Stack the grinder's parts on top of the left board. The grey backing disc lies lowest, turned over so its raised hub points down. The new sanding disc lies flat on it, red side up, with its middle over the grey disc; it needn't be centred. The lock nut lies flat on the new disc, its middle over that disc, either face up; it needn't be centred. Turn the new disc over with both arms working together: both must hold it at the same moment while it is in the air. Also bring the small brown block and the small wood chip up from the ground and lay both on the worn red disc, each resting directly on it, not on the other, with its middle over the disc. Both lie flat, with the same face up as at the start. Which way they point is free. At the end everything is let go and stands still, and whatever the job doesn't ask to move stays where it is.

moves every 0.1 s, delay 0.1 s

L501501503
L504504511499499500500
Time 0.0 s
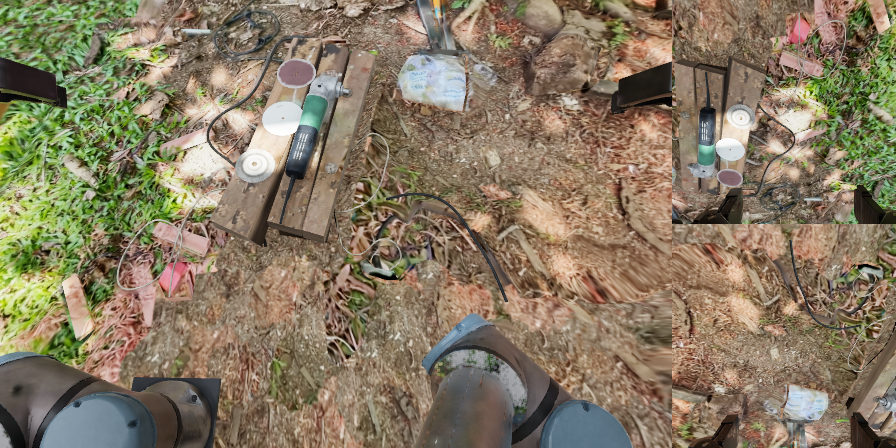C568 R590591323499588547400500499088 L410589324502587549400501501087

L508509524497497499500
L513517540494496499500
L517525557492494498500
L521537573490492497500
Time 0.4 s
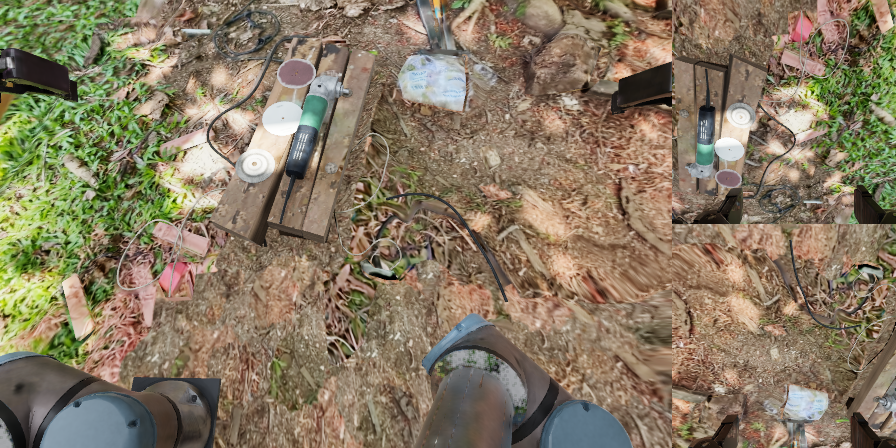C568 R590591323499588547400500499088 L411591329501588547400501499087

L524551587489490497500
L526567597487489497500
L526584605486488496500
L519570582489490497500
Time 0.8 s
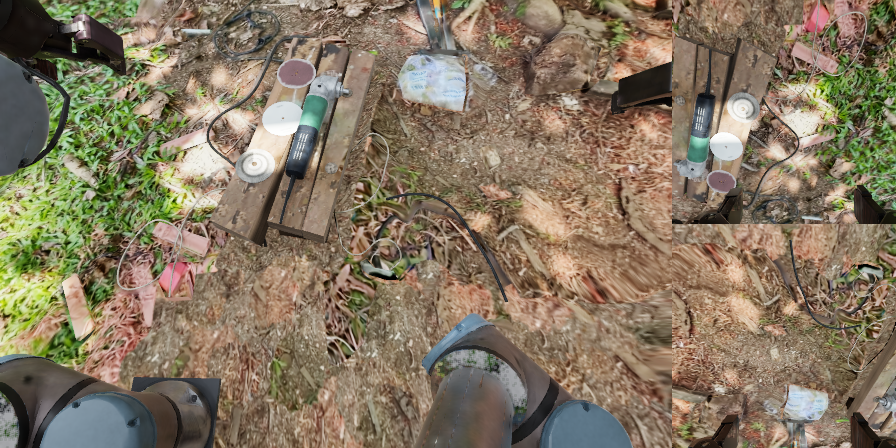C568 R590591323499588547400500499088 L417603348500592538400503492087

L518584583488489497500
L515599583487488497500
L512582565490491498500
L510600568488490498500
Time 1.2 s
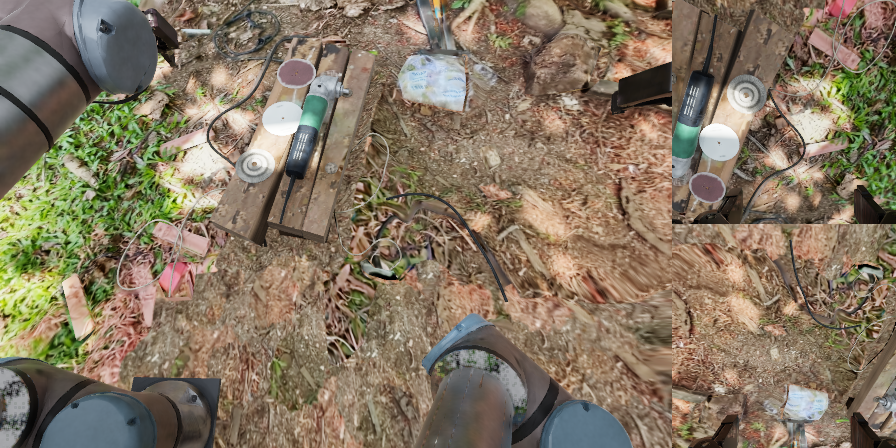C568 R590591323499588547400500499088 L421623369499596528402505482087

L508616567488489498500
L506596553490491498500
L504612552489489498500
L502624547488489498500
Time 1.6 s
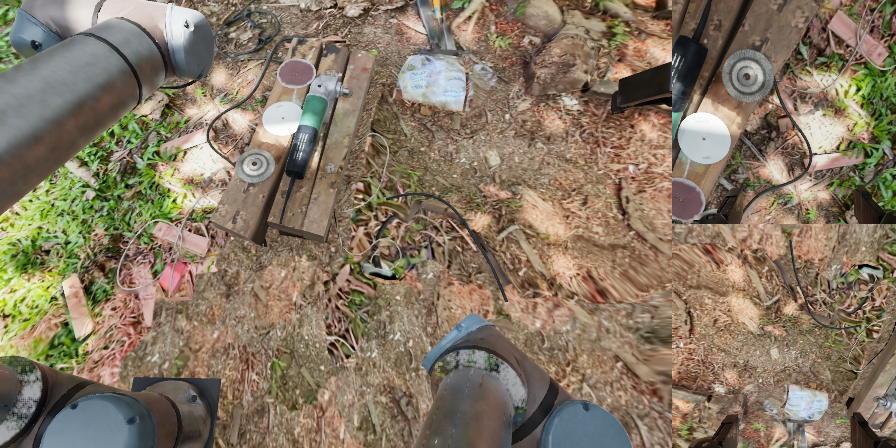C568 R590591323499588547400500499088 L423647385499598519404504473087

L501600536491491499500
L499611532490490499500
L497615527490490499500
L496620522490490499500
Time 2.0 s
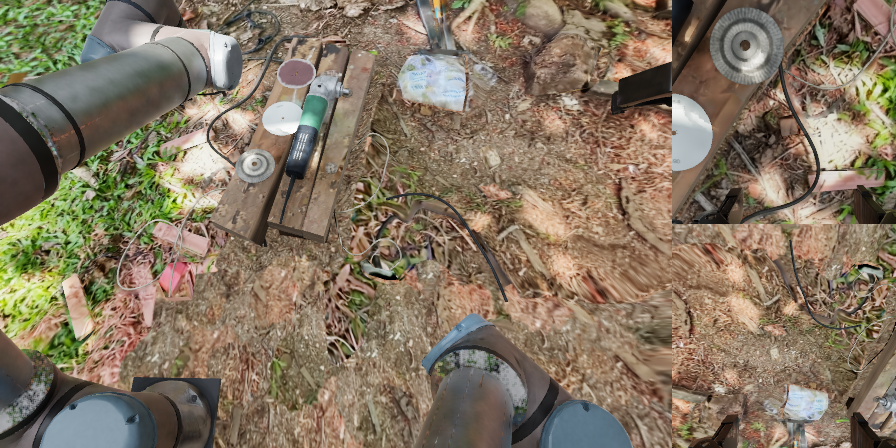C568 R590591323499588547400500499088 L424673394499599510406503465087

L495616517491491499500
L495601511492492499500
L495576506494494499500
L497550503496496499500
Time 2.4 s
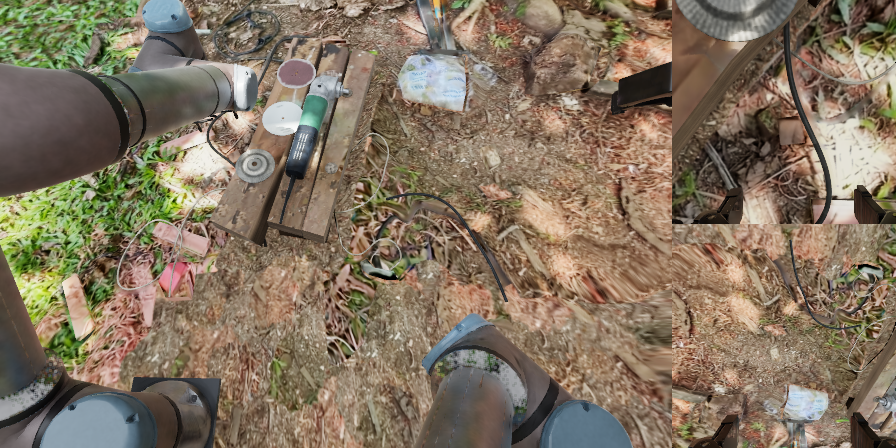C568 R590591323499588547400500499088 L423700399499600502409500458087

L498529501498497499500
L499515501
L499507501
L499504501
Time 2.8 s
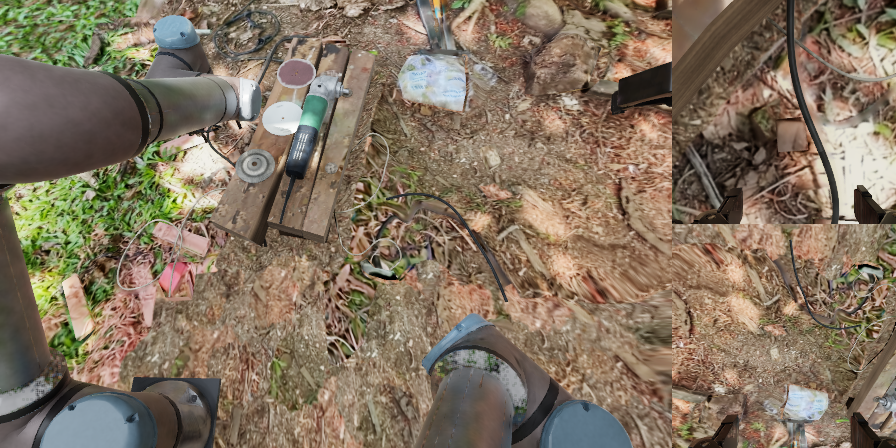C568 R590591323499588547400500499088 L422710399500600500410500456087

L500502501
hold
hold
R502502503
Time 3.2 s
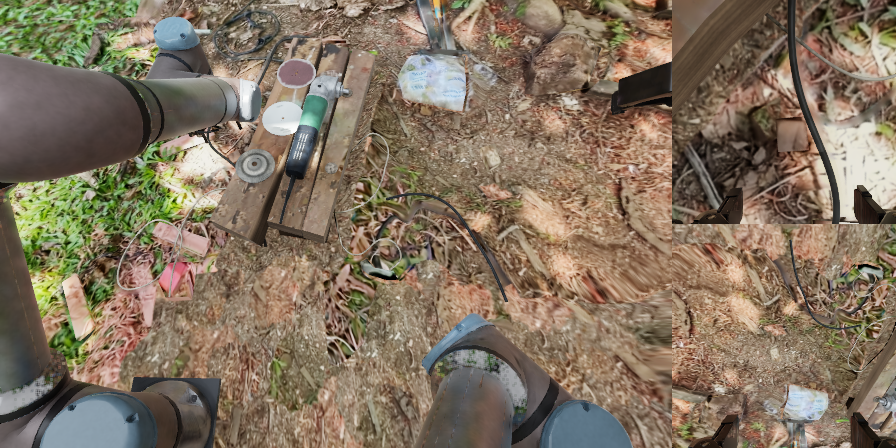C568 R590591323499588547400500499088 L422710400500600500411500455087

R508506511499499500500
R517514523498499500500
R527526538496498501500
R536539554495497501500
R542555569493496501500
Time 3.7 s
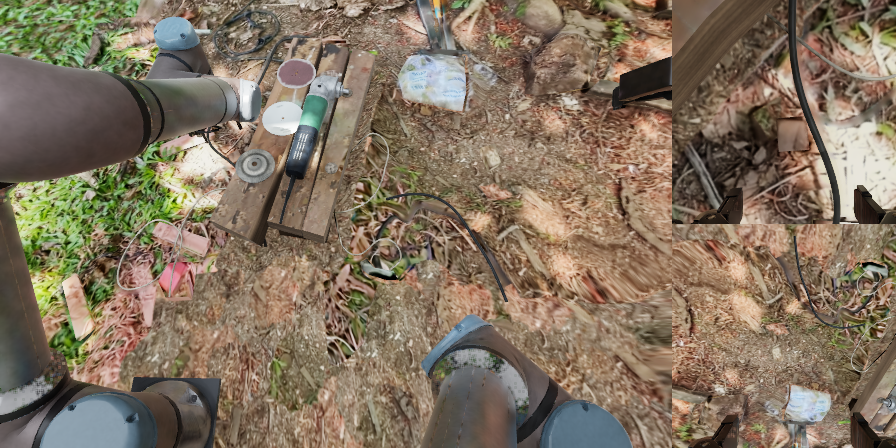C568 R593594327499589546400499498088 L422710400500600500411500455087

R545572581492495500500
R543591591491495500500
R532575572493496500500
R527590575493496500500
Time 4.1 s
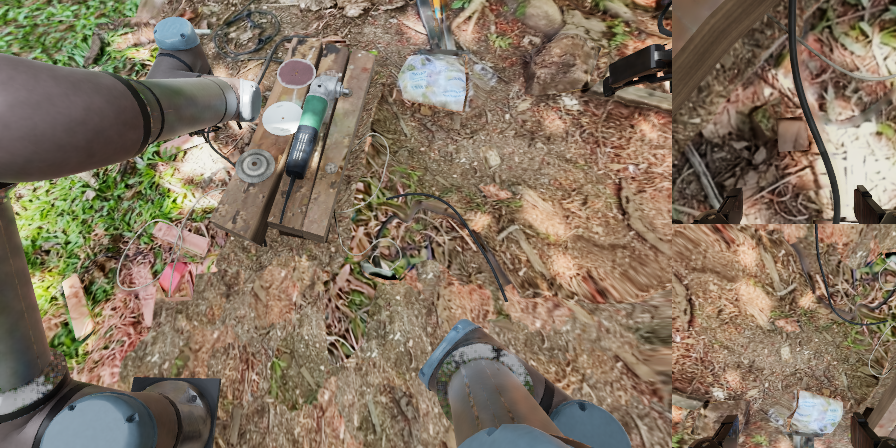C568 R604610346496592540400499494088 L422710400500600500411500455087

R520605576492495500500
R514587560494496499500
R508604563493495499500
R501619562493495499500
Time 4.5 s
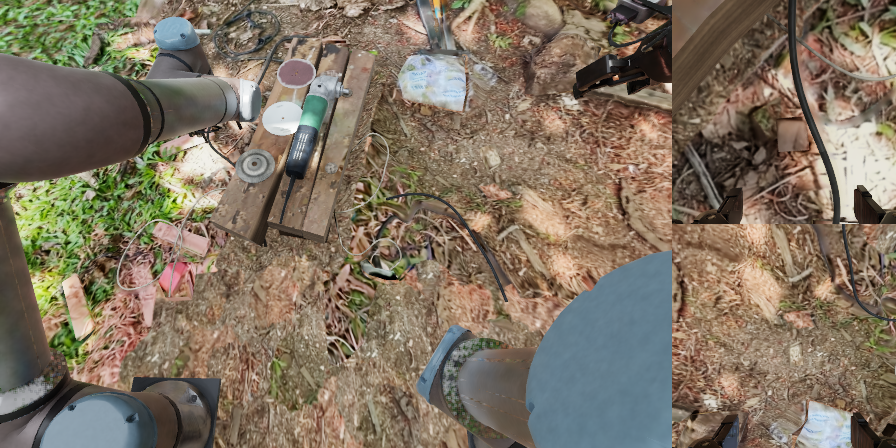C568 R609632363495594534400498491088 L422710400500600500411500455087

R498597549494496499500
R492612548493496499500
R486620543493495498500
R487597532495496499500
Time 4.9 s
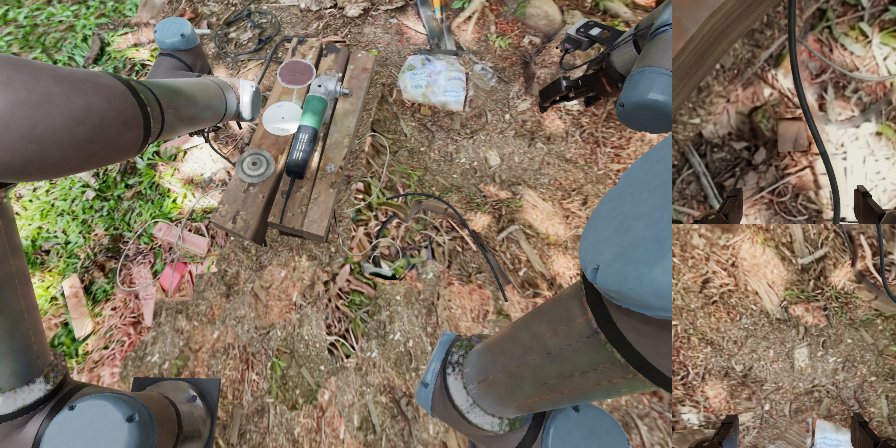C568 R609661377495596528401499487088 L422710400500600500411500455087

R483604528494496498500
R479604522495496498500
R477603518495496498500
R478593513495497498500
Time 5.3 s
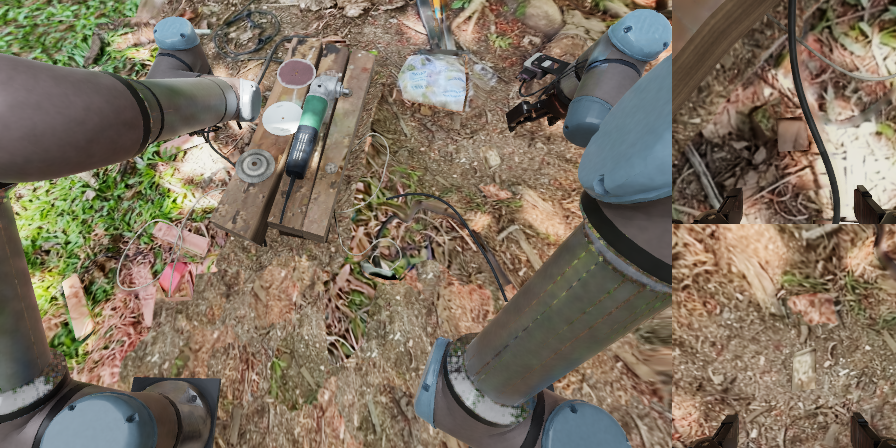C568 R605683383495597524401499484088 L422710400500600500411500455087

R482572508496497499500
R488548505497498499500
R492528503
R496515502
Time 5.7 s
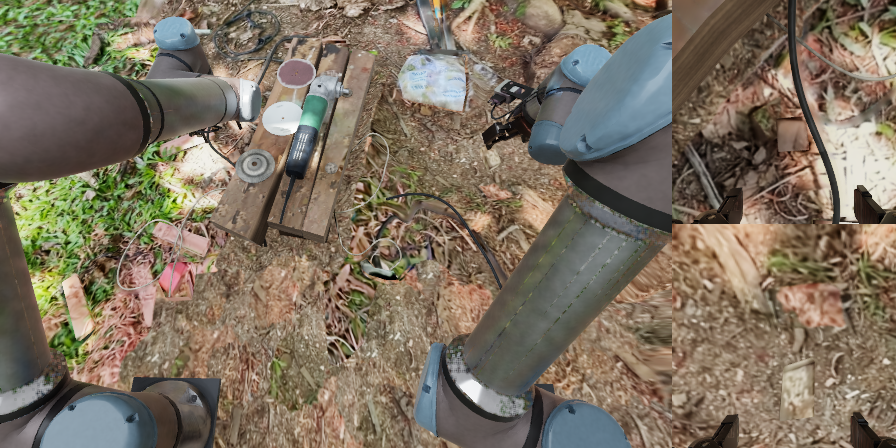C568 R601701386496598521402500481088 L422710400500600500411500455087

R498507501
R499503501
hold
hold
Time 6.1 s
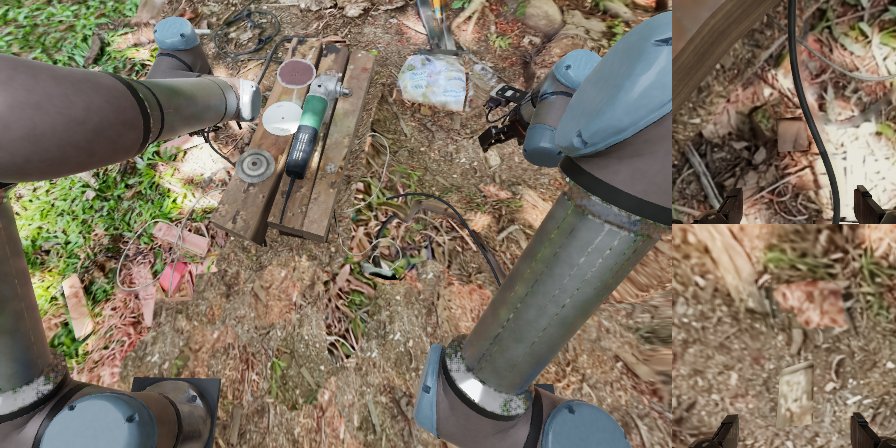C568 R600704386496598520402500481088 L422710400500600500411500455087

hold
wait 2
R500503501500501500480 L501506500500499500460
R499506502500501500480 L502511501500497500460
R499509503500501500480 L504517502500496500460
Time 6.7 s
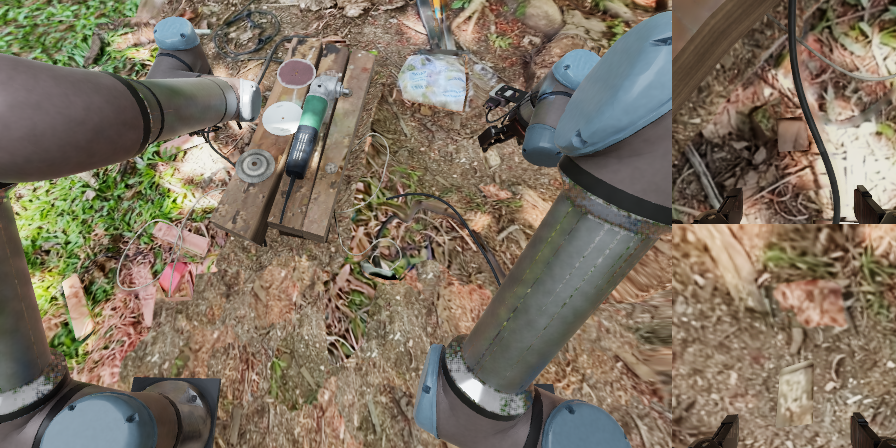C568 R600704386496598520402500481088 L422710400500600500411500455087

R498512503 L505522501499494500490
R498513503500501500494 L505524502499495500472
R498513503 L504525502500495500487
R498513503 L503525502500496500500
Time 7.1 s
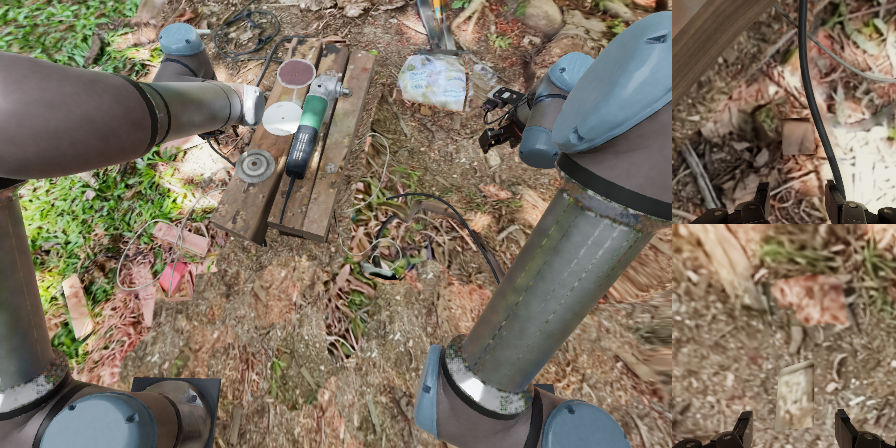C568 R600707387496598520402500482068 L423714400500600500413500451047

R499513503 L502525501
R499511502 L501520500
R499510502 L501517497
R499510501 L502515494
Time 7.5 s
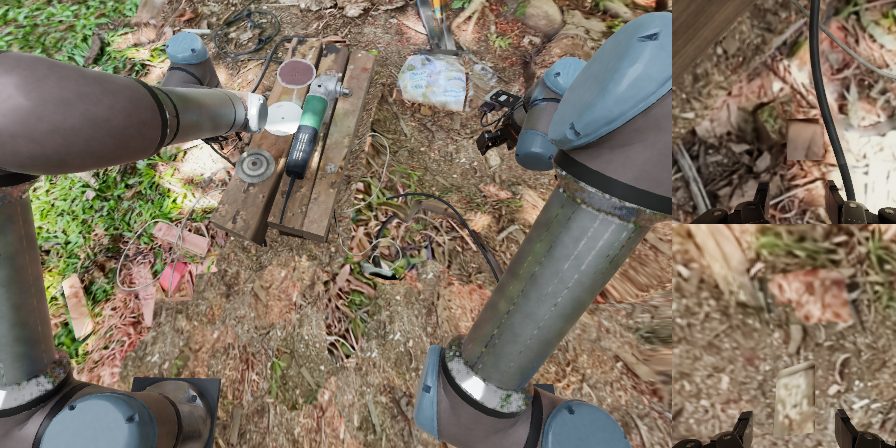C568 R599710388496598520402500482068 L424720400500600500414500449048

R500509501 L502513492
R500509500 L502511490
R500508500 L503509489
R500508500 L503507488
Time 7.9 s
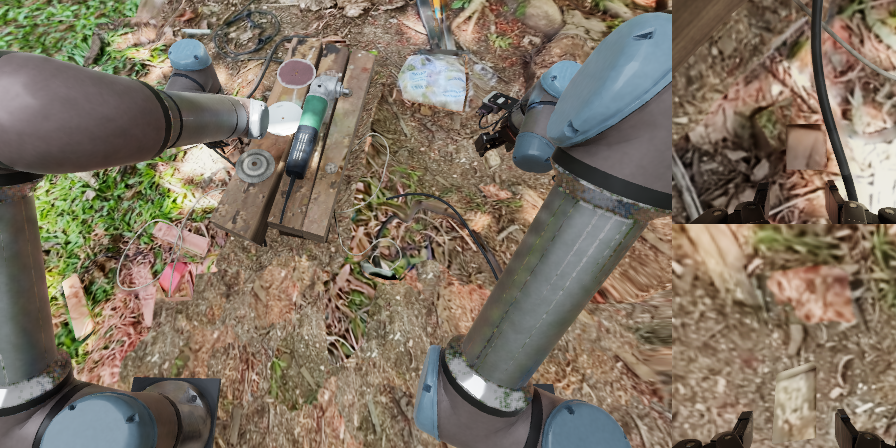C568 R599712388496598520402500482068 L424722399500600500414500449048

R500507500 L503506488
R500507500 L503504489
R500506500 L503502491
R500505500 L503501492
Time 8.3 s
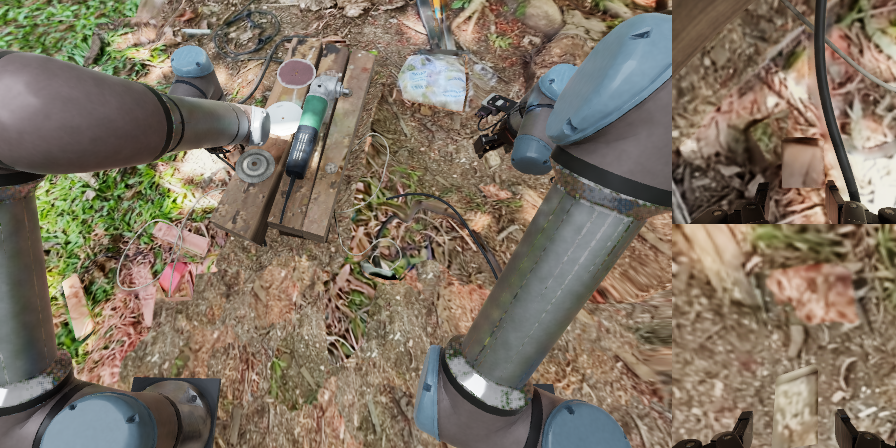C568 R599714388496598520402500482068 L425724396500600500414500449048

R500505500 L503500493
R500505500 L503500493
R500504500 L503500494
R500504500 L503500495
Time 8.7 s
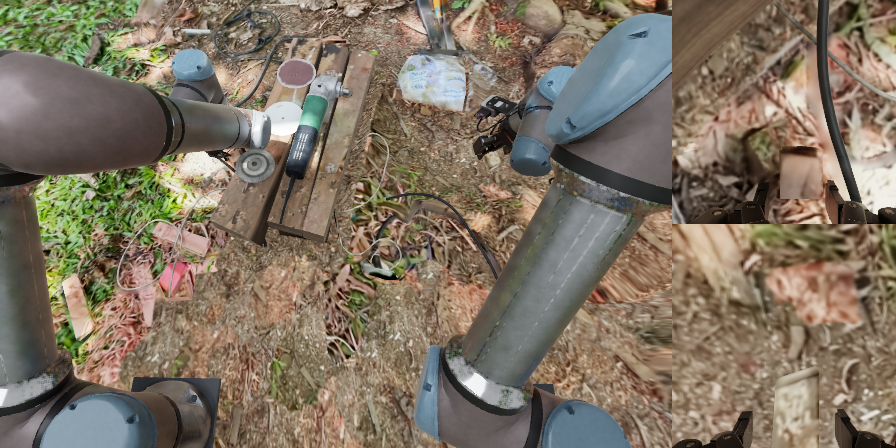C568 R599715388496598520402500482068 L425724394500600500414500449048

R500503500 L503500495
R500503500 L502500496
R500503500 L502500496
R500502500 L502500496
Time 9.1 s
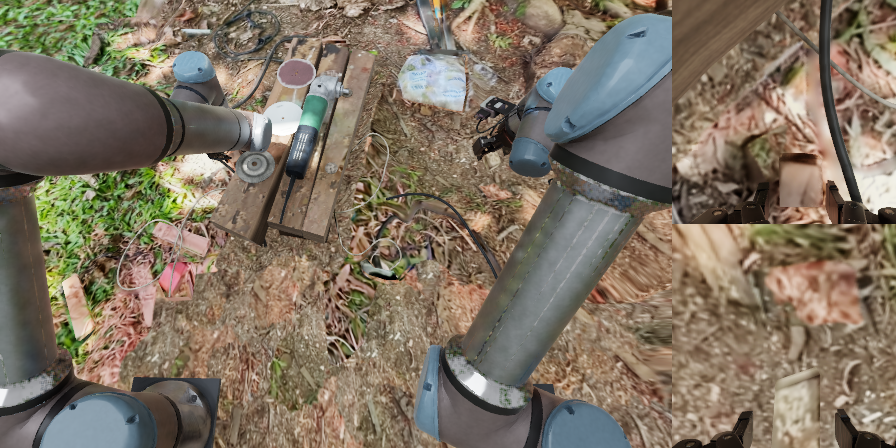C568 R599716388496598520402500482068 L426724393500600500414500449048

R500502500 L502500496
R500502500 L502500496
R500503500 L502500496
R500503499 L502500497
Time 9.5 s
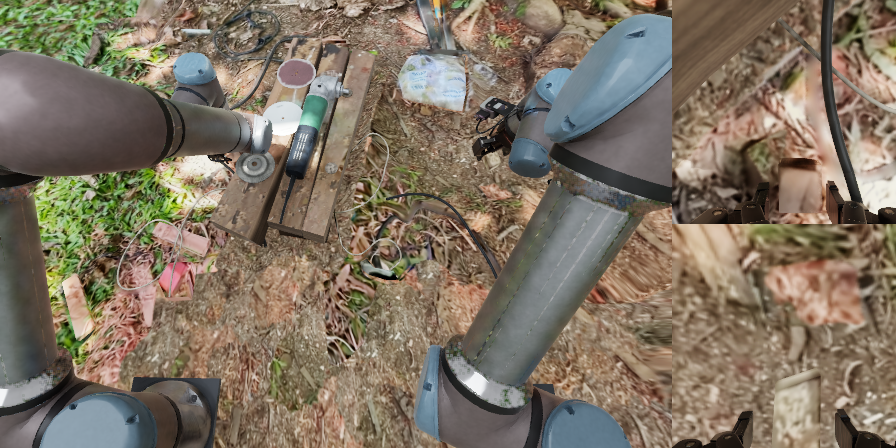C568 R599716388496598520402500482068 L427725392500600500414500449048

R500503499 L502500497
R500502499 L502500497
R500502499 L502500496
R500502499 L502500497
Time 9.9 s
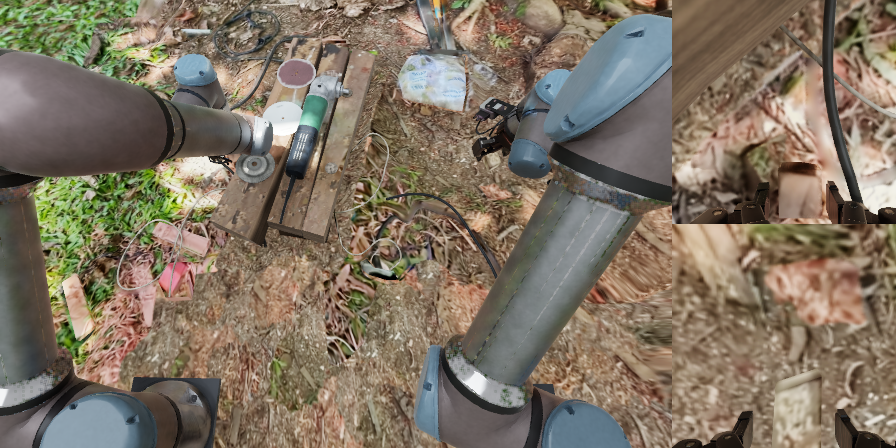C568 R599717388496598520402500482068 L427725391500600500414500449048

R500502499 L501500498
hold
hold
hold
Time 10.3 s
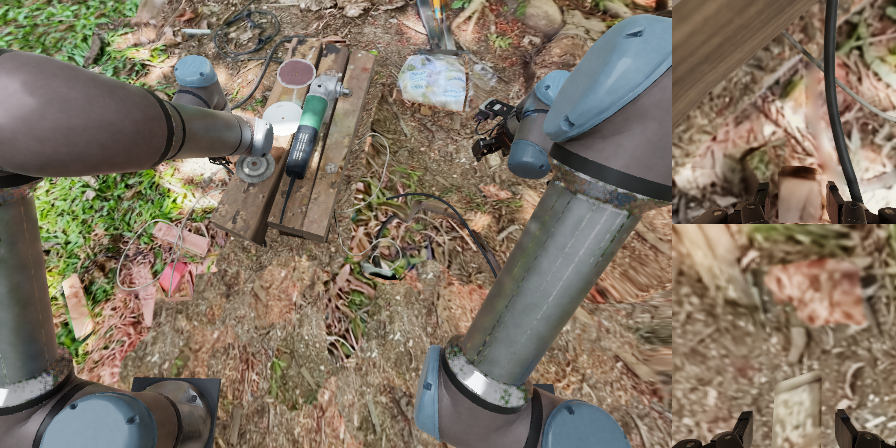C568 R599717388496598520402500482068 L427725391500600500414500449048

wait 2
R500499500500501500460 L500499500500500500460
R500499500500501500460 L500498500500500500460
R500499500500501500460 L500498500500500500460
R500500501
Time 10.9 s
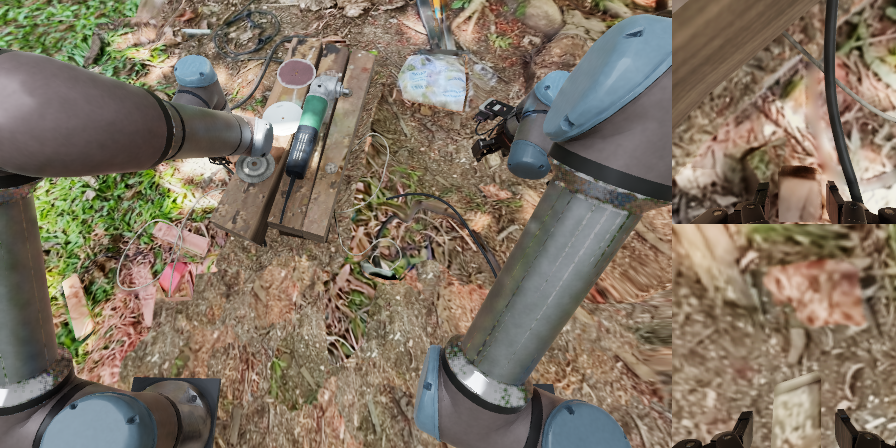C568 R599718388496598520402500483053 L427724391500600500414500449037

R500499501501500500460 L500499499500500500463
R499498499500500501462 L500499499500500500468
R499498499500500501463 L500500499500500500468
R499499499500500501463 L500500500500500500468
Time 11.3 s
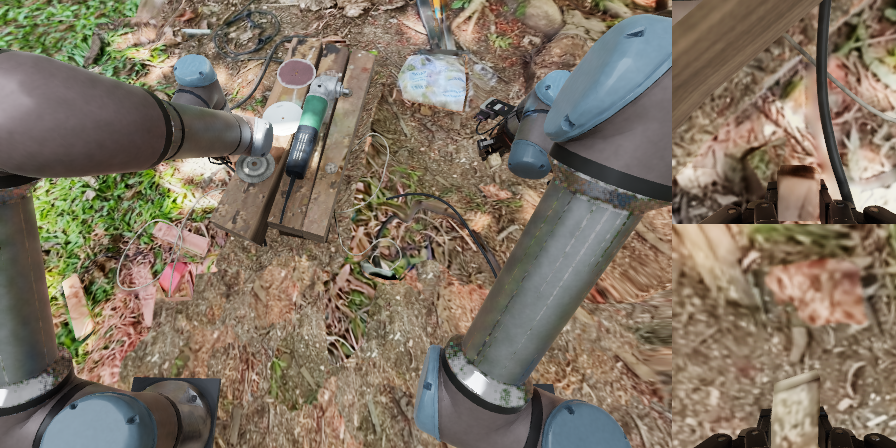C568 R599717388497598520401500483038 L427724391500600500414500449032

R500493499 L500495500
R500488500 L500489500
R500483500 L500484500
R500480501 L500481500
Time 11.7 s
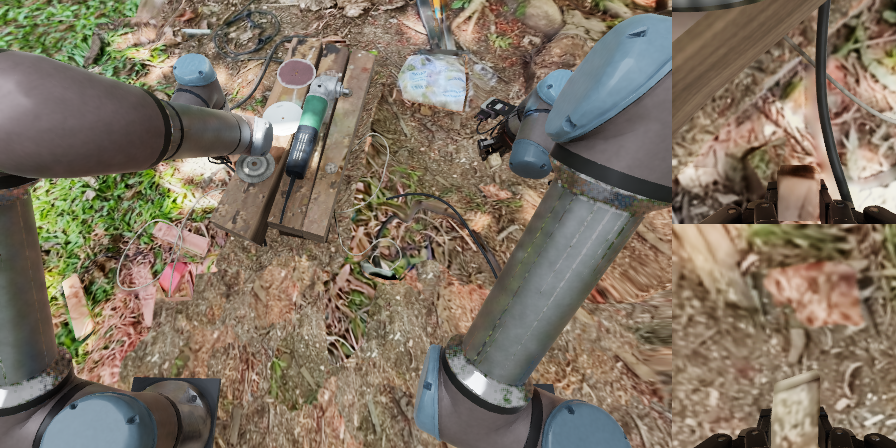C568 R599716388496598520401500483038 L427723391500600500414500449032

R500478501 L500479500
R500477501 L500478500
R500477501 L500478500
R500476501 L500478500
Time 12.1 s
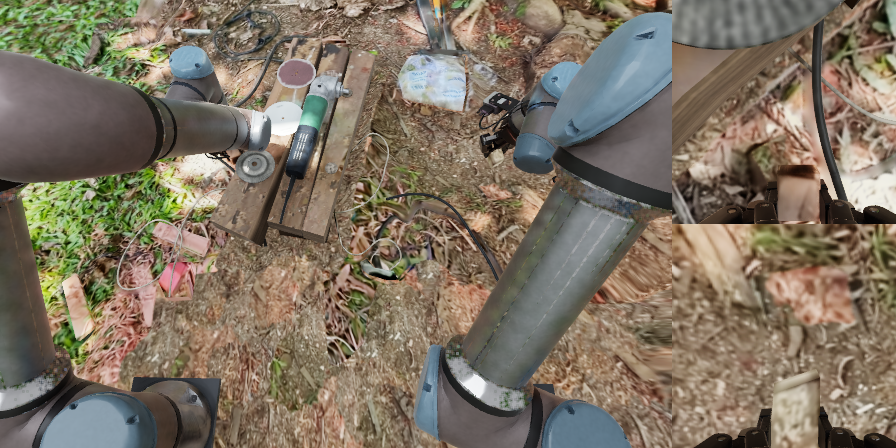C568 R599711388496598520401499483038 L427717391500600500414500449032

R501476501 L500477500
R501476501 L500477500
R501476501 L500477501
R500476501 L500477501
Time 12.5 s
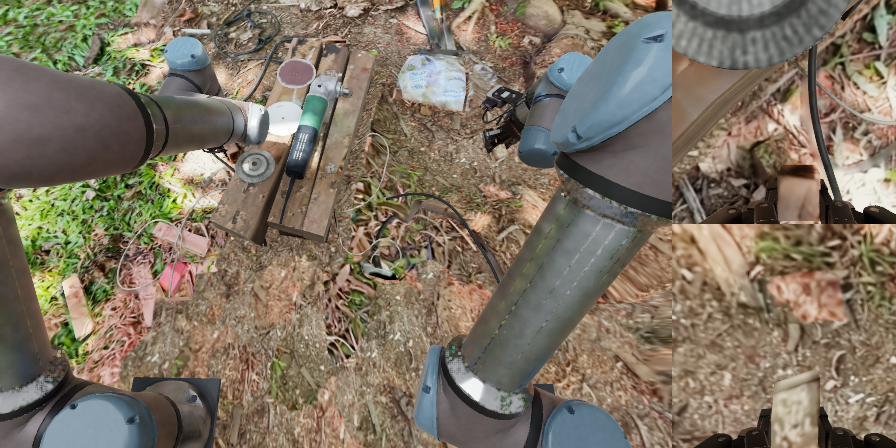C568 R599706388496598520401499483038 L427713390500600500414500449032

R500476501 L500477501
R500476502 L500477501
R500476502 L500477501
R500476502 L500476501
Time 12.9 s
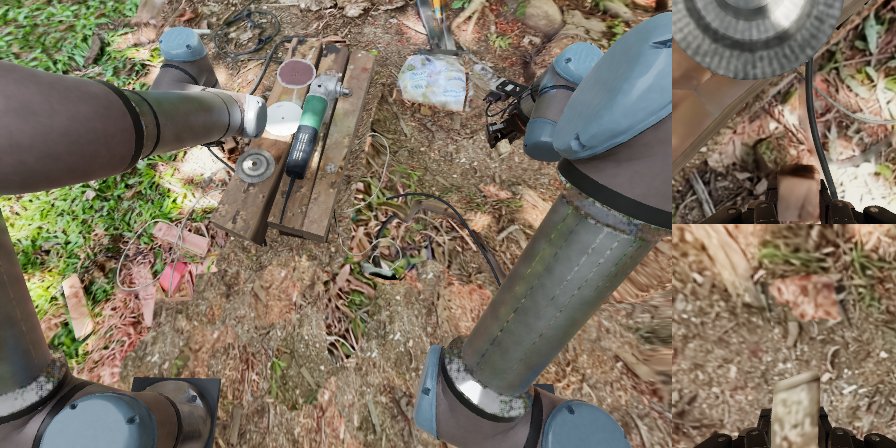C568 R599701387496598520401499483038 L427707390500600500414500449032

R500476501 L500476501
R500476501 L500476501
R500476501 L500476501
R500476501 L500477501
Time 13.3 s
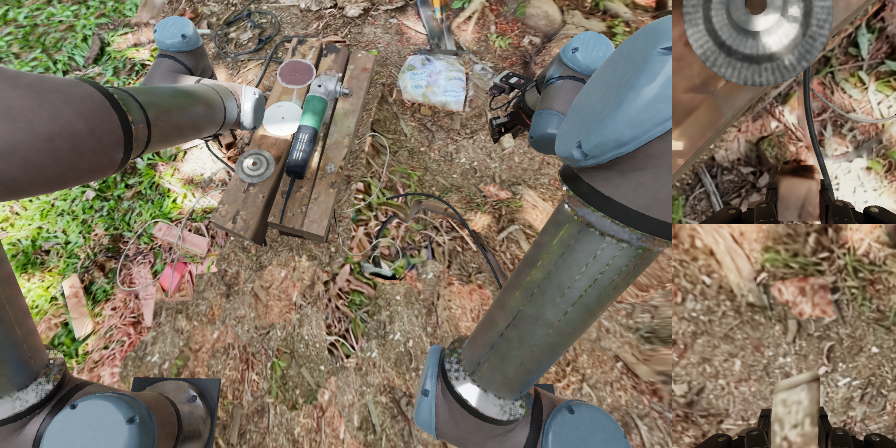C568 R599696387496598520401499483038 L427702390500600500414500449032

R500477502 L500477501
R500477502 L500477501
R500482502 L500482501
R500487501 L500487501
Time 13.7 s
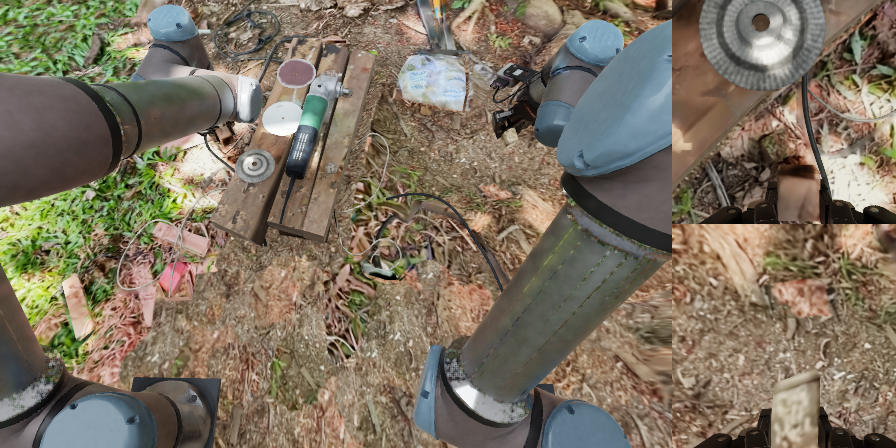C568 R599690388496598520401499483038 L427696390500600500414500449033

R500492501 L500493501
R500495501 L500496501
R500496501 L500498501
R500497501
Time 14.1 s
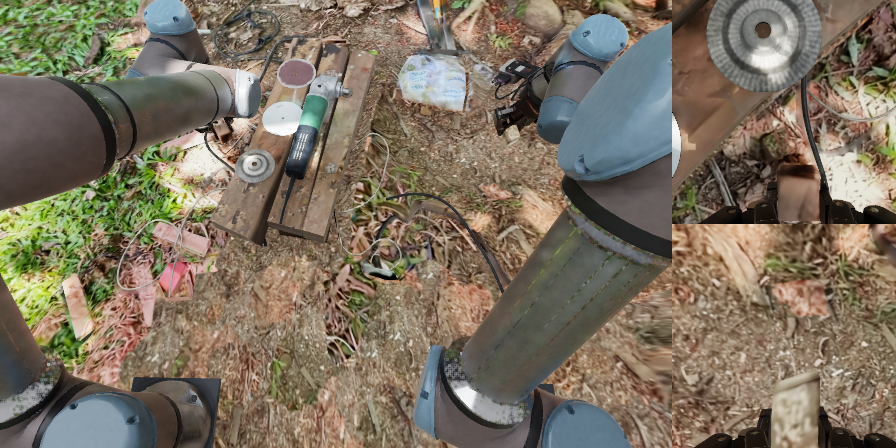C568 R599689388496598520401499483038 L427694390500600500414500449033

R500497501
hold
hold
hold
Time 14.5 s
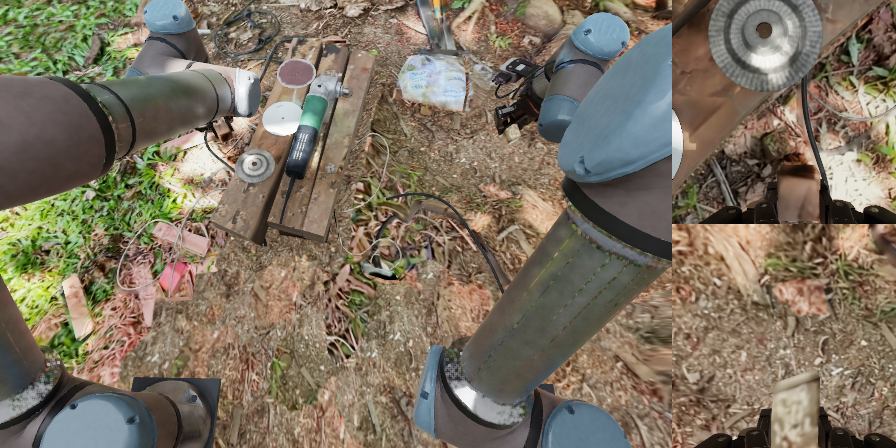C568 R599688388496598520401499483038 L427694391500600500414500449033

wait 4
L502501502499501500490
L506499511499504500490
L513497523500507500490
L522493538500512500490
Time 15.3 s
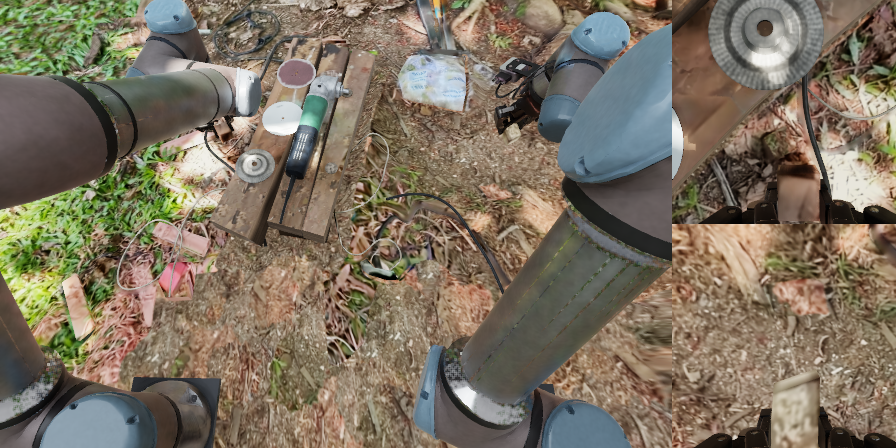C568 R599688388496598520401500483038 L428694392500600500413500450033

L532491552500516500490
L540488563500520500490
L548486571500524500490
L554485576500527500490
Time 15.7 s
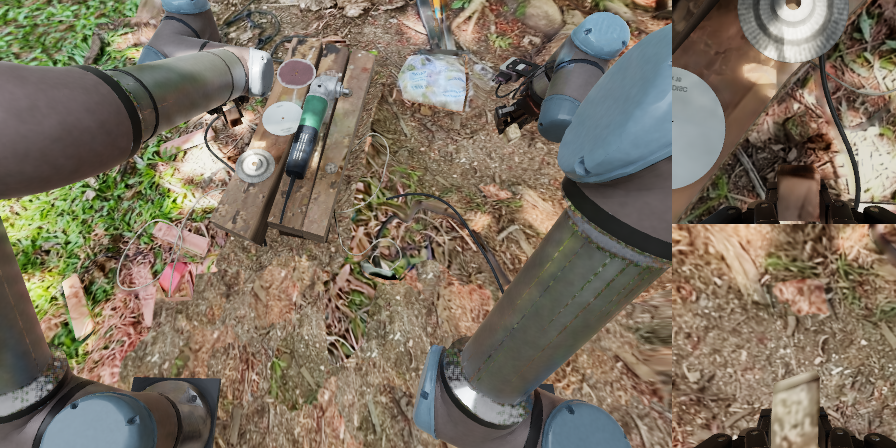C568 R599688388496598520401500483038 L434692403500600500408500461033

L559484577500529500490
L562484576500530500490
L563485571500531501490
L563485565500531501490
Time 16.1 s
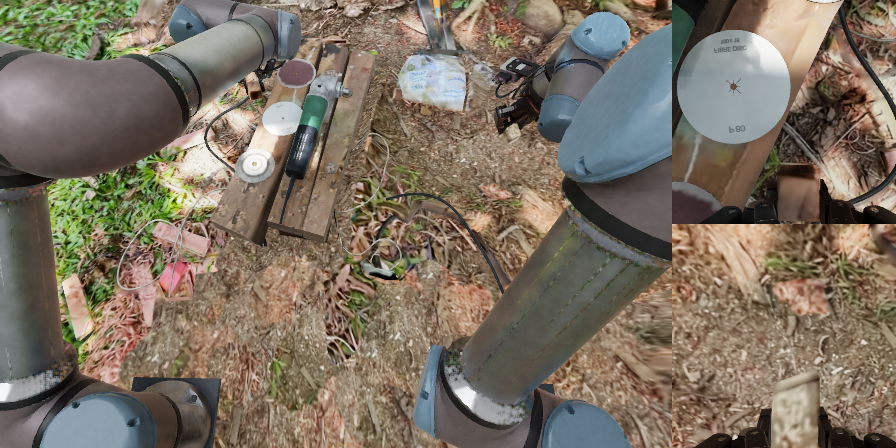C568 R599688388496598520401500483038 L447688422500600500401500483033

L561486557500530501490
L557488548500528500490
L551489539500526500490
L544491530500523500490
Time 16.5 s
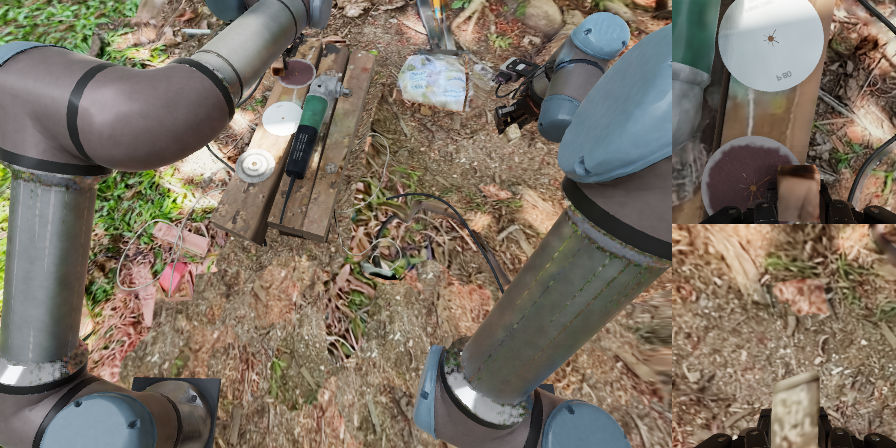C568 R599688388496598520401500483038 L462685436500600500400500508033

L536493522500519500490
L526495515500514500490
L517496509500509500490
L510498505500505500490
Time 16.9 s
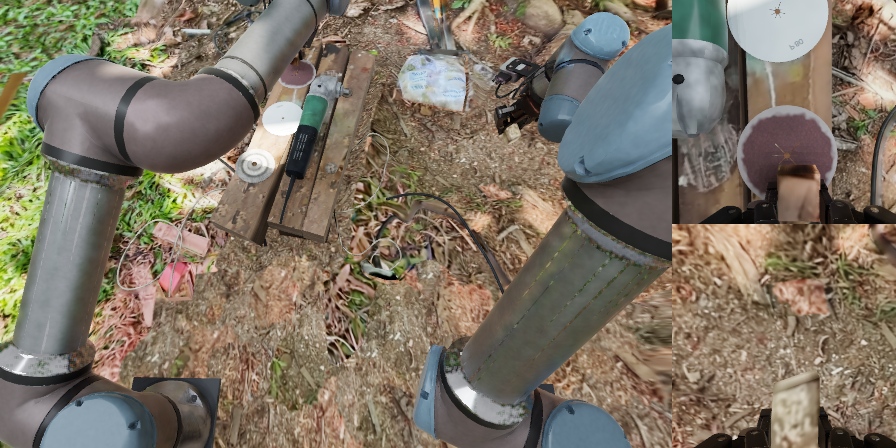C568 R599688388496598520401500483038 L471684443500600500403500525033

L505498502
L503499501
L502499500
hold
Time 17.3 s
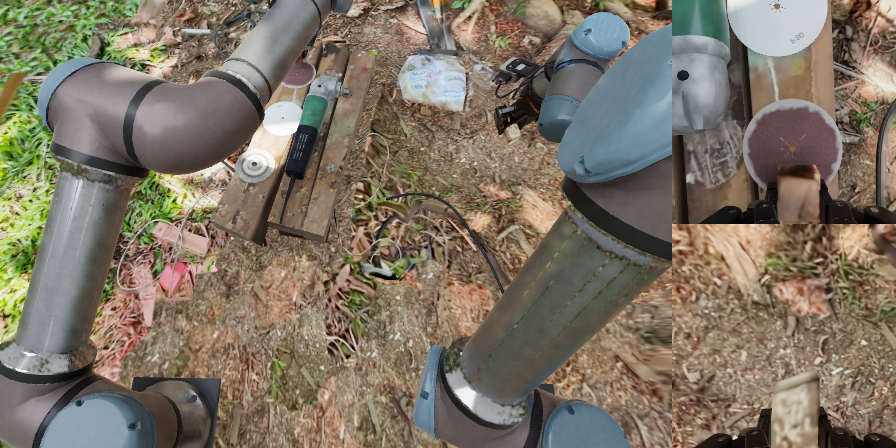C568 R599688388496598520401500483038 L472683444500600500404500527033

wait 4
L500502500
L500504500
L500505500
L500507501
L500508500
L501507500
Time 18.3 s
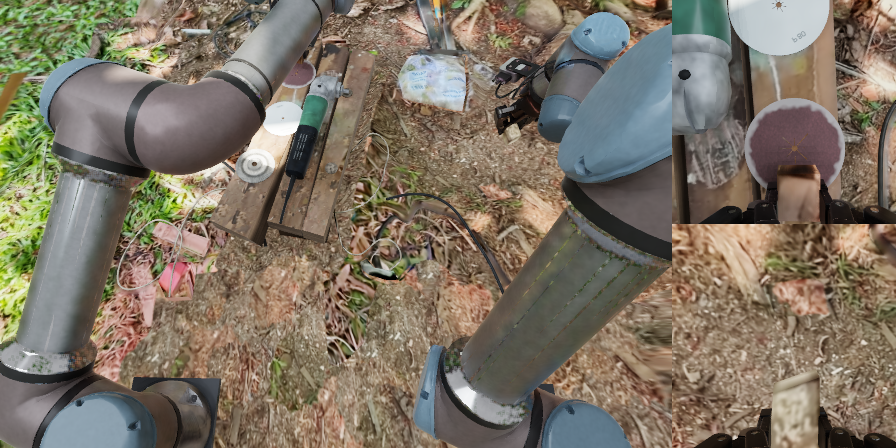C568 R599688388496598520401500483038 L473684444500600500404500528033

L501506500
L501506500
L500506500
L500506500
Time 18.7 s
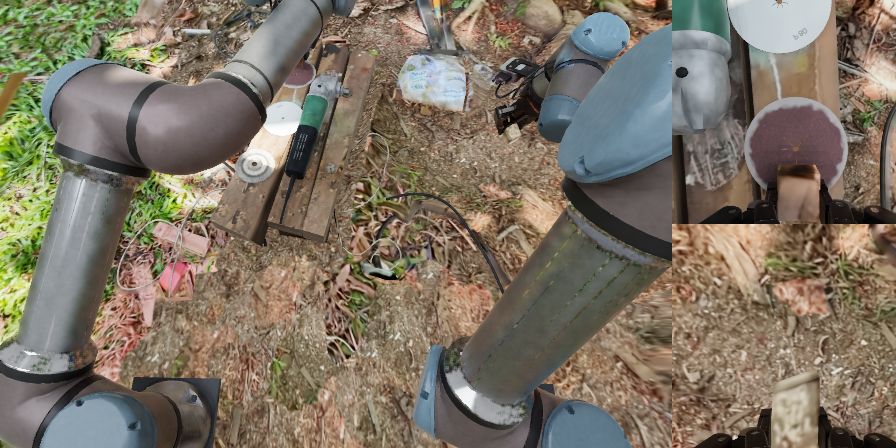C568 R599688388496598520401500483038 L473685444500600500404500528033

L500505500
L500505500
L500505500
L500505500
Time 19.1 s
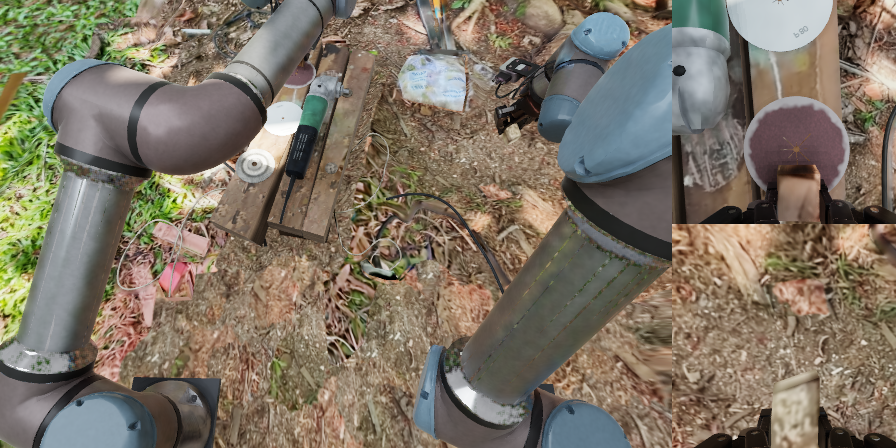C568 R599688388496598520401500483038 L473686444500600500404500528033

L500506500
L500506500
L500506500
L500505500
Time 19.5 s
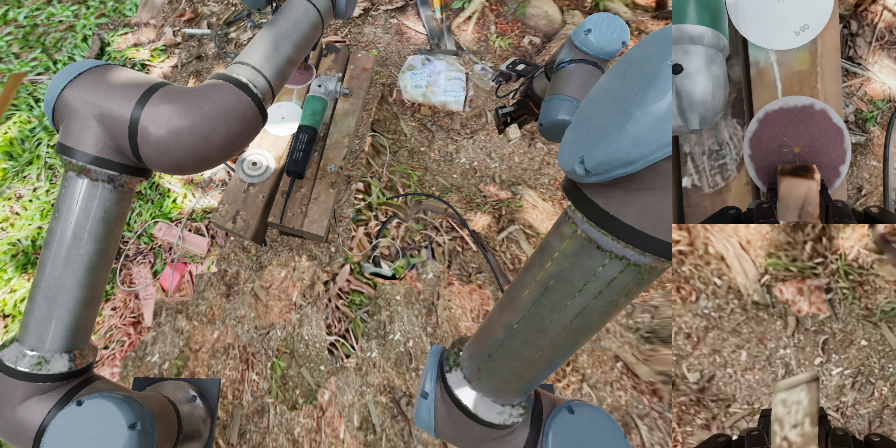C568 R599688388496598520401499483038 L473687444500600500404500528033

L500503500
L500502500
hold
hold
L500501500500500500540
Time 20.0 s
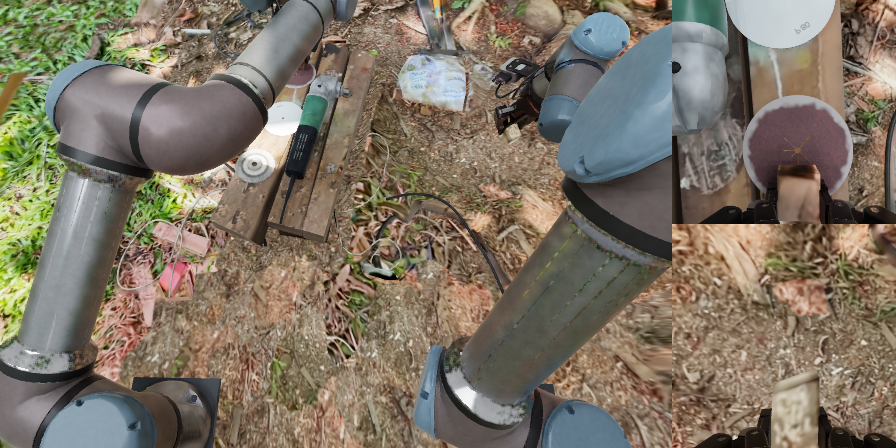C568 R599688388496598520401499483038 L473688444500600500404500528033

L500501500500500500540
L500500500500500500540
L500500500500500500540
L500494500500500500540
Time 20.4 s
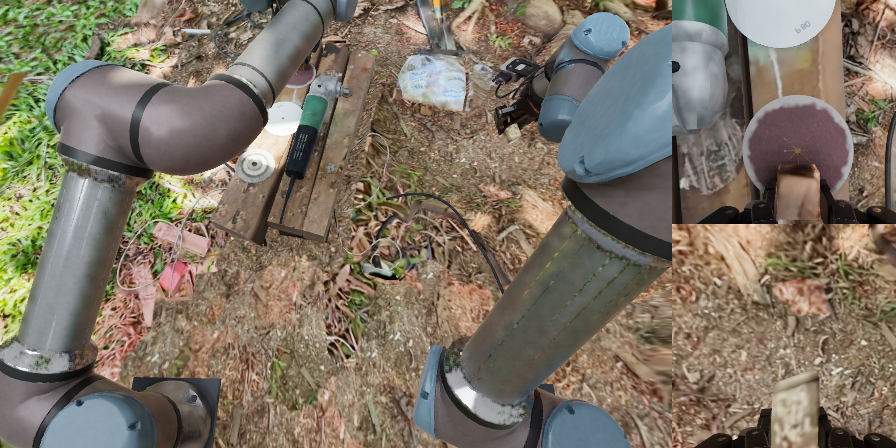C568 R599688388496598520401499483038 L473688444500600500404500528044

L500489500500500500534
L500483500500500500519
L500478501500500500515
L500474501500500500513
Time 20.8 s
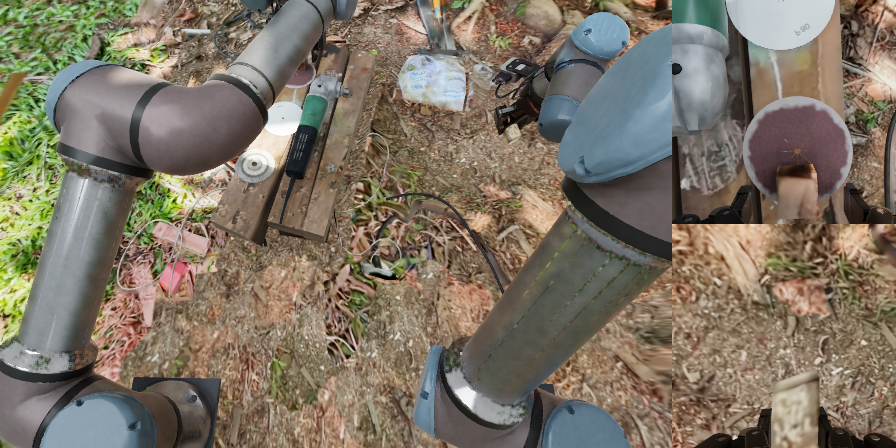C568 R599688388496598520401499483038 L473687444500600499404500528079

L500471501501500500505
L500476501
L500482501
L501487501
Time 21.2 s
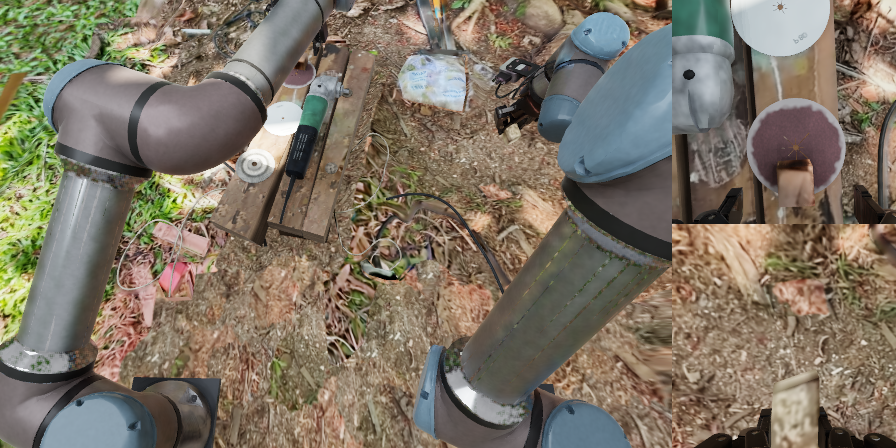C568 R599688388496598520401499483038 L473682444500600499404500528087

L501491501
L501493501
L500494501
L500496501
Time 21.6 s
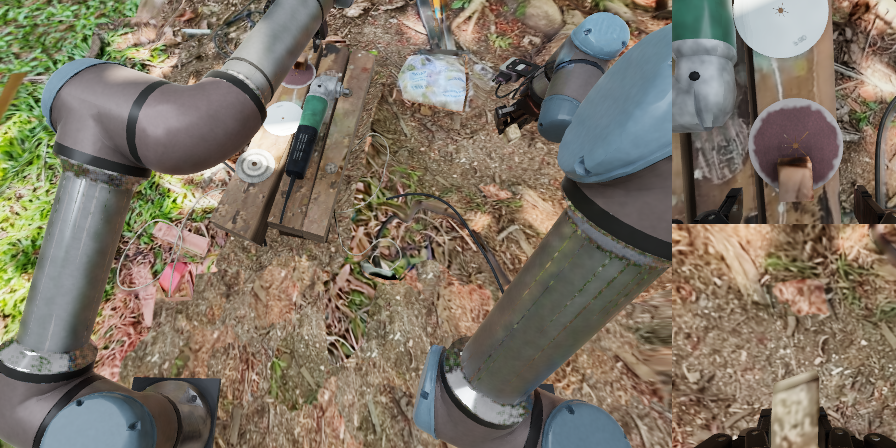C568 R599688388496598520401499483037 L473681444500600500404500528087

L500498500
hold
hold
hold
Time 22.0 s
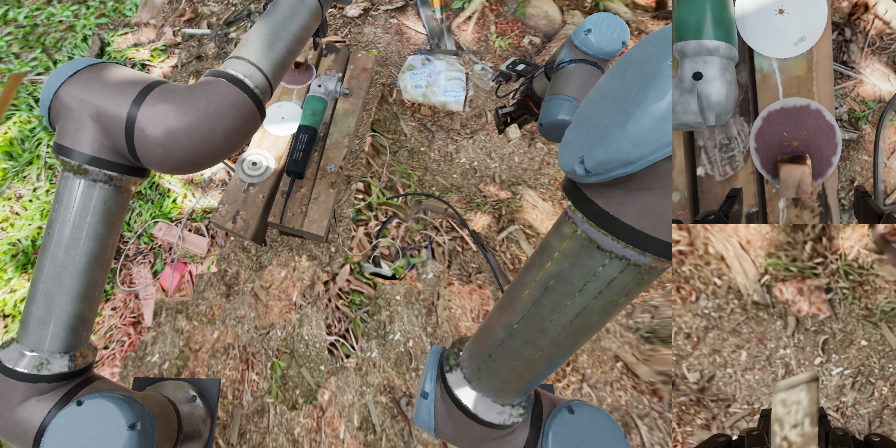C568 R599688388496598520401499483037 L473679444500600500404500528087

L500502500
L500502500
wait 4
L498503498499500499500
L495508493497501497500
L489515485494502495500
L481522474491503491500
L474526462488503487500
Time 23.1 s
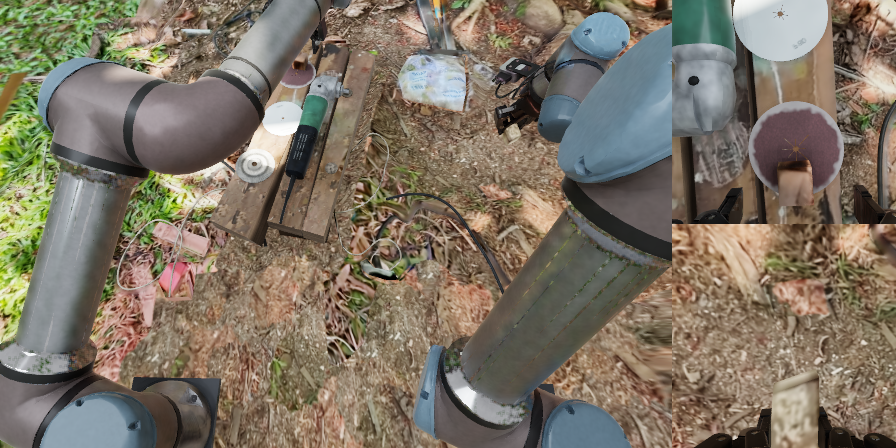C568 R599688388496598520401499483037 L473682442502600498404502528087

L468529450486504482500
L464533437484504478500
L461533426484504475500
L460530415484503471500
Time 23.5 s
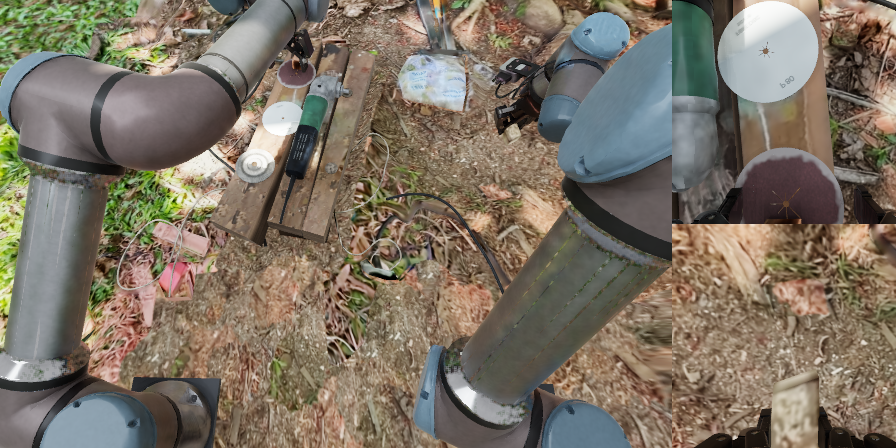C568 R599688388496598520401499483037 L466690431515598486406518530087

L460526407485502469500
L462520400487500466500
L464513396489498465500
L468506396492497465500
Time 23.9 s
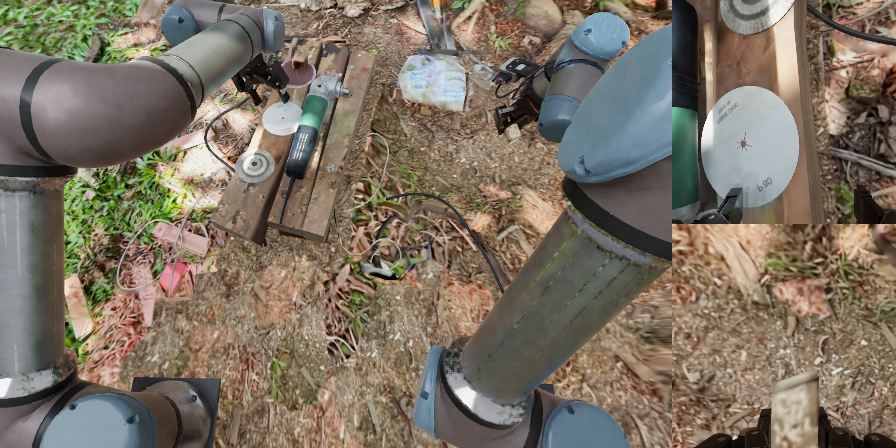C568 R599688388496598520401499483037 L456697410538589473415545528087

L472500398494495466500
L476495404496494468500
L480491412498493471500
L484488424499493475500
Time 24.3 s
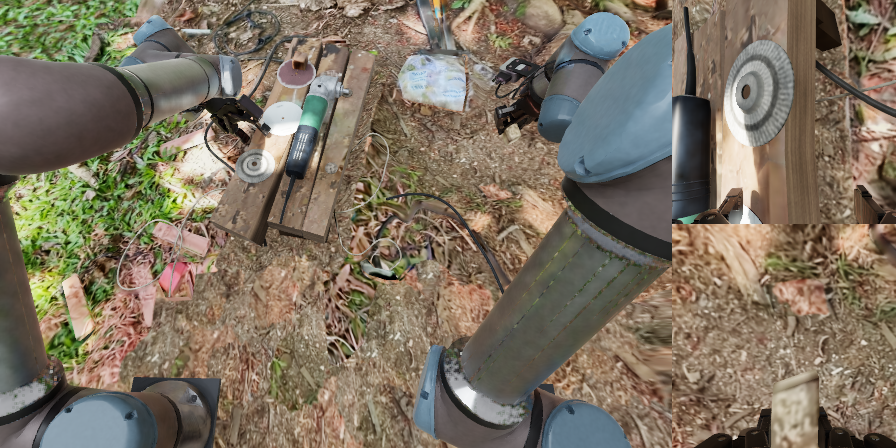C568 R599688388496598520401499483037 L450699385562572470431569522087

L488488438500494480500
L492489455500495485500
L495492471500497490500
L497494483500498494500
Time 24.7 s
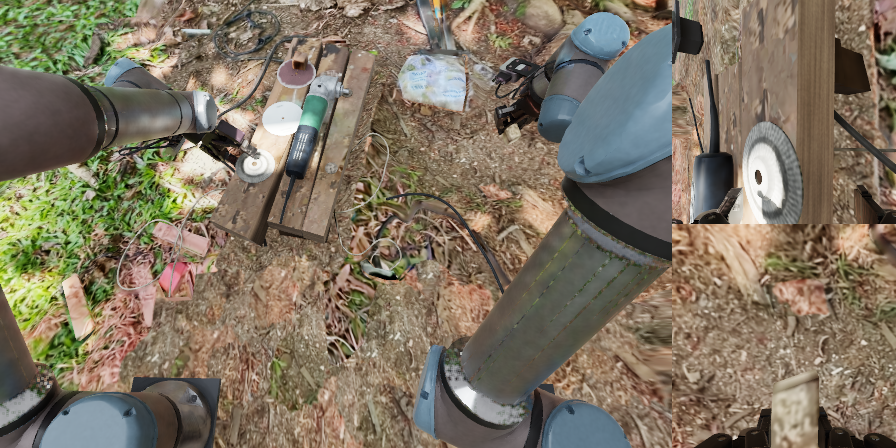C568 R599688388496598520401499483037 L447697369575560473443580518087

L498496492501499497500
L499497496
L499497498
L500497499
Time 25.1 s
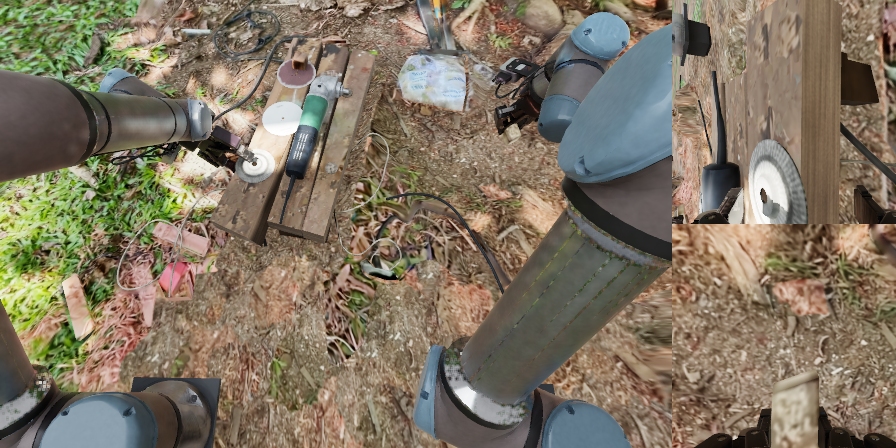C568 R599688388496598520401499483037 L446696366578557474446582518087

L500498500
hold
hold
hold
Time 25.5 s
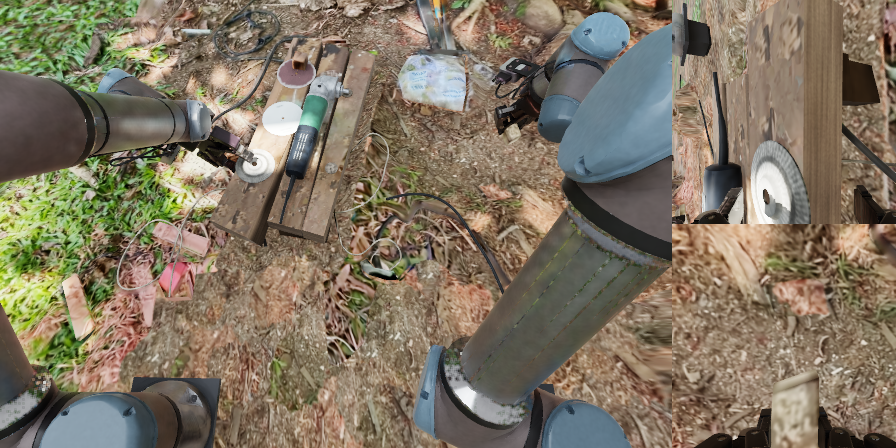C568 R599688388496598520401499483037 L446695366578557474446582518087

R498500503500499500490
R492498512500496500490
R483496525500493500490
R470493540500488500490
R455490555500483500490
R438486567500478500490
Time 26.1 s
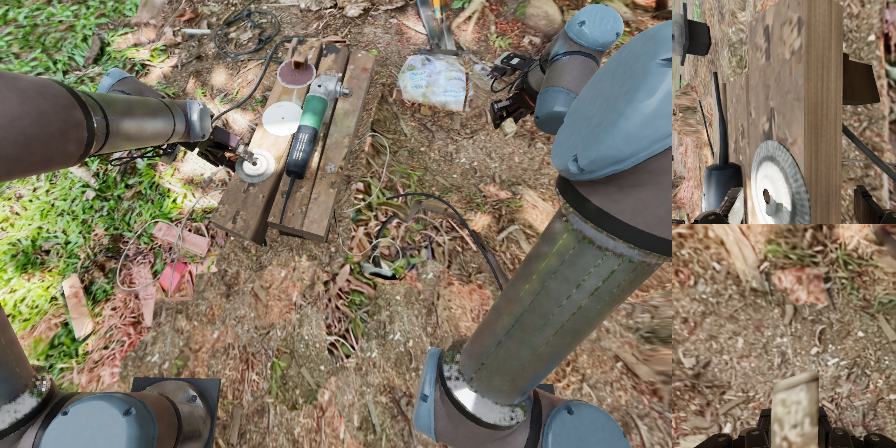C568 R595687394495598520403500476037 L446695366578557474446582518087

R421483577500474500490
R403480582499471500490
R420484564499477500490
R407483563499475500490
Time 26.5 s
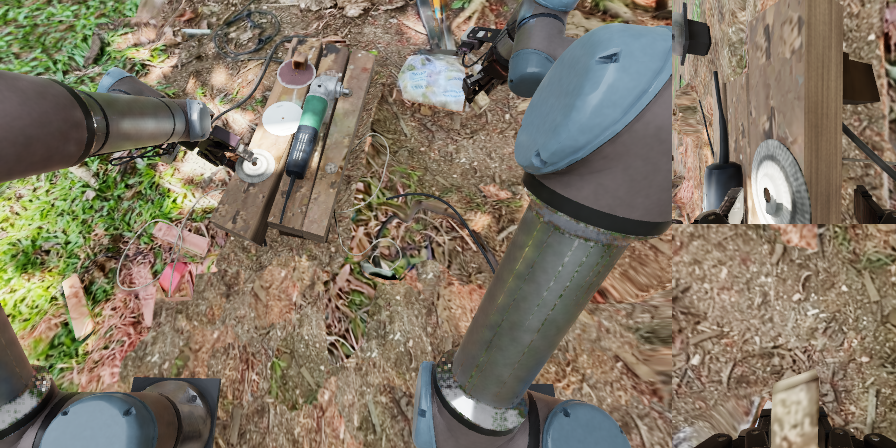C568 R579683410491598519409500459037 L446695366578557474446582518087

R393482560500473500490
R412486546500478500490
R394483546500474500490
R380482541500472500490
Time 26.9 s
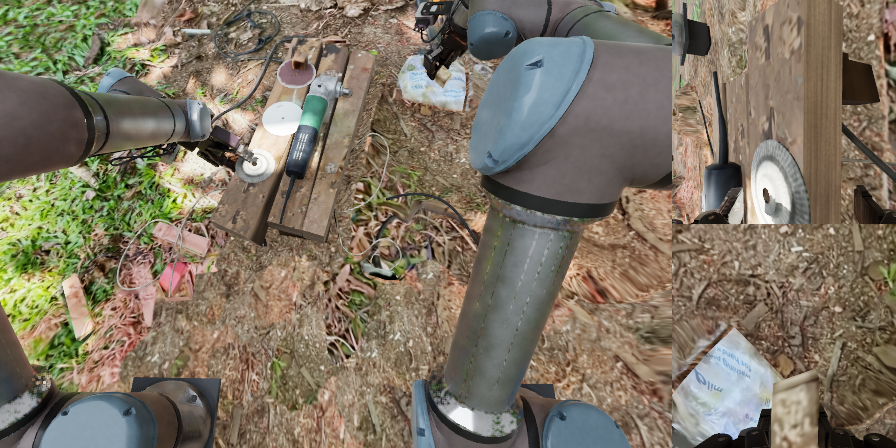C568 R556679424488598516419500441037 L446695366578557474446582518087

R401486531500477500490
R386484527500475500490
R376483520500473500490
R399487513500478500490
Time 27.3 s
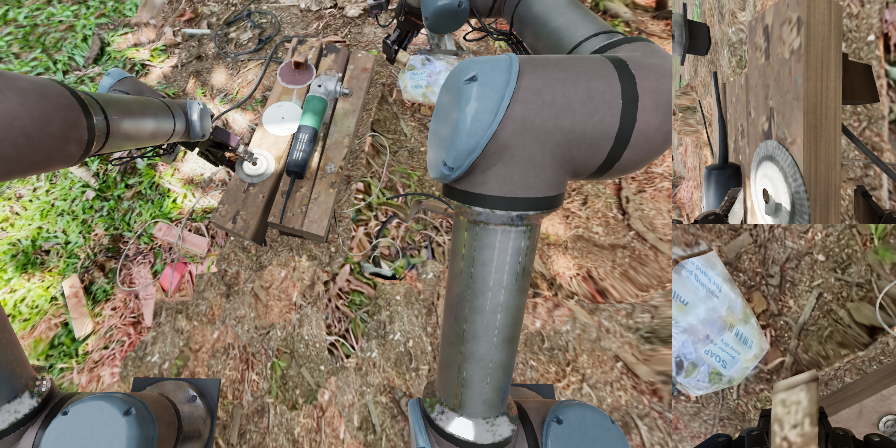C568 R530675433485598514433500426037 L446695366578557474446582518087

R389486507500477500490
R385486499500476500490
R379486492500475500490
R380486486500475500490
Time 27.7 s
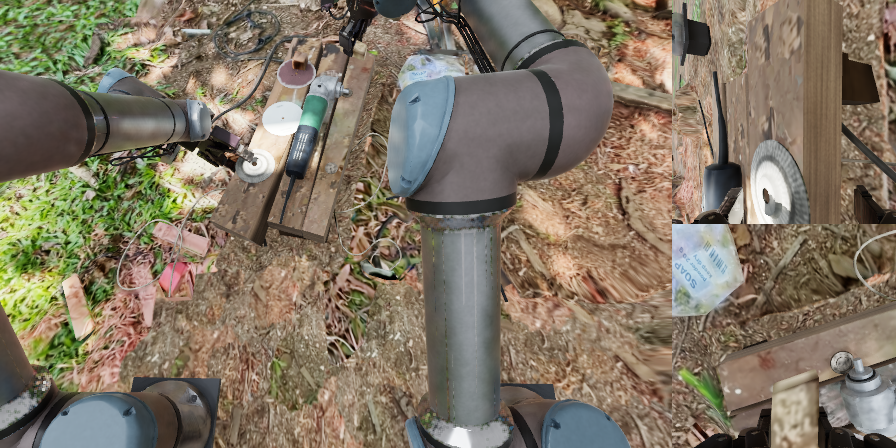C568 R504671435482598510449500414037 L446695366578557474446582518087

R391488482500477500490
R409491481500481500490
R433494484500486500490
R457496489500491500490
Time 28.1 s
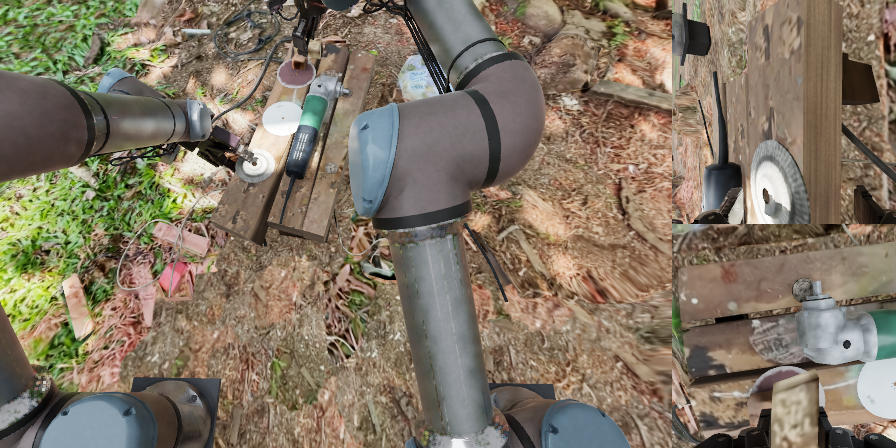C568 R475667431481598507468500405037 L446695366578557474446582518087

R475498493499495500490
R487500496
R493501498
R496501499
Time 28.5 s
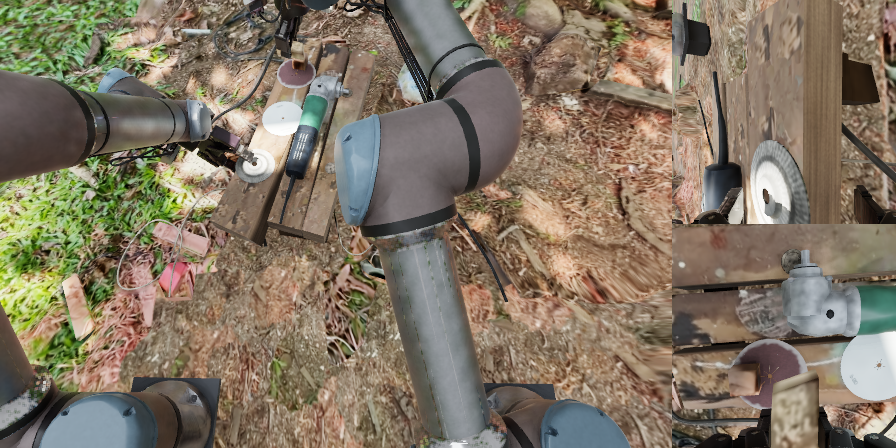C568 R469667429480598506472500404037 L446695366578557474446582518087

R498501499
hold
hold
hold
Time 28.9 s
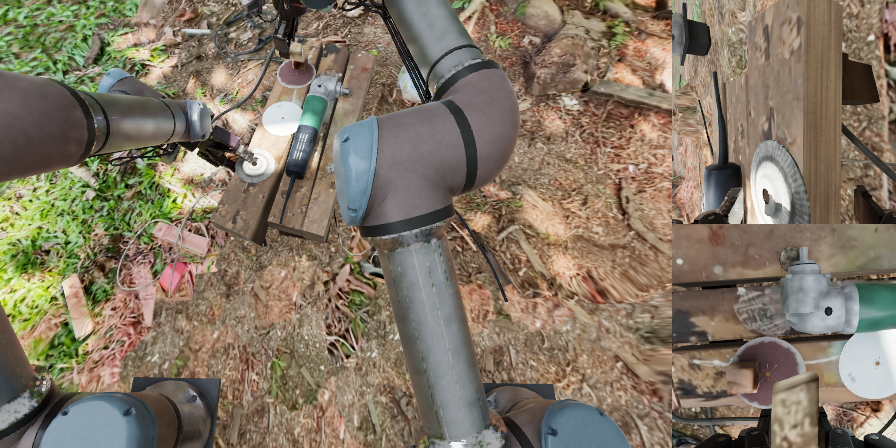C568 R469667429480598505472499404037 L446695366578557474446582518087

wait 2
L499502500
L499504500
L499506500
L499508500
L499509500
L499508501
L499508501
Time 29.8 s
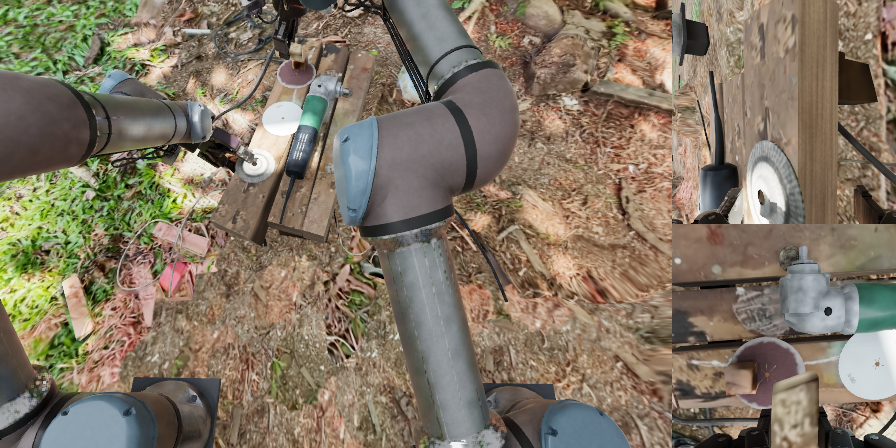C568 R469667429480598505472499404037 L446697366578557474446582518087

L499507501
L499507501
L499506501
L499505501
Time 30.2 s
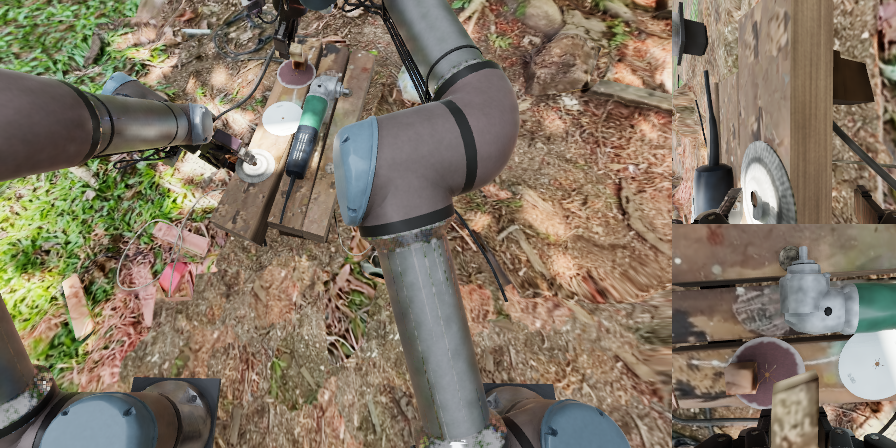C568 R469667429480598505472499404037 L446698366578557474446582518087

L499505501
L499505501
L499505501
L499505501
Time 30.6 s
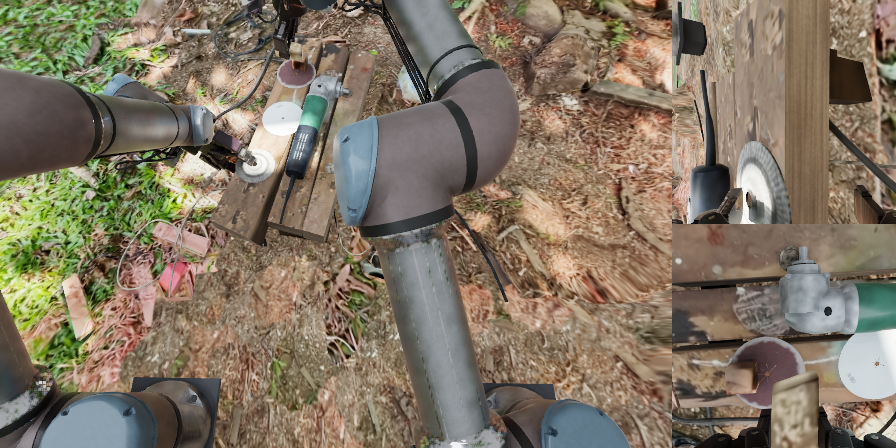C568 R469667429480598505472499404037 L446700366578557474446582518087

L499505501
L499505501
L499505501
L499505501
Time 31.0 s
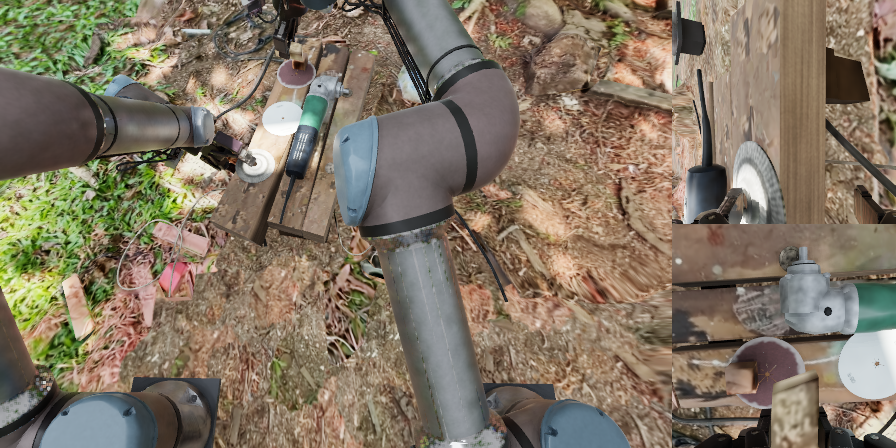C568 R469667429480598505472499404037 L446700366578557474446582518087

L499504501
L499503501
L498503500
L498503500
L498503500
L498503500
L498502500
L498502500
L498502500
L498502500
L498502500
L498502500
L498502500
L498502500
R500504500 L497502500
R500507500 L496502501
R500511501 L494502501
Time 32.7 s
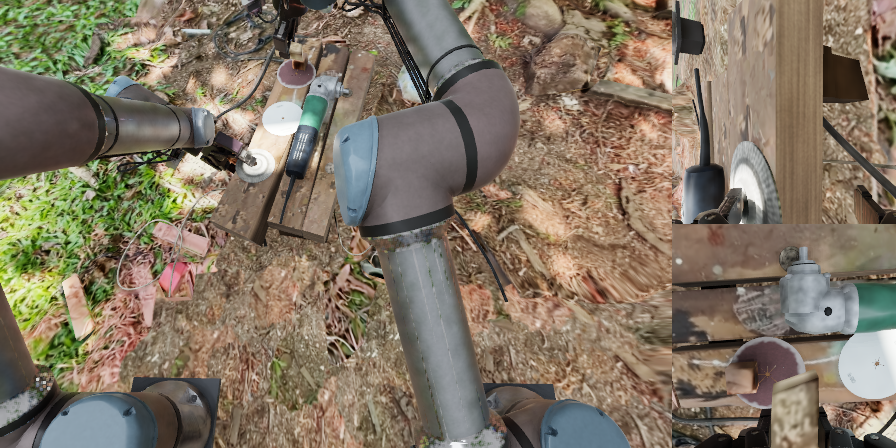C568 R469667429480598505472499404037 L446701367578557474446582518088

R500513501 L492502502
R500515501 L491502502
R500517500 L490502502
R500517500 L490502502
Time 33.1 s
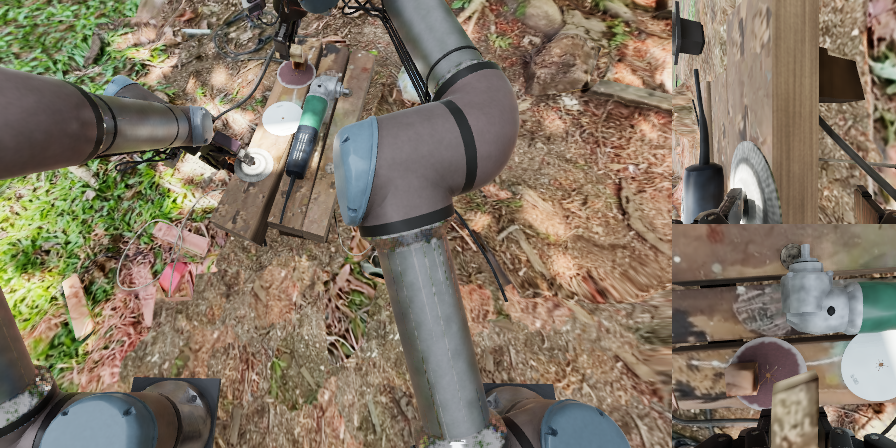C568 R469669429480598505472500404037 L445701367578557474446582518087

R500517500 L490502502
R501517500 L489502502
R501517500 L489502502
R501517500 L489502502
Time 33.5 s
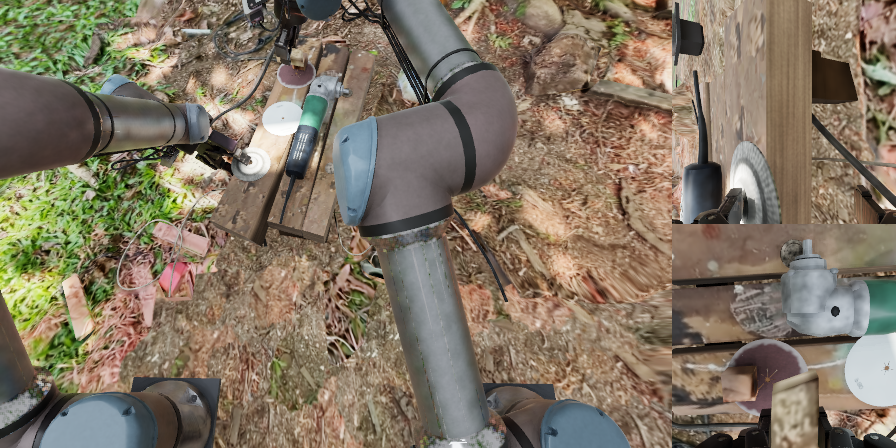C568 R469672430480598505472500404037 L443701368578557474446582518087

R501518501 L489502502
R500518501 L489502502
R500518501 L489502503
R500516500 L492499502
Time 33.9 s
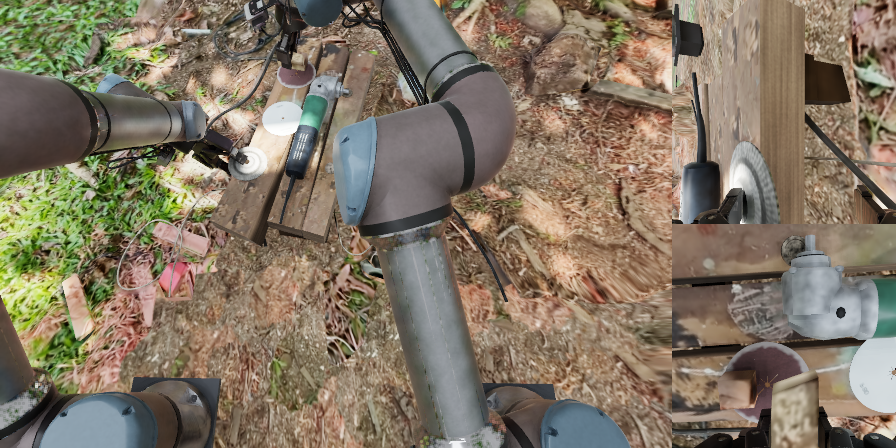C568 R469676430480598505472500404037 L441701368578557474446582518087

R500515500 L494495501
R501514500 L496492501
R501511500 L498493501
R501511500 L498490501498500494500
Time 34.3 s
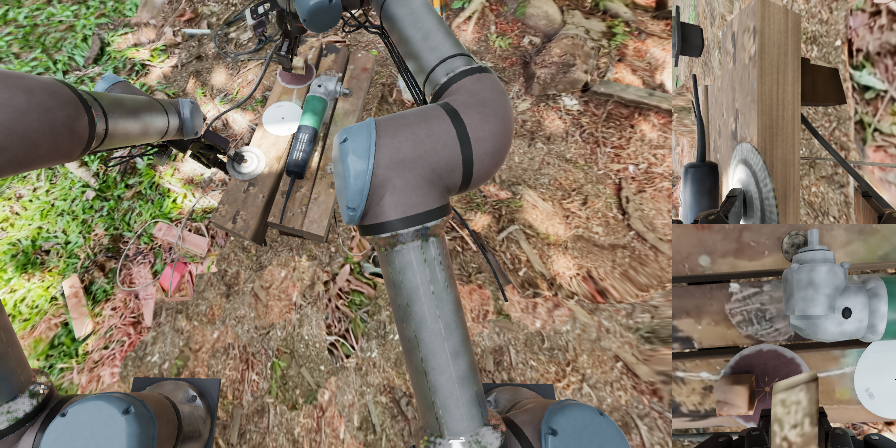C568 R469679430480598505472500404037 L439700368578557474446582518087

R501511500 L497490502496500488500
R500511500 L497490502495500485500
R500512500 L497492501493500483500
R500512500 L497492501493499482500
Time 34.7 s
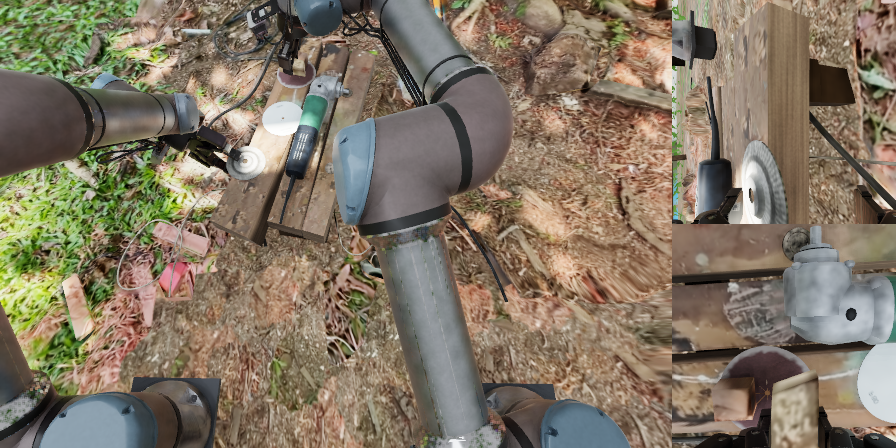C568 R469680430480598505472500404037 L439698369582550472452586516087

R500511499 L497492501494499483500
R500510499 L497493501494499484500
R500510499 L497494502495499485500
R500509500 L497495502495500486500
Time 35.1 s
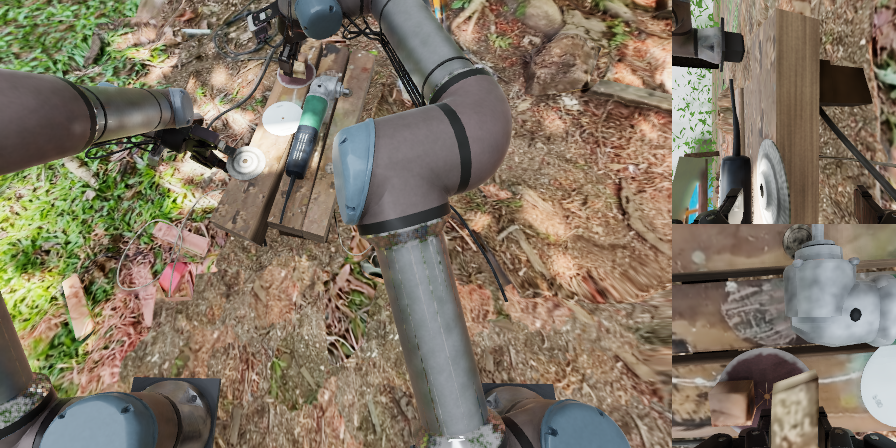C568 R469682430480598505472500404037 L438696369588537470465593512087

R500509500 L498495502496500488500
R500508500 L498496501496500489500
R500508500 L498496501496500490500
R501507499 L498496501496499490500
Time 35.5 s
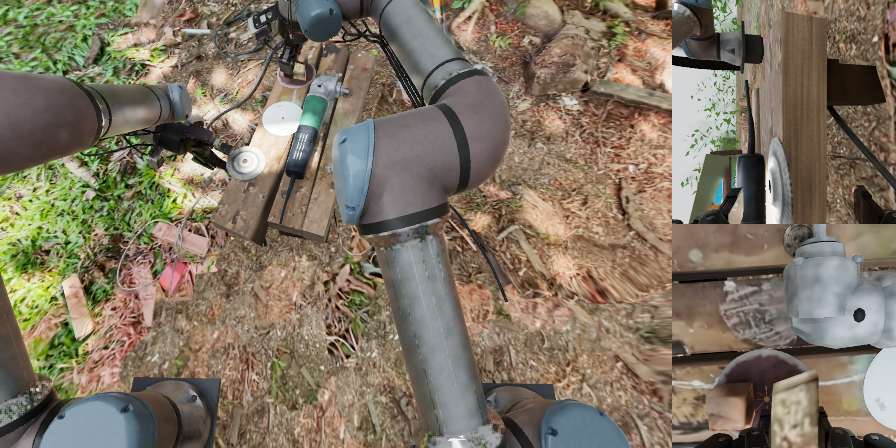C568 R469684430480598505472500404037 L438694369592526469475597508087

R501507499 L498497501497499492500
R501507499 L498497501497499492500
R500506500 L498497501497500492500
R500506500 L498497501497500492500
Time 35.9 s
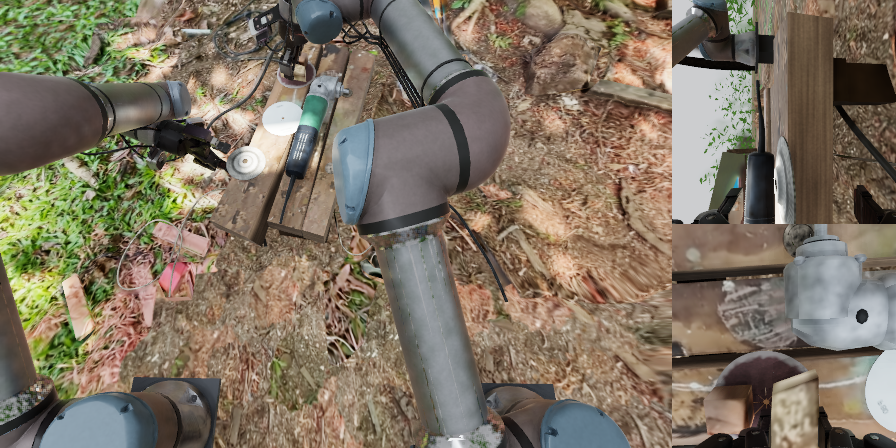C568 R469685430480598505472500404037 L438693369593518469483598506087

R500507500 L498497501497500491500
R500507500 L498497501497500491500
R500506500 L498496501497500491500
R500506500 L498497501497500491500
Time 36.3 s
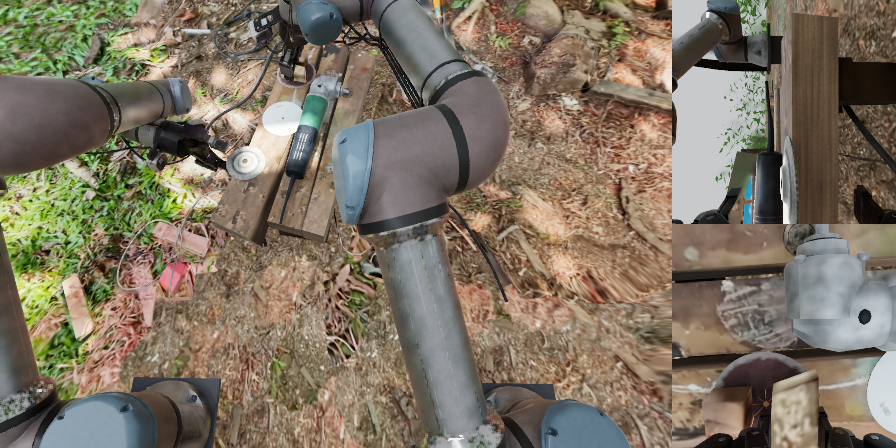C568 R469686430480598505472500404037 L438693369594511468490599503087

R500506499 L498498501497499493500
R500505499 L498499500498499495500
R500505499
R500504499
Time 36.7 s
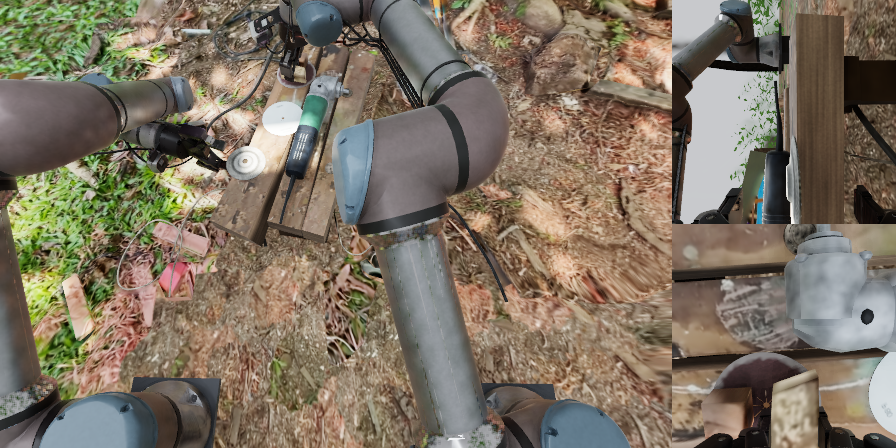C568 R469686430480598505472500404037 L437692369595504469496600501087

R500504499
R500503499
R500502500
hold
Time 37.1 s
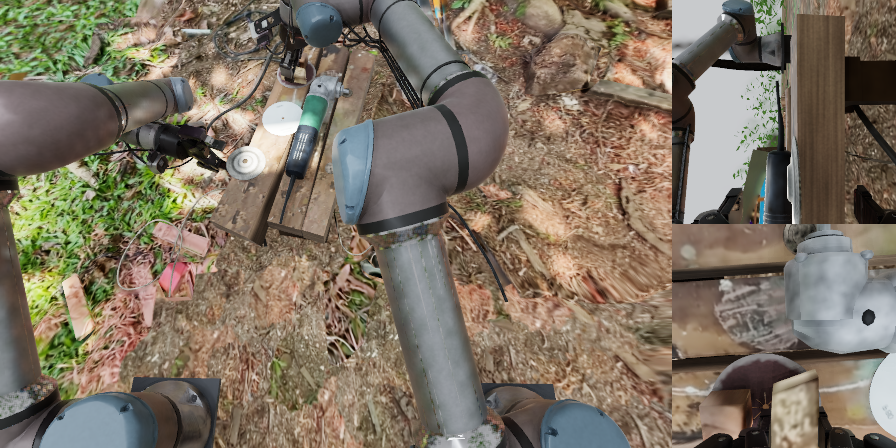C568 R469687430480598505472500404037 L437692369595503469497600501087

hold
hold
hold
hold
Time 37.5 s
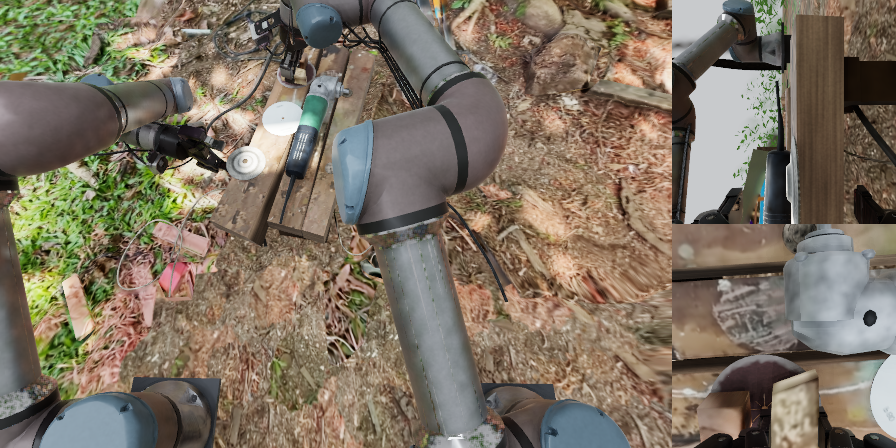C568 R469687430480598505472499404037 L437692369595503469497600501087

hold
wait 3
R500500499500500500514 L500499500500501500460
R500500499500500500509 L500499501500501500460
R500500499500500500509 L499499501500500500460
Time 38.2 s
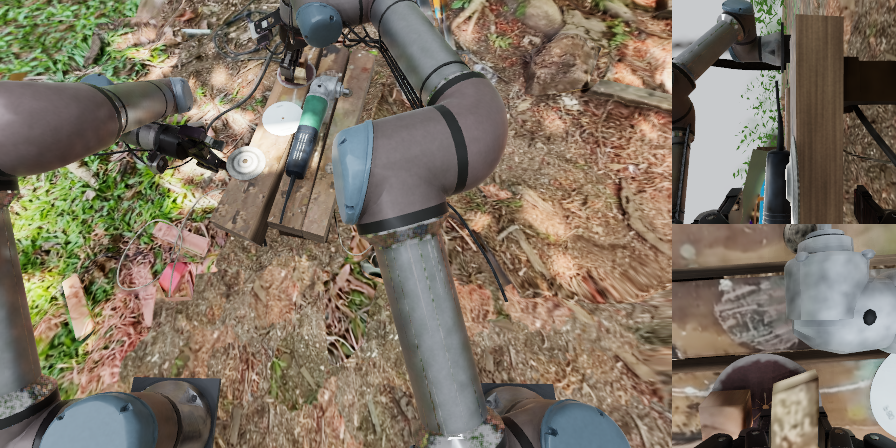C568 R469687430480598505472499404037 L437692369595503469497600501087

R500500500501500500509
R500493500501500500507 L499501501500500500460
R500487500 L500501501500500500460
R500481500 L500501501500500500460
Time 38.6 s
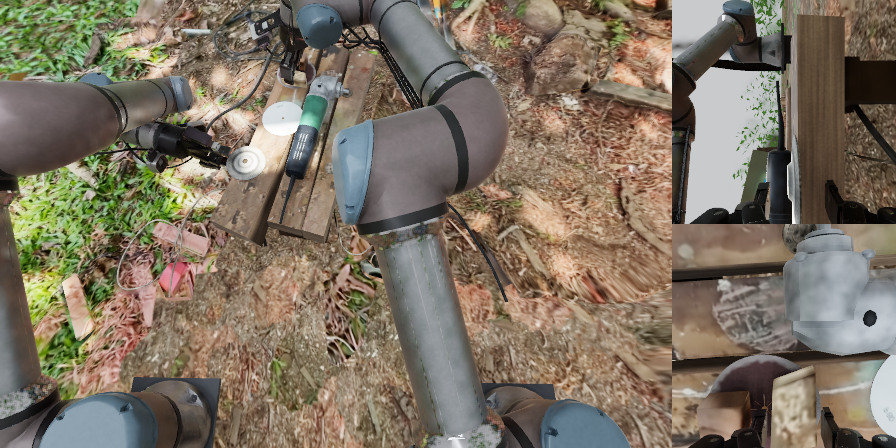C568 R469687430480598505472500404046 L437692370595503469497600501047

R500478500 L500500500500500500460
R500476500 L500500500500500500460
R500474501 L500501500500500500473
R501477498498501503500 L500500500500500500488
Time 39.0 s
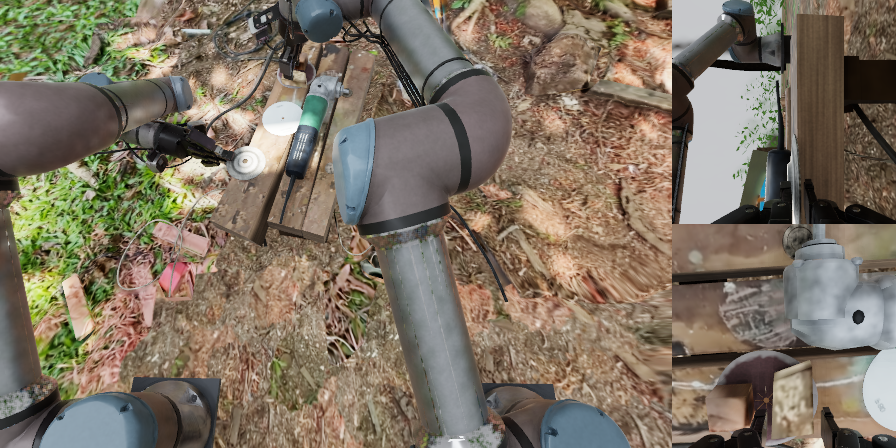C568 R469683430480598506472500404046 L437692370595503469497600501010

R502481496496502506500 L500500500500500500493
R502484494494503508500 L500500500500500500495
R504486493493503510500 L500501500500500500495
R503488491492504511500 L500497500500500500495
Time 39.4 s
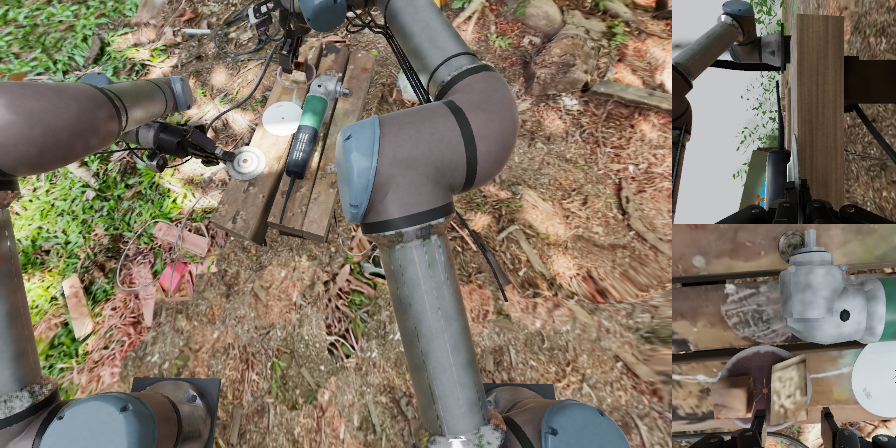C568 R469678429477597503471496404046 L437692370595503469497600501005

R504489490492504511500 L500493500
R503490491493504510500 L499487498502500505495
R503491492494503509500 L499483495503501510495
R503492493494503508500 L498479493505501514495
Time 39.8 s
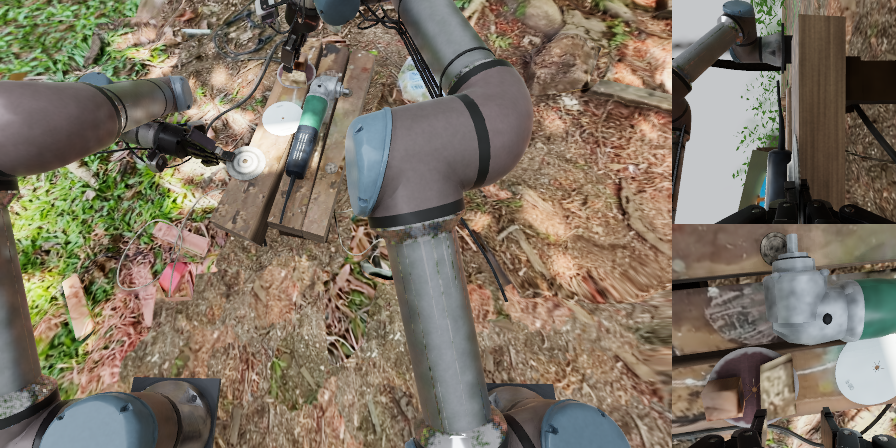C568 R470676427468595498469488406046 L437691370595504469496600501005

R503493495496502506500 L498481493505501514496
R502493495496502506500 L498480493506501515496
R502494495496503506500 L499479492506501516496
R502493495496503506500 L498478492507502517496
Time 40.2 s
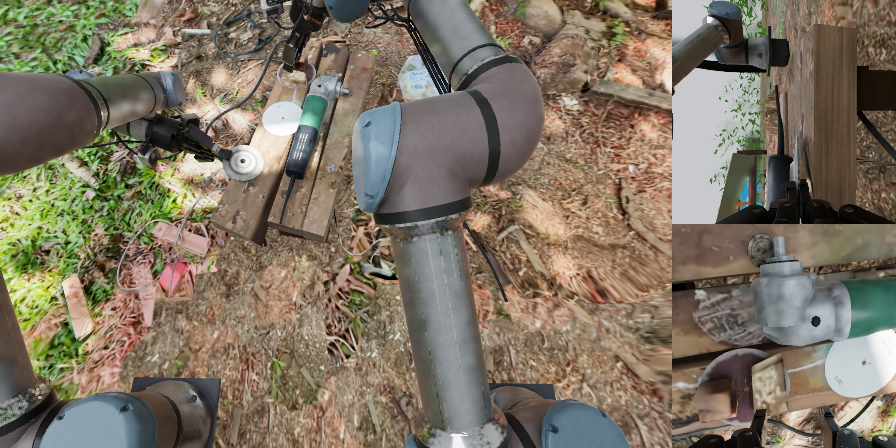C568 R470674426463593495468482407046 L436687368593516468484599505004

R502494496496503506500 L499481493506502515496
R502494495496502506500 L498480493506502516496
R502494495496502506500 L498480492507501516496
R503494495496502506500 L498479492507501517496
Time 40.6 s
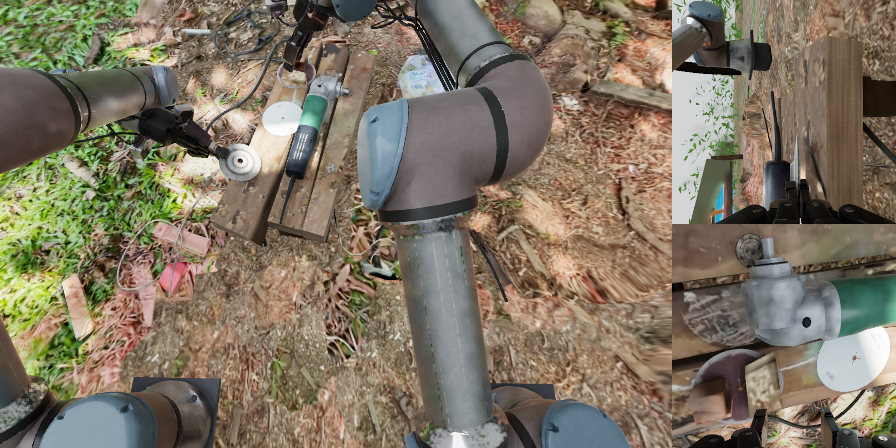C568 R471672424457590492467477408046 L436682366589532467470595510004

R502495496496502505500 L498481493506501515496
R502494495496503506500 L498480492506501516496
R502494495496503506500 L498480492507502516496
R502493495496503506500 L498478491507502517496
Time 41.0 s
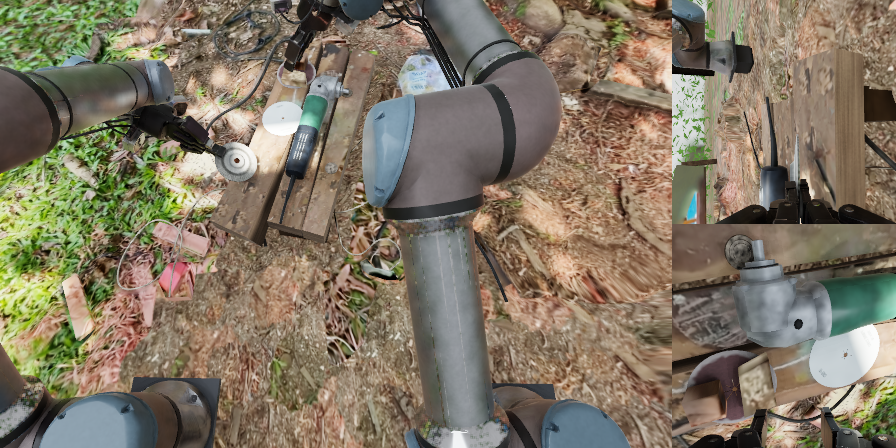C568 R471671423454588491467473410046 L435678364584543468459590515004

R502494496496503506500 L498481493506501515496
R503493495496503507500 L499485495522513504496
R503492494495504508500 L500490497538525493496
R504491492494504510500 L500494498553537483496
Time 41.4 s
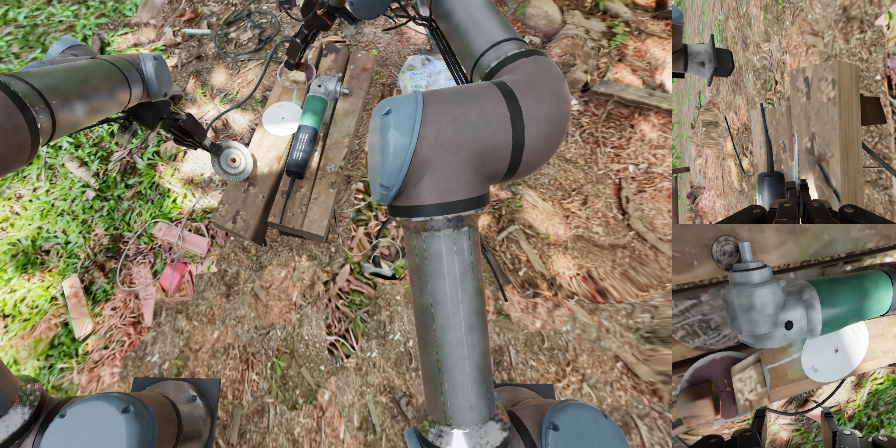C568 R472670422449585489466468411046 L435674362578555470450583524004

R504490492494505511500 L500496499562545477496
R504489491493505511500 L500497499567550474496
R504489491493505512500 L500498500570552473496
R504488491493505512500 L500498500571553472496
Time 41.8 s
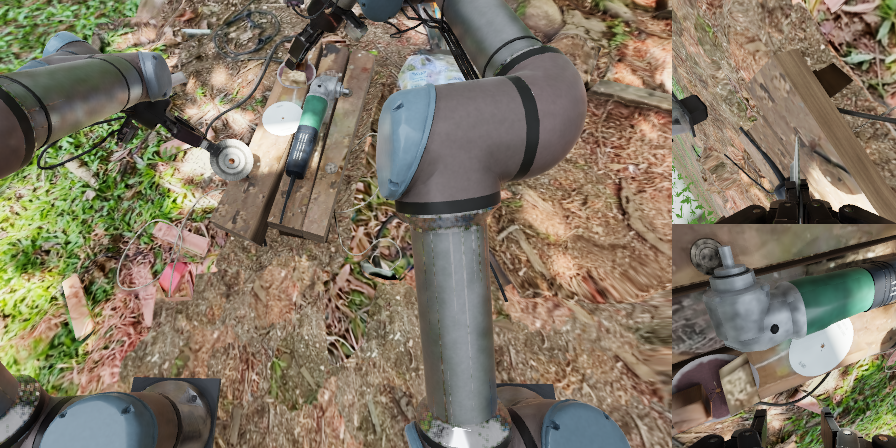C568 R472668420441580487466461415046 L435673362576557470480566573004

R504488491493505512500 L501498500573554471496
R504488491493506512500 L501498500574555470496
R504488491493506512500 L501498500575556470496
R504488491493506512500 L501498500577558469496
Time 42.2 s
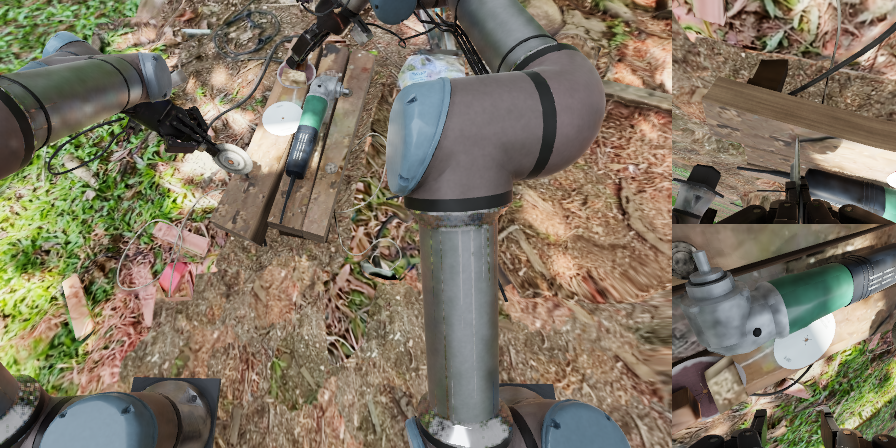C568 R473665418433573485467452419046 L435673362576557470525517595004

R504488491494506512500 L501498500578559469496
R504488491494506512500 L500498500580560468496
R504488492494506512500 L500497500581561467496
R504488492494506512500 L501497500583562467496
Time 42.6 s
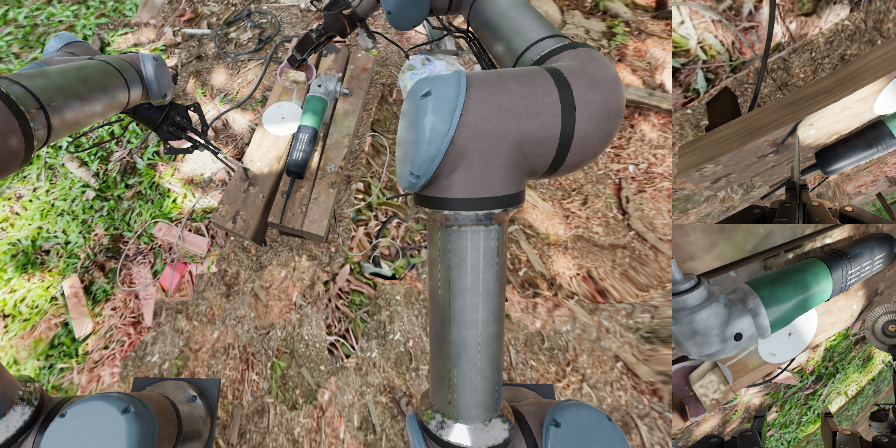C568 R474663416425565485468445423046 L435673362576557470558460571004

R504488492494506512500 L501497500584563466496
R504489492494505512500 L500502497568550467496
R503490493494505511500 L500507494551537468496
R503491494495504510500 L499511493535526471496
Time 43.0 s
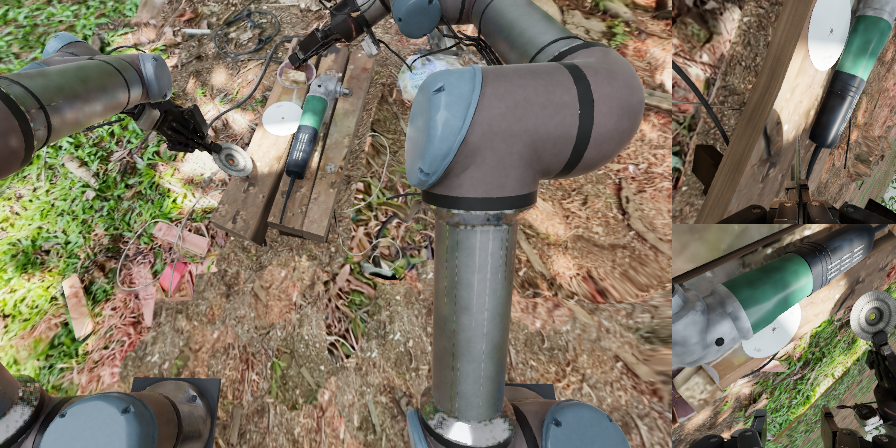C568 R475660414419556485470438428046 L435673362577557470562423514004

R503492494496504509500 L499516491519516473496
R503492494496504509500 L499518491507508476496
R503492494496504508500 L499517491500503480496
R503492495496504508500 L499517492496501481496
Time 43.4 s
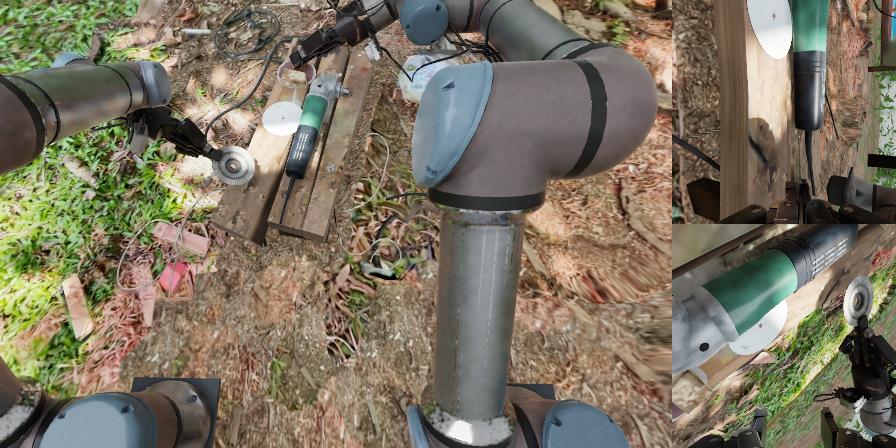C568 R476658412414549486473433431046 L435677360583545467543411486004

R503492495496504507500 L498516492495500482496
R503492495497504507500 L498515493494499483496
R502494496497503506500 L498513494495499486496
R502494497497503506500 L499512494495499487496
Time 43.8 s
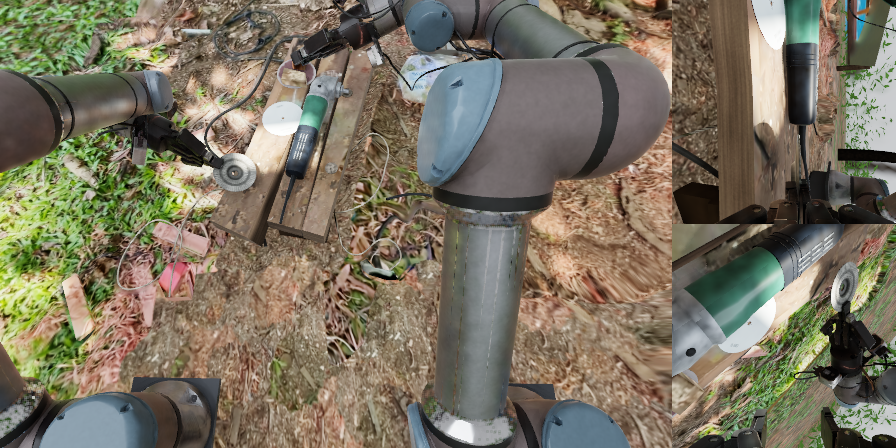C568 R476656410411543487475429434046 L434681358588531465529405489004

R502495497497503505500 L499511495496500489496
R502495497498503505500 L499510495496500489496
R502495497498503505500 L499510495496500490496
R502495498498502504500 L499509496496500490496
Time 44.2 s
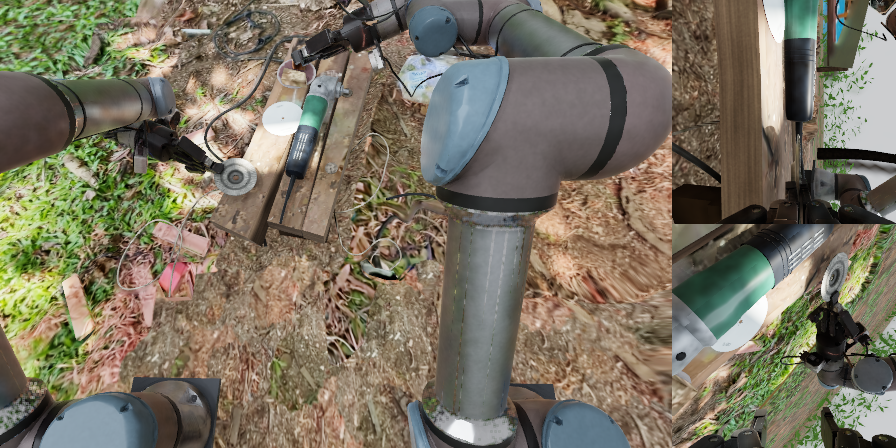C568 R477655409408538489477426437046 L434684356591519464518402493004

R502496498498502504500 L499508496497499492496
R502496499498501503500 L499507497498499493496
R501497499499501503500 L499506498498499494496
R501497499 L499506499498500495496
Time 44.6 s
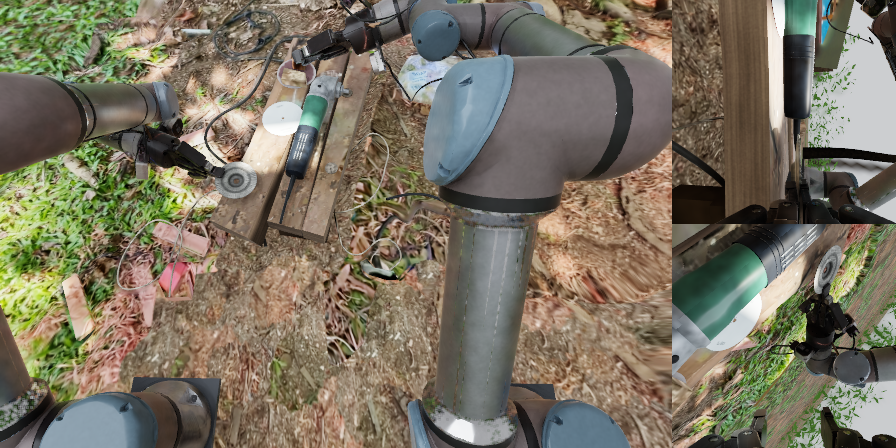C568 R477654409407536490478425438046 L434686355592513464512401496004

R501498499499501502500 L499506499498500496496
R501498499 L500505499499500496496
R501498499499501502500 L500505499499500497496
R501498499 L500504500499500497496
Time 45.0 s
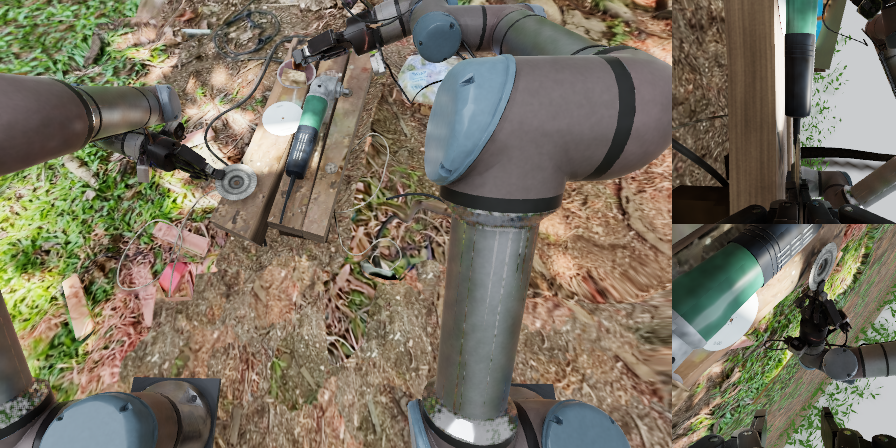C568 R477654408406534490479424439046 L434687355593509463508400497004

R501498500 L500504500
R501498500499501502500 L500504500499500498496
R501498500 L499504500499499498496
R501498500 L499504500
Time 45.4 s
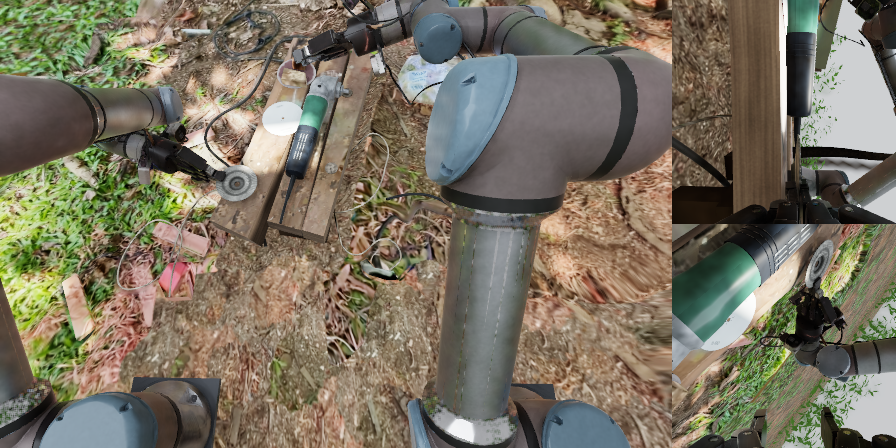C568 R477653408406533490480423439046 L434689354593506463506400498004

R501498500 L499503500499499497496
R501498499500501501500 L500503500
L500503500
R500499499500501501500 L500503500499500498496
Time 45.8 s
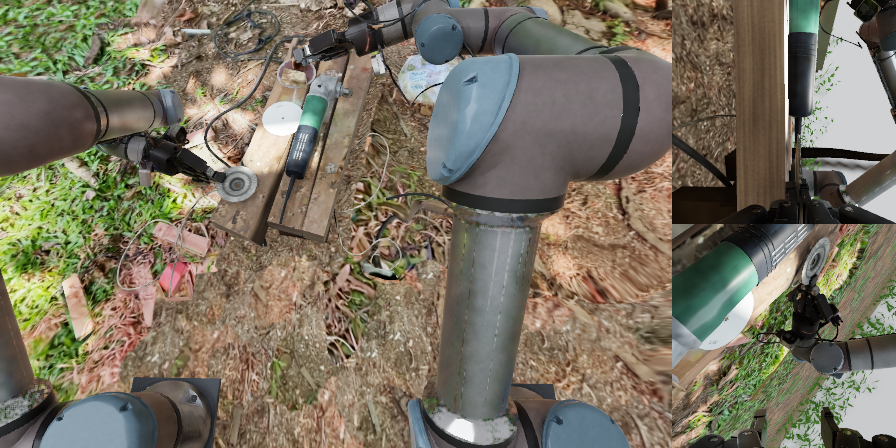C568 R478653408405531491480423440046 L434690354593504464504400499004

L500503500
L500503500499500498496
L500502500
hold
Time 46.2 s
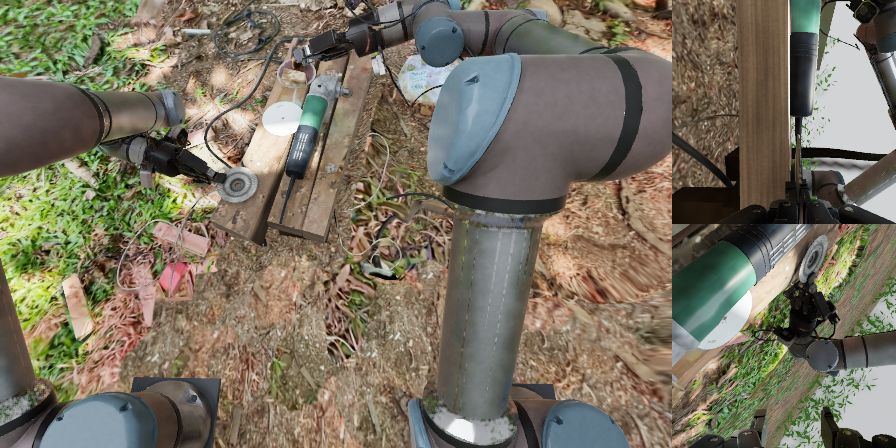C568 R478653408405531491480422440046 L434690354593503464503400499004

hold
hold
L500500500500500500540
L500500500500500500540
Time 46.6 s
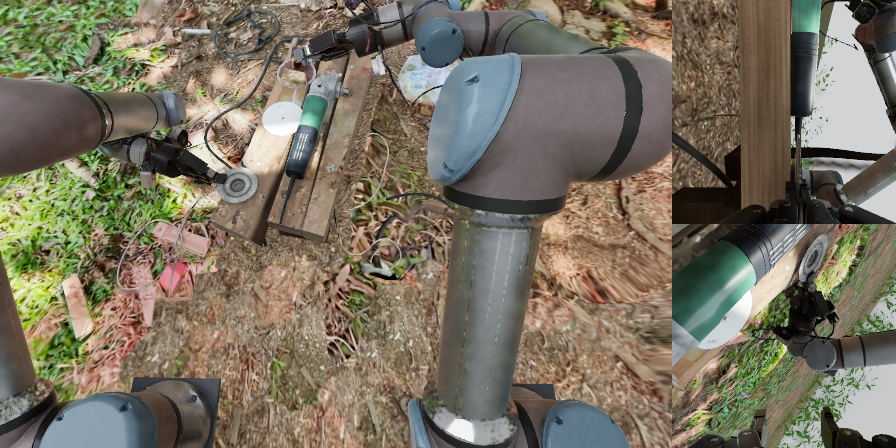C568 R478653408405531492480423440046 L434691354593502464502400500004

L500500500500500500540
L500500500500500500540
L496499501500500500540
L493499502500500500540
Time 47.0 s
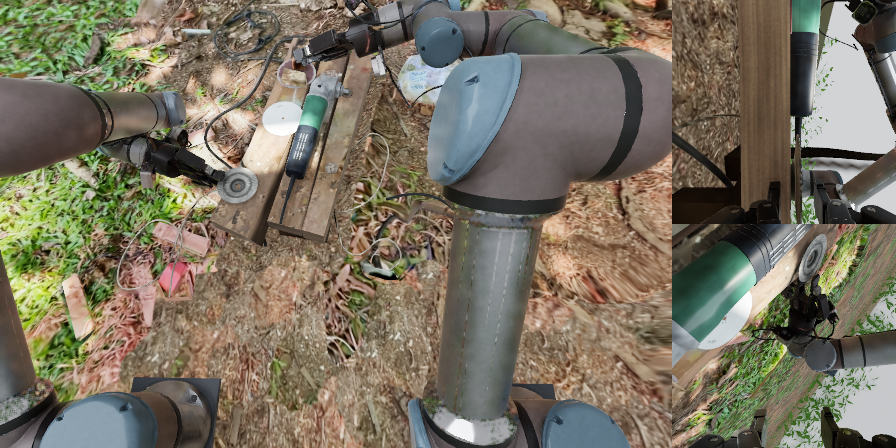C568 R478653408405531491480422440046 L434691354593502464502400500037

L492499503500500500540
L491498503500500500540
L491497503500500500538
L491497503500500500525
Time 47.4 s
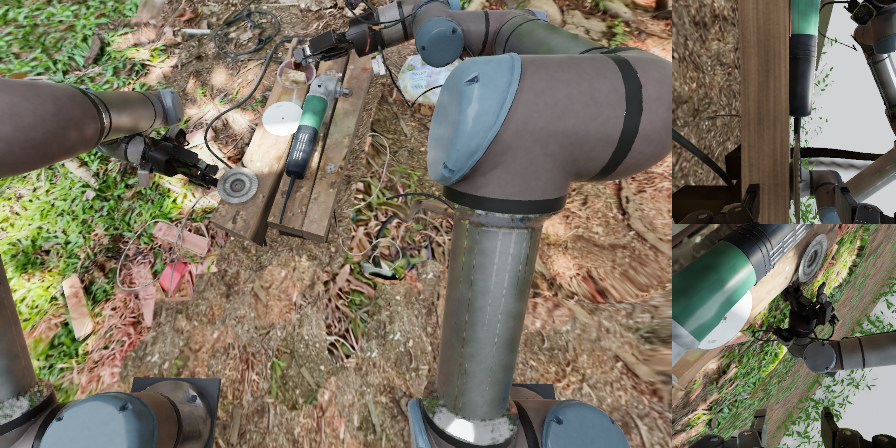C568 R478653408405531491480423440046 L432690355593502464502400500070

L492497503500500500510
L493493502
L494489502
L495485502
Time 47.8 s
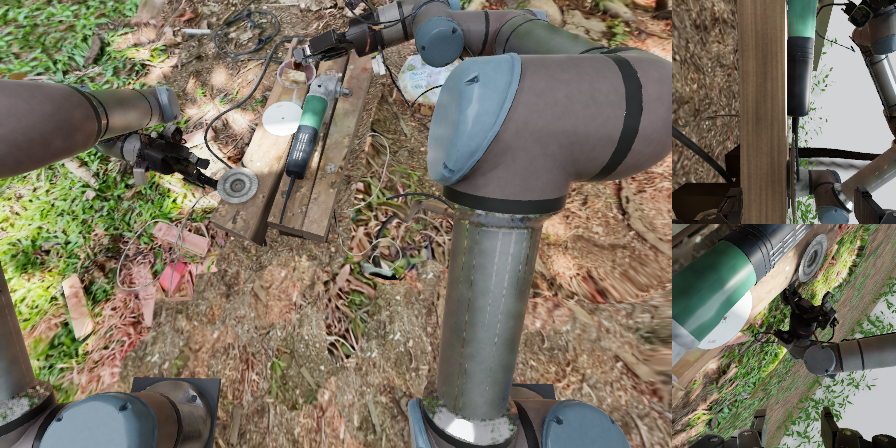C568 R478653408405531491480423440046 L430689355593502464502400500088

L496481502
L497484502
L498488501
L498492500
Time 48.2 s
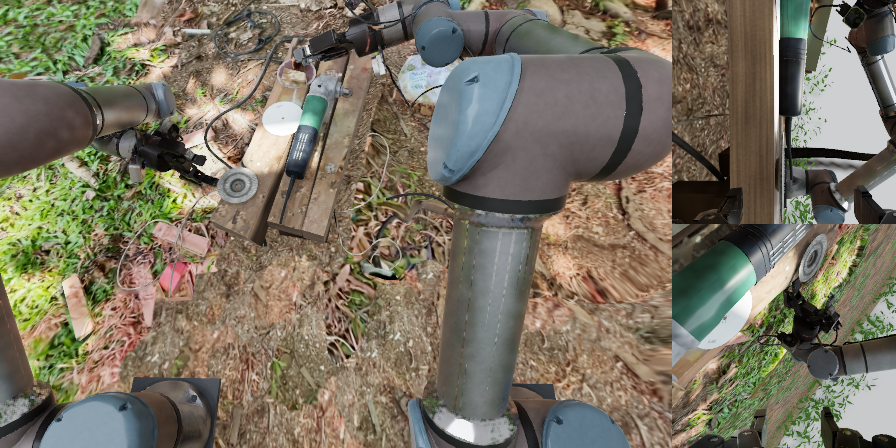C568 R478653408405531491480423440046 L429686356593501464502400500088

L499495500
L499496500
L499498500
hold
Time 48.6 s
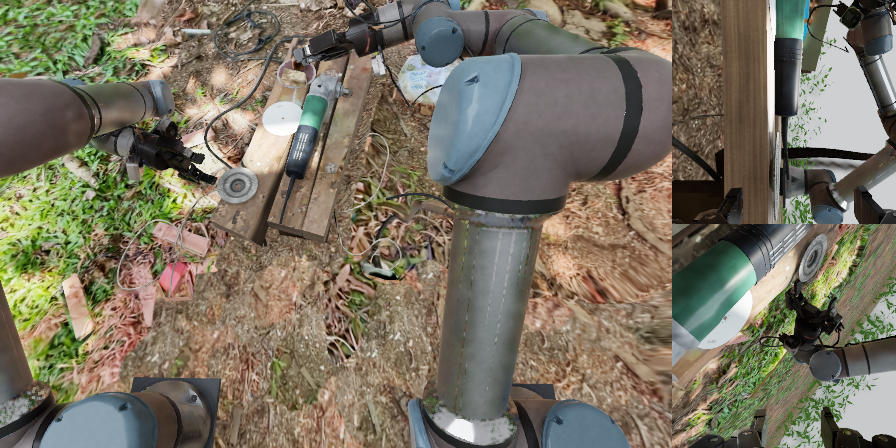C568 R478653408405531491480423440046 L429685356593502464502400500088

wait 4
L501502501
L504505503501502502500
L507509507502504505500
L511515512503507509500
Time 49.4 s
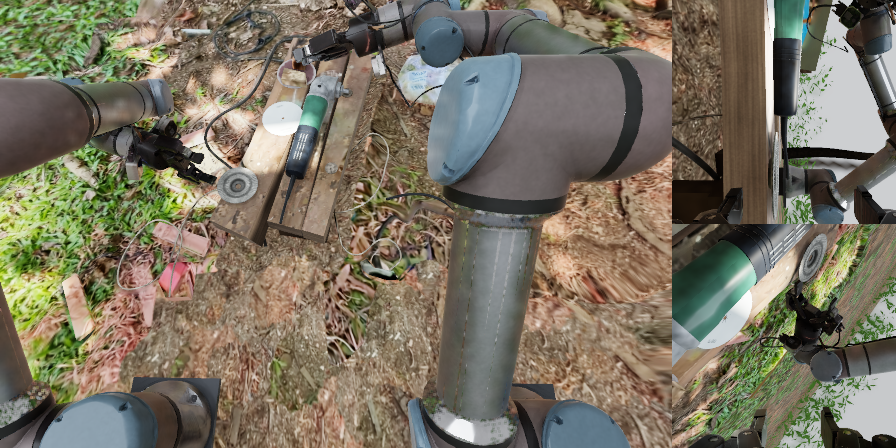C568 R478653408405531492480423440046 L429685356593502463502400499088

L516520519504509513500
L520524526505510517500
L524527534507510521500
L527529542508509524500
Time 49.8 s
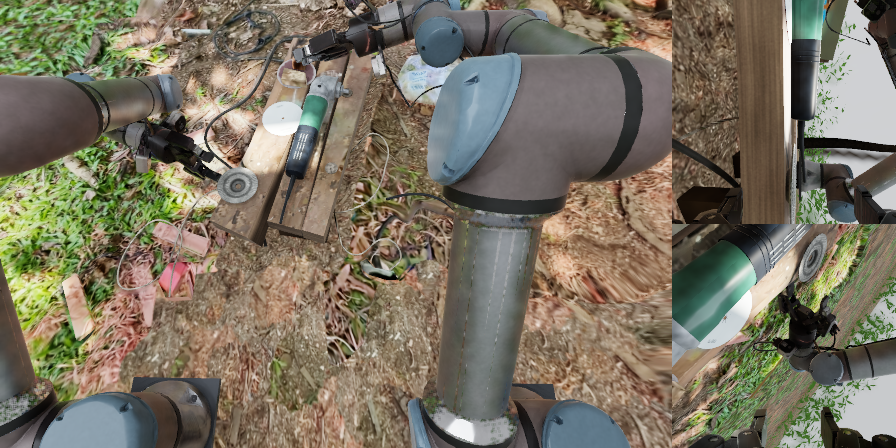C568 R478653408405531492480423440046 L432690360590512457512401496088

L531528550510507526500
L534526558511505528500
L537522565513502528500
L539517569514499527500
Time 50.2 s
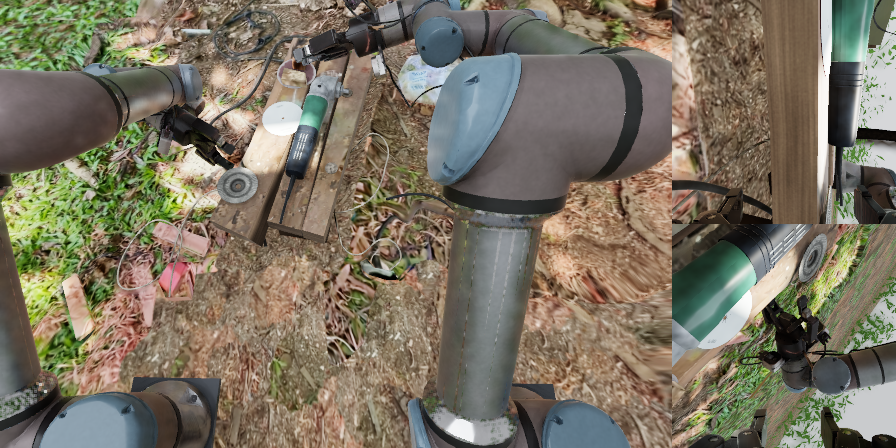C568 R478653408405531492480423440046 L439697371582534453532406488088

L541511571515496525500
L541504570515494522500
L540499566514492519500
L537495559513492515500
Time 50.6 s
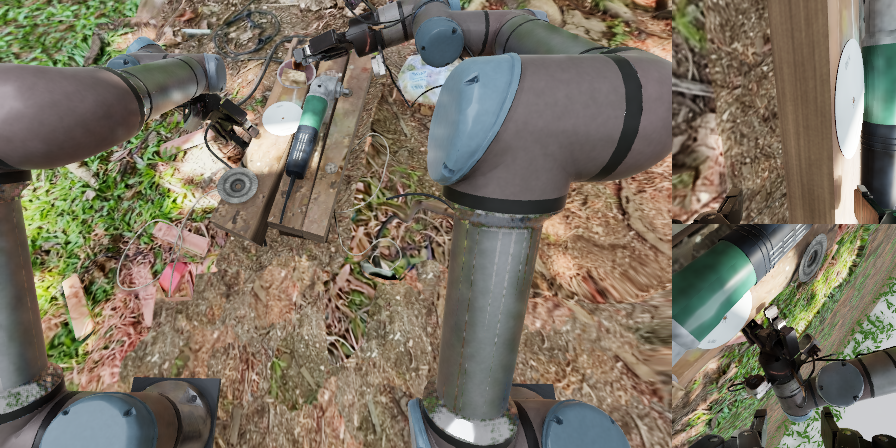C568 R478653408405531492480423440046 L448700387573556460552417478088

L531493549511492512500
L524493536508494508500
L516494523505496505500
L510496513503497503500
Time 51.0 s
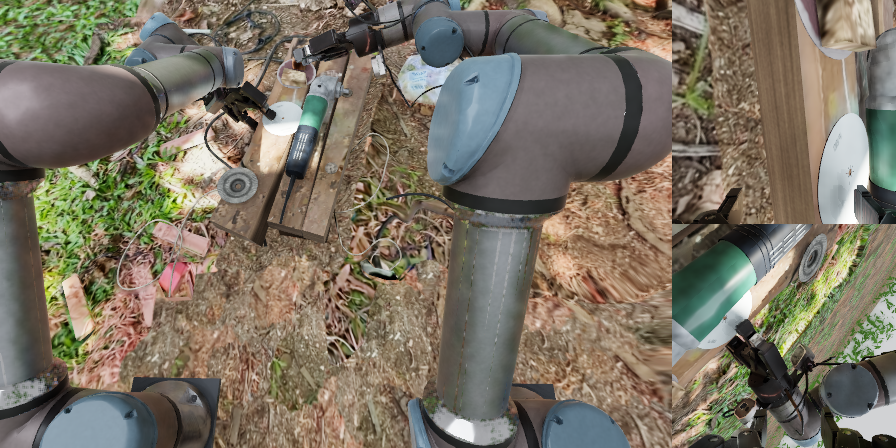C568 R478653408405531491480423440046 L455699400568567470562426475088

L506497507
L504498504
L502499502
hold
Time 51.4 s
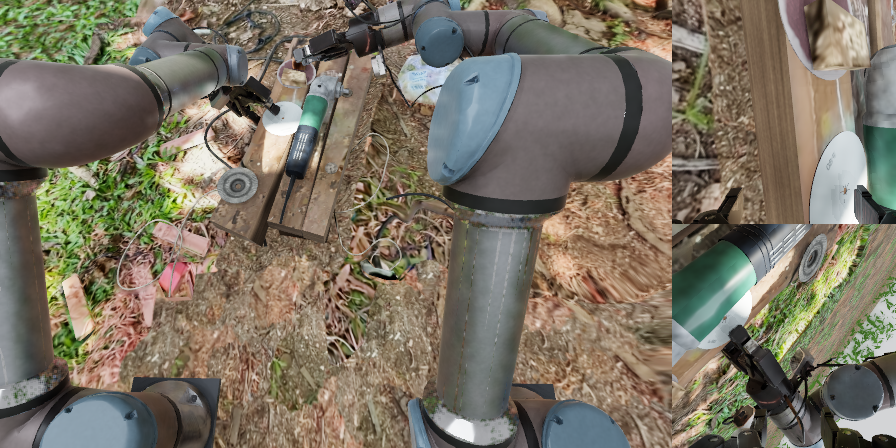C568 R478653408405531491480423440046 L457699402567569472564427474088

hold
hold
hold
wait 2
R500497496498501503540 L500505499
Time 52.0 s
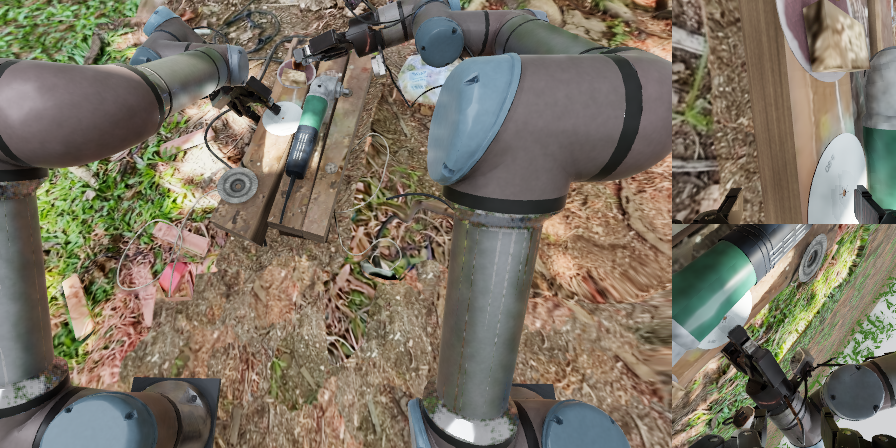C568 R478653408405531491480423440046 L457698402567569473564427474088

R500495493496502506540 L500510500
R501492491495503508540 L500512500
R503488491495504510540 L500512500
R505486492495505511527 L500513499
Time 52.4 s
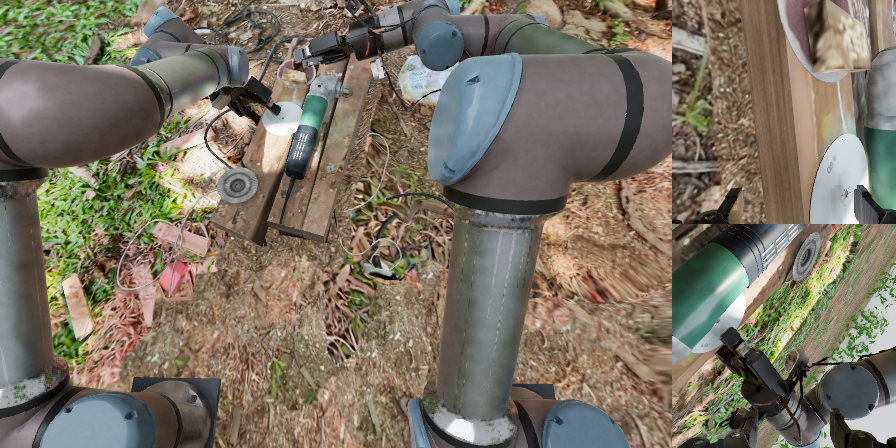C568 R477653406404527492483420443068 L457699402567569473564428474088

R505486492495506512512 L500511499
R506486492495506512500 L500510499
R506486492495507512500 L500509499
R506486492495507512500 L499508499
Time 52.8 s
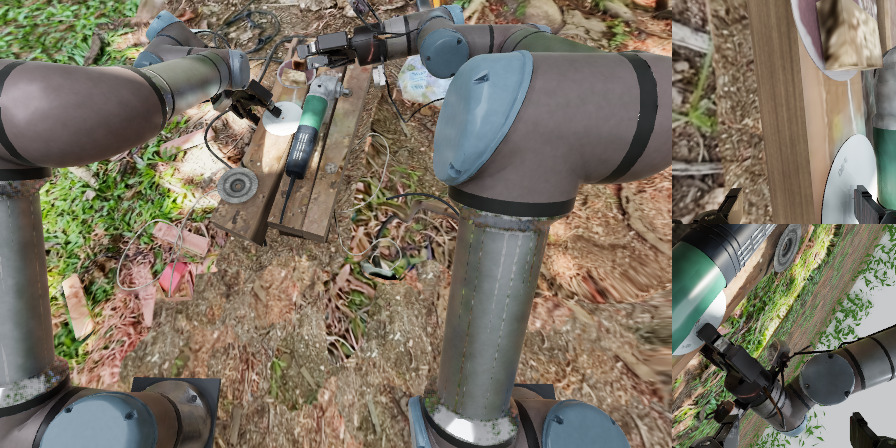C568 R478650404402517495488416447087 L457701402567569473564428474088

R506486492495507512500 L498506500
R506486492496507512500 L496505500
R506486493496506513500 L493505501
R506486493496506513500 L491504502
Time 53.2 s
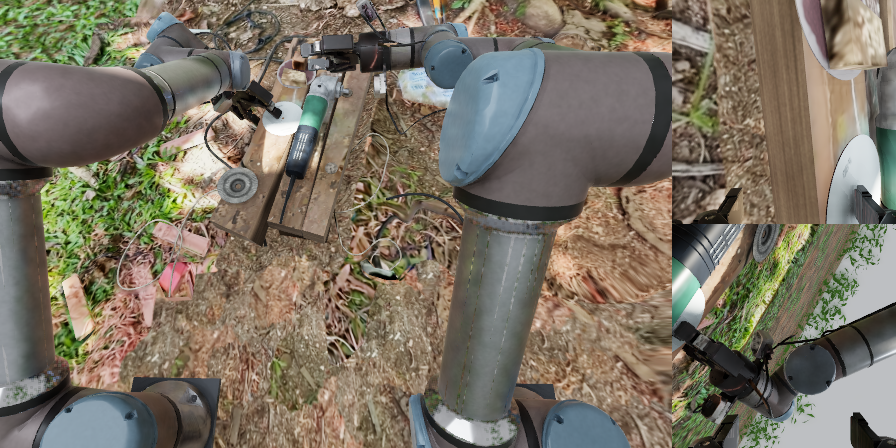C568 R479647402400507500494413452087 L457702402567569473564427474088

R506486493496506513500 L489504502
R506486493496506513500 L488504502
R506486492496505513500 L488504502
R506485491496505513500 L488504502
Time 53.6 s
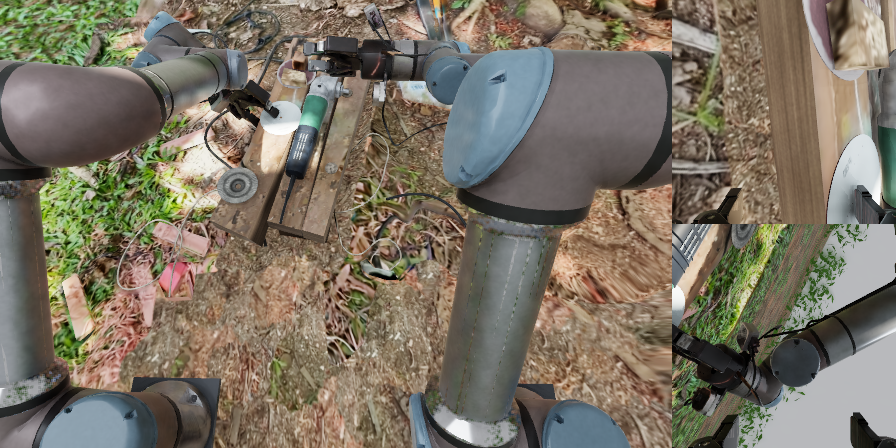C568 R480644401400497506500411455087 L455702403567569473564427474088

R506487490495505513500 L488504503
R506488491495505512500 L488504503
R506488491495505512500 L489504503
R507486492496505512500 L489504503
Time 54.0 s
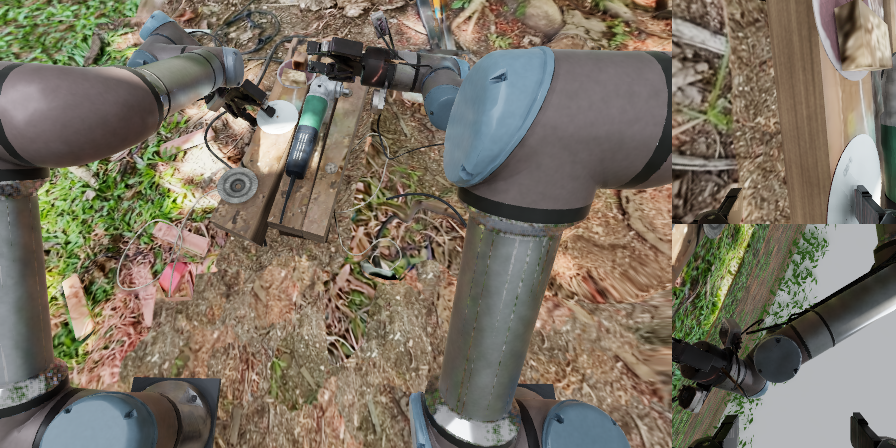C568 R481642398401487510508409459087 L453702404567569473564427474088

R507486492496506512500 L489504502
R507486492496506512500 L488504502
R506486492495506512500 L488504502
R506487492495506512500 L488504502
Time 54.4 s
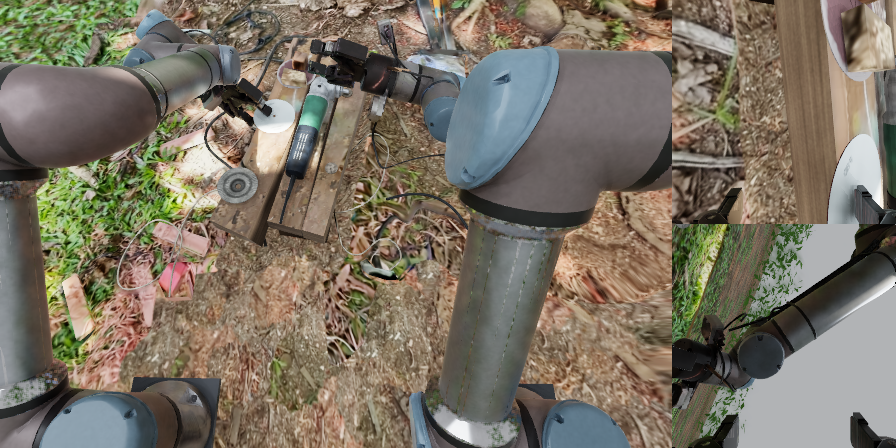C568 R483639396404477516516409462087 L450702404567569473564427474088

R506487492495505512500 L488505502
R505487492496505512500 L491501502
R505486492496505511500 L493498501
R505486492496505511500 L495495501
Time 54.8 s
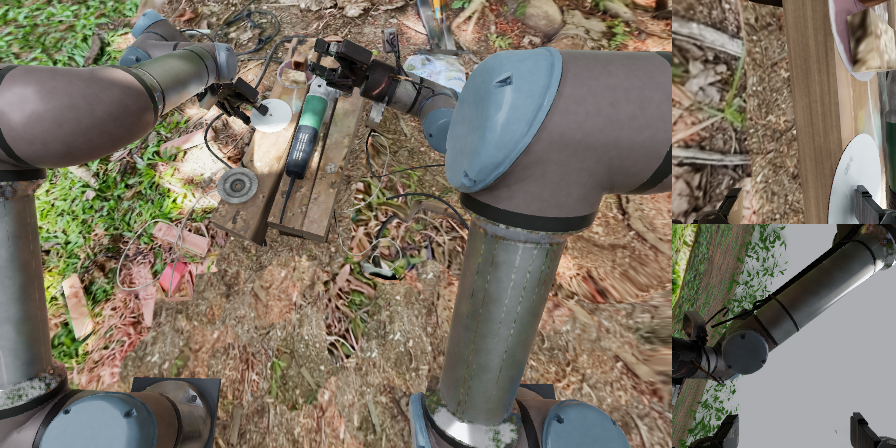C568 R484637394407469521522409465087 L448702405567569473564427474088

R505486491496505511500 L497493500
R505486491495505511500 L498490501497500492500
R505487491495505511500 L498487501494500485500
R505487492495505512500 L499486502491500479500
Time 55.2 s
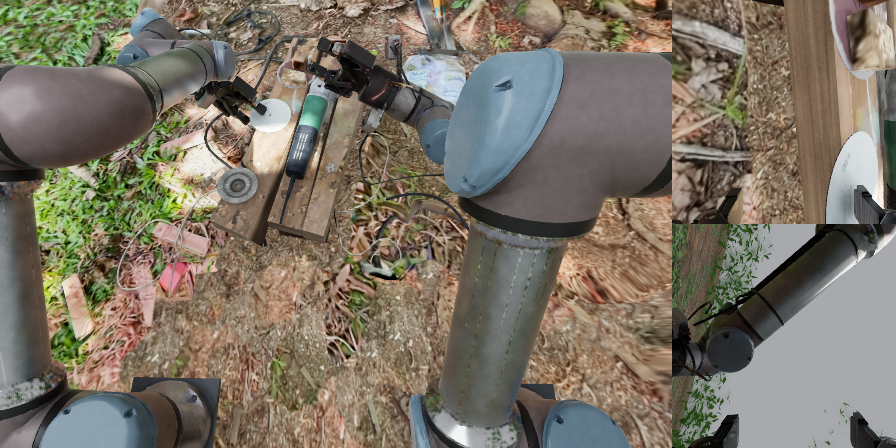C568 R485634392411462526529410468087 L448700405568568472563426475088

R506487492495505512500 L499489501489500475500
R506487492495505512500 L499489502488500473500
R506487491495505511500 L499488502488499471500
R506487491496505511500 L498488502488499471500
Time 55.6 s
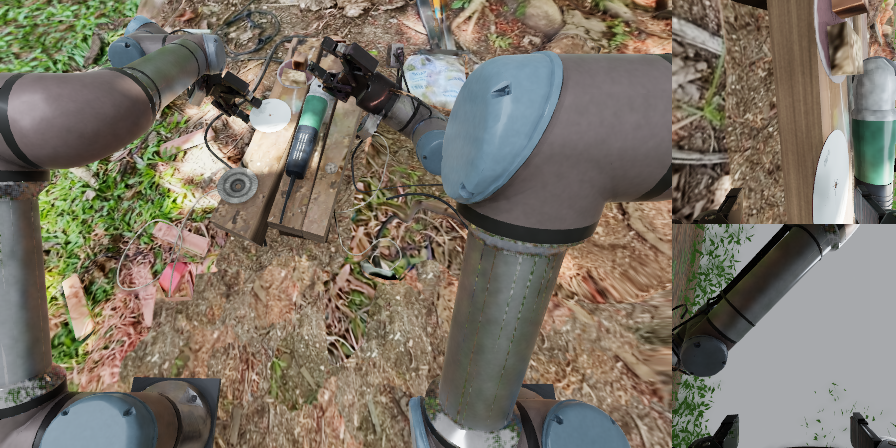C568 R487631391417455532537412471087 L448697405579551466547414481088

R505487491496504511500 L498488502488499471500
R505487491495504511500 L498488503488499471500
R505487491495504511500 L498488503487499471500
R504489493496503508500 L498492502490499478500
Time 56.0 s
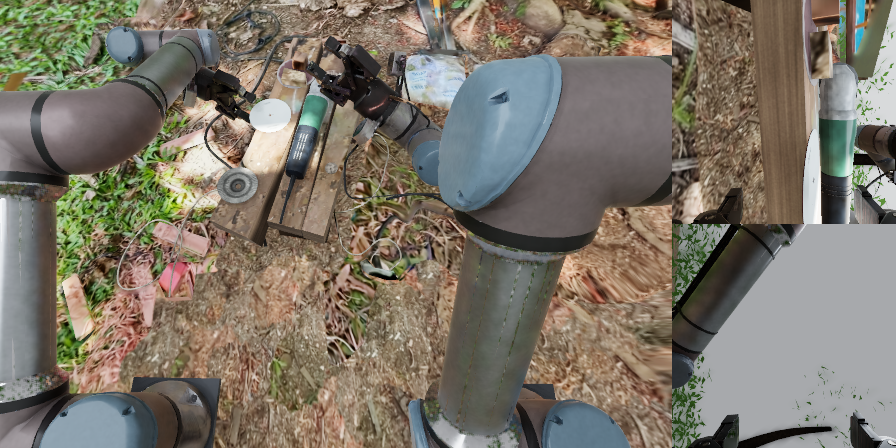C568 R488629388422449537544414473087 L448694405589526462524404490088

R503492496498502506500 L498495501493498485500
R502494498499502503500 L498498500496499491500
R501496499 L499500500498499495500
R501496499
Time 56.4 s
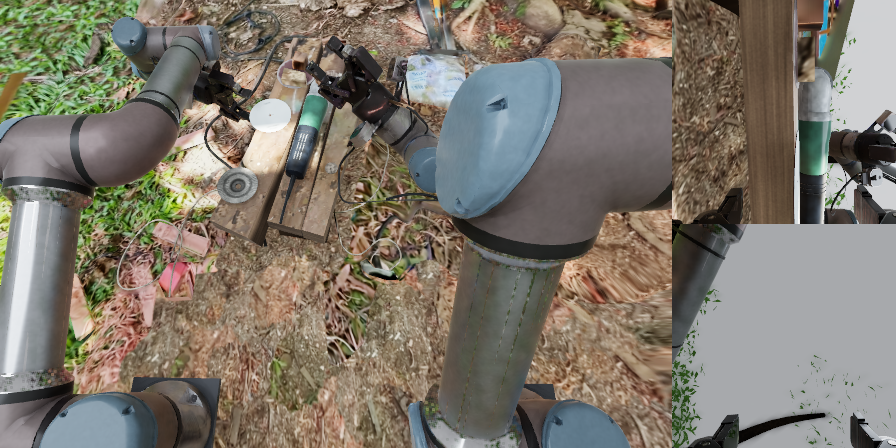C568 R489627387426446540548416475087 L447691406592510462510401496088

R500497499 L499502500
R500497500 L499502500
R500498500 L499502500
hold
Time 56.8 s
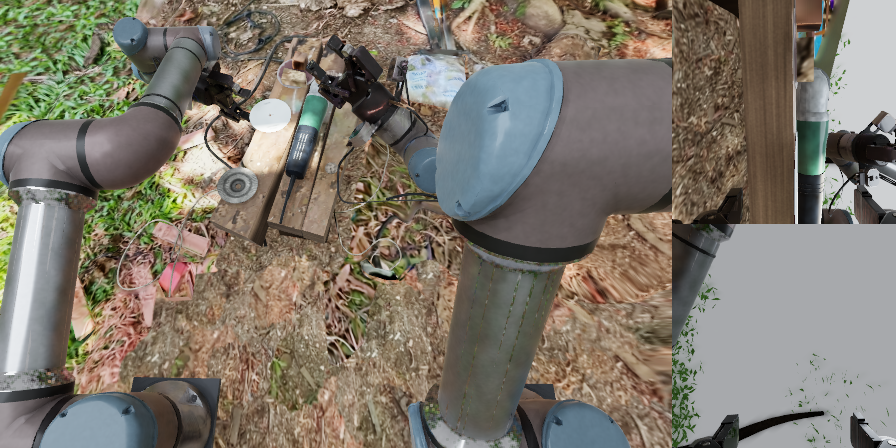C568 R489626387427446541548416474087 L447692406592508462508400497088

hold
hold
hold
hold
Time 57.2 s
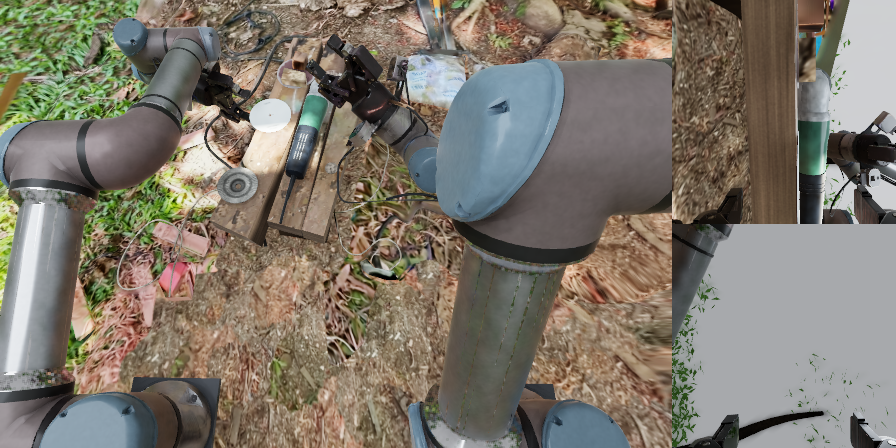C568 R489626387427446540548416474087 L447692406592508462508400497088

hold
L500498500
L500497501
L500498500
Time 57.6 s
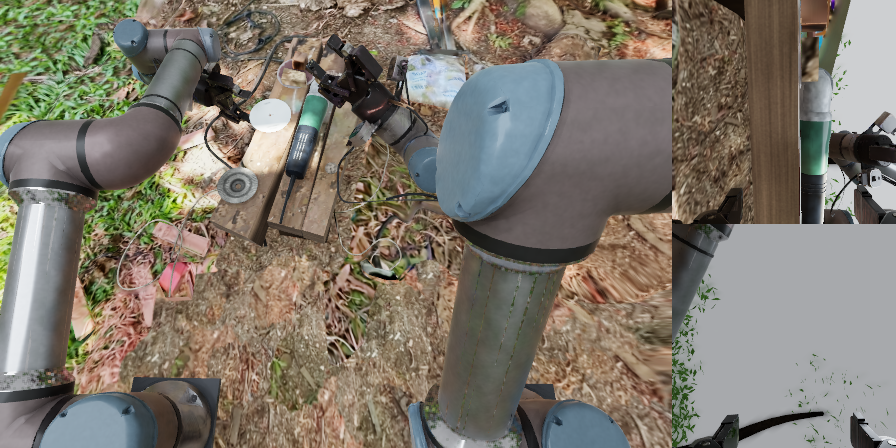C568 R489626387426446540548416474087 L447692406592508462508400497088

hold
hold
hold
hold
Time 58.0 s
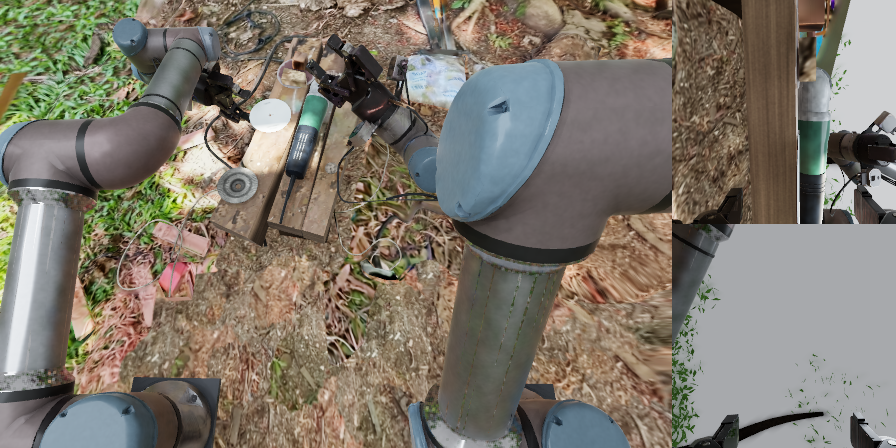C568 R489626387426446540548416474087 L447692406592509462508400497088

hold
L500500500500500500460
L501500500500500500460
L501500500500500500460
hold
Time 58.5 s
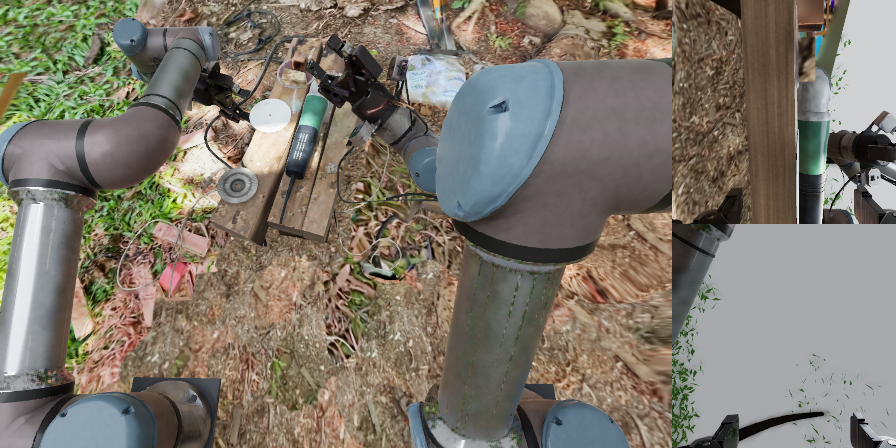C568 R489626387426446540548416474087 L447692406592509462508400497082

L501500500500500500460
L501500500500500500460
L501500500500500500460
L501500500500500500460
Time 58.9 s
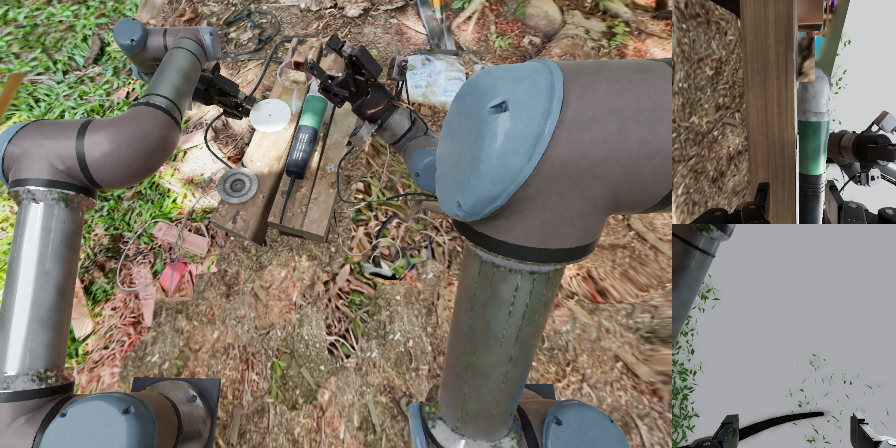C568 R489626387426446540548416474087 L447692406592509462508400497044

L500500500500500500460
L500500500500500500473
L500500500500500500487
L500500500500500500493
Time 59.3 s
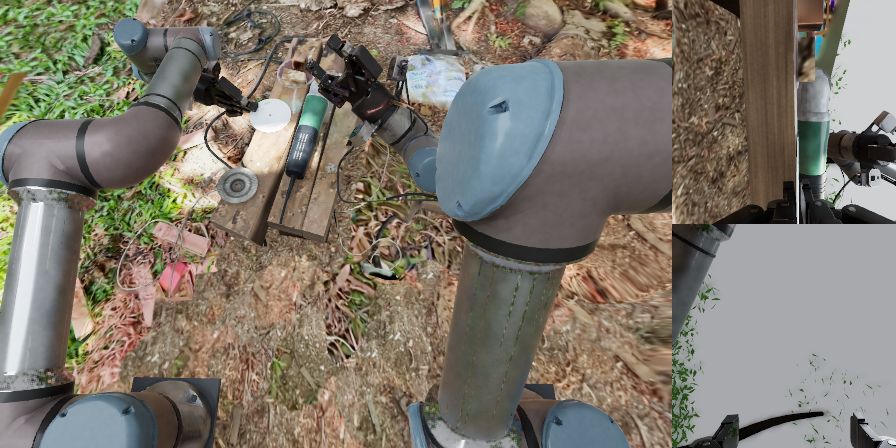C568 R489626387426446540548416474087 L447692406592509462508400497005

hold
hold
L500495500
L500489500
L500489500
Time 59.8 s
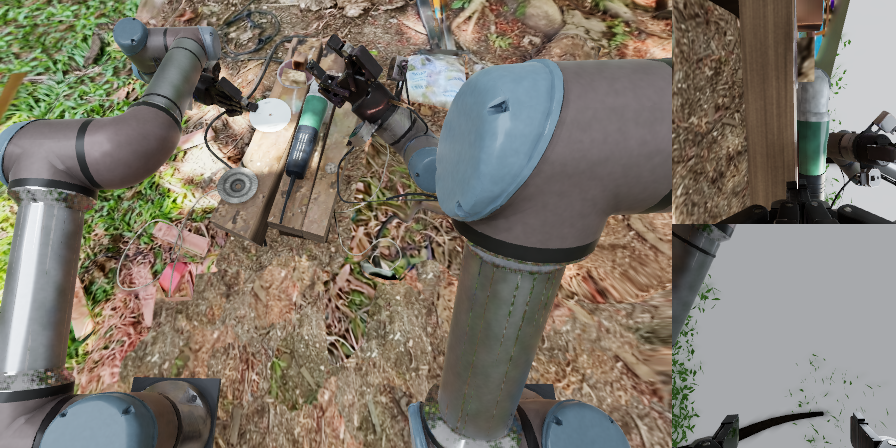C568 R489626387426446540548416474087 L447692406592509462508400496002

L500484500
L500482500
L500485500
L500483500
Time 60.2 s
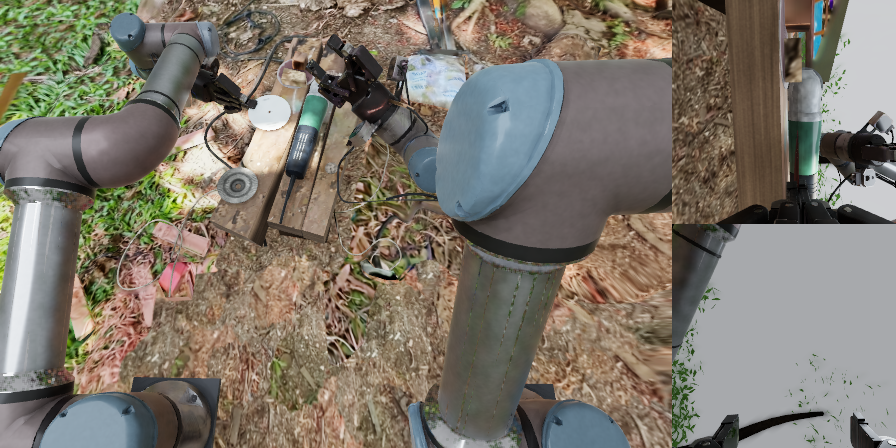C568 R489626387426446540548416474087 L447688406592509462508400496002

L500481500
L500484500
L500488500
L500493500
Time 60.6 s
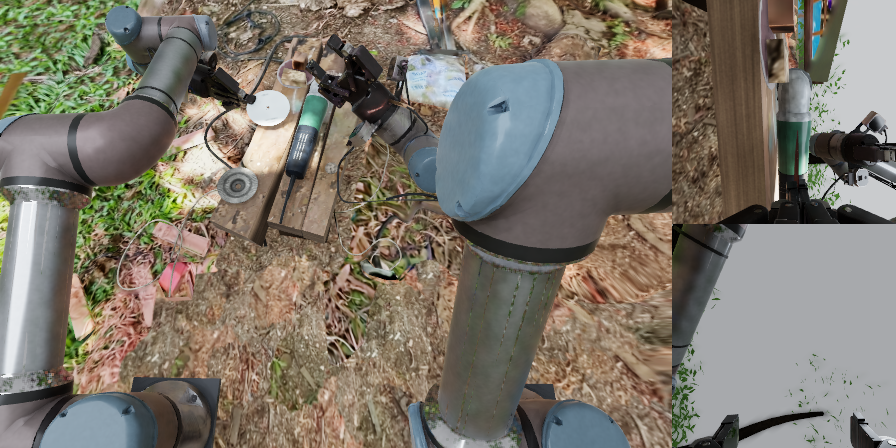C568 R489626387426446540548416474087 L447684406592509462508400496002

L500496500
hold
hold
hold
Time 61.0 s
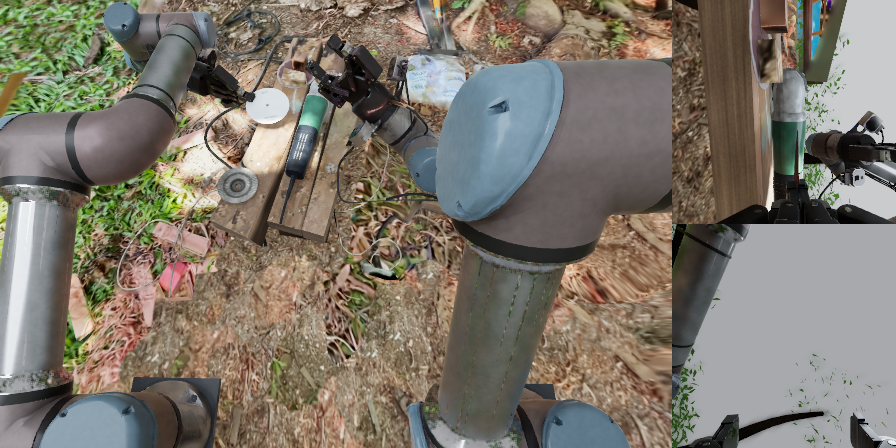C568 R489626387426446540548416474087 L447683406592509462508400497002

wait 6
L500495499500500501498
L501477497501502503498
L501450494503505506498
L502419489505507511498
L502393482507509515498
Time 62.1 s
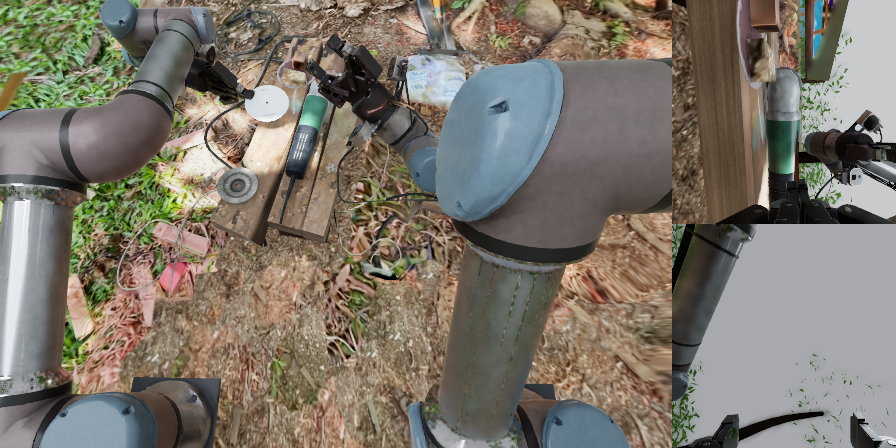C568 R489626387426446540548416474087 L447678405591511461510401496002

L502373473509509519498
L501397476508507516498
L500392469509506518498
L498392463510504520498
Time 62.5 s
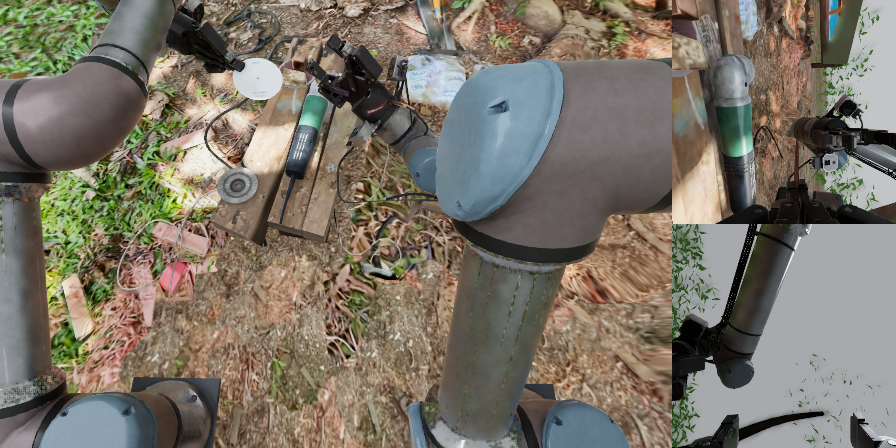C568 R489626387426446540548416474087 L448652401586525455523403488002

L497389457512503522498
L496393454512501522498
L496407457511500520498
L496430465509499515498
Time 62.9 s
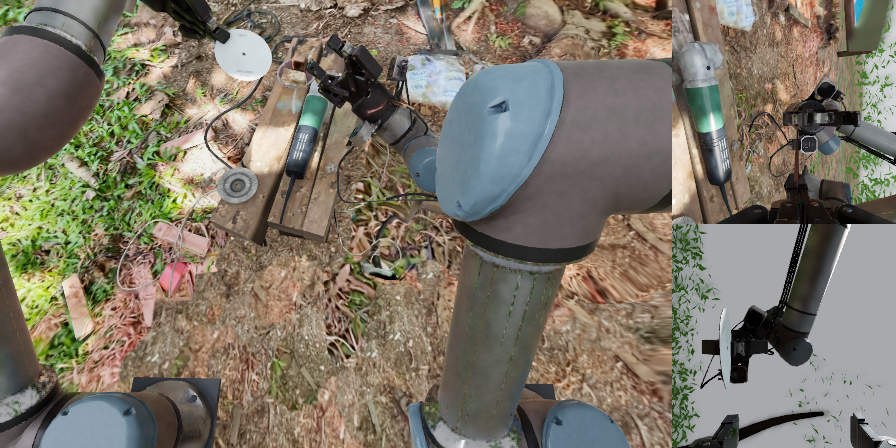C568 R489626387426446540548416474087 L448623390578546456540411478002

L497454476506499510498
L498473485504499506498
L499486492502499503498
L499493495
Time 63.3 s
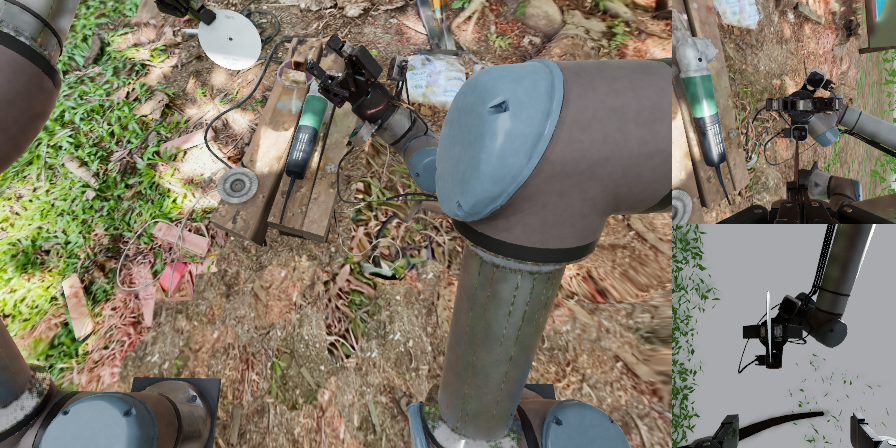C568 R489626387426446540548416474087 L447613385574554459547416475002

L499496497
L499498498
hold
hold
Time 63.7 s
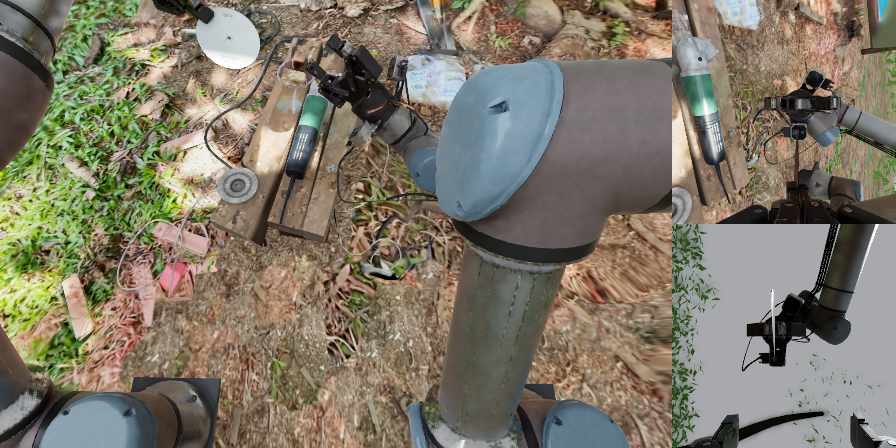C568 R489626387426446540548416474087 L447611384574554460548416474002

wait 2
R483497495
R446491481500499501500
R409486465
R400485460500500500500
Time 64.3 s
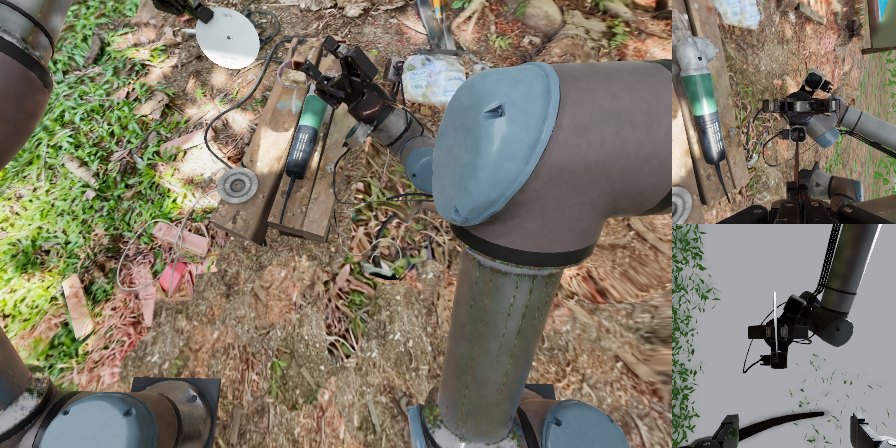C568 R484626386427446540548416474087 L447611384574555460548416474002

R420488466
R447492477
R471496486
R485498493
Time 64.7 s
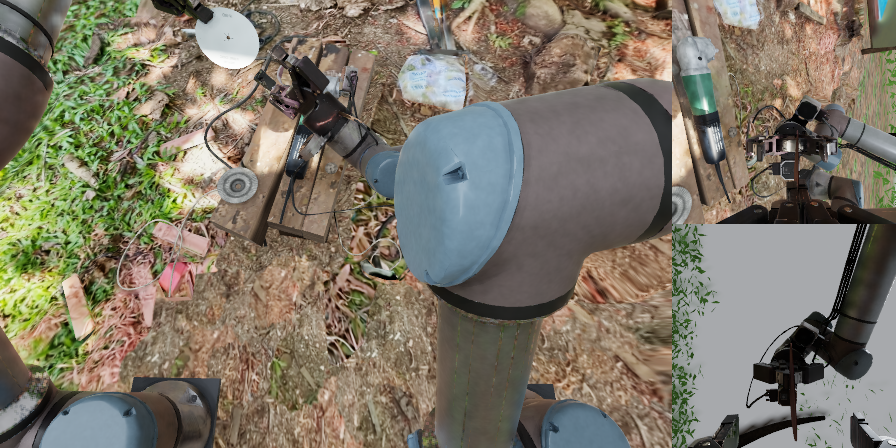C568 R465623377426446540548416474087 L447611384574555460548416474002

R493499497
R496499499
R498499500
hold
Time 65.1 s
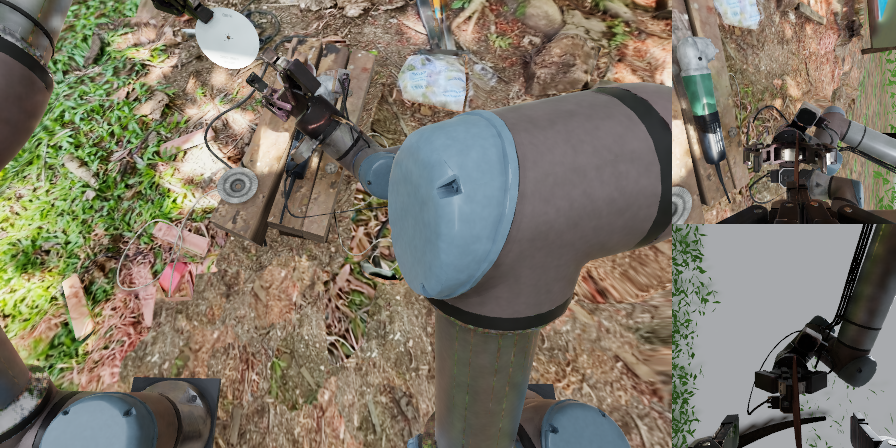C568 R462623376426446541548416474087 L447611384574555460548416474002

hold
hold
hold
R501500500500499500460
R501500500500499500460
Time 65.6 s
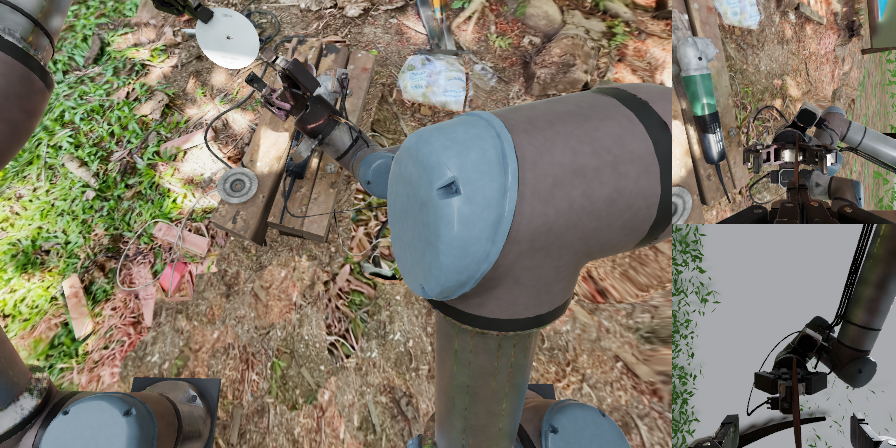C568 R462622376426446540548416474087 L447611384574554460548416474002

R501500500500500500460
hold
R501500500500500500460
R500500500500500500460
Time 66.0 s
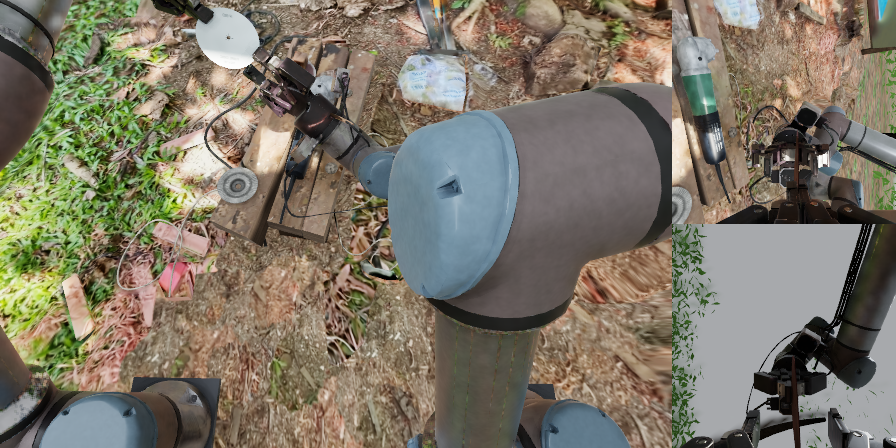C568 R462622376426446540548416474047 L447611384574554460548416474002

R500500500500500500460
R500501500500500500460
R500501500500500500464
R500500500500500500480
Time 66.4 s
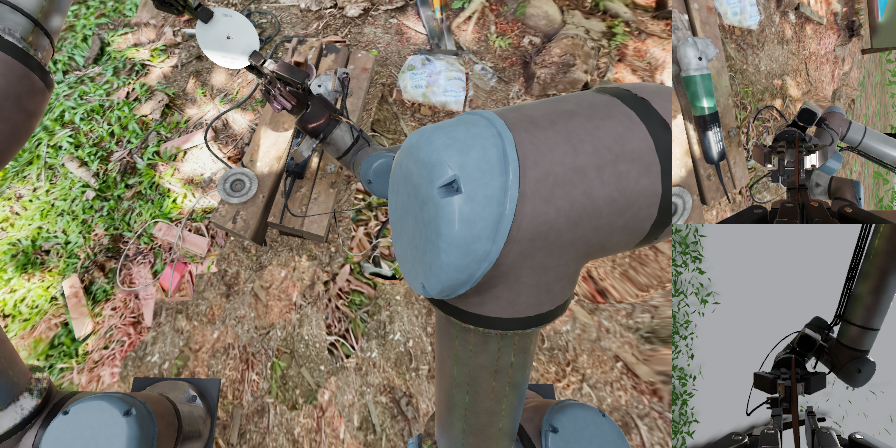C568 R462622376426446540548416474015 L447611384574554460548416474002

R500501500500500500491
R500501500500500500493
R500501500483488509500 L500500500484488509498
R500501500467475518500 L500500500467476518498
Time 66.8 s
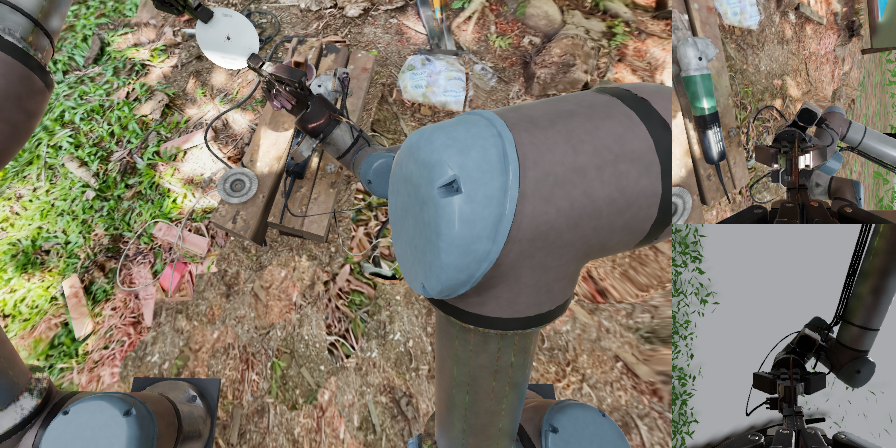C568 R462622376426445540548416475002 L447611384574554460548416475002

R500501500451464527500 L500500500452464527498
R500501500441456533498 L500500500441457533498
R500501500436453536498 L500500500436453536498
R500501500433451537498 L500500500433451537498
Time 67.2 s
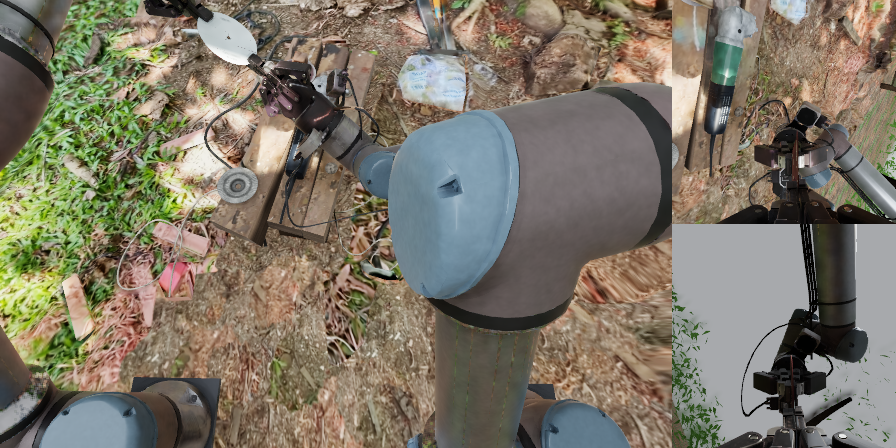C568 R462622376426446540566429525002 L447611384574554460566429525002

R500501500432450538498 L500500500432450538498
R500501500430448539498 L500500500430448539498
R499501500429447540498 L500500500429447540498
R499501500427446540498 L501500500428446541498
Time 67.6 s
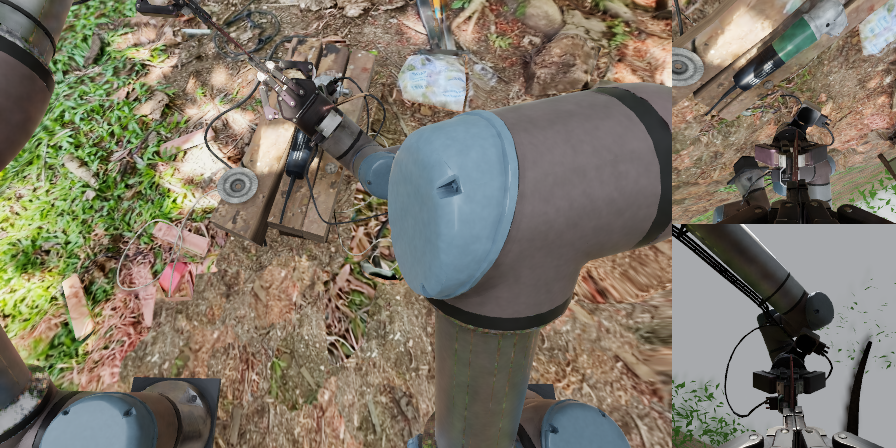C568 R462622376426445540562469572002 L447611384574554460562469572002

R499501500426445541498 L501500500426445542498
R499501500424444542498 L500500500425444542498
R499501500423443543498 L501500500423443543498
R499501499422441544498 L500499500421441544498
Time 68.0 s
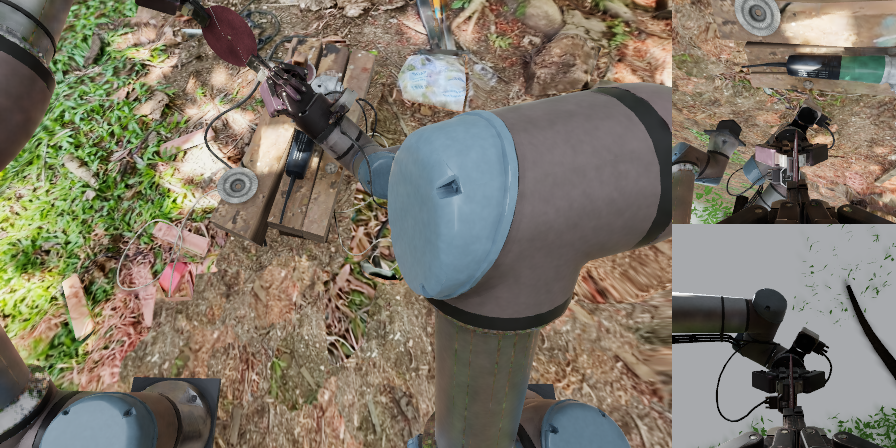C568 R462622376426446540530528591002 L447611384574554460530528591002

R499500499420440545498 L500500501420440545498
R499500499419439545498 L500500501419439546498
R499500499434451537498 L500500501434451537498
R499500500449462528498 L500500501449462529498
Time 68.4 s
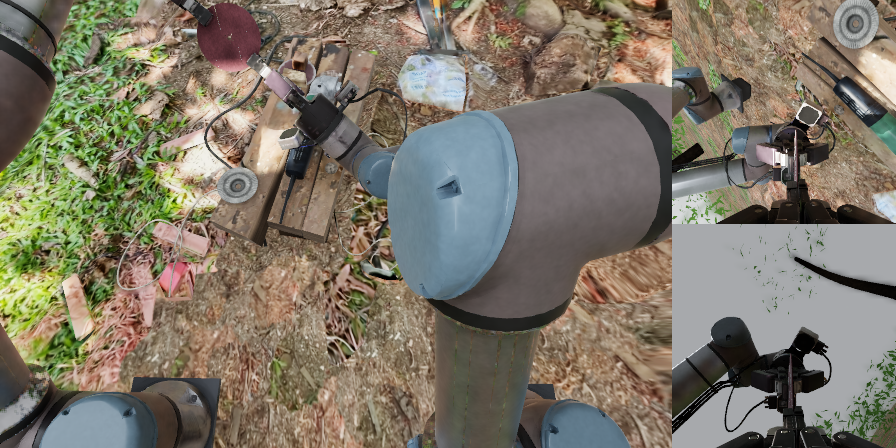C568 R462622376426446540482573566002 L447611384574554460482573566002

R499500500464473520498 L500500501464473520498
R500499500478484512498 L499500500478484512498
R500499500488491506540 L499500500489492506498
R500499500494496503540 L499499500495496503498
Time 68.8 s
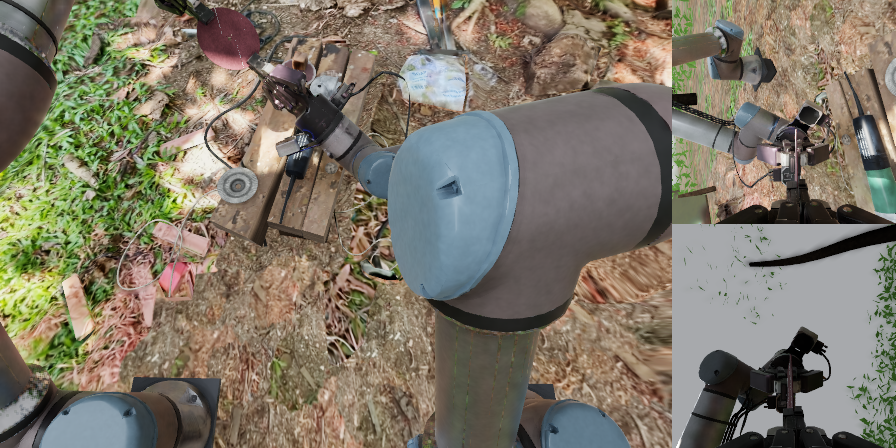C568 R462623376426446540455584530002 L447611384574554460454584530002

R500499500497498502540 L499500500497498501498
R500499500499499501540
R500498500500500500540 L497497502
R500498500501500500540 L494494504
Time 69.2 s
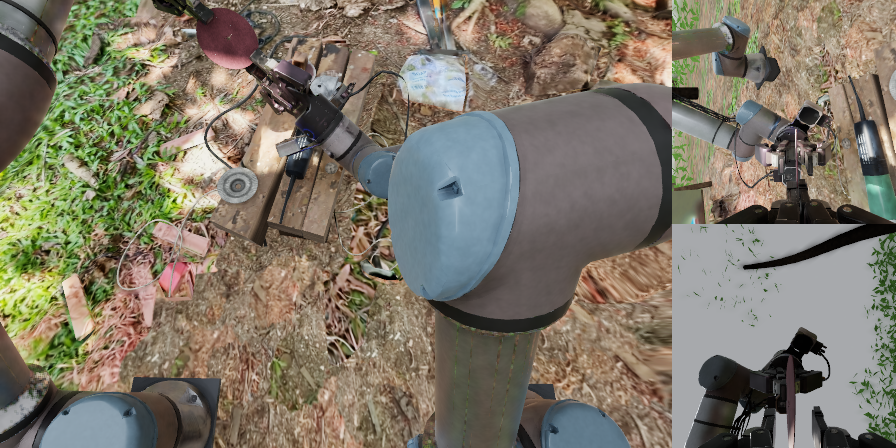C568 R462623376426446540452584525037 L447611384574554460452584526002

R500499500501500500540 L493492505
R500499500501500500540 L492491505
R500500500501500500534 L492491505
R500500500500500500519 L492492504
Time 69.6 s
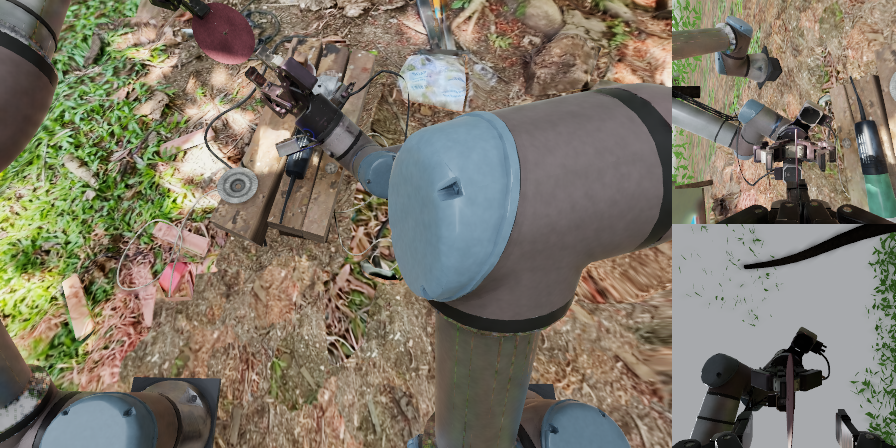C568 R462622376426446540452584526074 L445609385574554460452584525002

R500501500500500500508 L492492504
R500497500500500500506 L491490505
R500494500 L489488506
R500490500 L487486507
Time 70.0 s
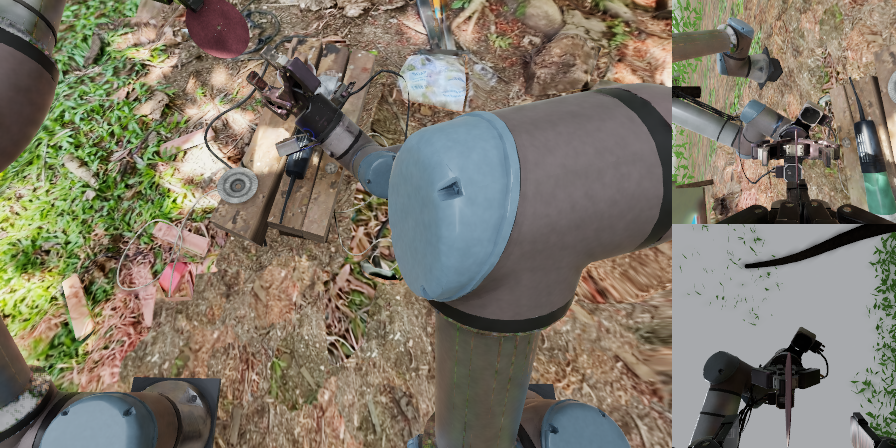C568 R462622376426445540452584526087 L443607386574554460452584525002

R500486500 L486485508
R500487500 L489488506
R500491500 L492492504
R500494500 L496496502
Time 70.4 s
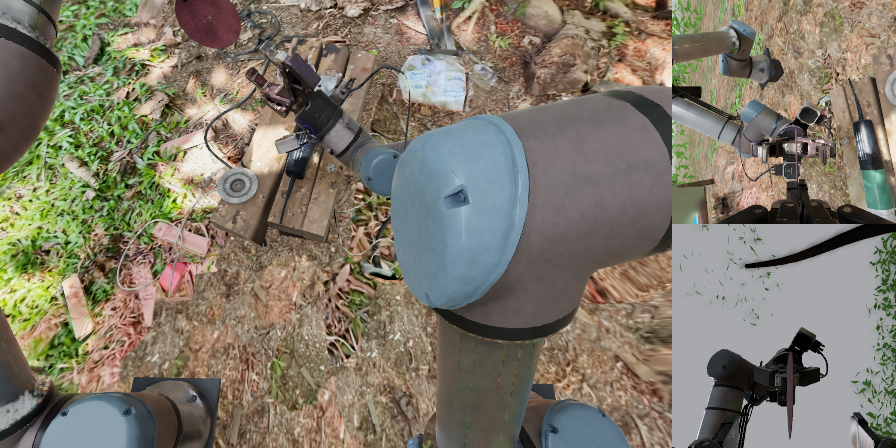C568 R462619376426445540452584526087 L440603388574554460452584525002

R500496500 L498499501
R500498500
hold
hold
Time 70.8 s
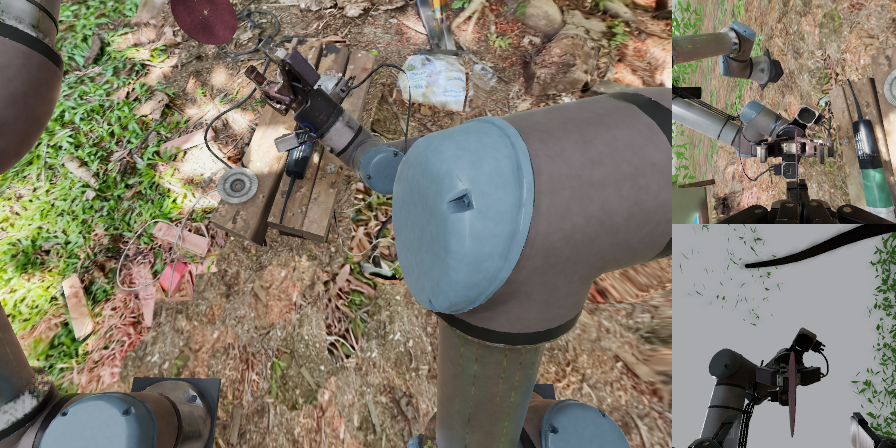C568 R462619376426445540452584526087 L439603388574554460452584525002

hold
hold
L500508499
L497527499497501496498
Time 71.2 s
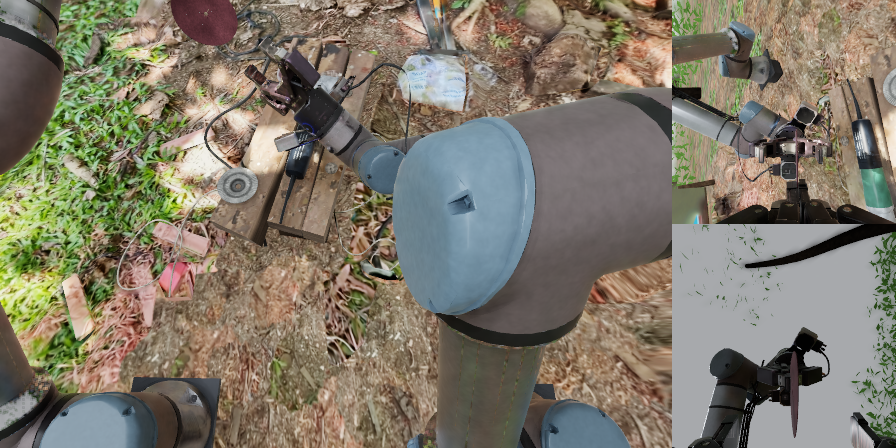C568 R462618376426445540452584526087 L439604388574554460452584525002

L492556496494501491498
L487589491491501485498
L481623482488499479498
L485604482490498482498
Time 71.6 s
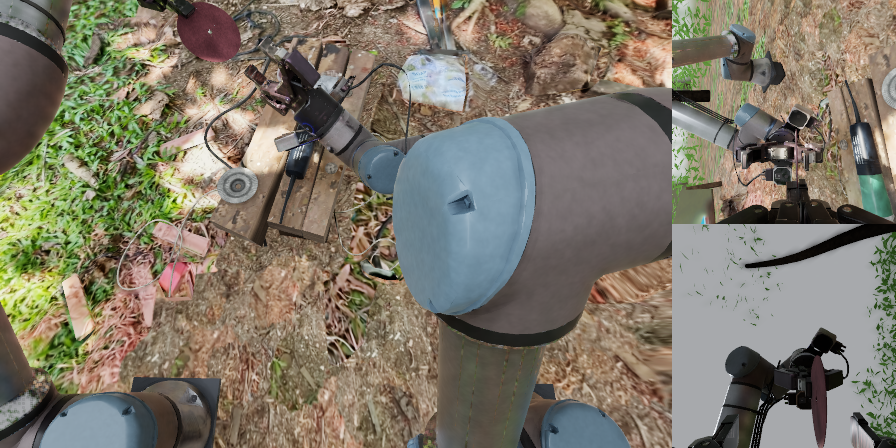C568 R462618376426445540452584526087 L438615388577548457458588523002

L483618470489496479498
L482626456489493477498
L486601462491494481498
L486608449490491479498
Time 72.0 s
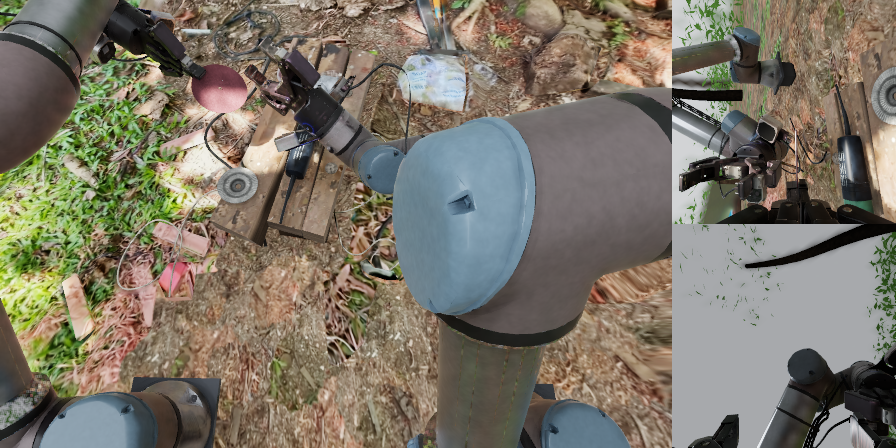C568 R462618376426445540452584526087 L434644381584529455474596513002

L488606439491489479498
L490604431491487480498
L492592431492486482498
L495570442494488486498
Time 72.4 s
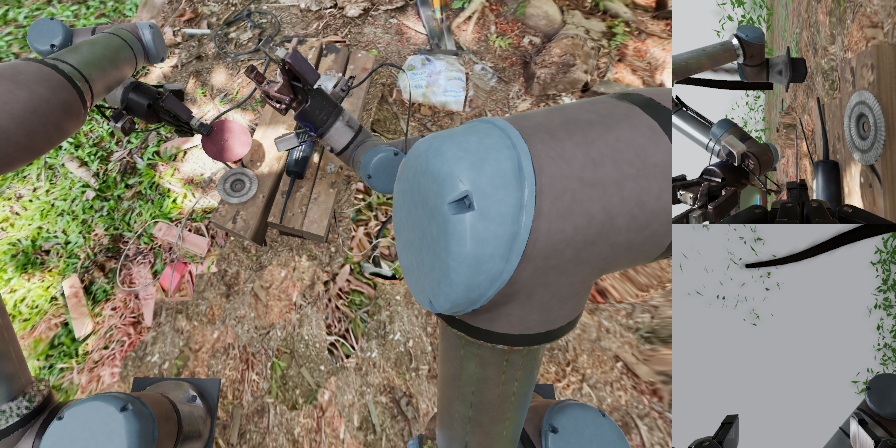C568 R462618376426445540452584526087 L431669367591511461490599505002

L497545460496492491498
L498526476497495495498
L499513488498497498498
L499507495
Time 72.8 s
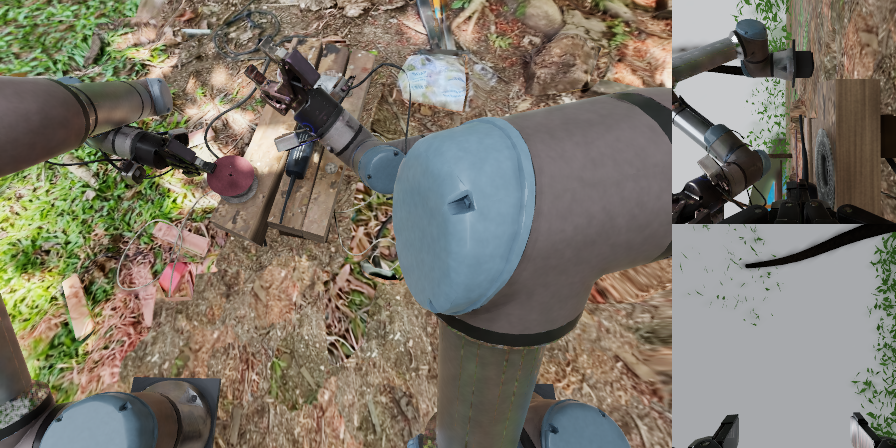C568 R462618376426445540452584526087 L430683356595501468499600500002

L499503498
hold
hold
hold
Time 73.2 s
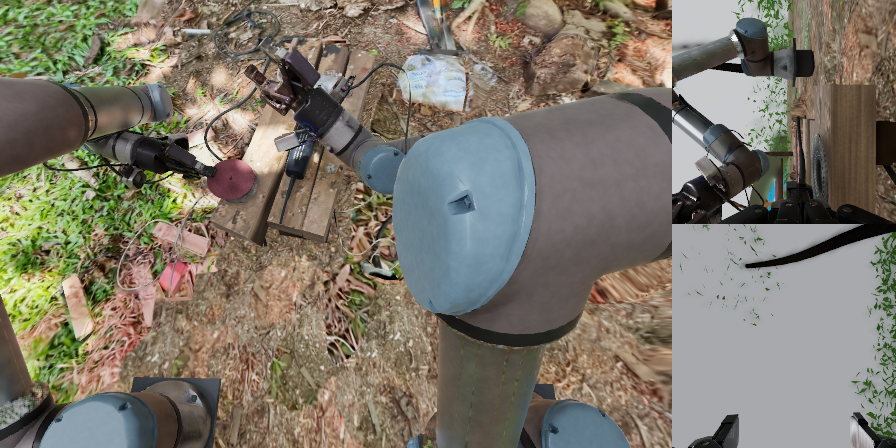C568 R462618376426445540452584526087 L430684355595500469500600499002

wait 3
R499500500
R496500499501499498500
R491500497503497496500
R485500495505495494500
R480501493507492491500
R475503491510490489500
R471505488512487486500
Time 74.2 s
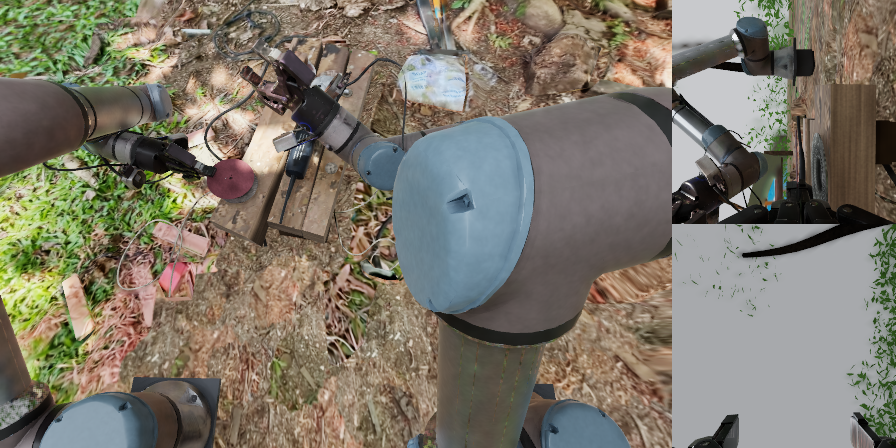C568 R459619375422447535455585527087 L430684355595500469500600499002

R468508486514486484500
R467512484517484481500
R467517483519482479500
R468523482521481476500
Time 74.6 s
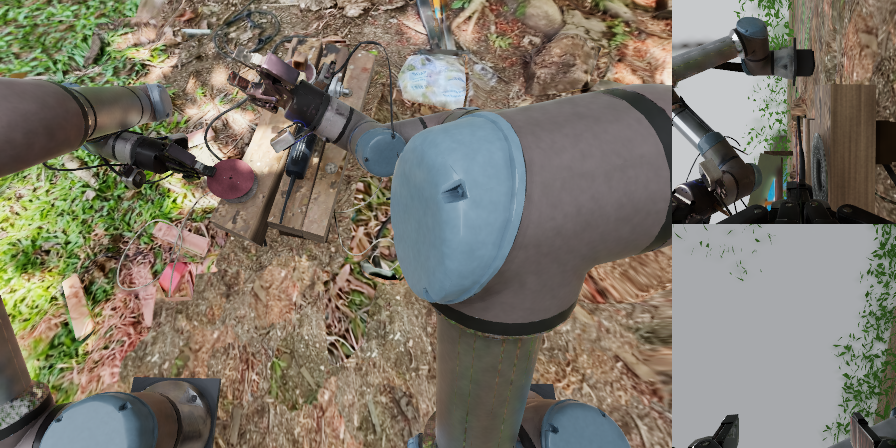C568 R451620372413455520462587532087 L430684355595500469500600499002

R471529482522480474500
R476536484524480472500
R482543486525479470500
R489549489526479468500
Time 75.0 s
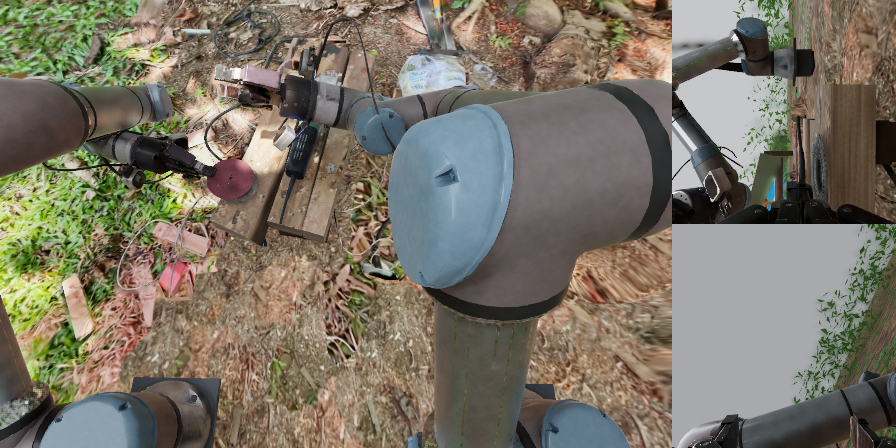C568 R443628366403476495476586544087 L430684355595500469500600499002

R498554494527479467500
R507559500528479466500
R516562507528479464500
R526564514529480463500
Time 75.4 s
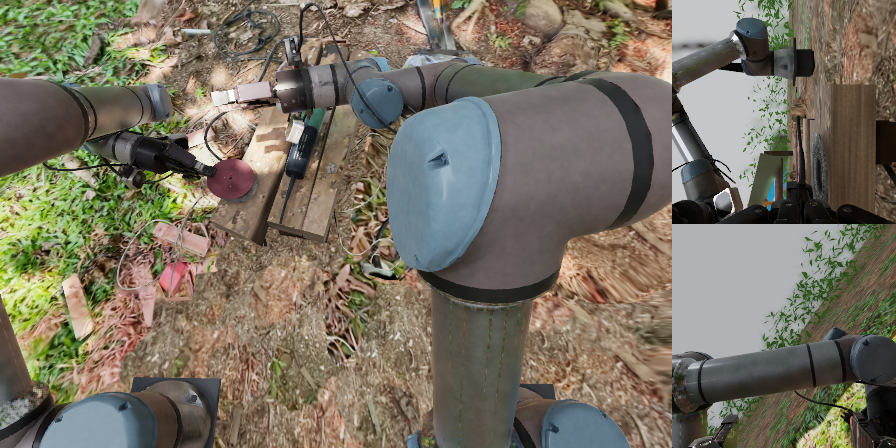C568 R442639365403502477488581558087 L430684355595500469500600499002

R536564522529481462500
R545563531529482462500
R554560539529483462500
R562555546528484461500
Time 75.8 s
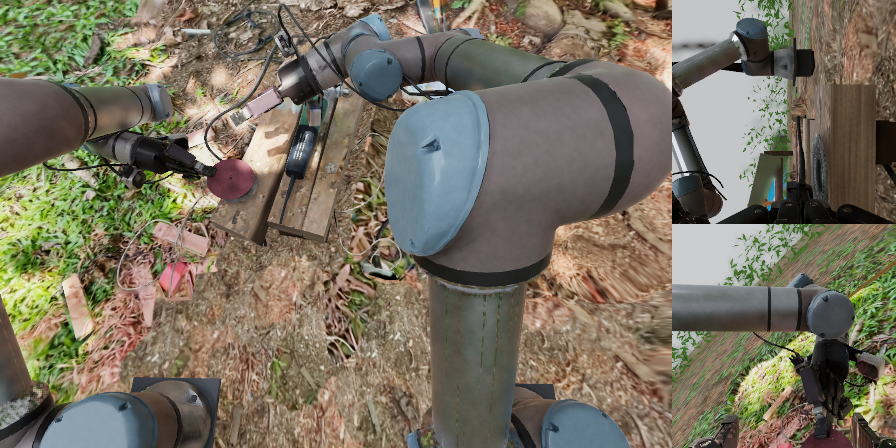C568 R449655368414538467500566575087 L430684355595500469500600499002

R568549553527485461500
R574542558526486462500
R577534561525487462500
R580525563524488463500
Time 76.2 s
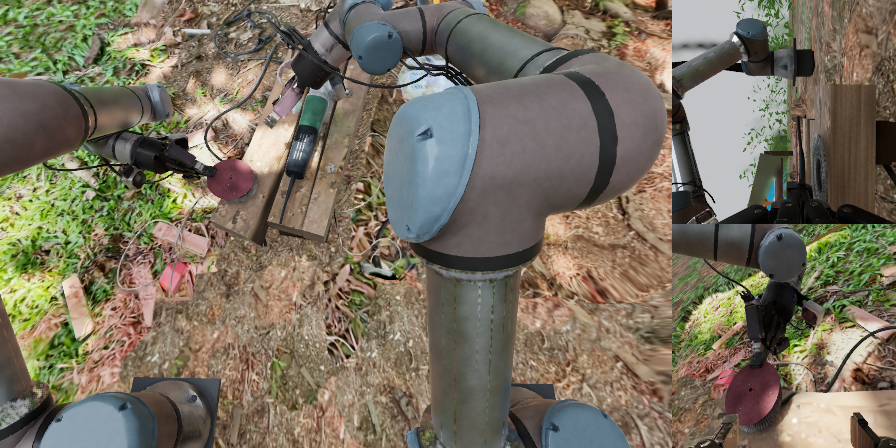C568 R464668380435570469507546589087 L430684355595500469500600499002

R581517564522490464500
R580509564521491466500
R578502562519493468500
R574496558517494470500
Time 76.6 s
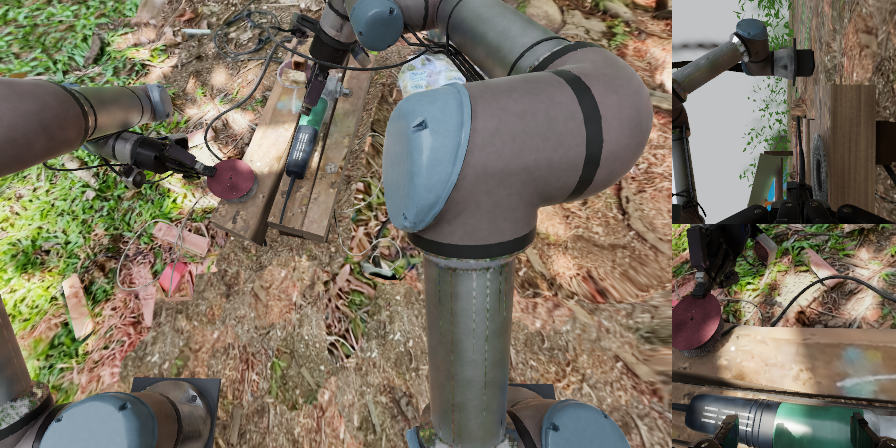C568 R485673397465592481509523597087 L430684355595500469500600499002

R568491553516495473500
R562488548514496476500
R554487542512497479500
R546487535510498482500
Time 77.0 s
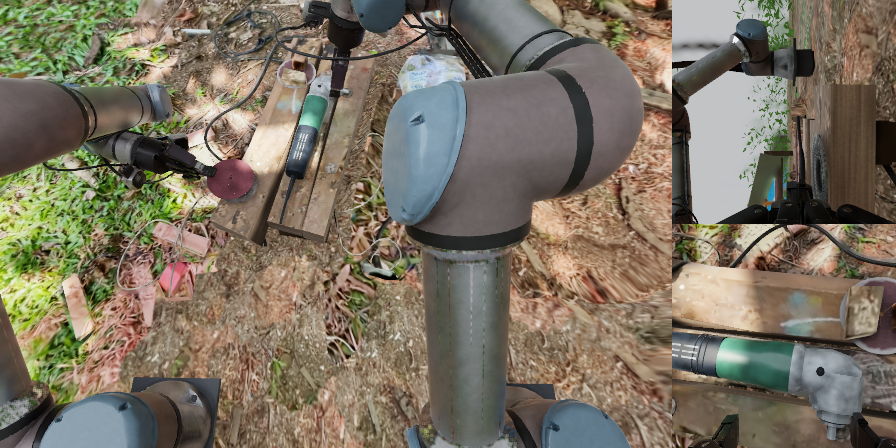C568 R499672408485598492508510599087 L430684355595500469500600499002

R537488528508498486500
R527490520505499490500
R517493513503499493500
R510496508502500496500
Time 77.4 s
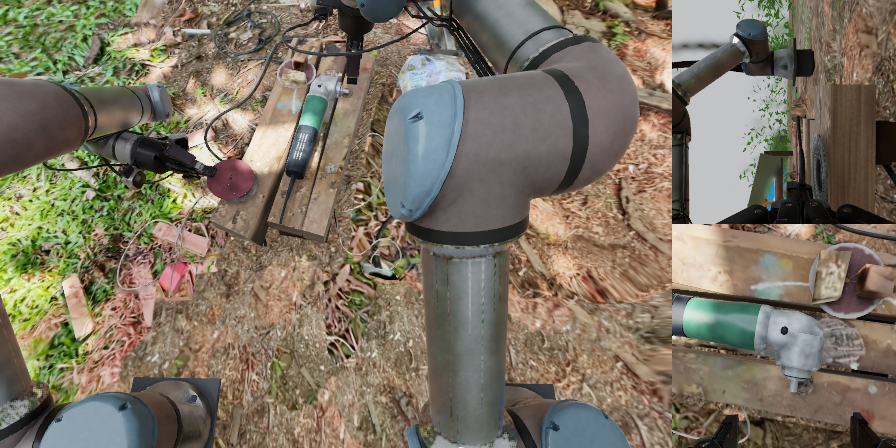C568 R508669415497600498507502600087 L430684355595500469500600499002

R506498504
R503499502
R502499501
hold
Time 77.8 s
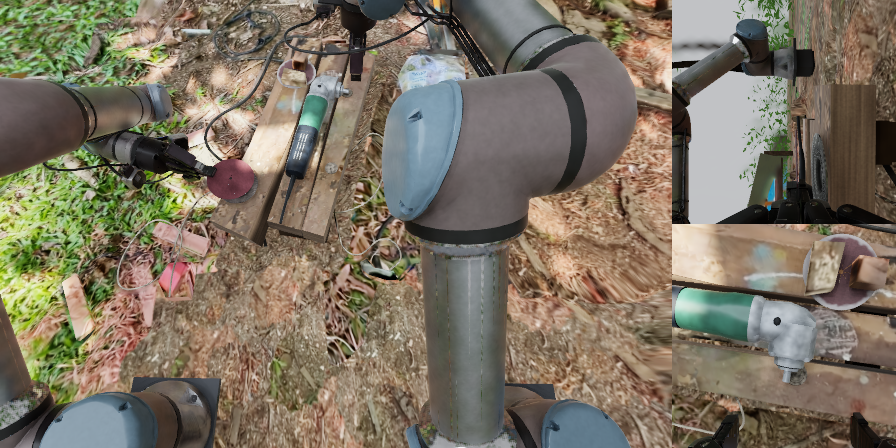C568 R510669417500600500507500600087 L430684355595500469500600499002

hold
hold
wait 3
R498505500500500500462 L500502500
R497510500500500500462 L500503500
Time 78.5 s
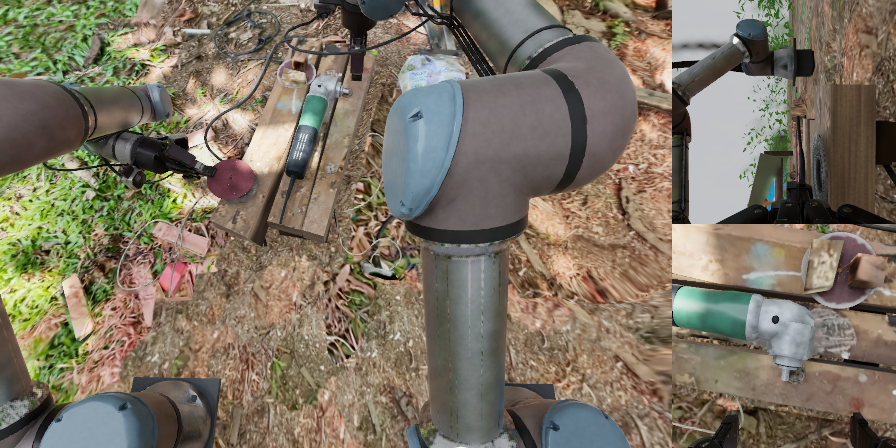C568 R510669417500600500507500600087 L430684355595500469500600499002

R496516500500500500462 L500504500
R495521500 L500506500
R494525499500499500477 L500507500
R494525499500499500493 L500508500
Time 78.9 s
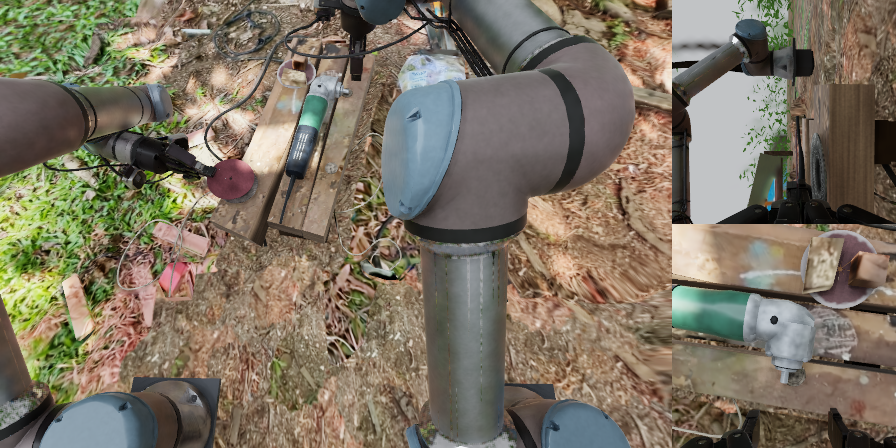C568 R510671417500600500508500600053 L430684355595500469500600500002

R494526499 L500507500
R494525499 L500507500
R495520499 L500506500
R495519499 L500506500
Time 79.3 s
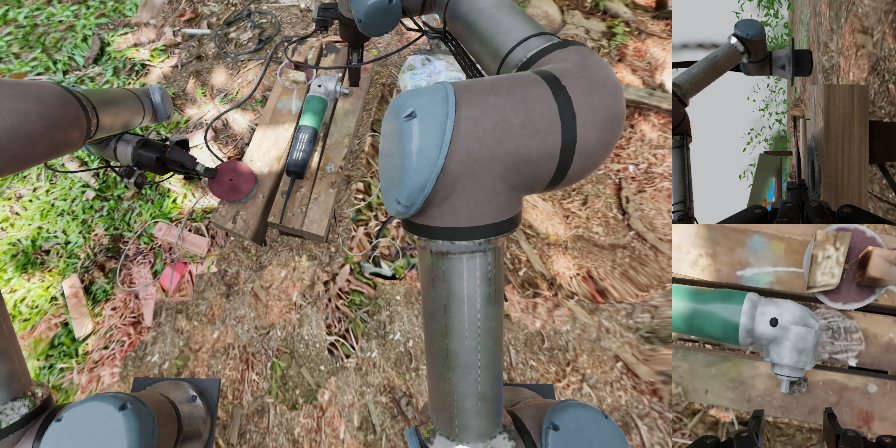C568 R509677417500600501507499600050 L430686355595500469500600500002

R496519499 L500506500
R496518499 L500505500
R496517499 L500505500
R496517499 L500505500
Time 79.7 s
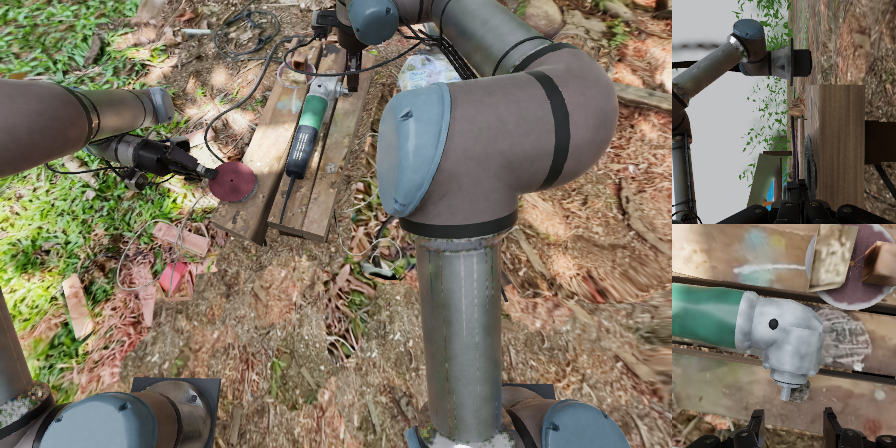C568 R508680417500600501507499600050 L430687355595500469500600500002

R496516499 L500505500
R496515499 L500505500
R497514499 L500504500
R497512500 L500504500
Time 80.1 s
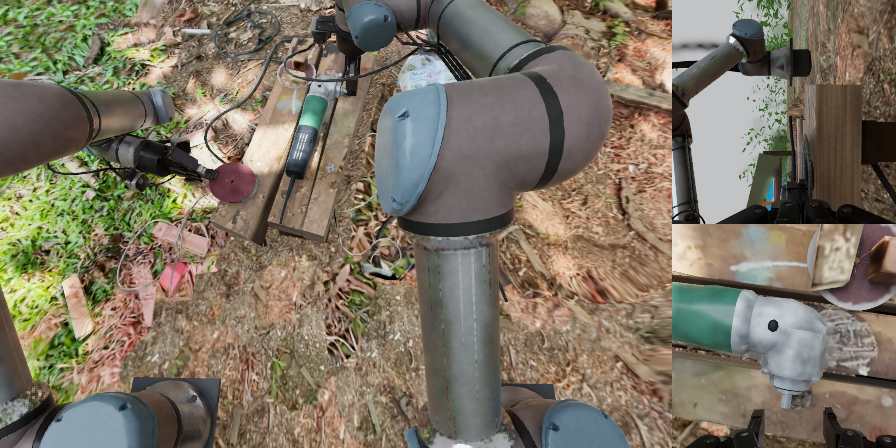C568 R508684417500600501507499600050 L430687355595500469500600500002

R497512500 L500504500
R497511500 L500504500
R497510499 L500504500
R497509499 L500503500
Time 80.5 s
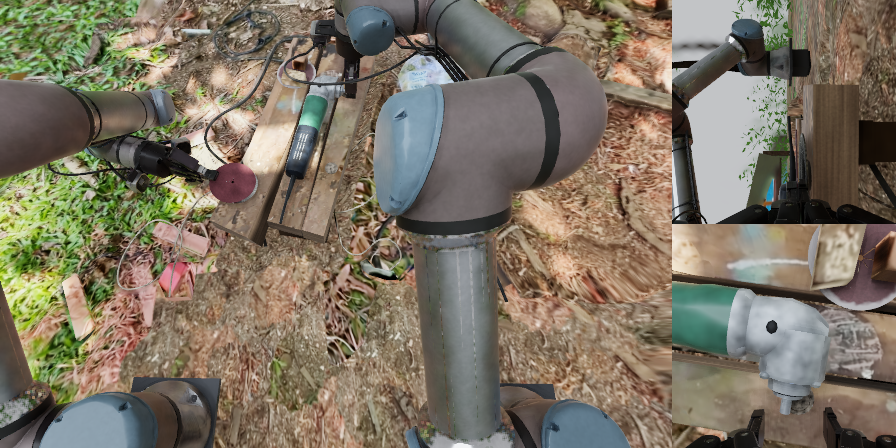C568 R507686417500600501507499600050 L430688355595500469500600499002

R497508499
R497508499
R497508499 L500500500
R498508499
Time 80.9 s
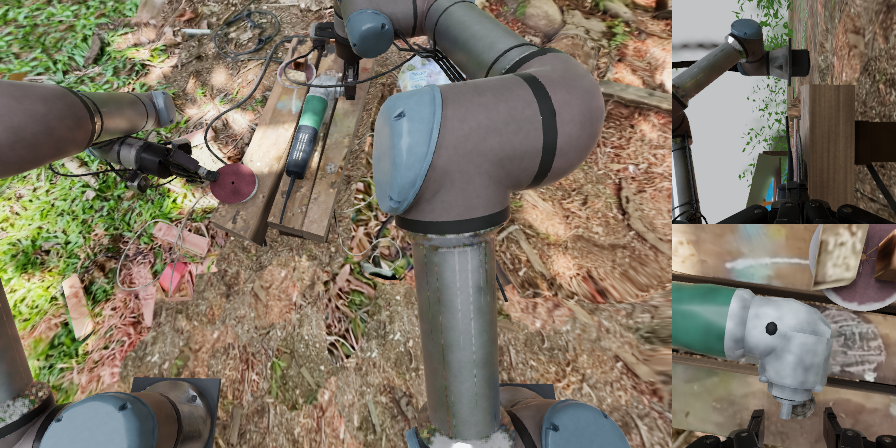C568 R507687417500600501507499600050 L430689355595500469500600499002

R498507499 L500500500
R498507499
R498507499
R497507499 L500501500
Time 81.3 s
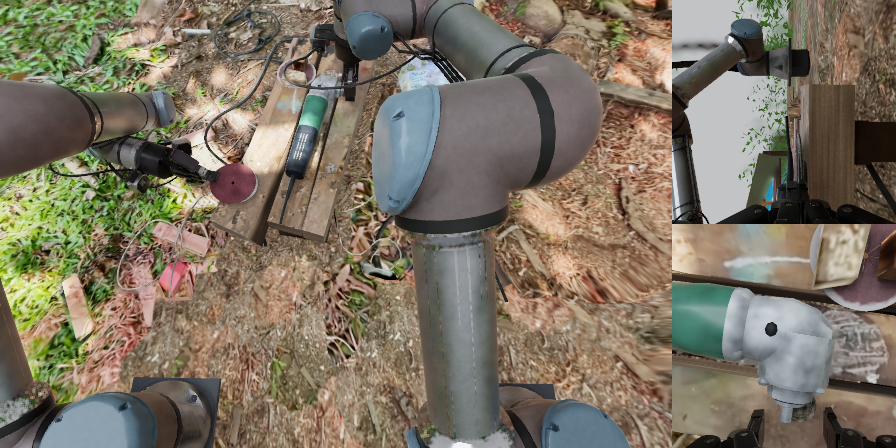C568 R507688417500600501507499600050 L430689355595500469500600499002

R497507499
R497507499
R498507499
R498507499 L500501500
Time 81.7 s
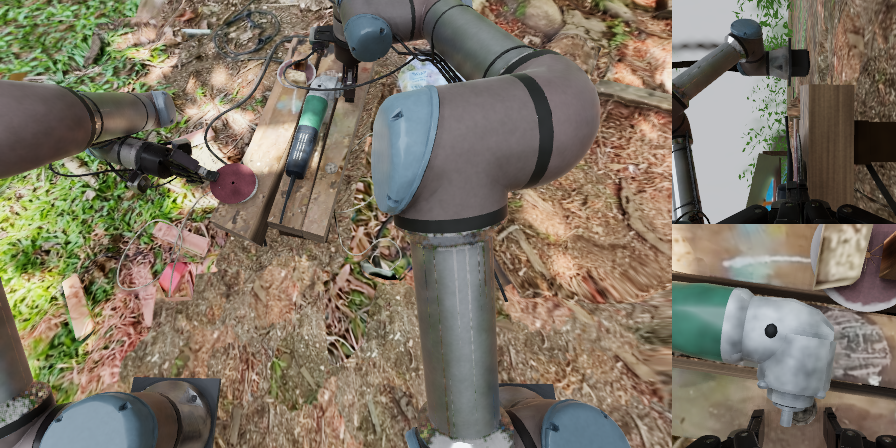C568 R506689417500600501507499600050 L430689355595500469500600499002

R498506499
R498505499
R498504499
R498504499
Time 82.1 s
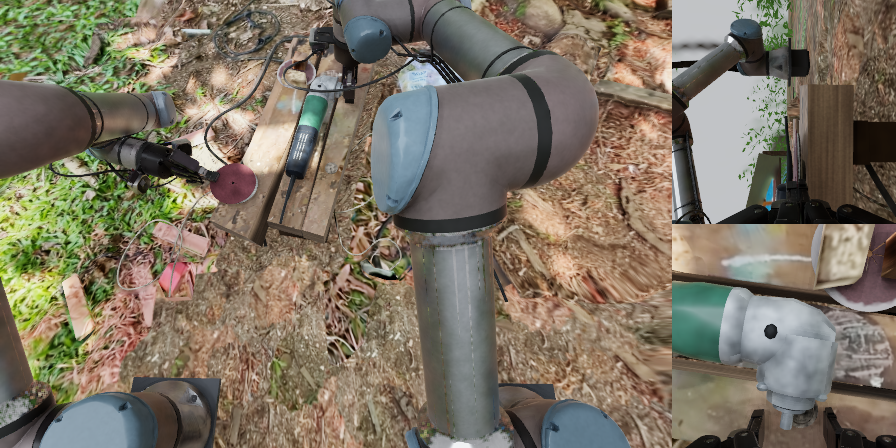C568 R506690417500600501507499600050 L430689355595500469500600499002

R498503499
R499502500
hold
hold
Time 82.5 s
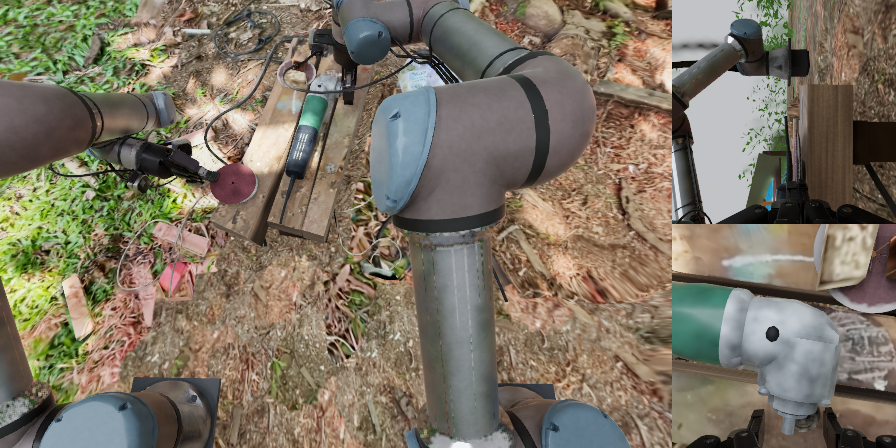C568 R506691417500600500507500600050 L430689355595500469500600499002

hold
hold
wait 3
R500500500500500500471 L500500500500500500540
R500500500500500500471 L500500500500500500540
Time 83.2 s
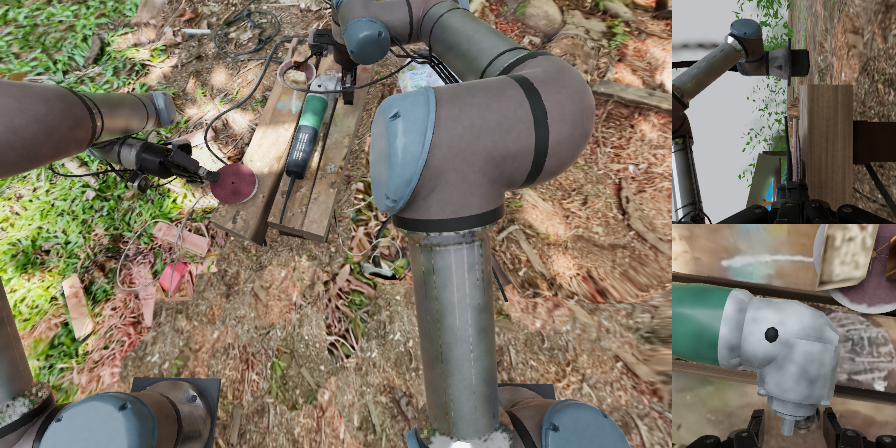C568 R506691417500600500507500600050 L430689355595500469500600499002

R500500500500500500471 L500500500500500500540
L500500500500500500540
R500500500500500500486 L497500501500500500540
R500500500500500500492 L494500502500500500540
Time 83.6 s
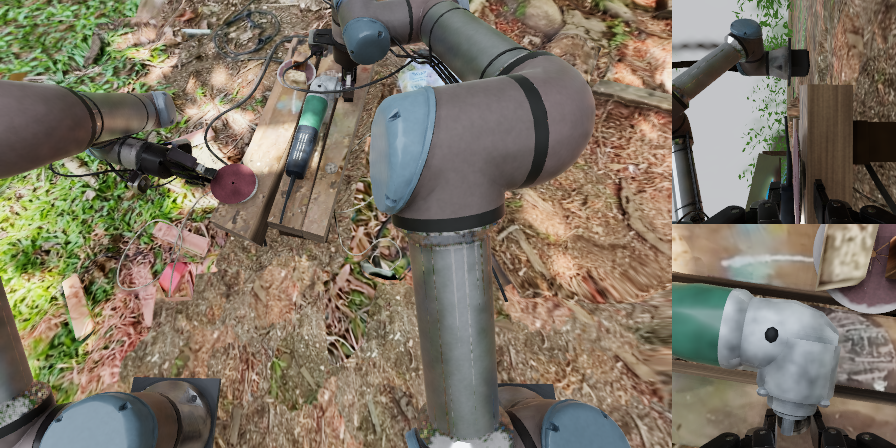C568 R506691417500600500507500600029 L430689355595500469500600499035

R504499499500500500492 L491499504500500500540
R508498497500500500492 L488499504500500500540
R513497496 L487499504500500500539
R517495495 L486499504500500500525
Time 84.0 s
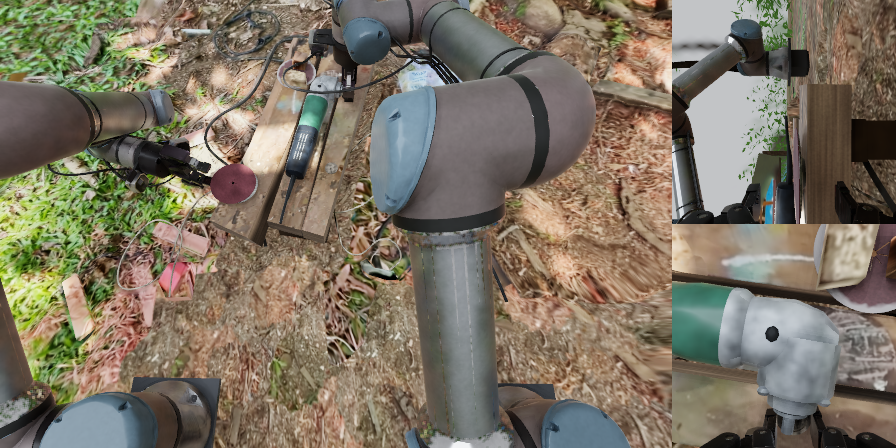C568 R506691417500600500507500600029 L428689356595500469500600500069

R519493494 L486499504500500500511
R520492494 L486499504500500499505
R517488495 L486498504
R513484496 L486497504
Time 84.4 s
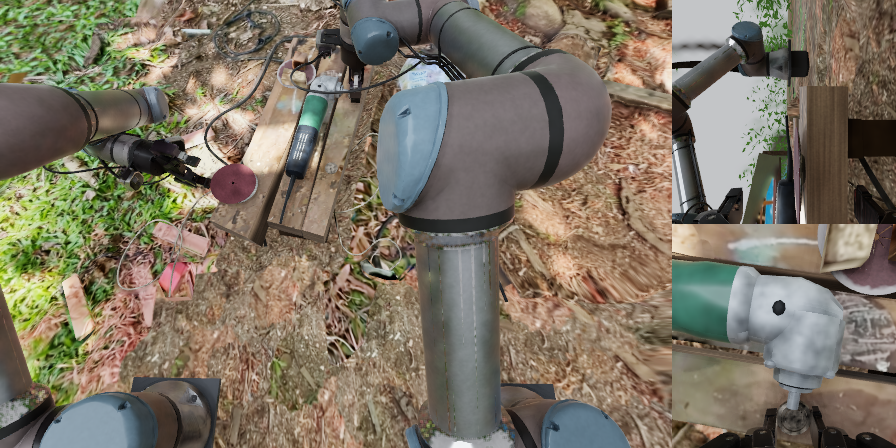C568 R511690415500600500507500600029 L425689357595500469500600500088

R509481498 L486496504
R505478499 L487495504
R503477499 L487494504
R502476500 L488493504
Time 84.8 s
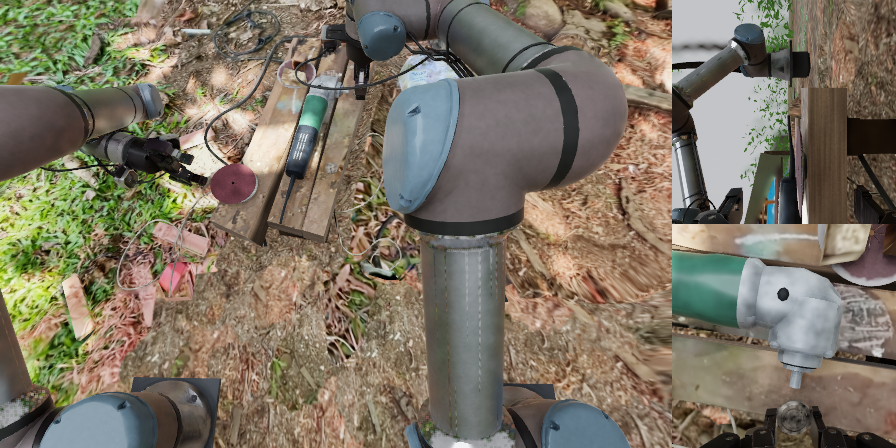C568 R513686414500600500507500600029 L422688358595500469500600500088

R501474501 L489491503
R501474501 L490490503
R501474501 L491489502
R501474500 L492488502
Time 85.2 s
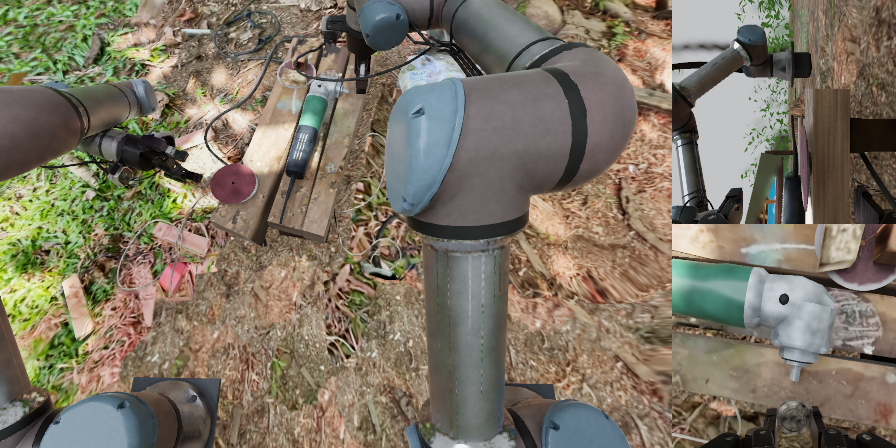C568 R513681414500600500507500600029 L419686359595499469500600500088

R501475500 L493487502
R501475500 L493485502
R500475501 L494485502
R500474501 L494484502
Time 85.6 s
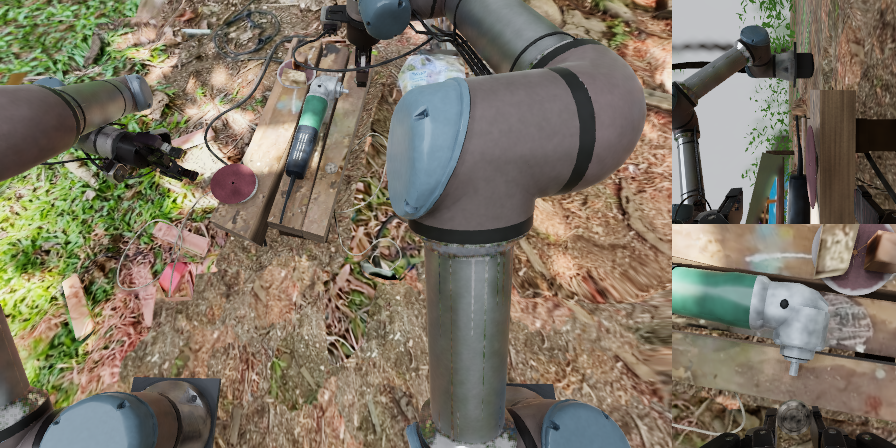C568 R513675414500600500507500600029 L418684359595499469501600499088

R500474501 L494484502
R500474500 L494484502
R500474500 L494484502
R500474500 L494484502
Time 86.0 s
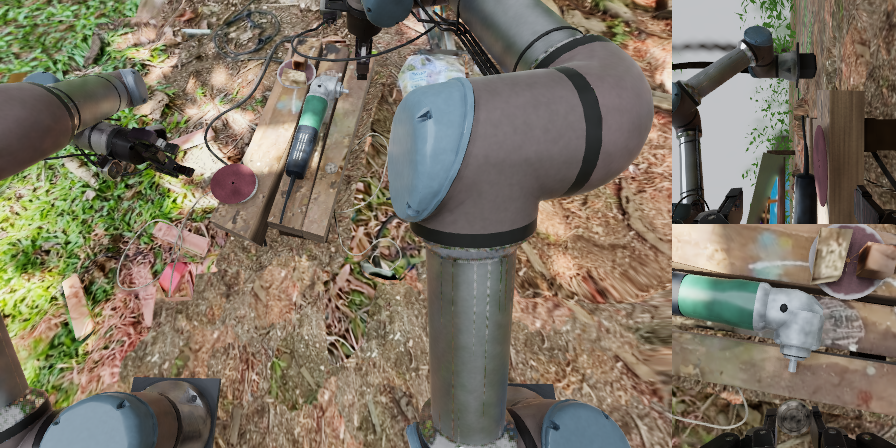C568 R513669414500600500507500600029 L417680360595499469501600499088

R500480500 L496488501
R500486500 L497491501
R500491500 L498494501
R500494500 L499496500
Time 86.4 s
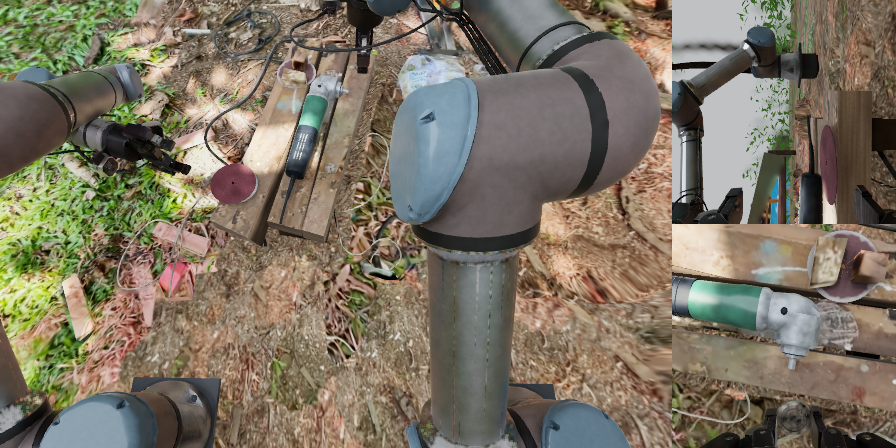C568 R513665414500600500507500600029 L416678360595499469501600499088

R500496501 L499497500
R500497501 L499497500
L499498500
hold
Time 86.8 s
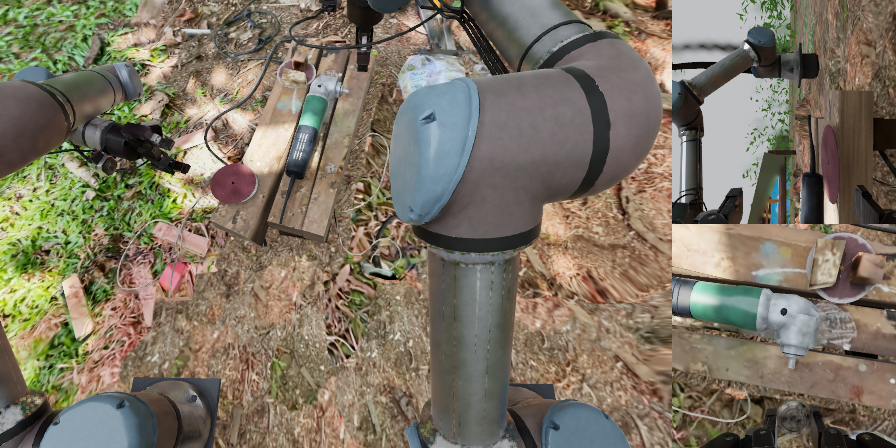C568 R513664415500600500507500600029 L415677360595499469500600499088

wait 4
R481506490
R433517463
R372533420
R381530425
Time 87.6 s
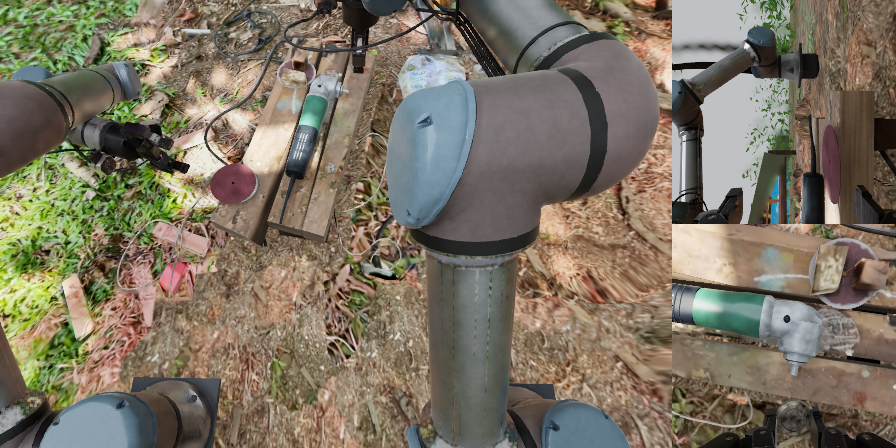C568 R504666410500600500507500600029 L415677360595499469500600500088

R407524438
R384531407
R411524425
R381534384
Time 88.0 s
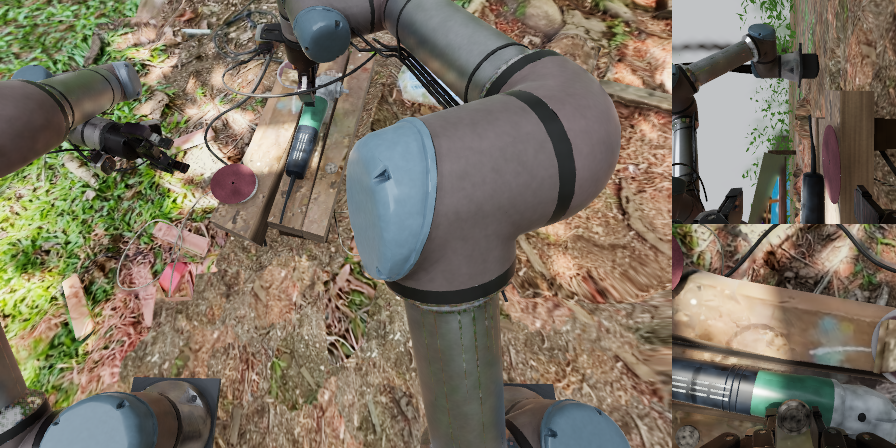C568 R480672394500600500507500600029 L415677360595499469500600500088

R409527406
R433520427
R430523411
R438521415
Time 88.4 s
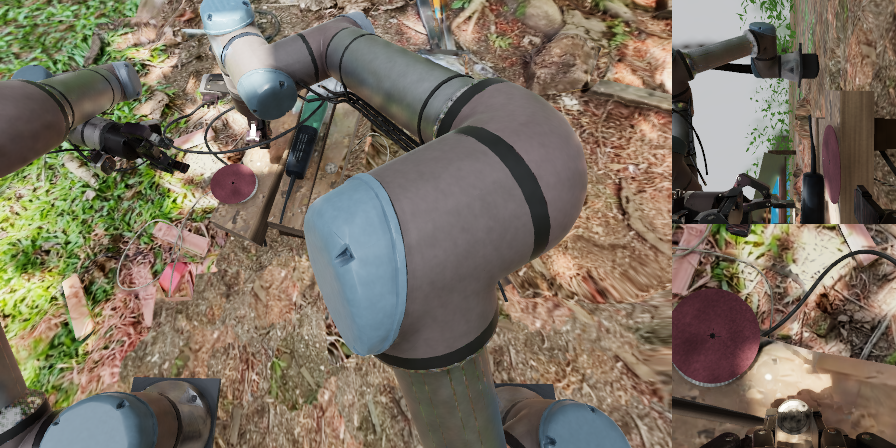C568 R457678371500600500507500600029 L415677360595499469500600500088

R452517432
R471511456
R488505480
R497502495
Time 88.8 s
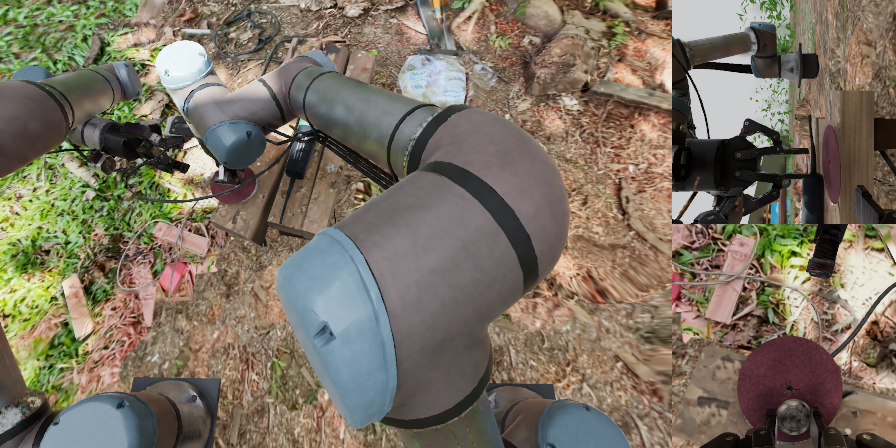C568 R444683352500600500507500600029 L415677360595500469500600500087

R502500503
R504499506
R505499508
R505499507
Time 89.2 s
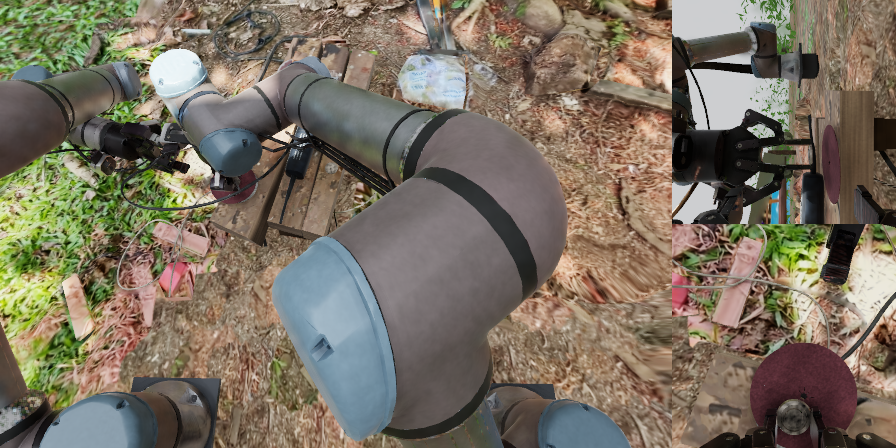C568 R443683350500600500507500600029 L415677360595499469500600500087

R504499507
R503500504
hold
hold
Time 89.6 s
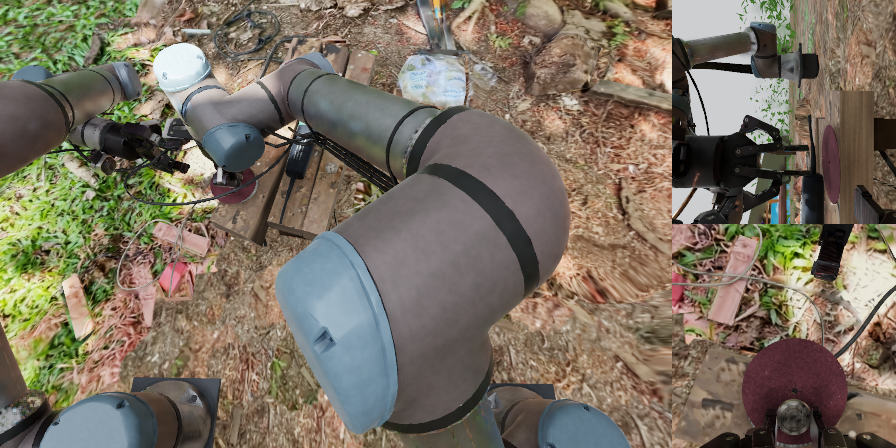C568 R444683352500600500507500600029 L415677360595499469500600500087

R499501498
R499501498
R499501498
R499500498
R499502498
R499504498
R499506499
R500506500
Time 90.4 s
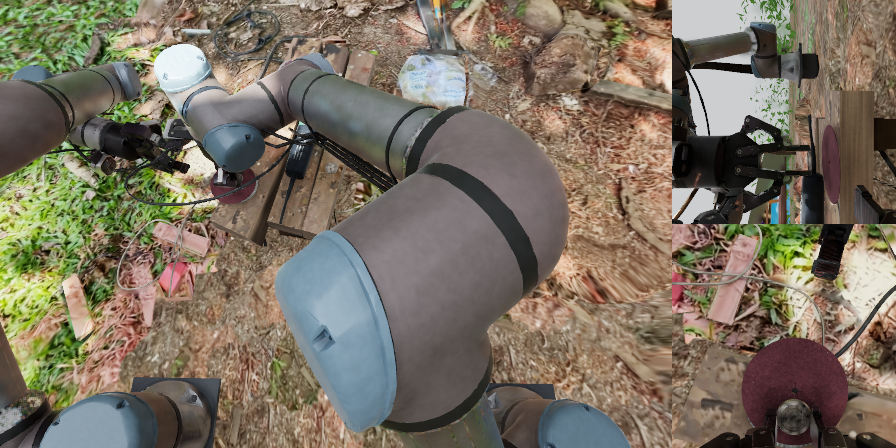C568 R444683352500600500507500600029 L415677360595499469500600500087

R500506500
R500506500
R500505500
R500505500
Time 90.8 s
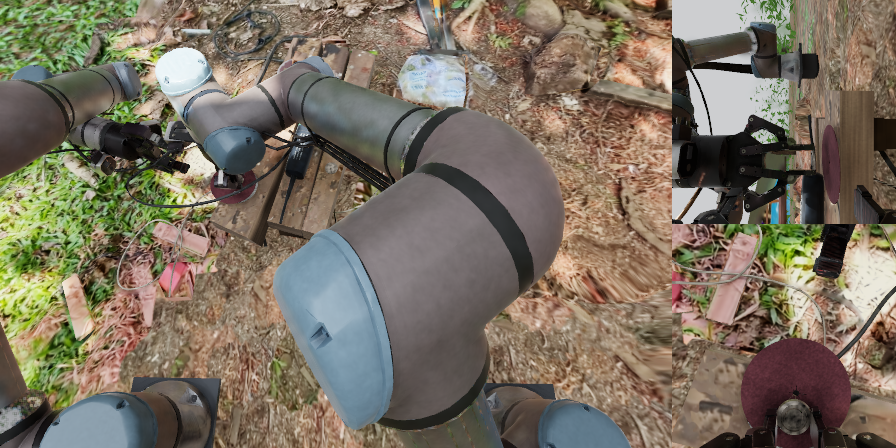C568 R444685352500600500507500600029 L415677360595499469500600500087

R500504500
R500504500
R501504500
R501504501
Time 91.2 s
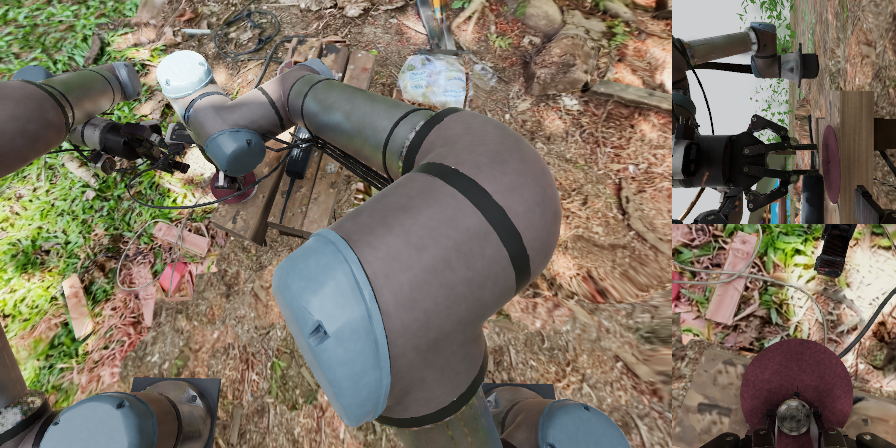C568 R444686352500600500507500600029 L415677360595499469500600500087

R501504501
R501504501
R501505501
R501505501
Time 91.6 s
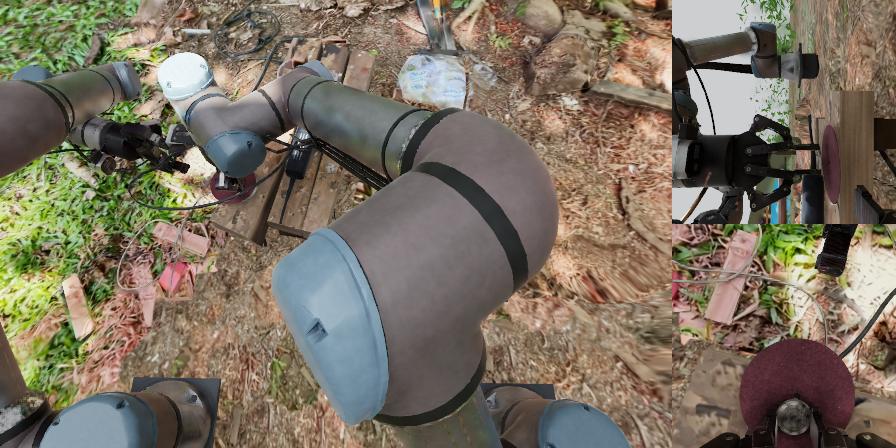C568 R444687351500600500507500600029 L415677360595499469500600500087

R500505501
R500503501
R500502501
hold
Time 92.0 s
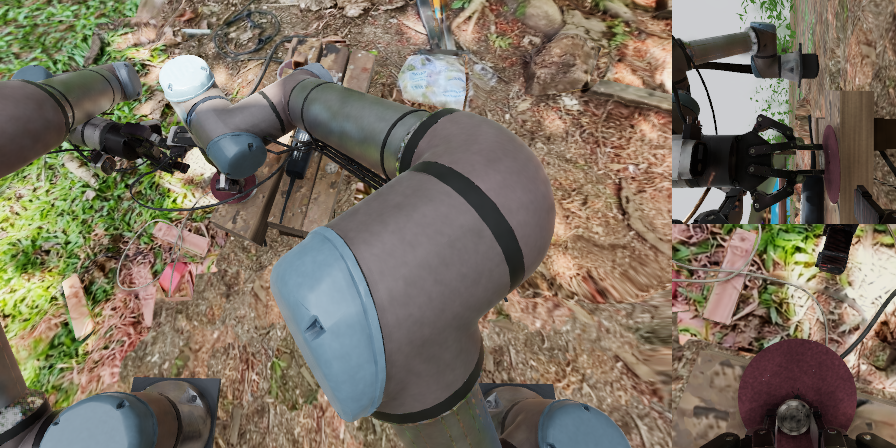C568 R444688352500600500507500600029 L415677360595499469500600500087

hold
R501500501500500500531
R501499500500500500531
R501499500500500500531
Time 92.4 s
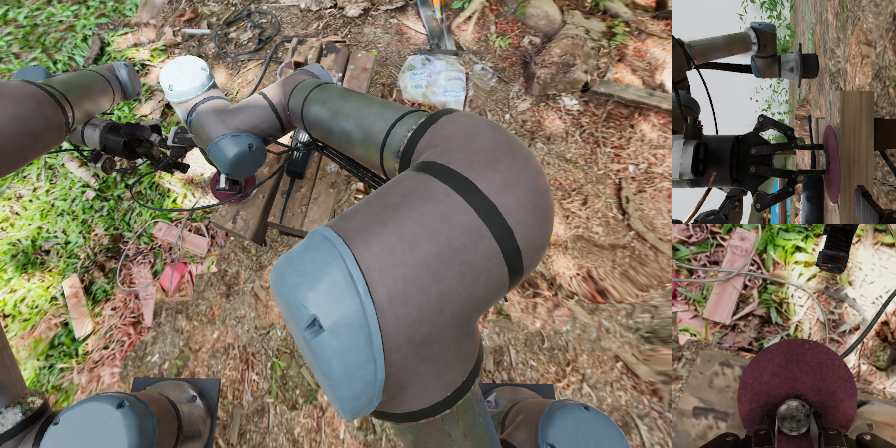C568 R444688352500600500507500600029 L415677360595499469500600500087

R501500500500500500531
R501494500500500500520
R500488500
R500482500
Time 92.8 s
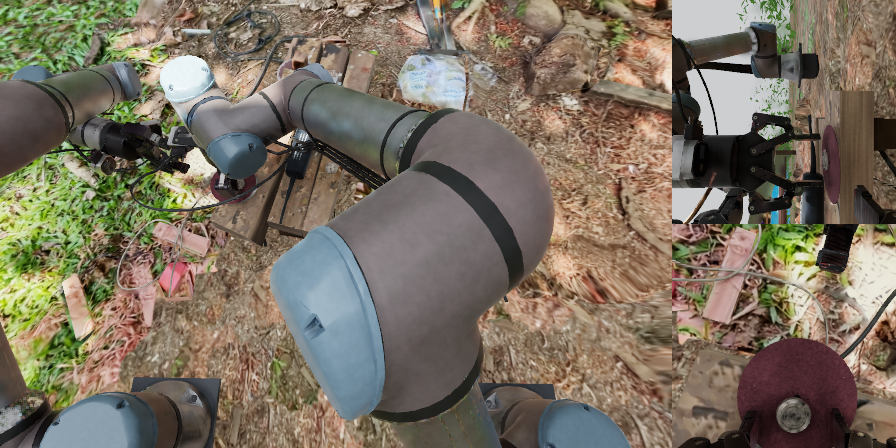C568 R444688352500600500507500600060 L415677360595499469500600500087

R500477500
R499475501
R499474501
R499474501
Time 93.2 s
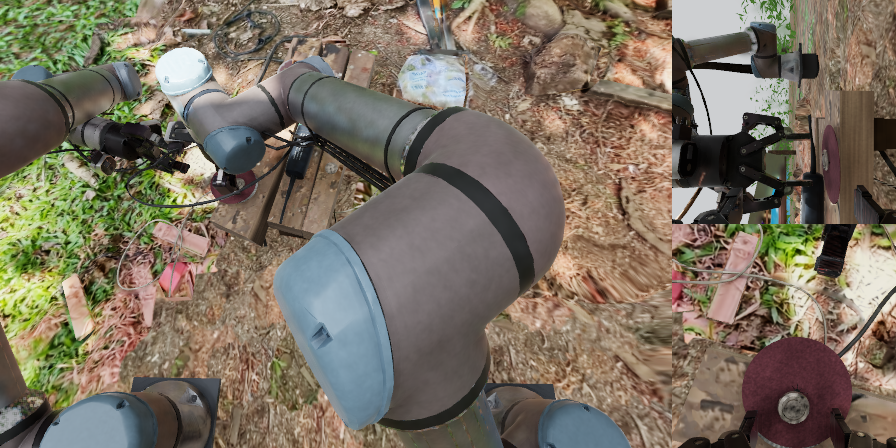C568 R444684351501600500507500600060 L415677360595499469500600500087

R499473501
R499473501
R499473500
R500479500
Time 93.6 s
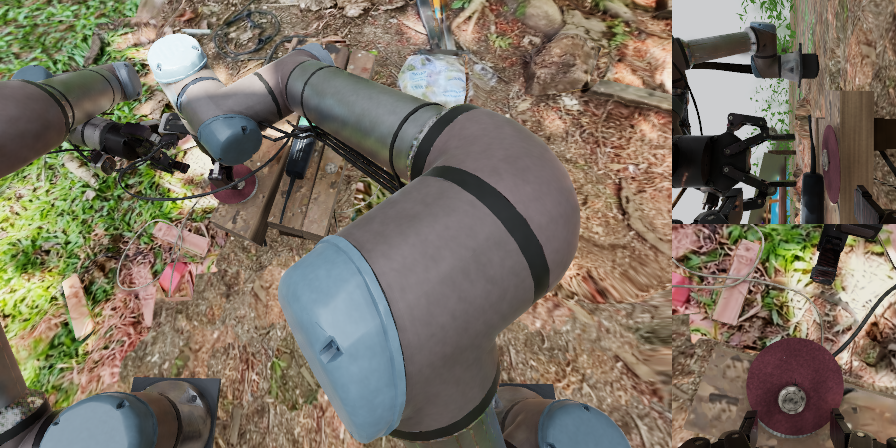C568 R444678352501600500507500600060 L415677360595499469500600500087

R500485500
R500490500
R499494500
R499496501
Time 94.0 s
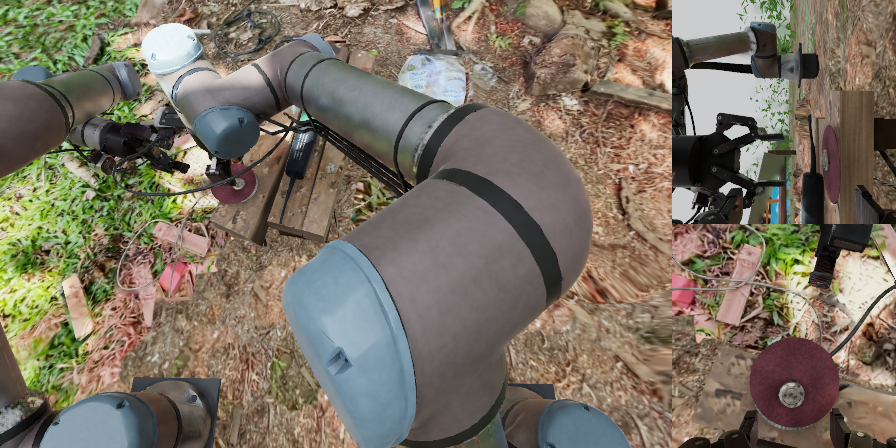C568 R444674351501600500507500600060 L415677360595499469500600500087

R499497501
hold
hold
hold
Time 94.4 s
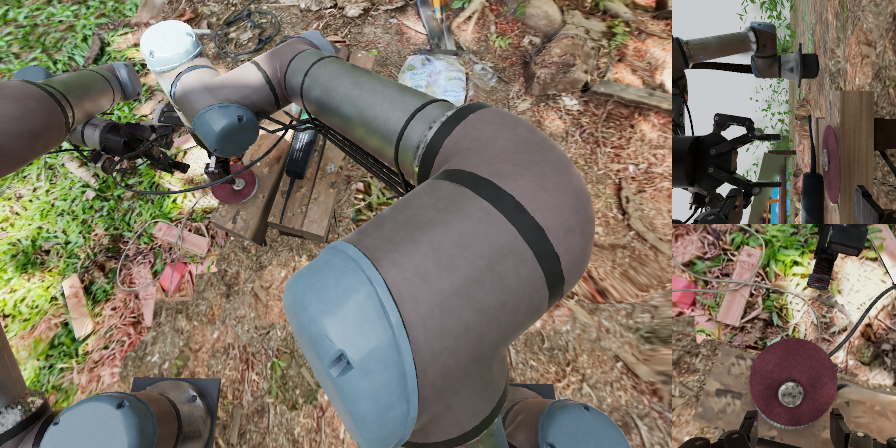C568 R444673352500600500507500600060 L415677360595499469500600500087

hold
hold
hold
hold
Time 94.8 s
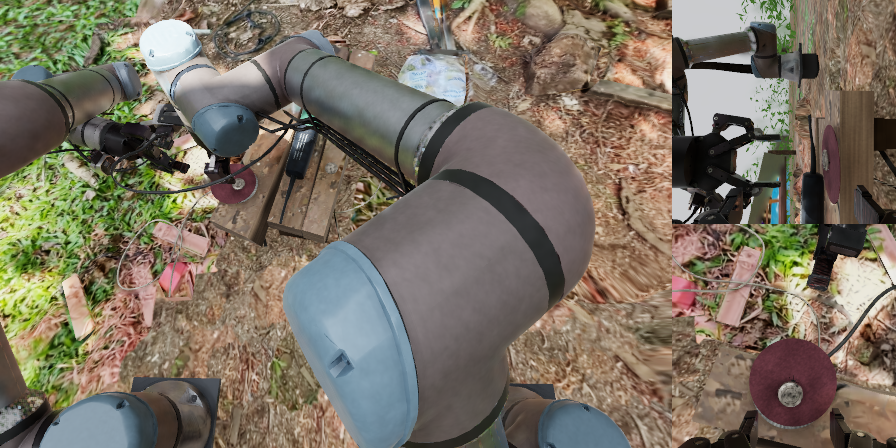C568 R444673352500600500507500600060 L415677360595499469500600500087

hold
hold
hold
hold
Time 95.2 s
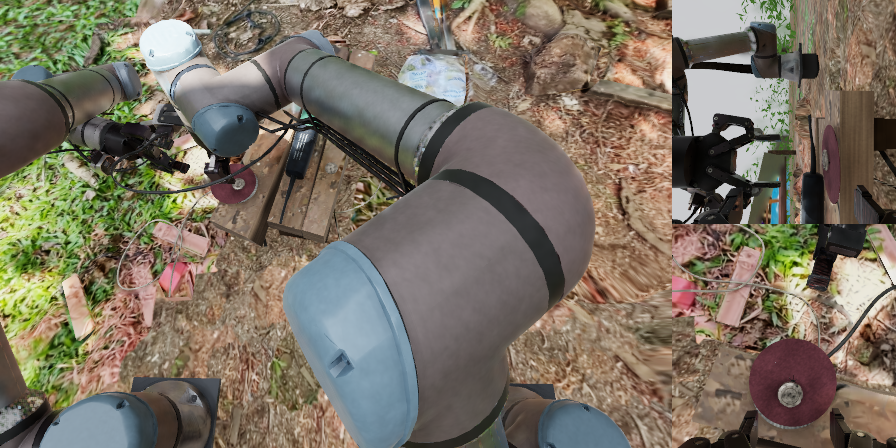C568 R444673352500600500507500600060 L415677360595499469500600500087

hold
hold
hold
hold
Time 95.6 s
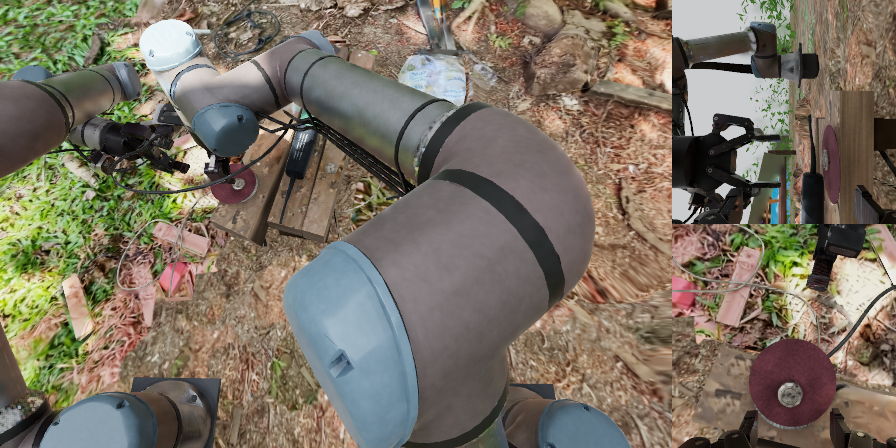C568 R444673352500600500507500600060 L415677360595499469500600500087

done
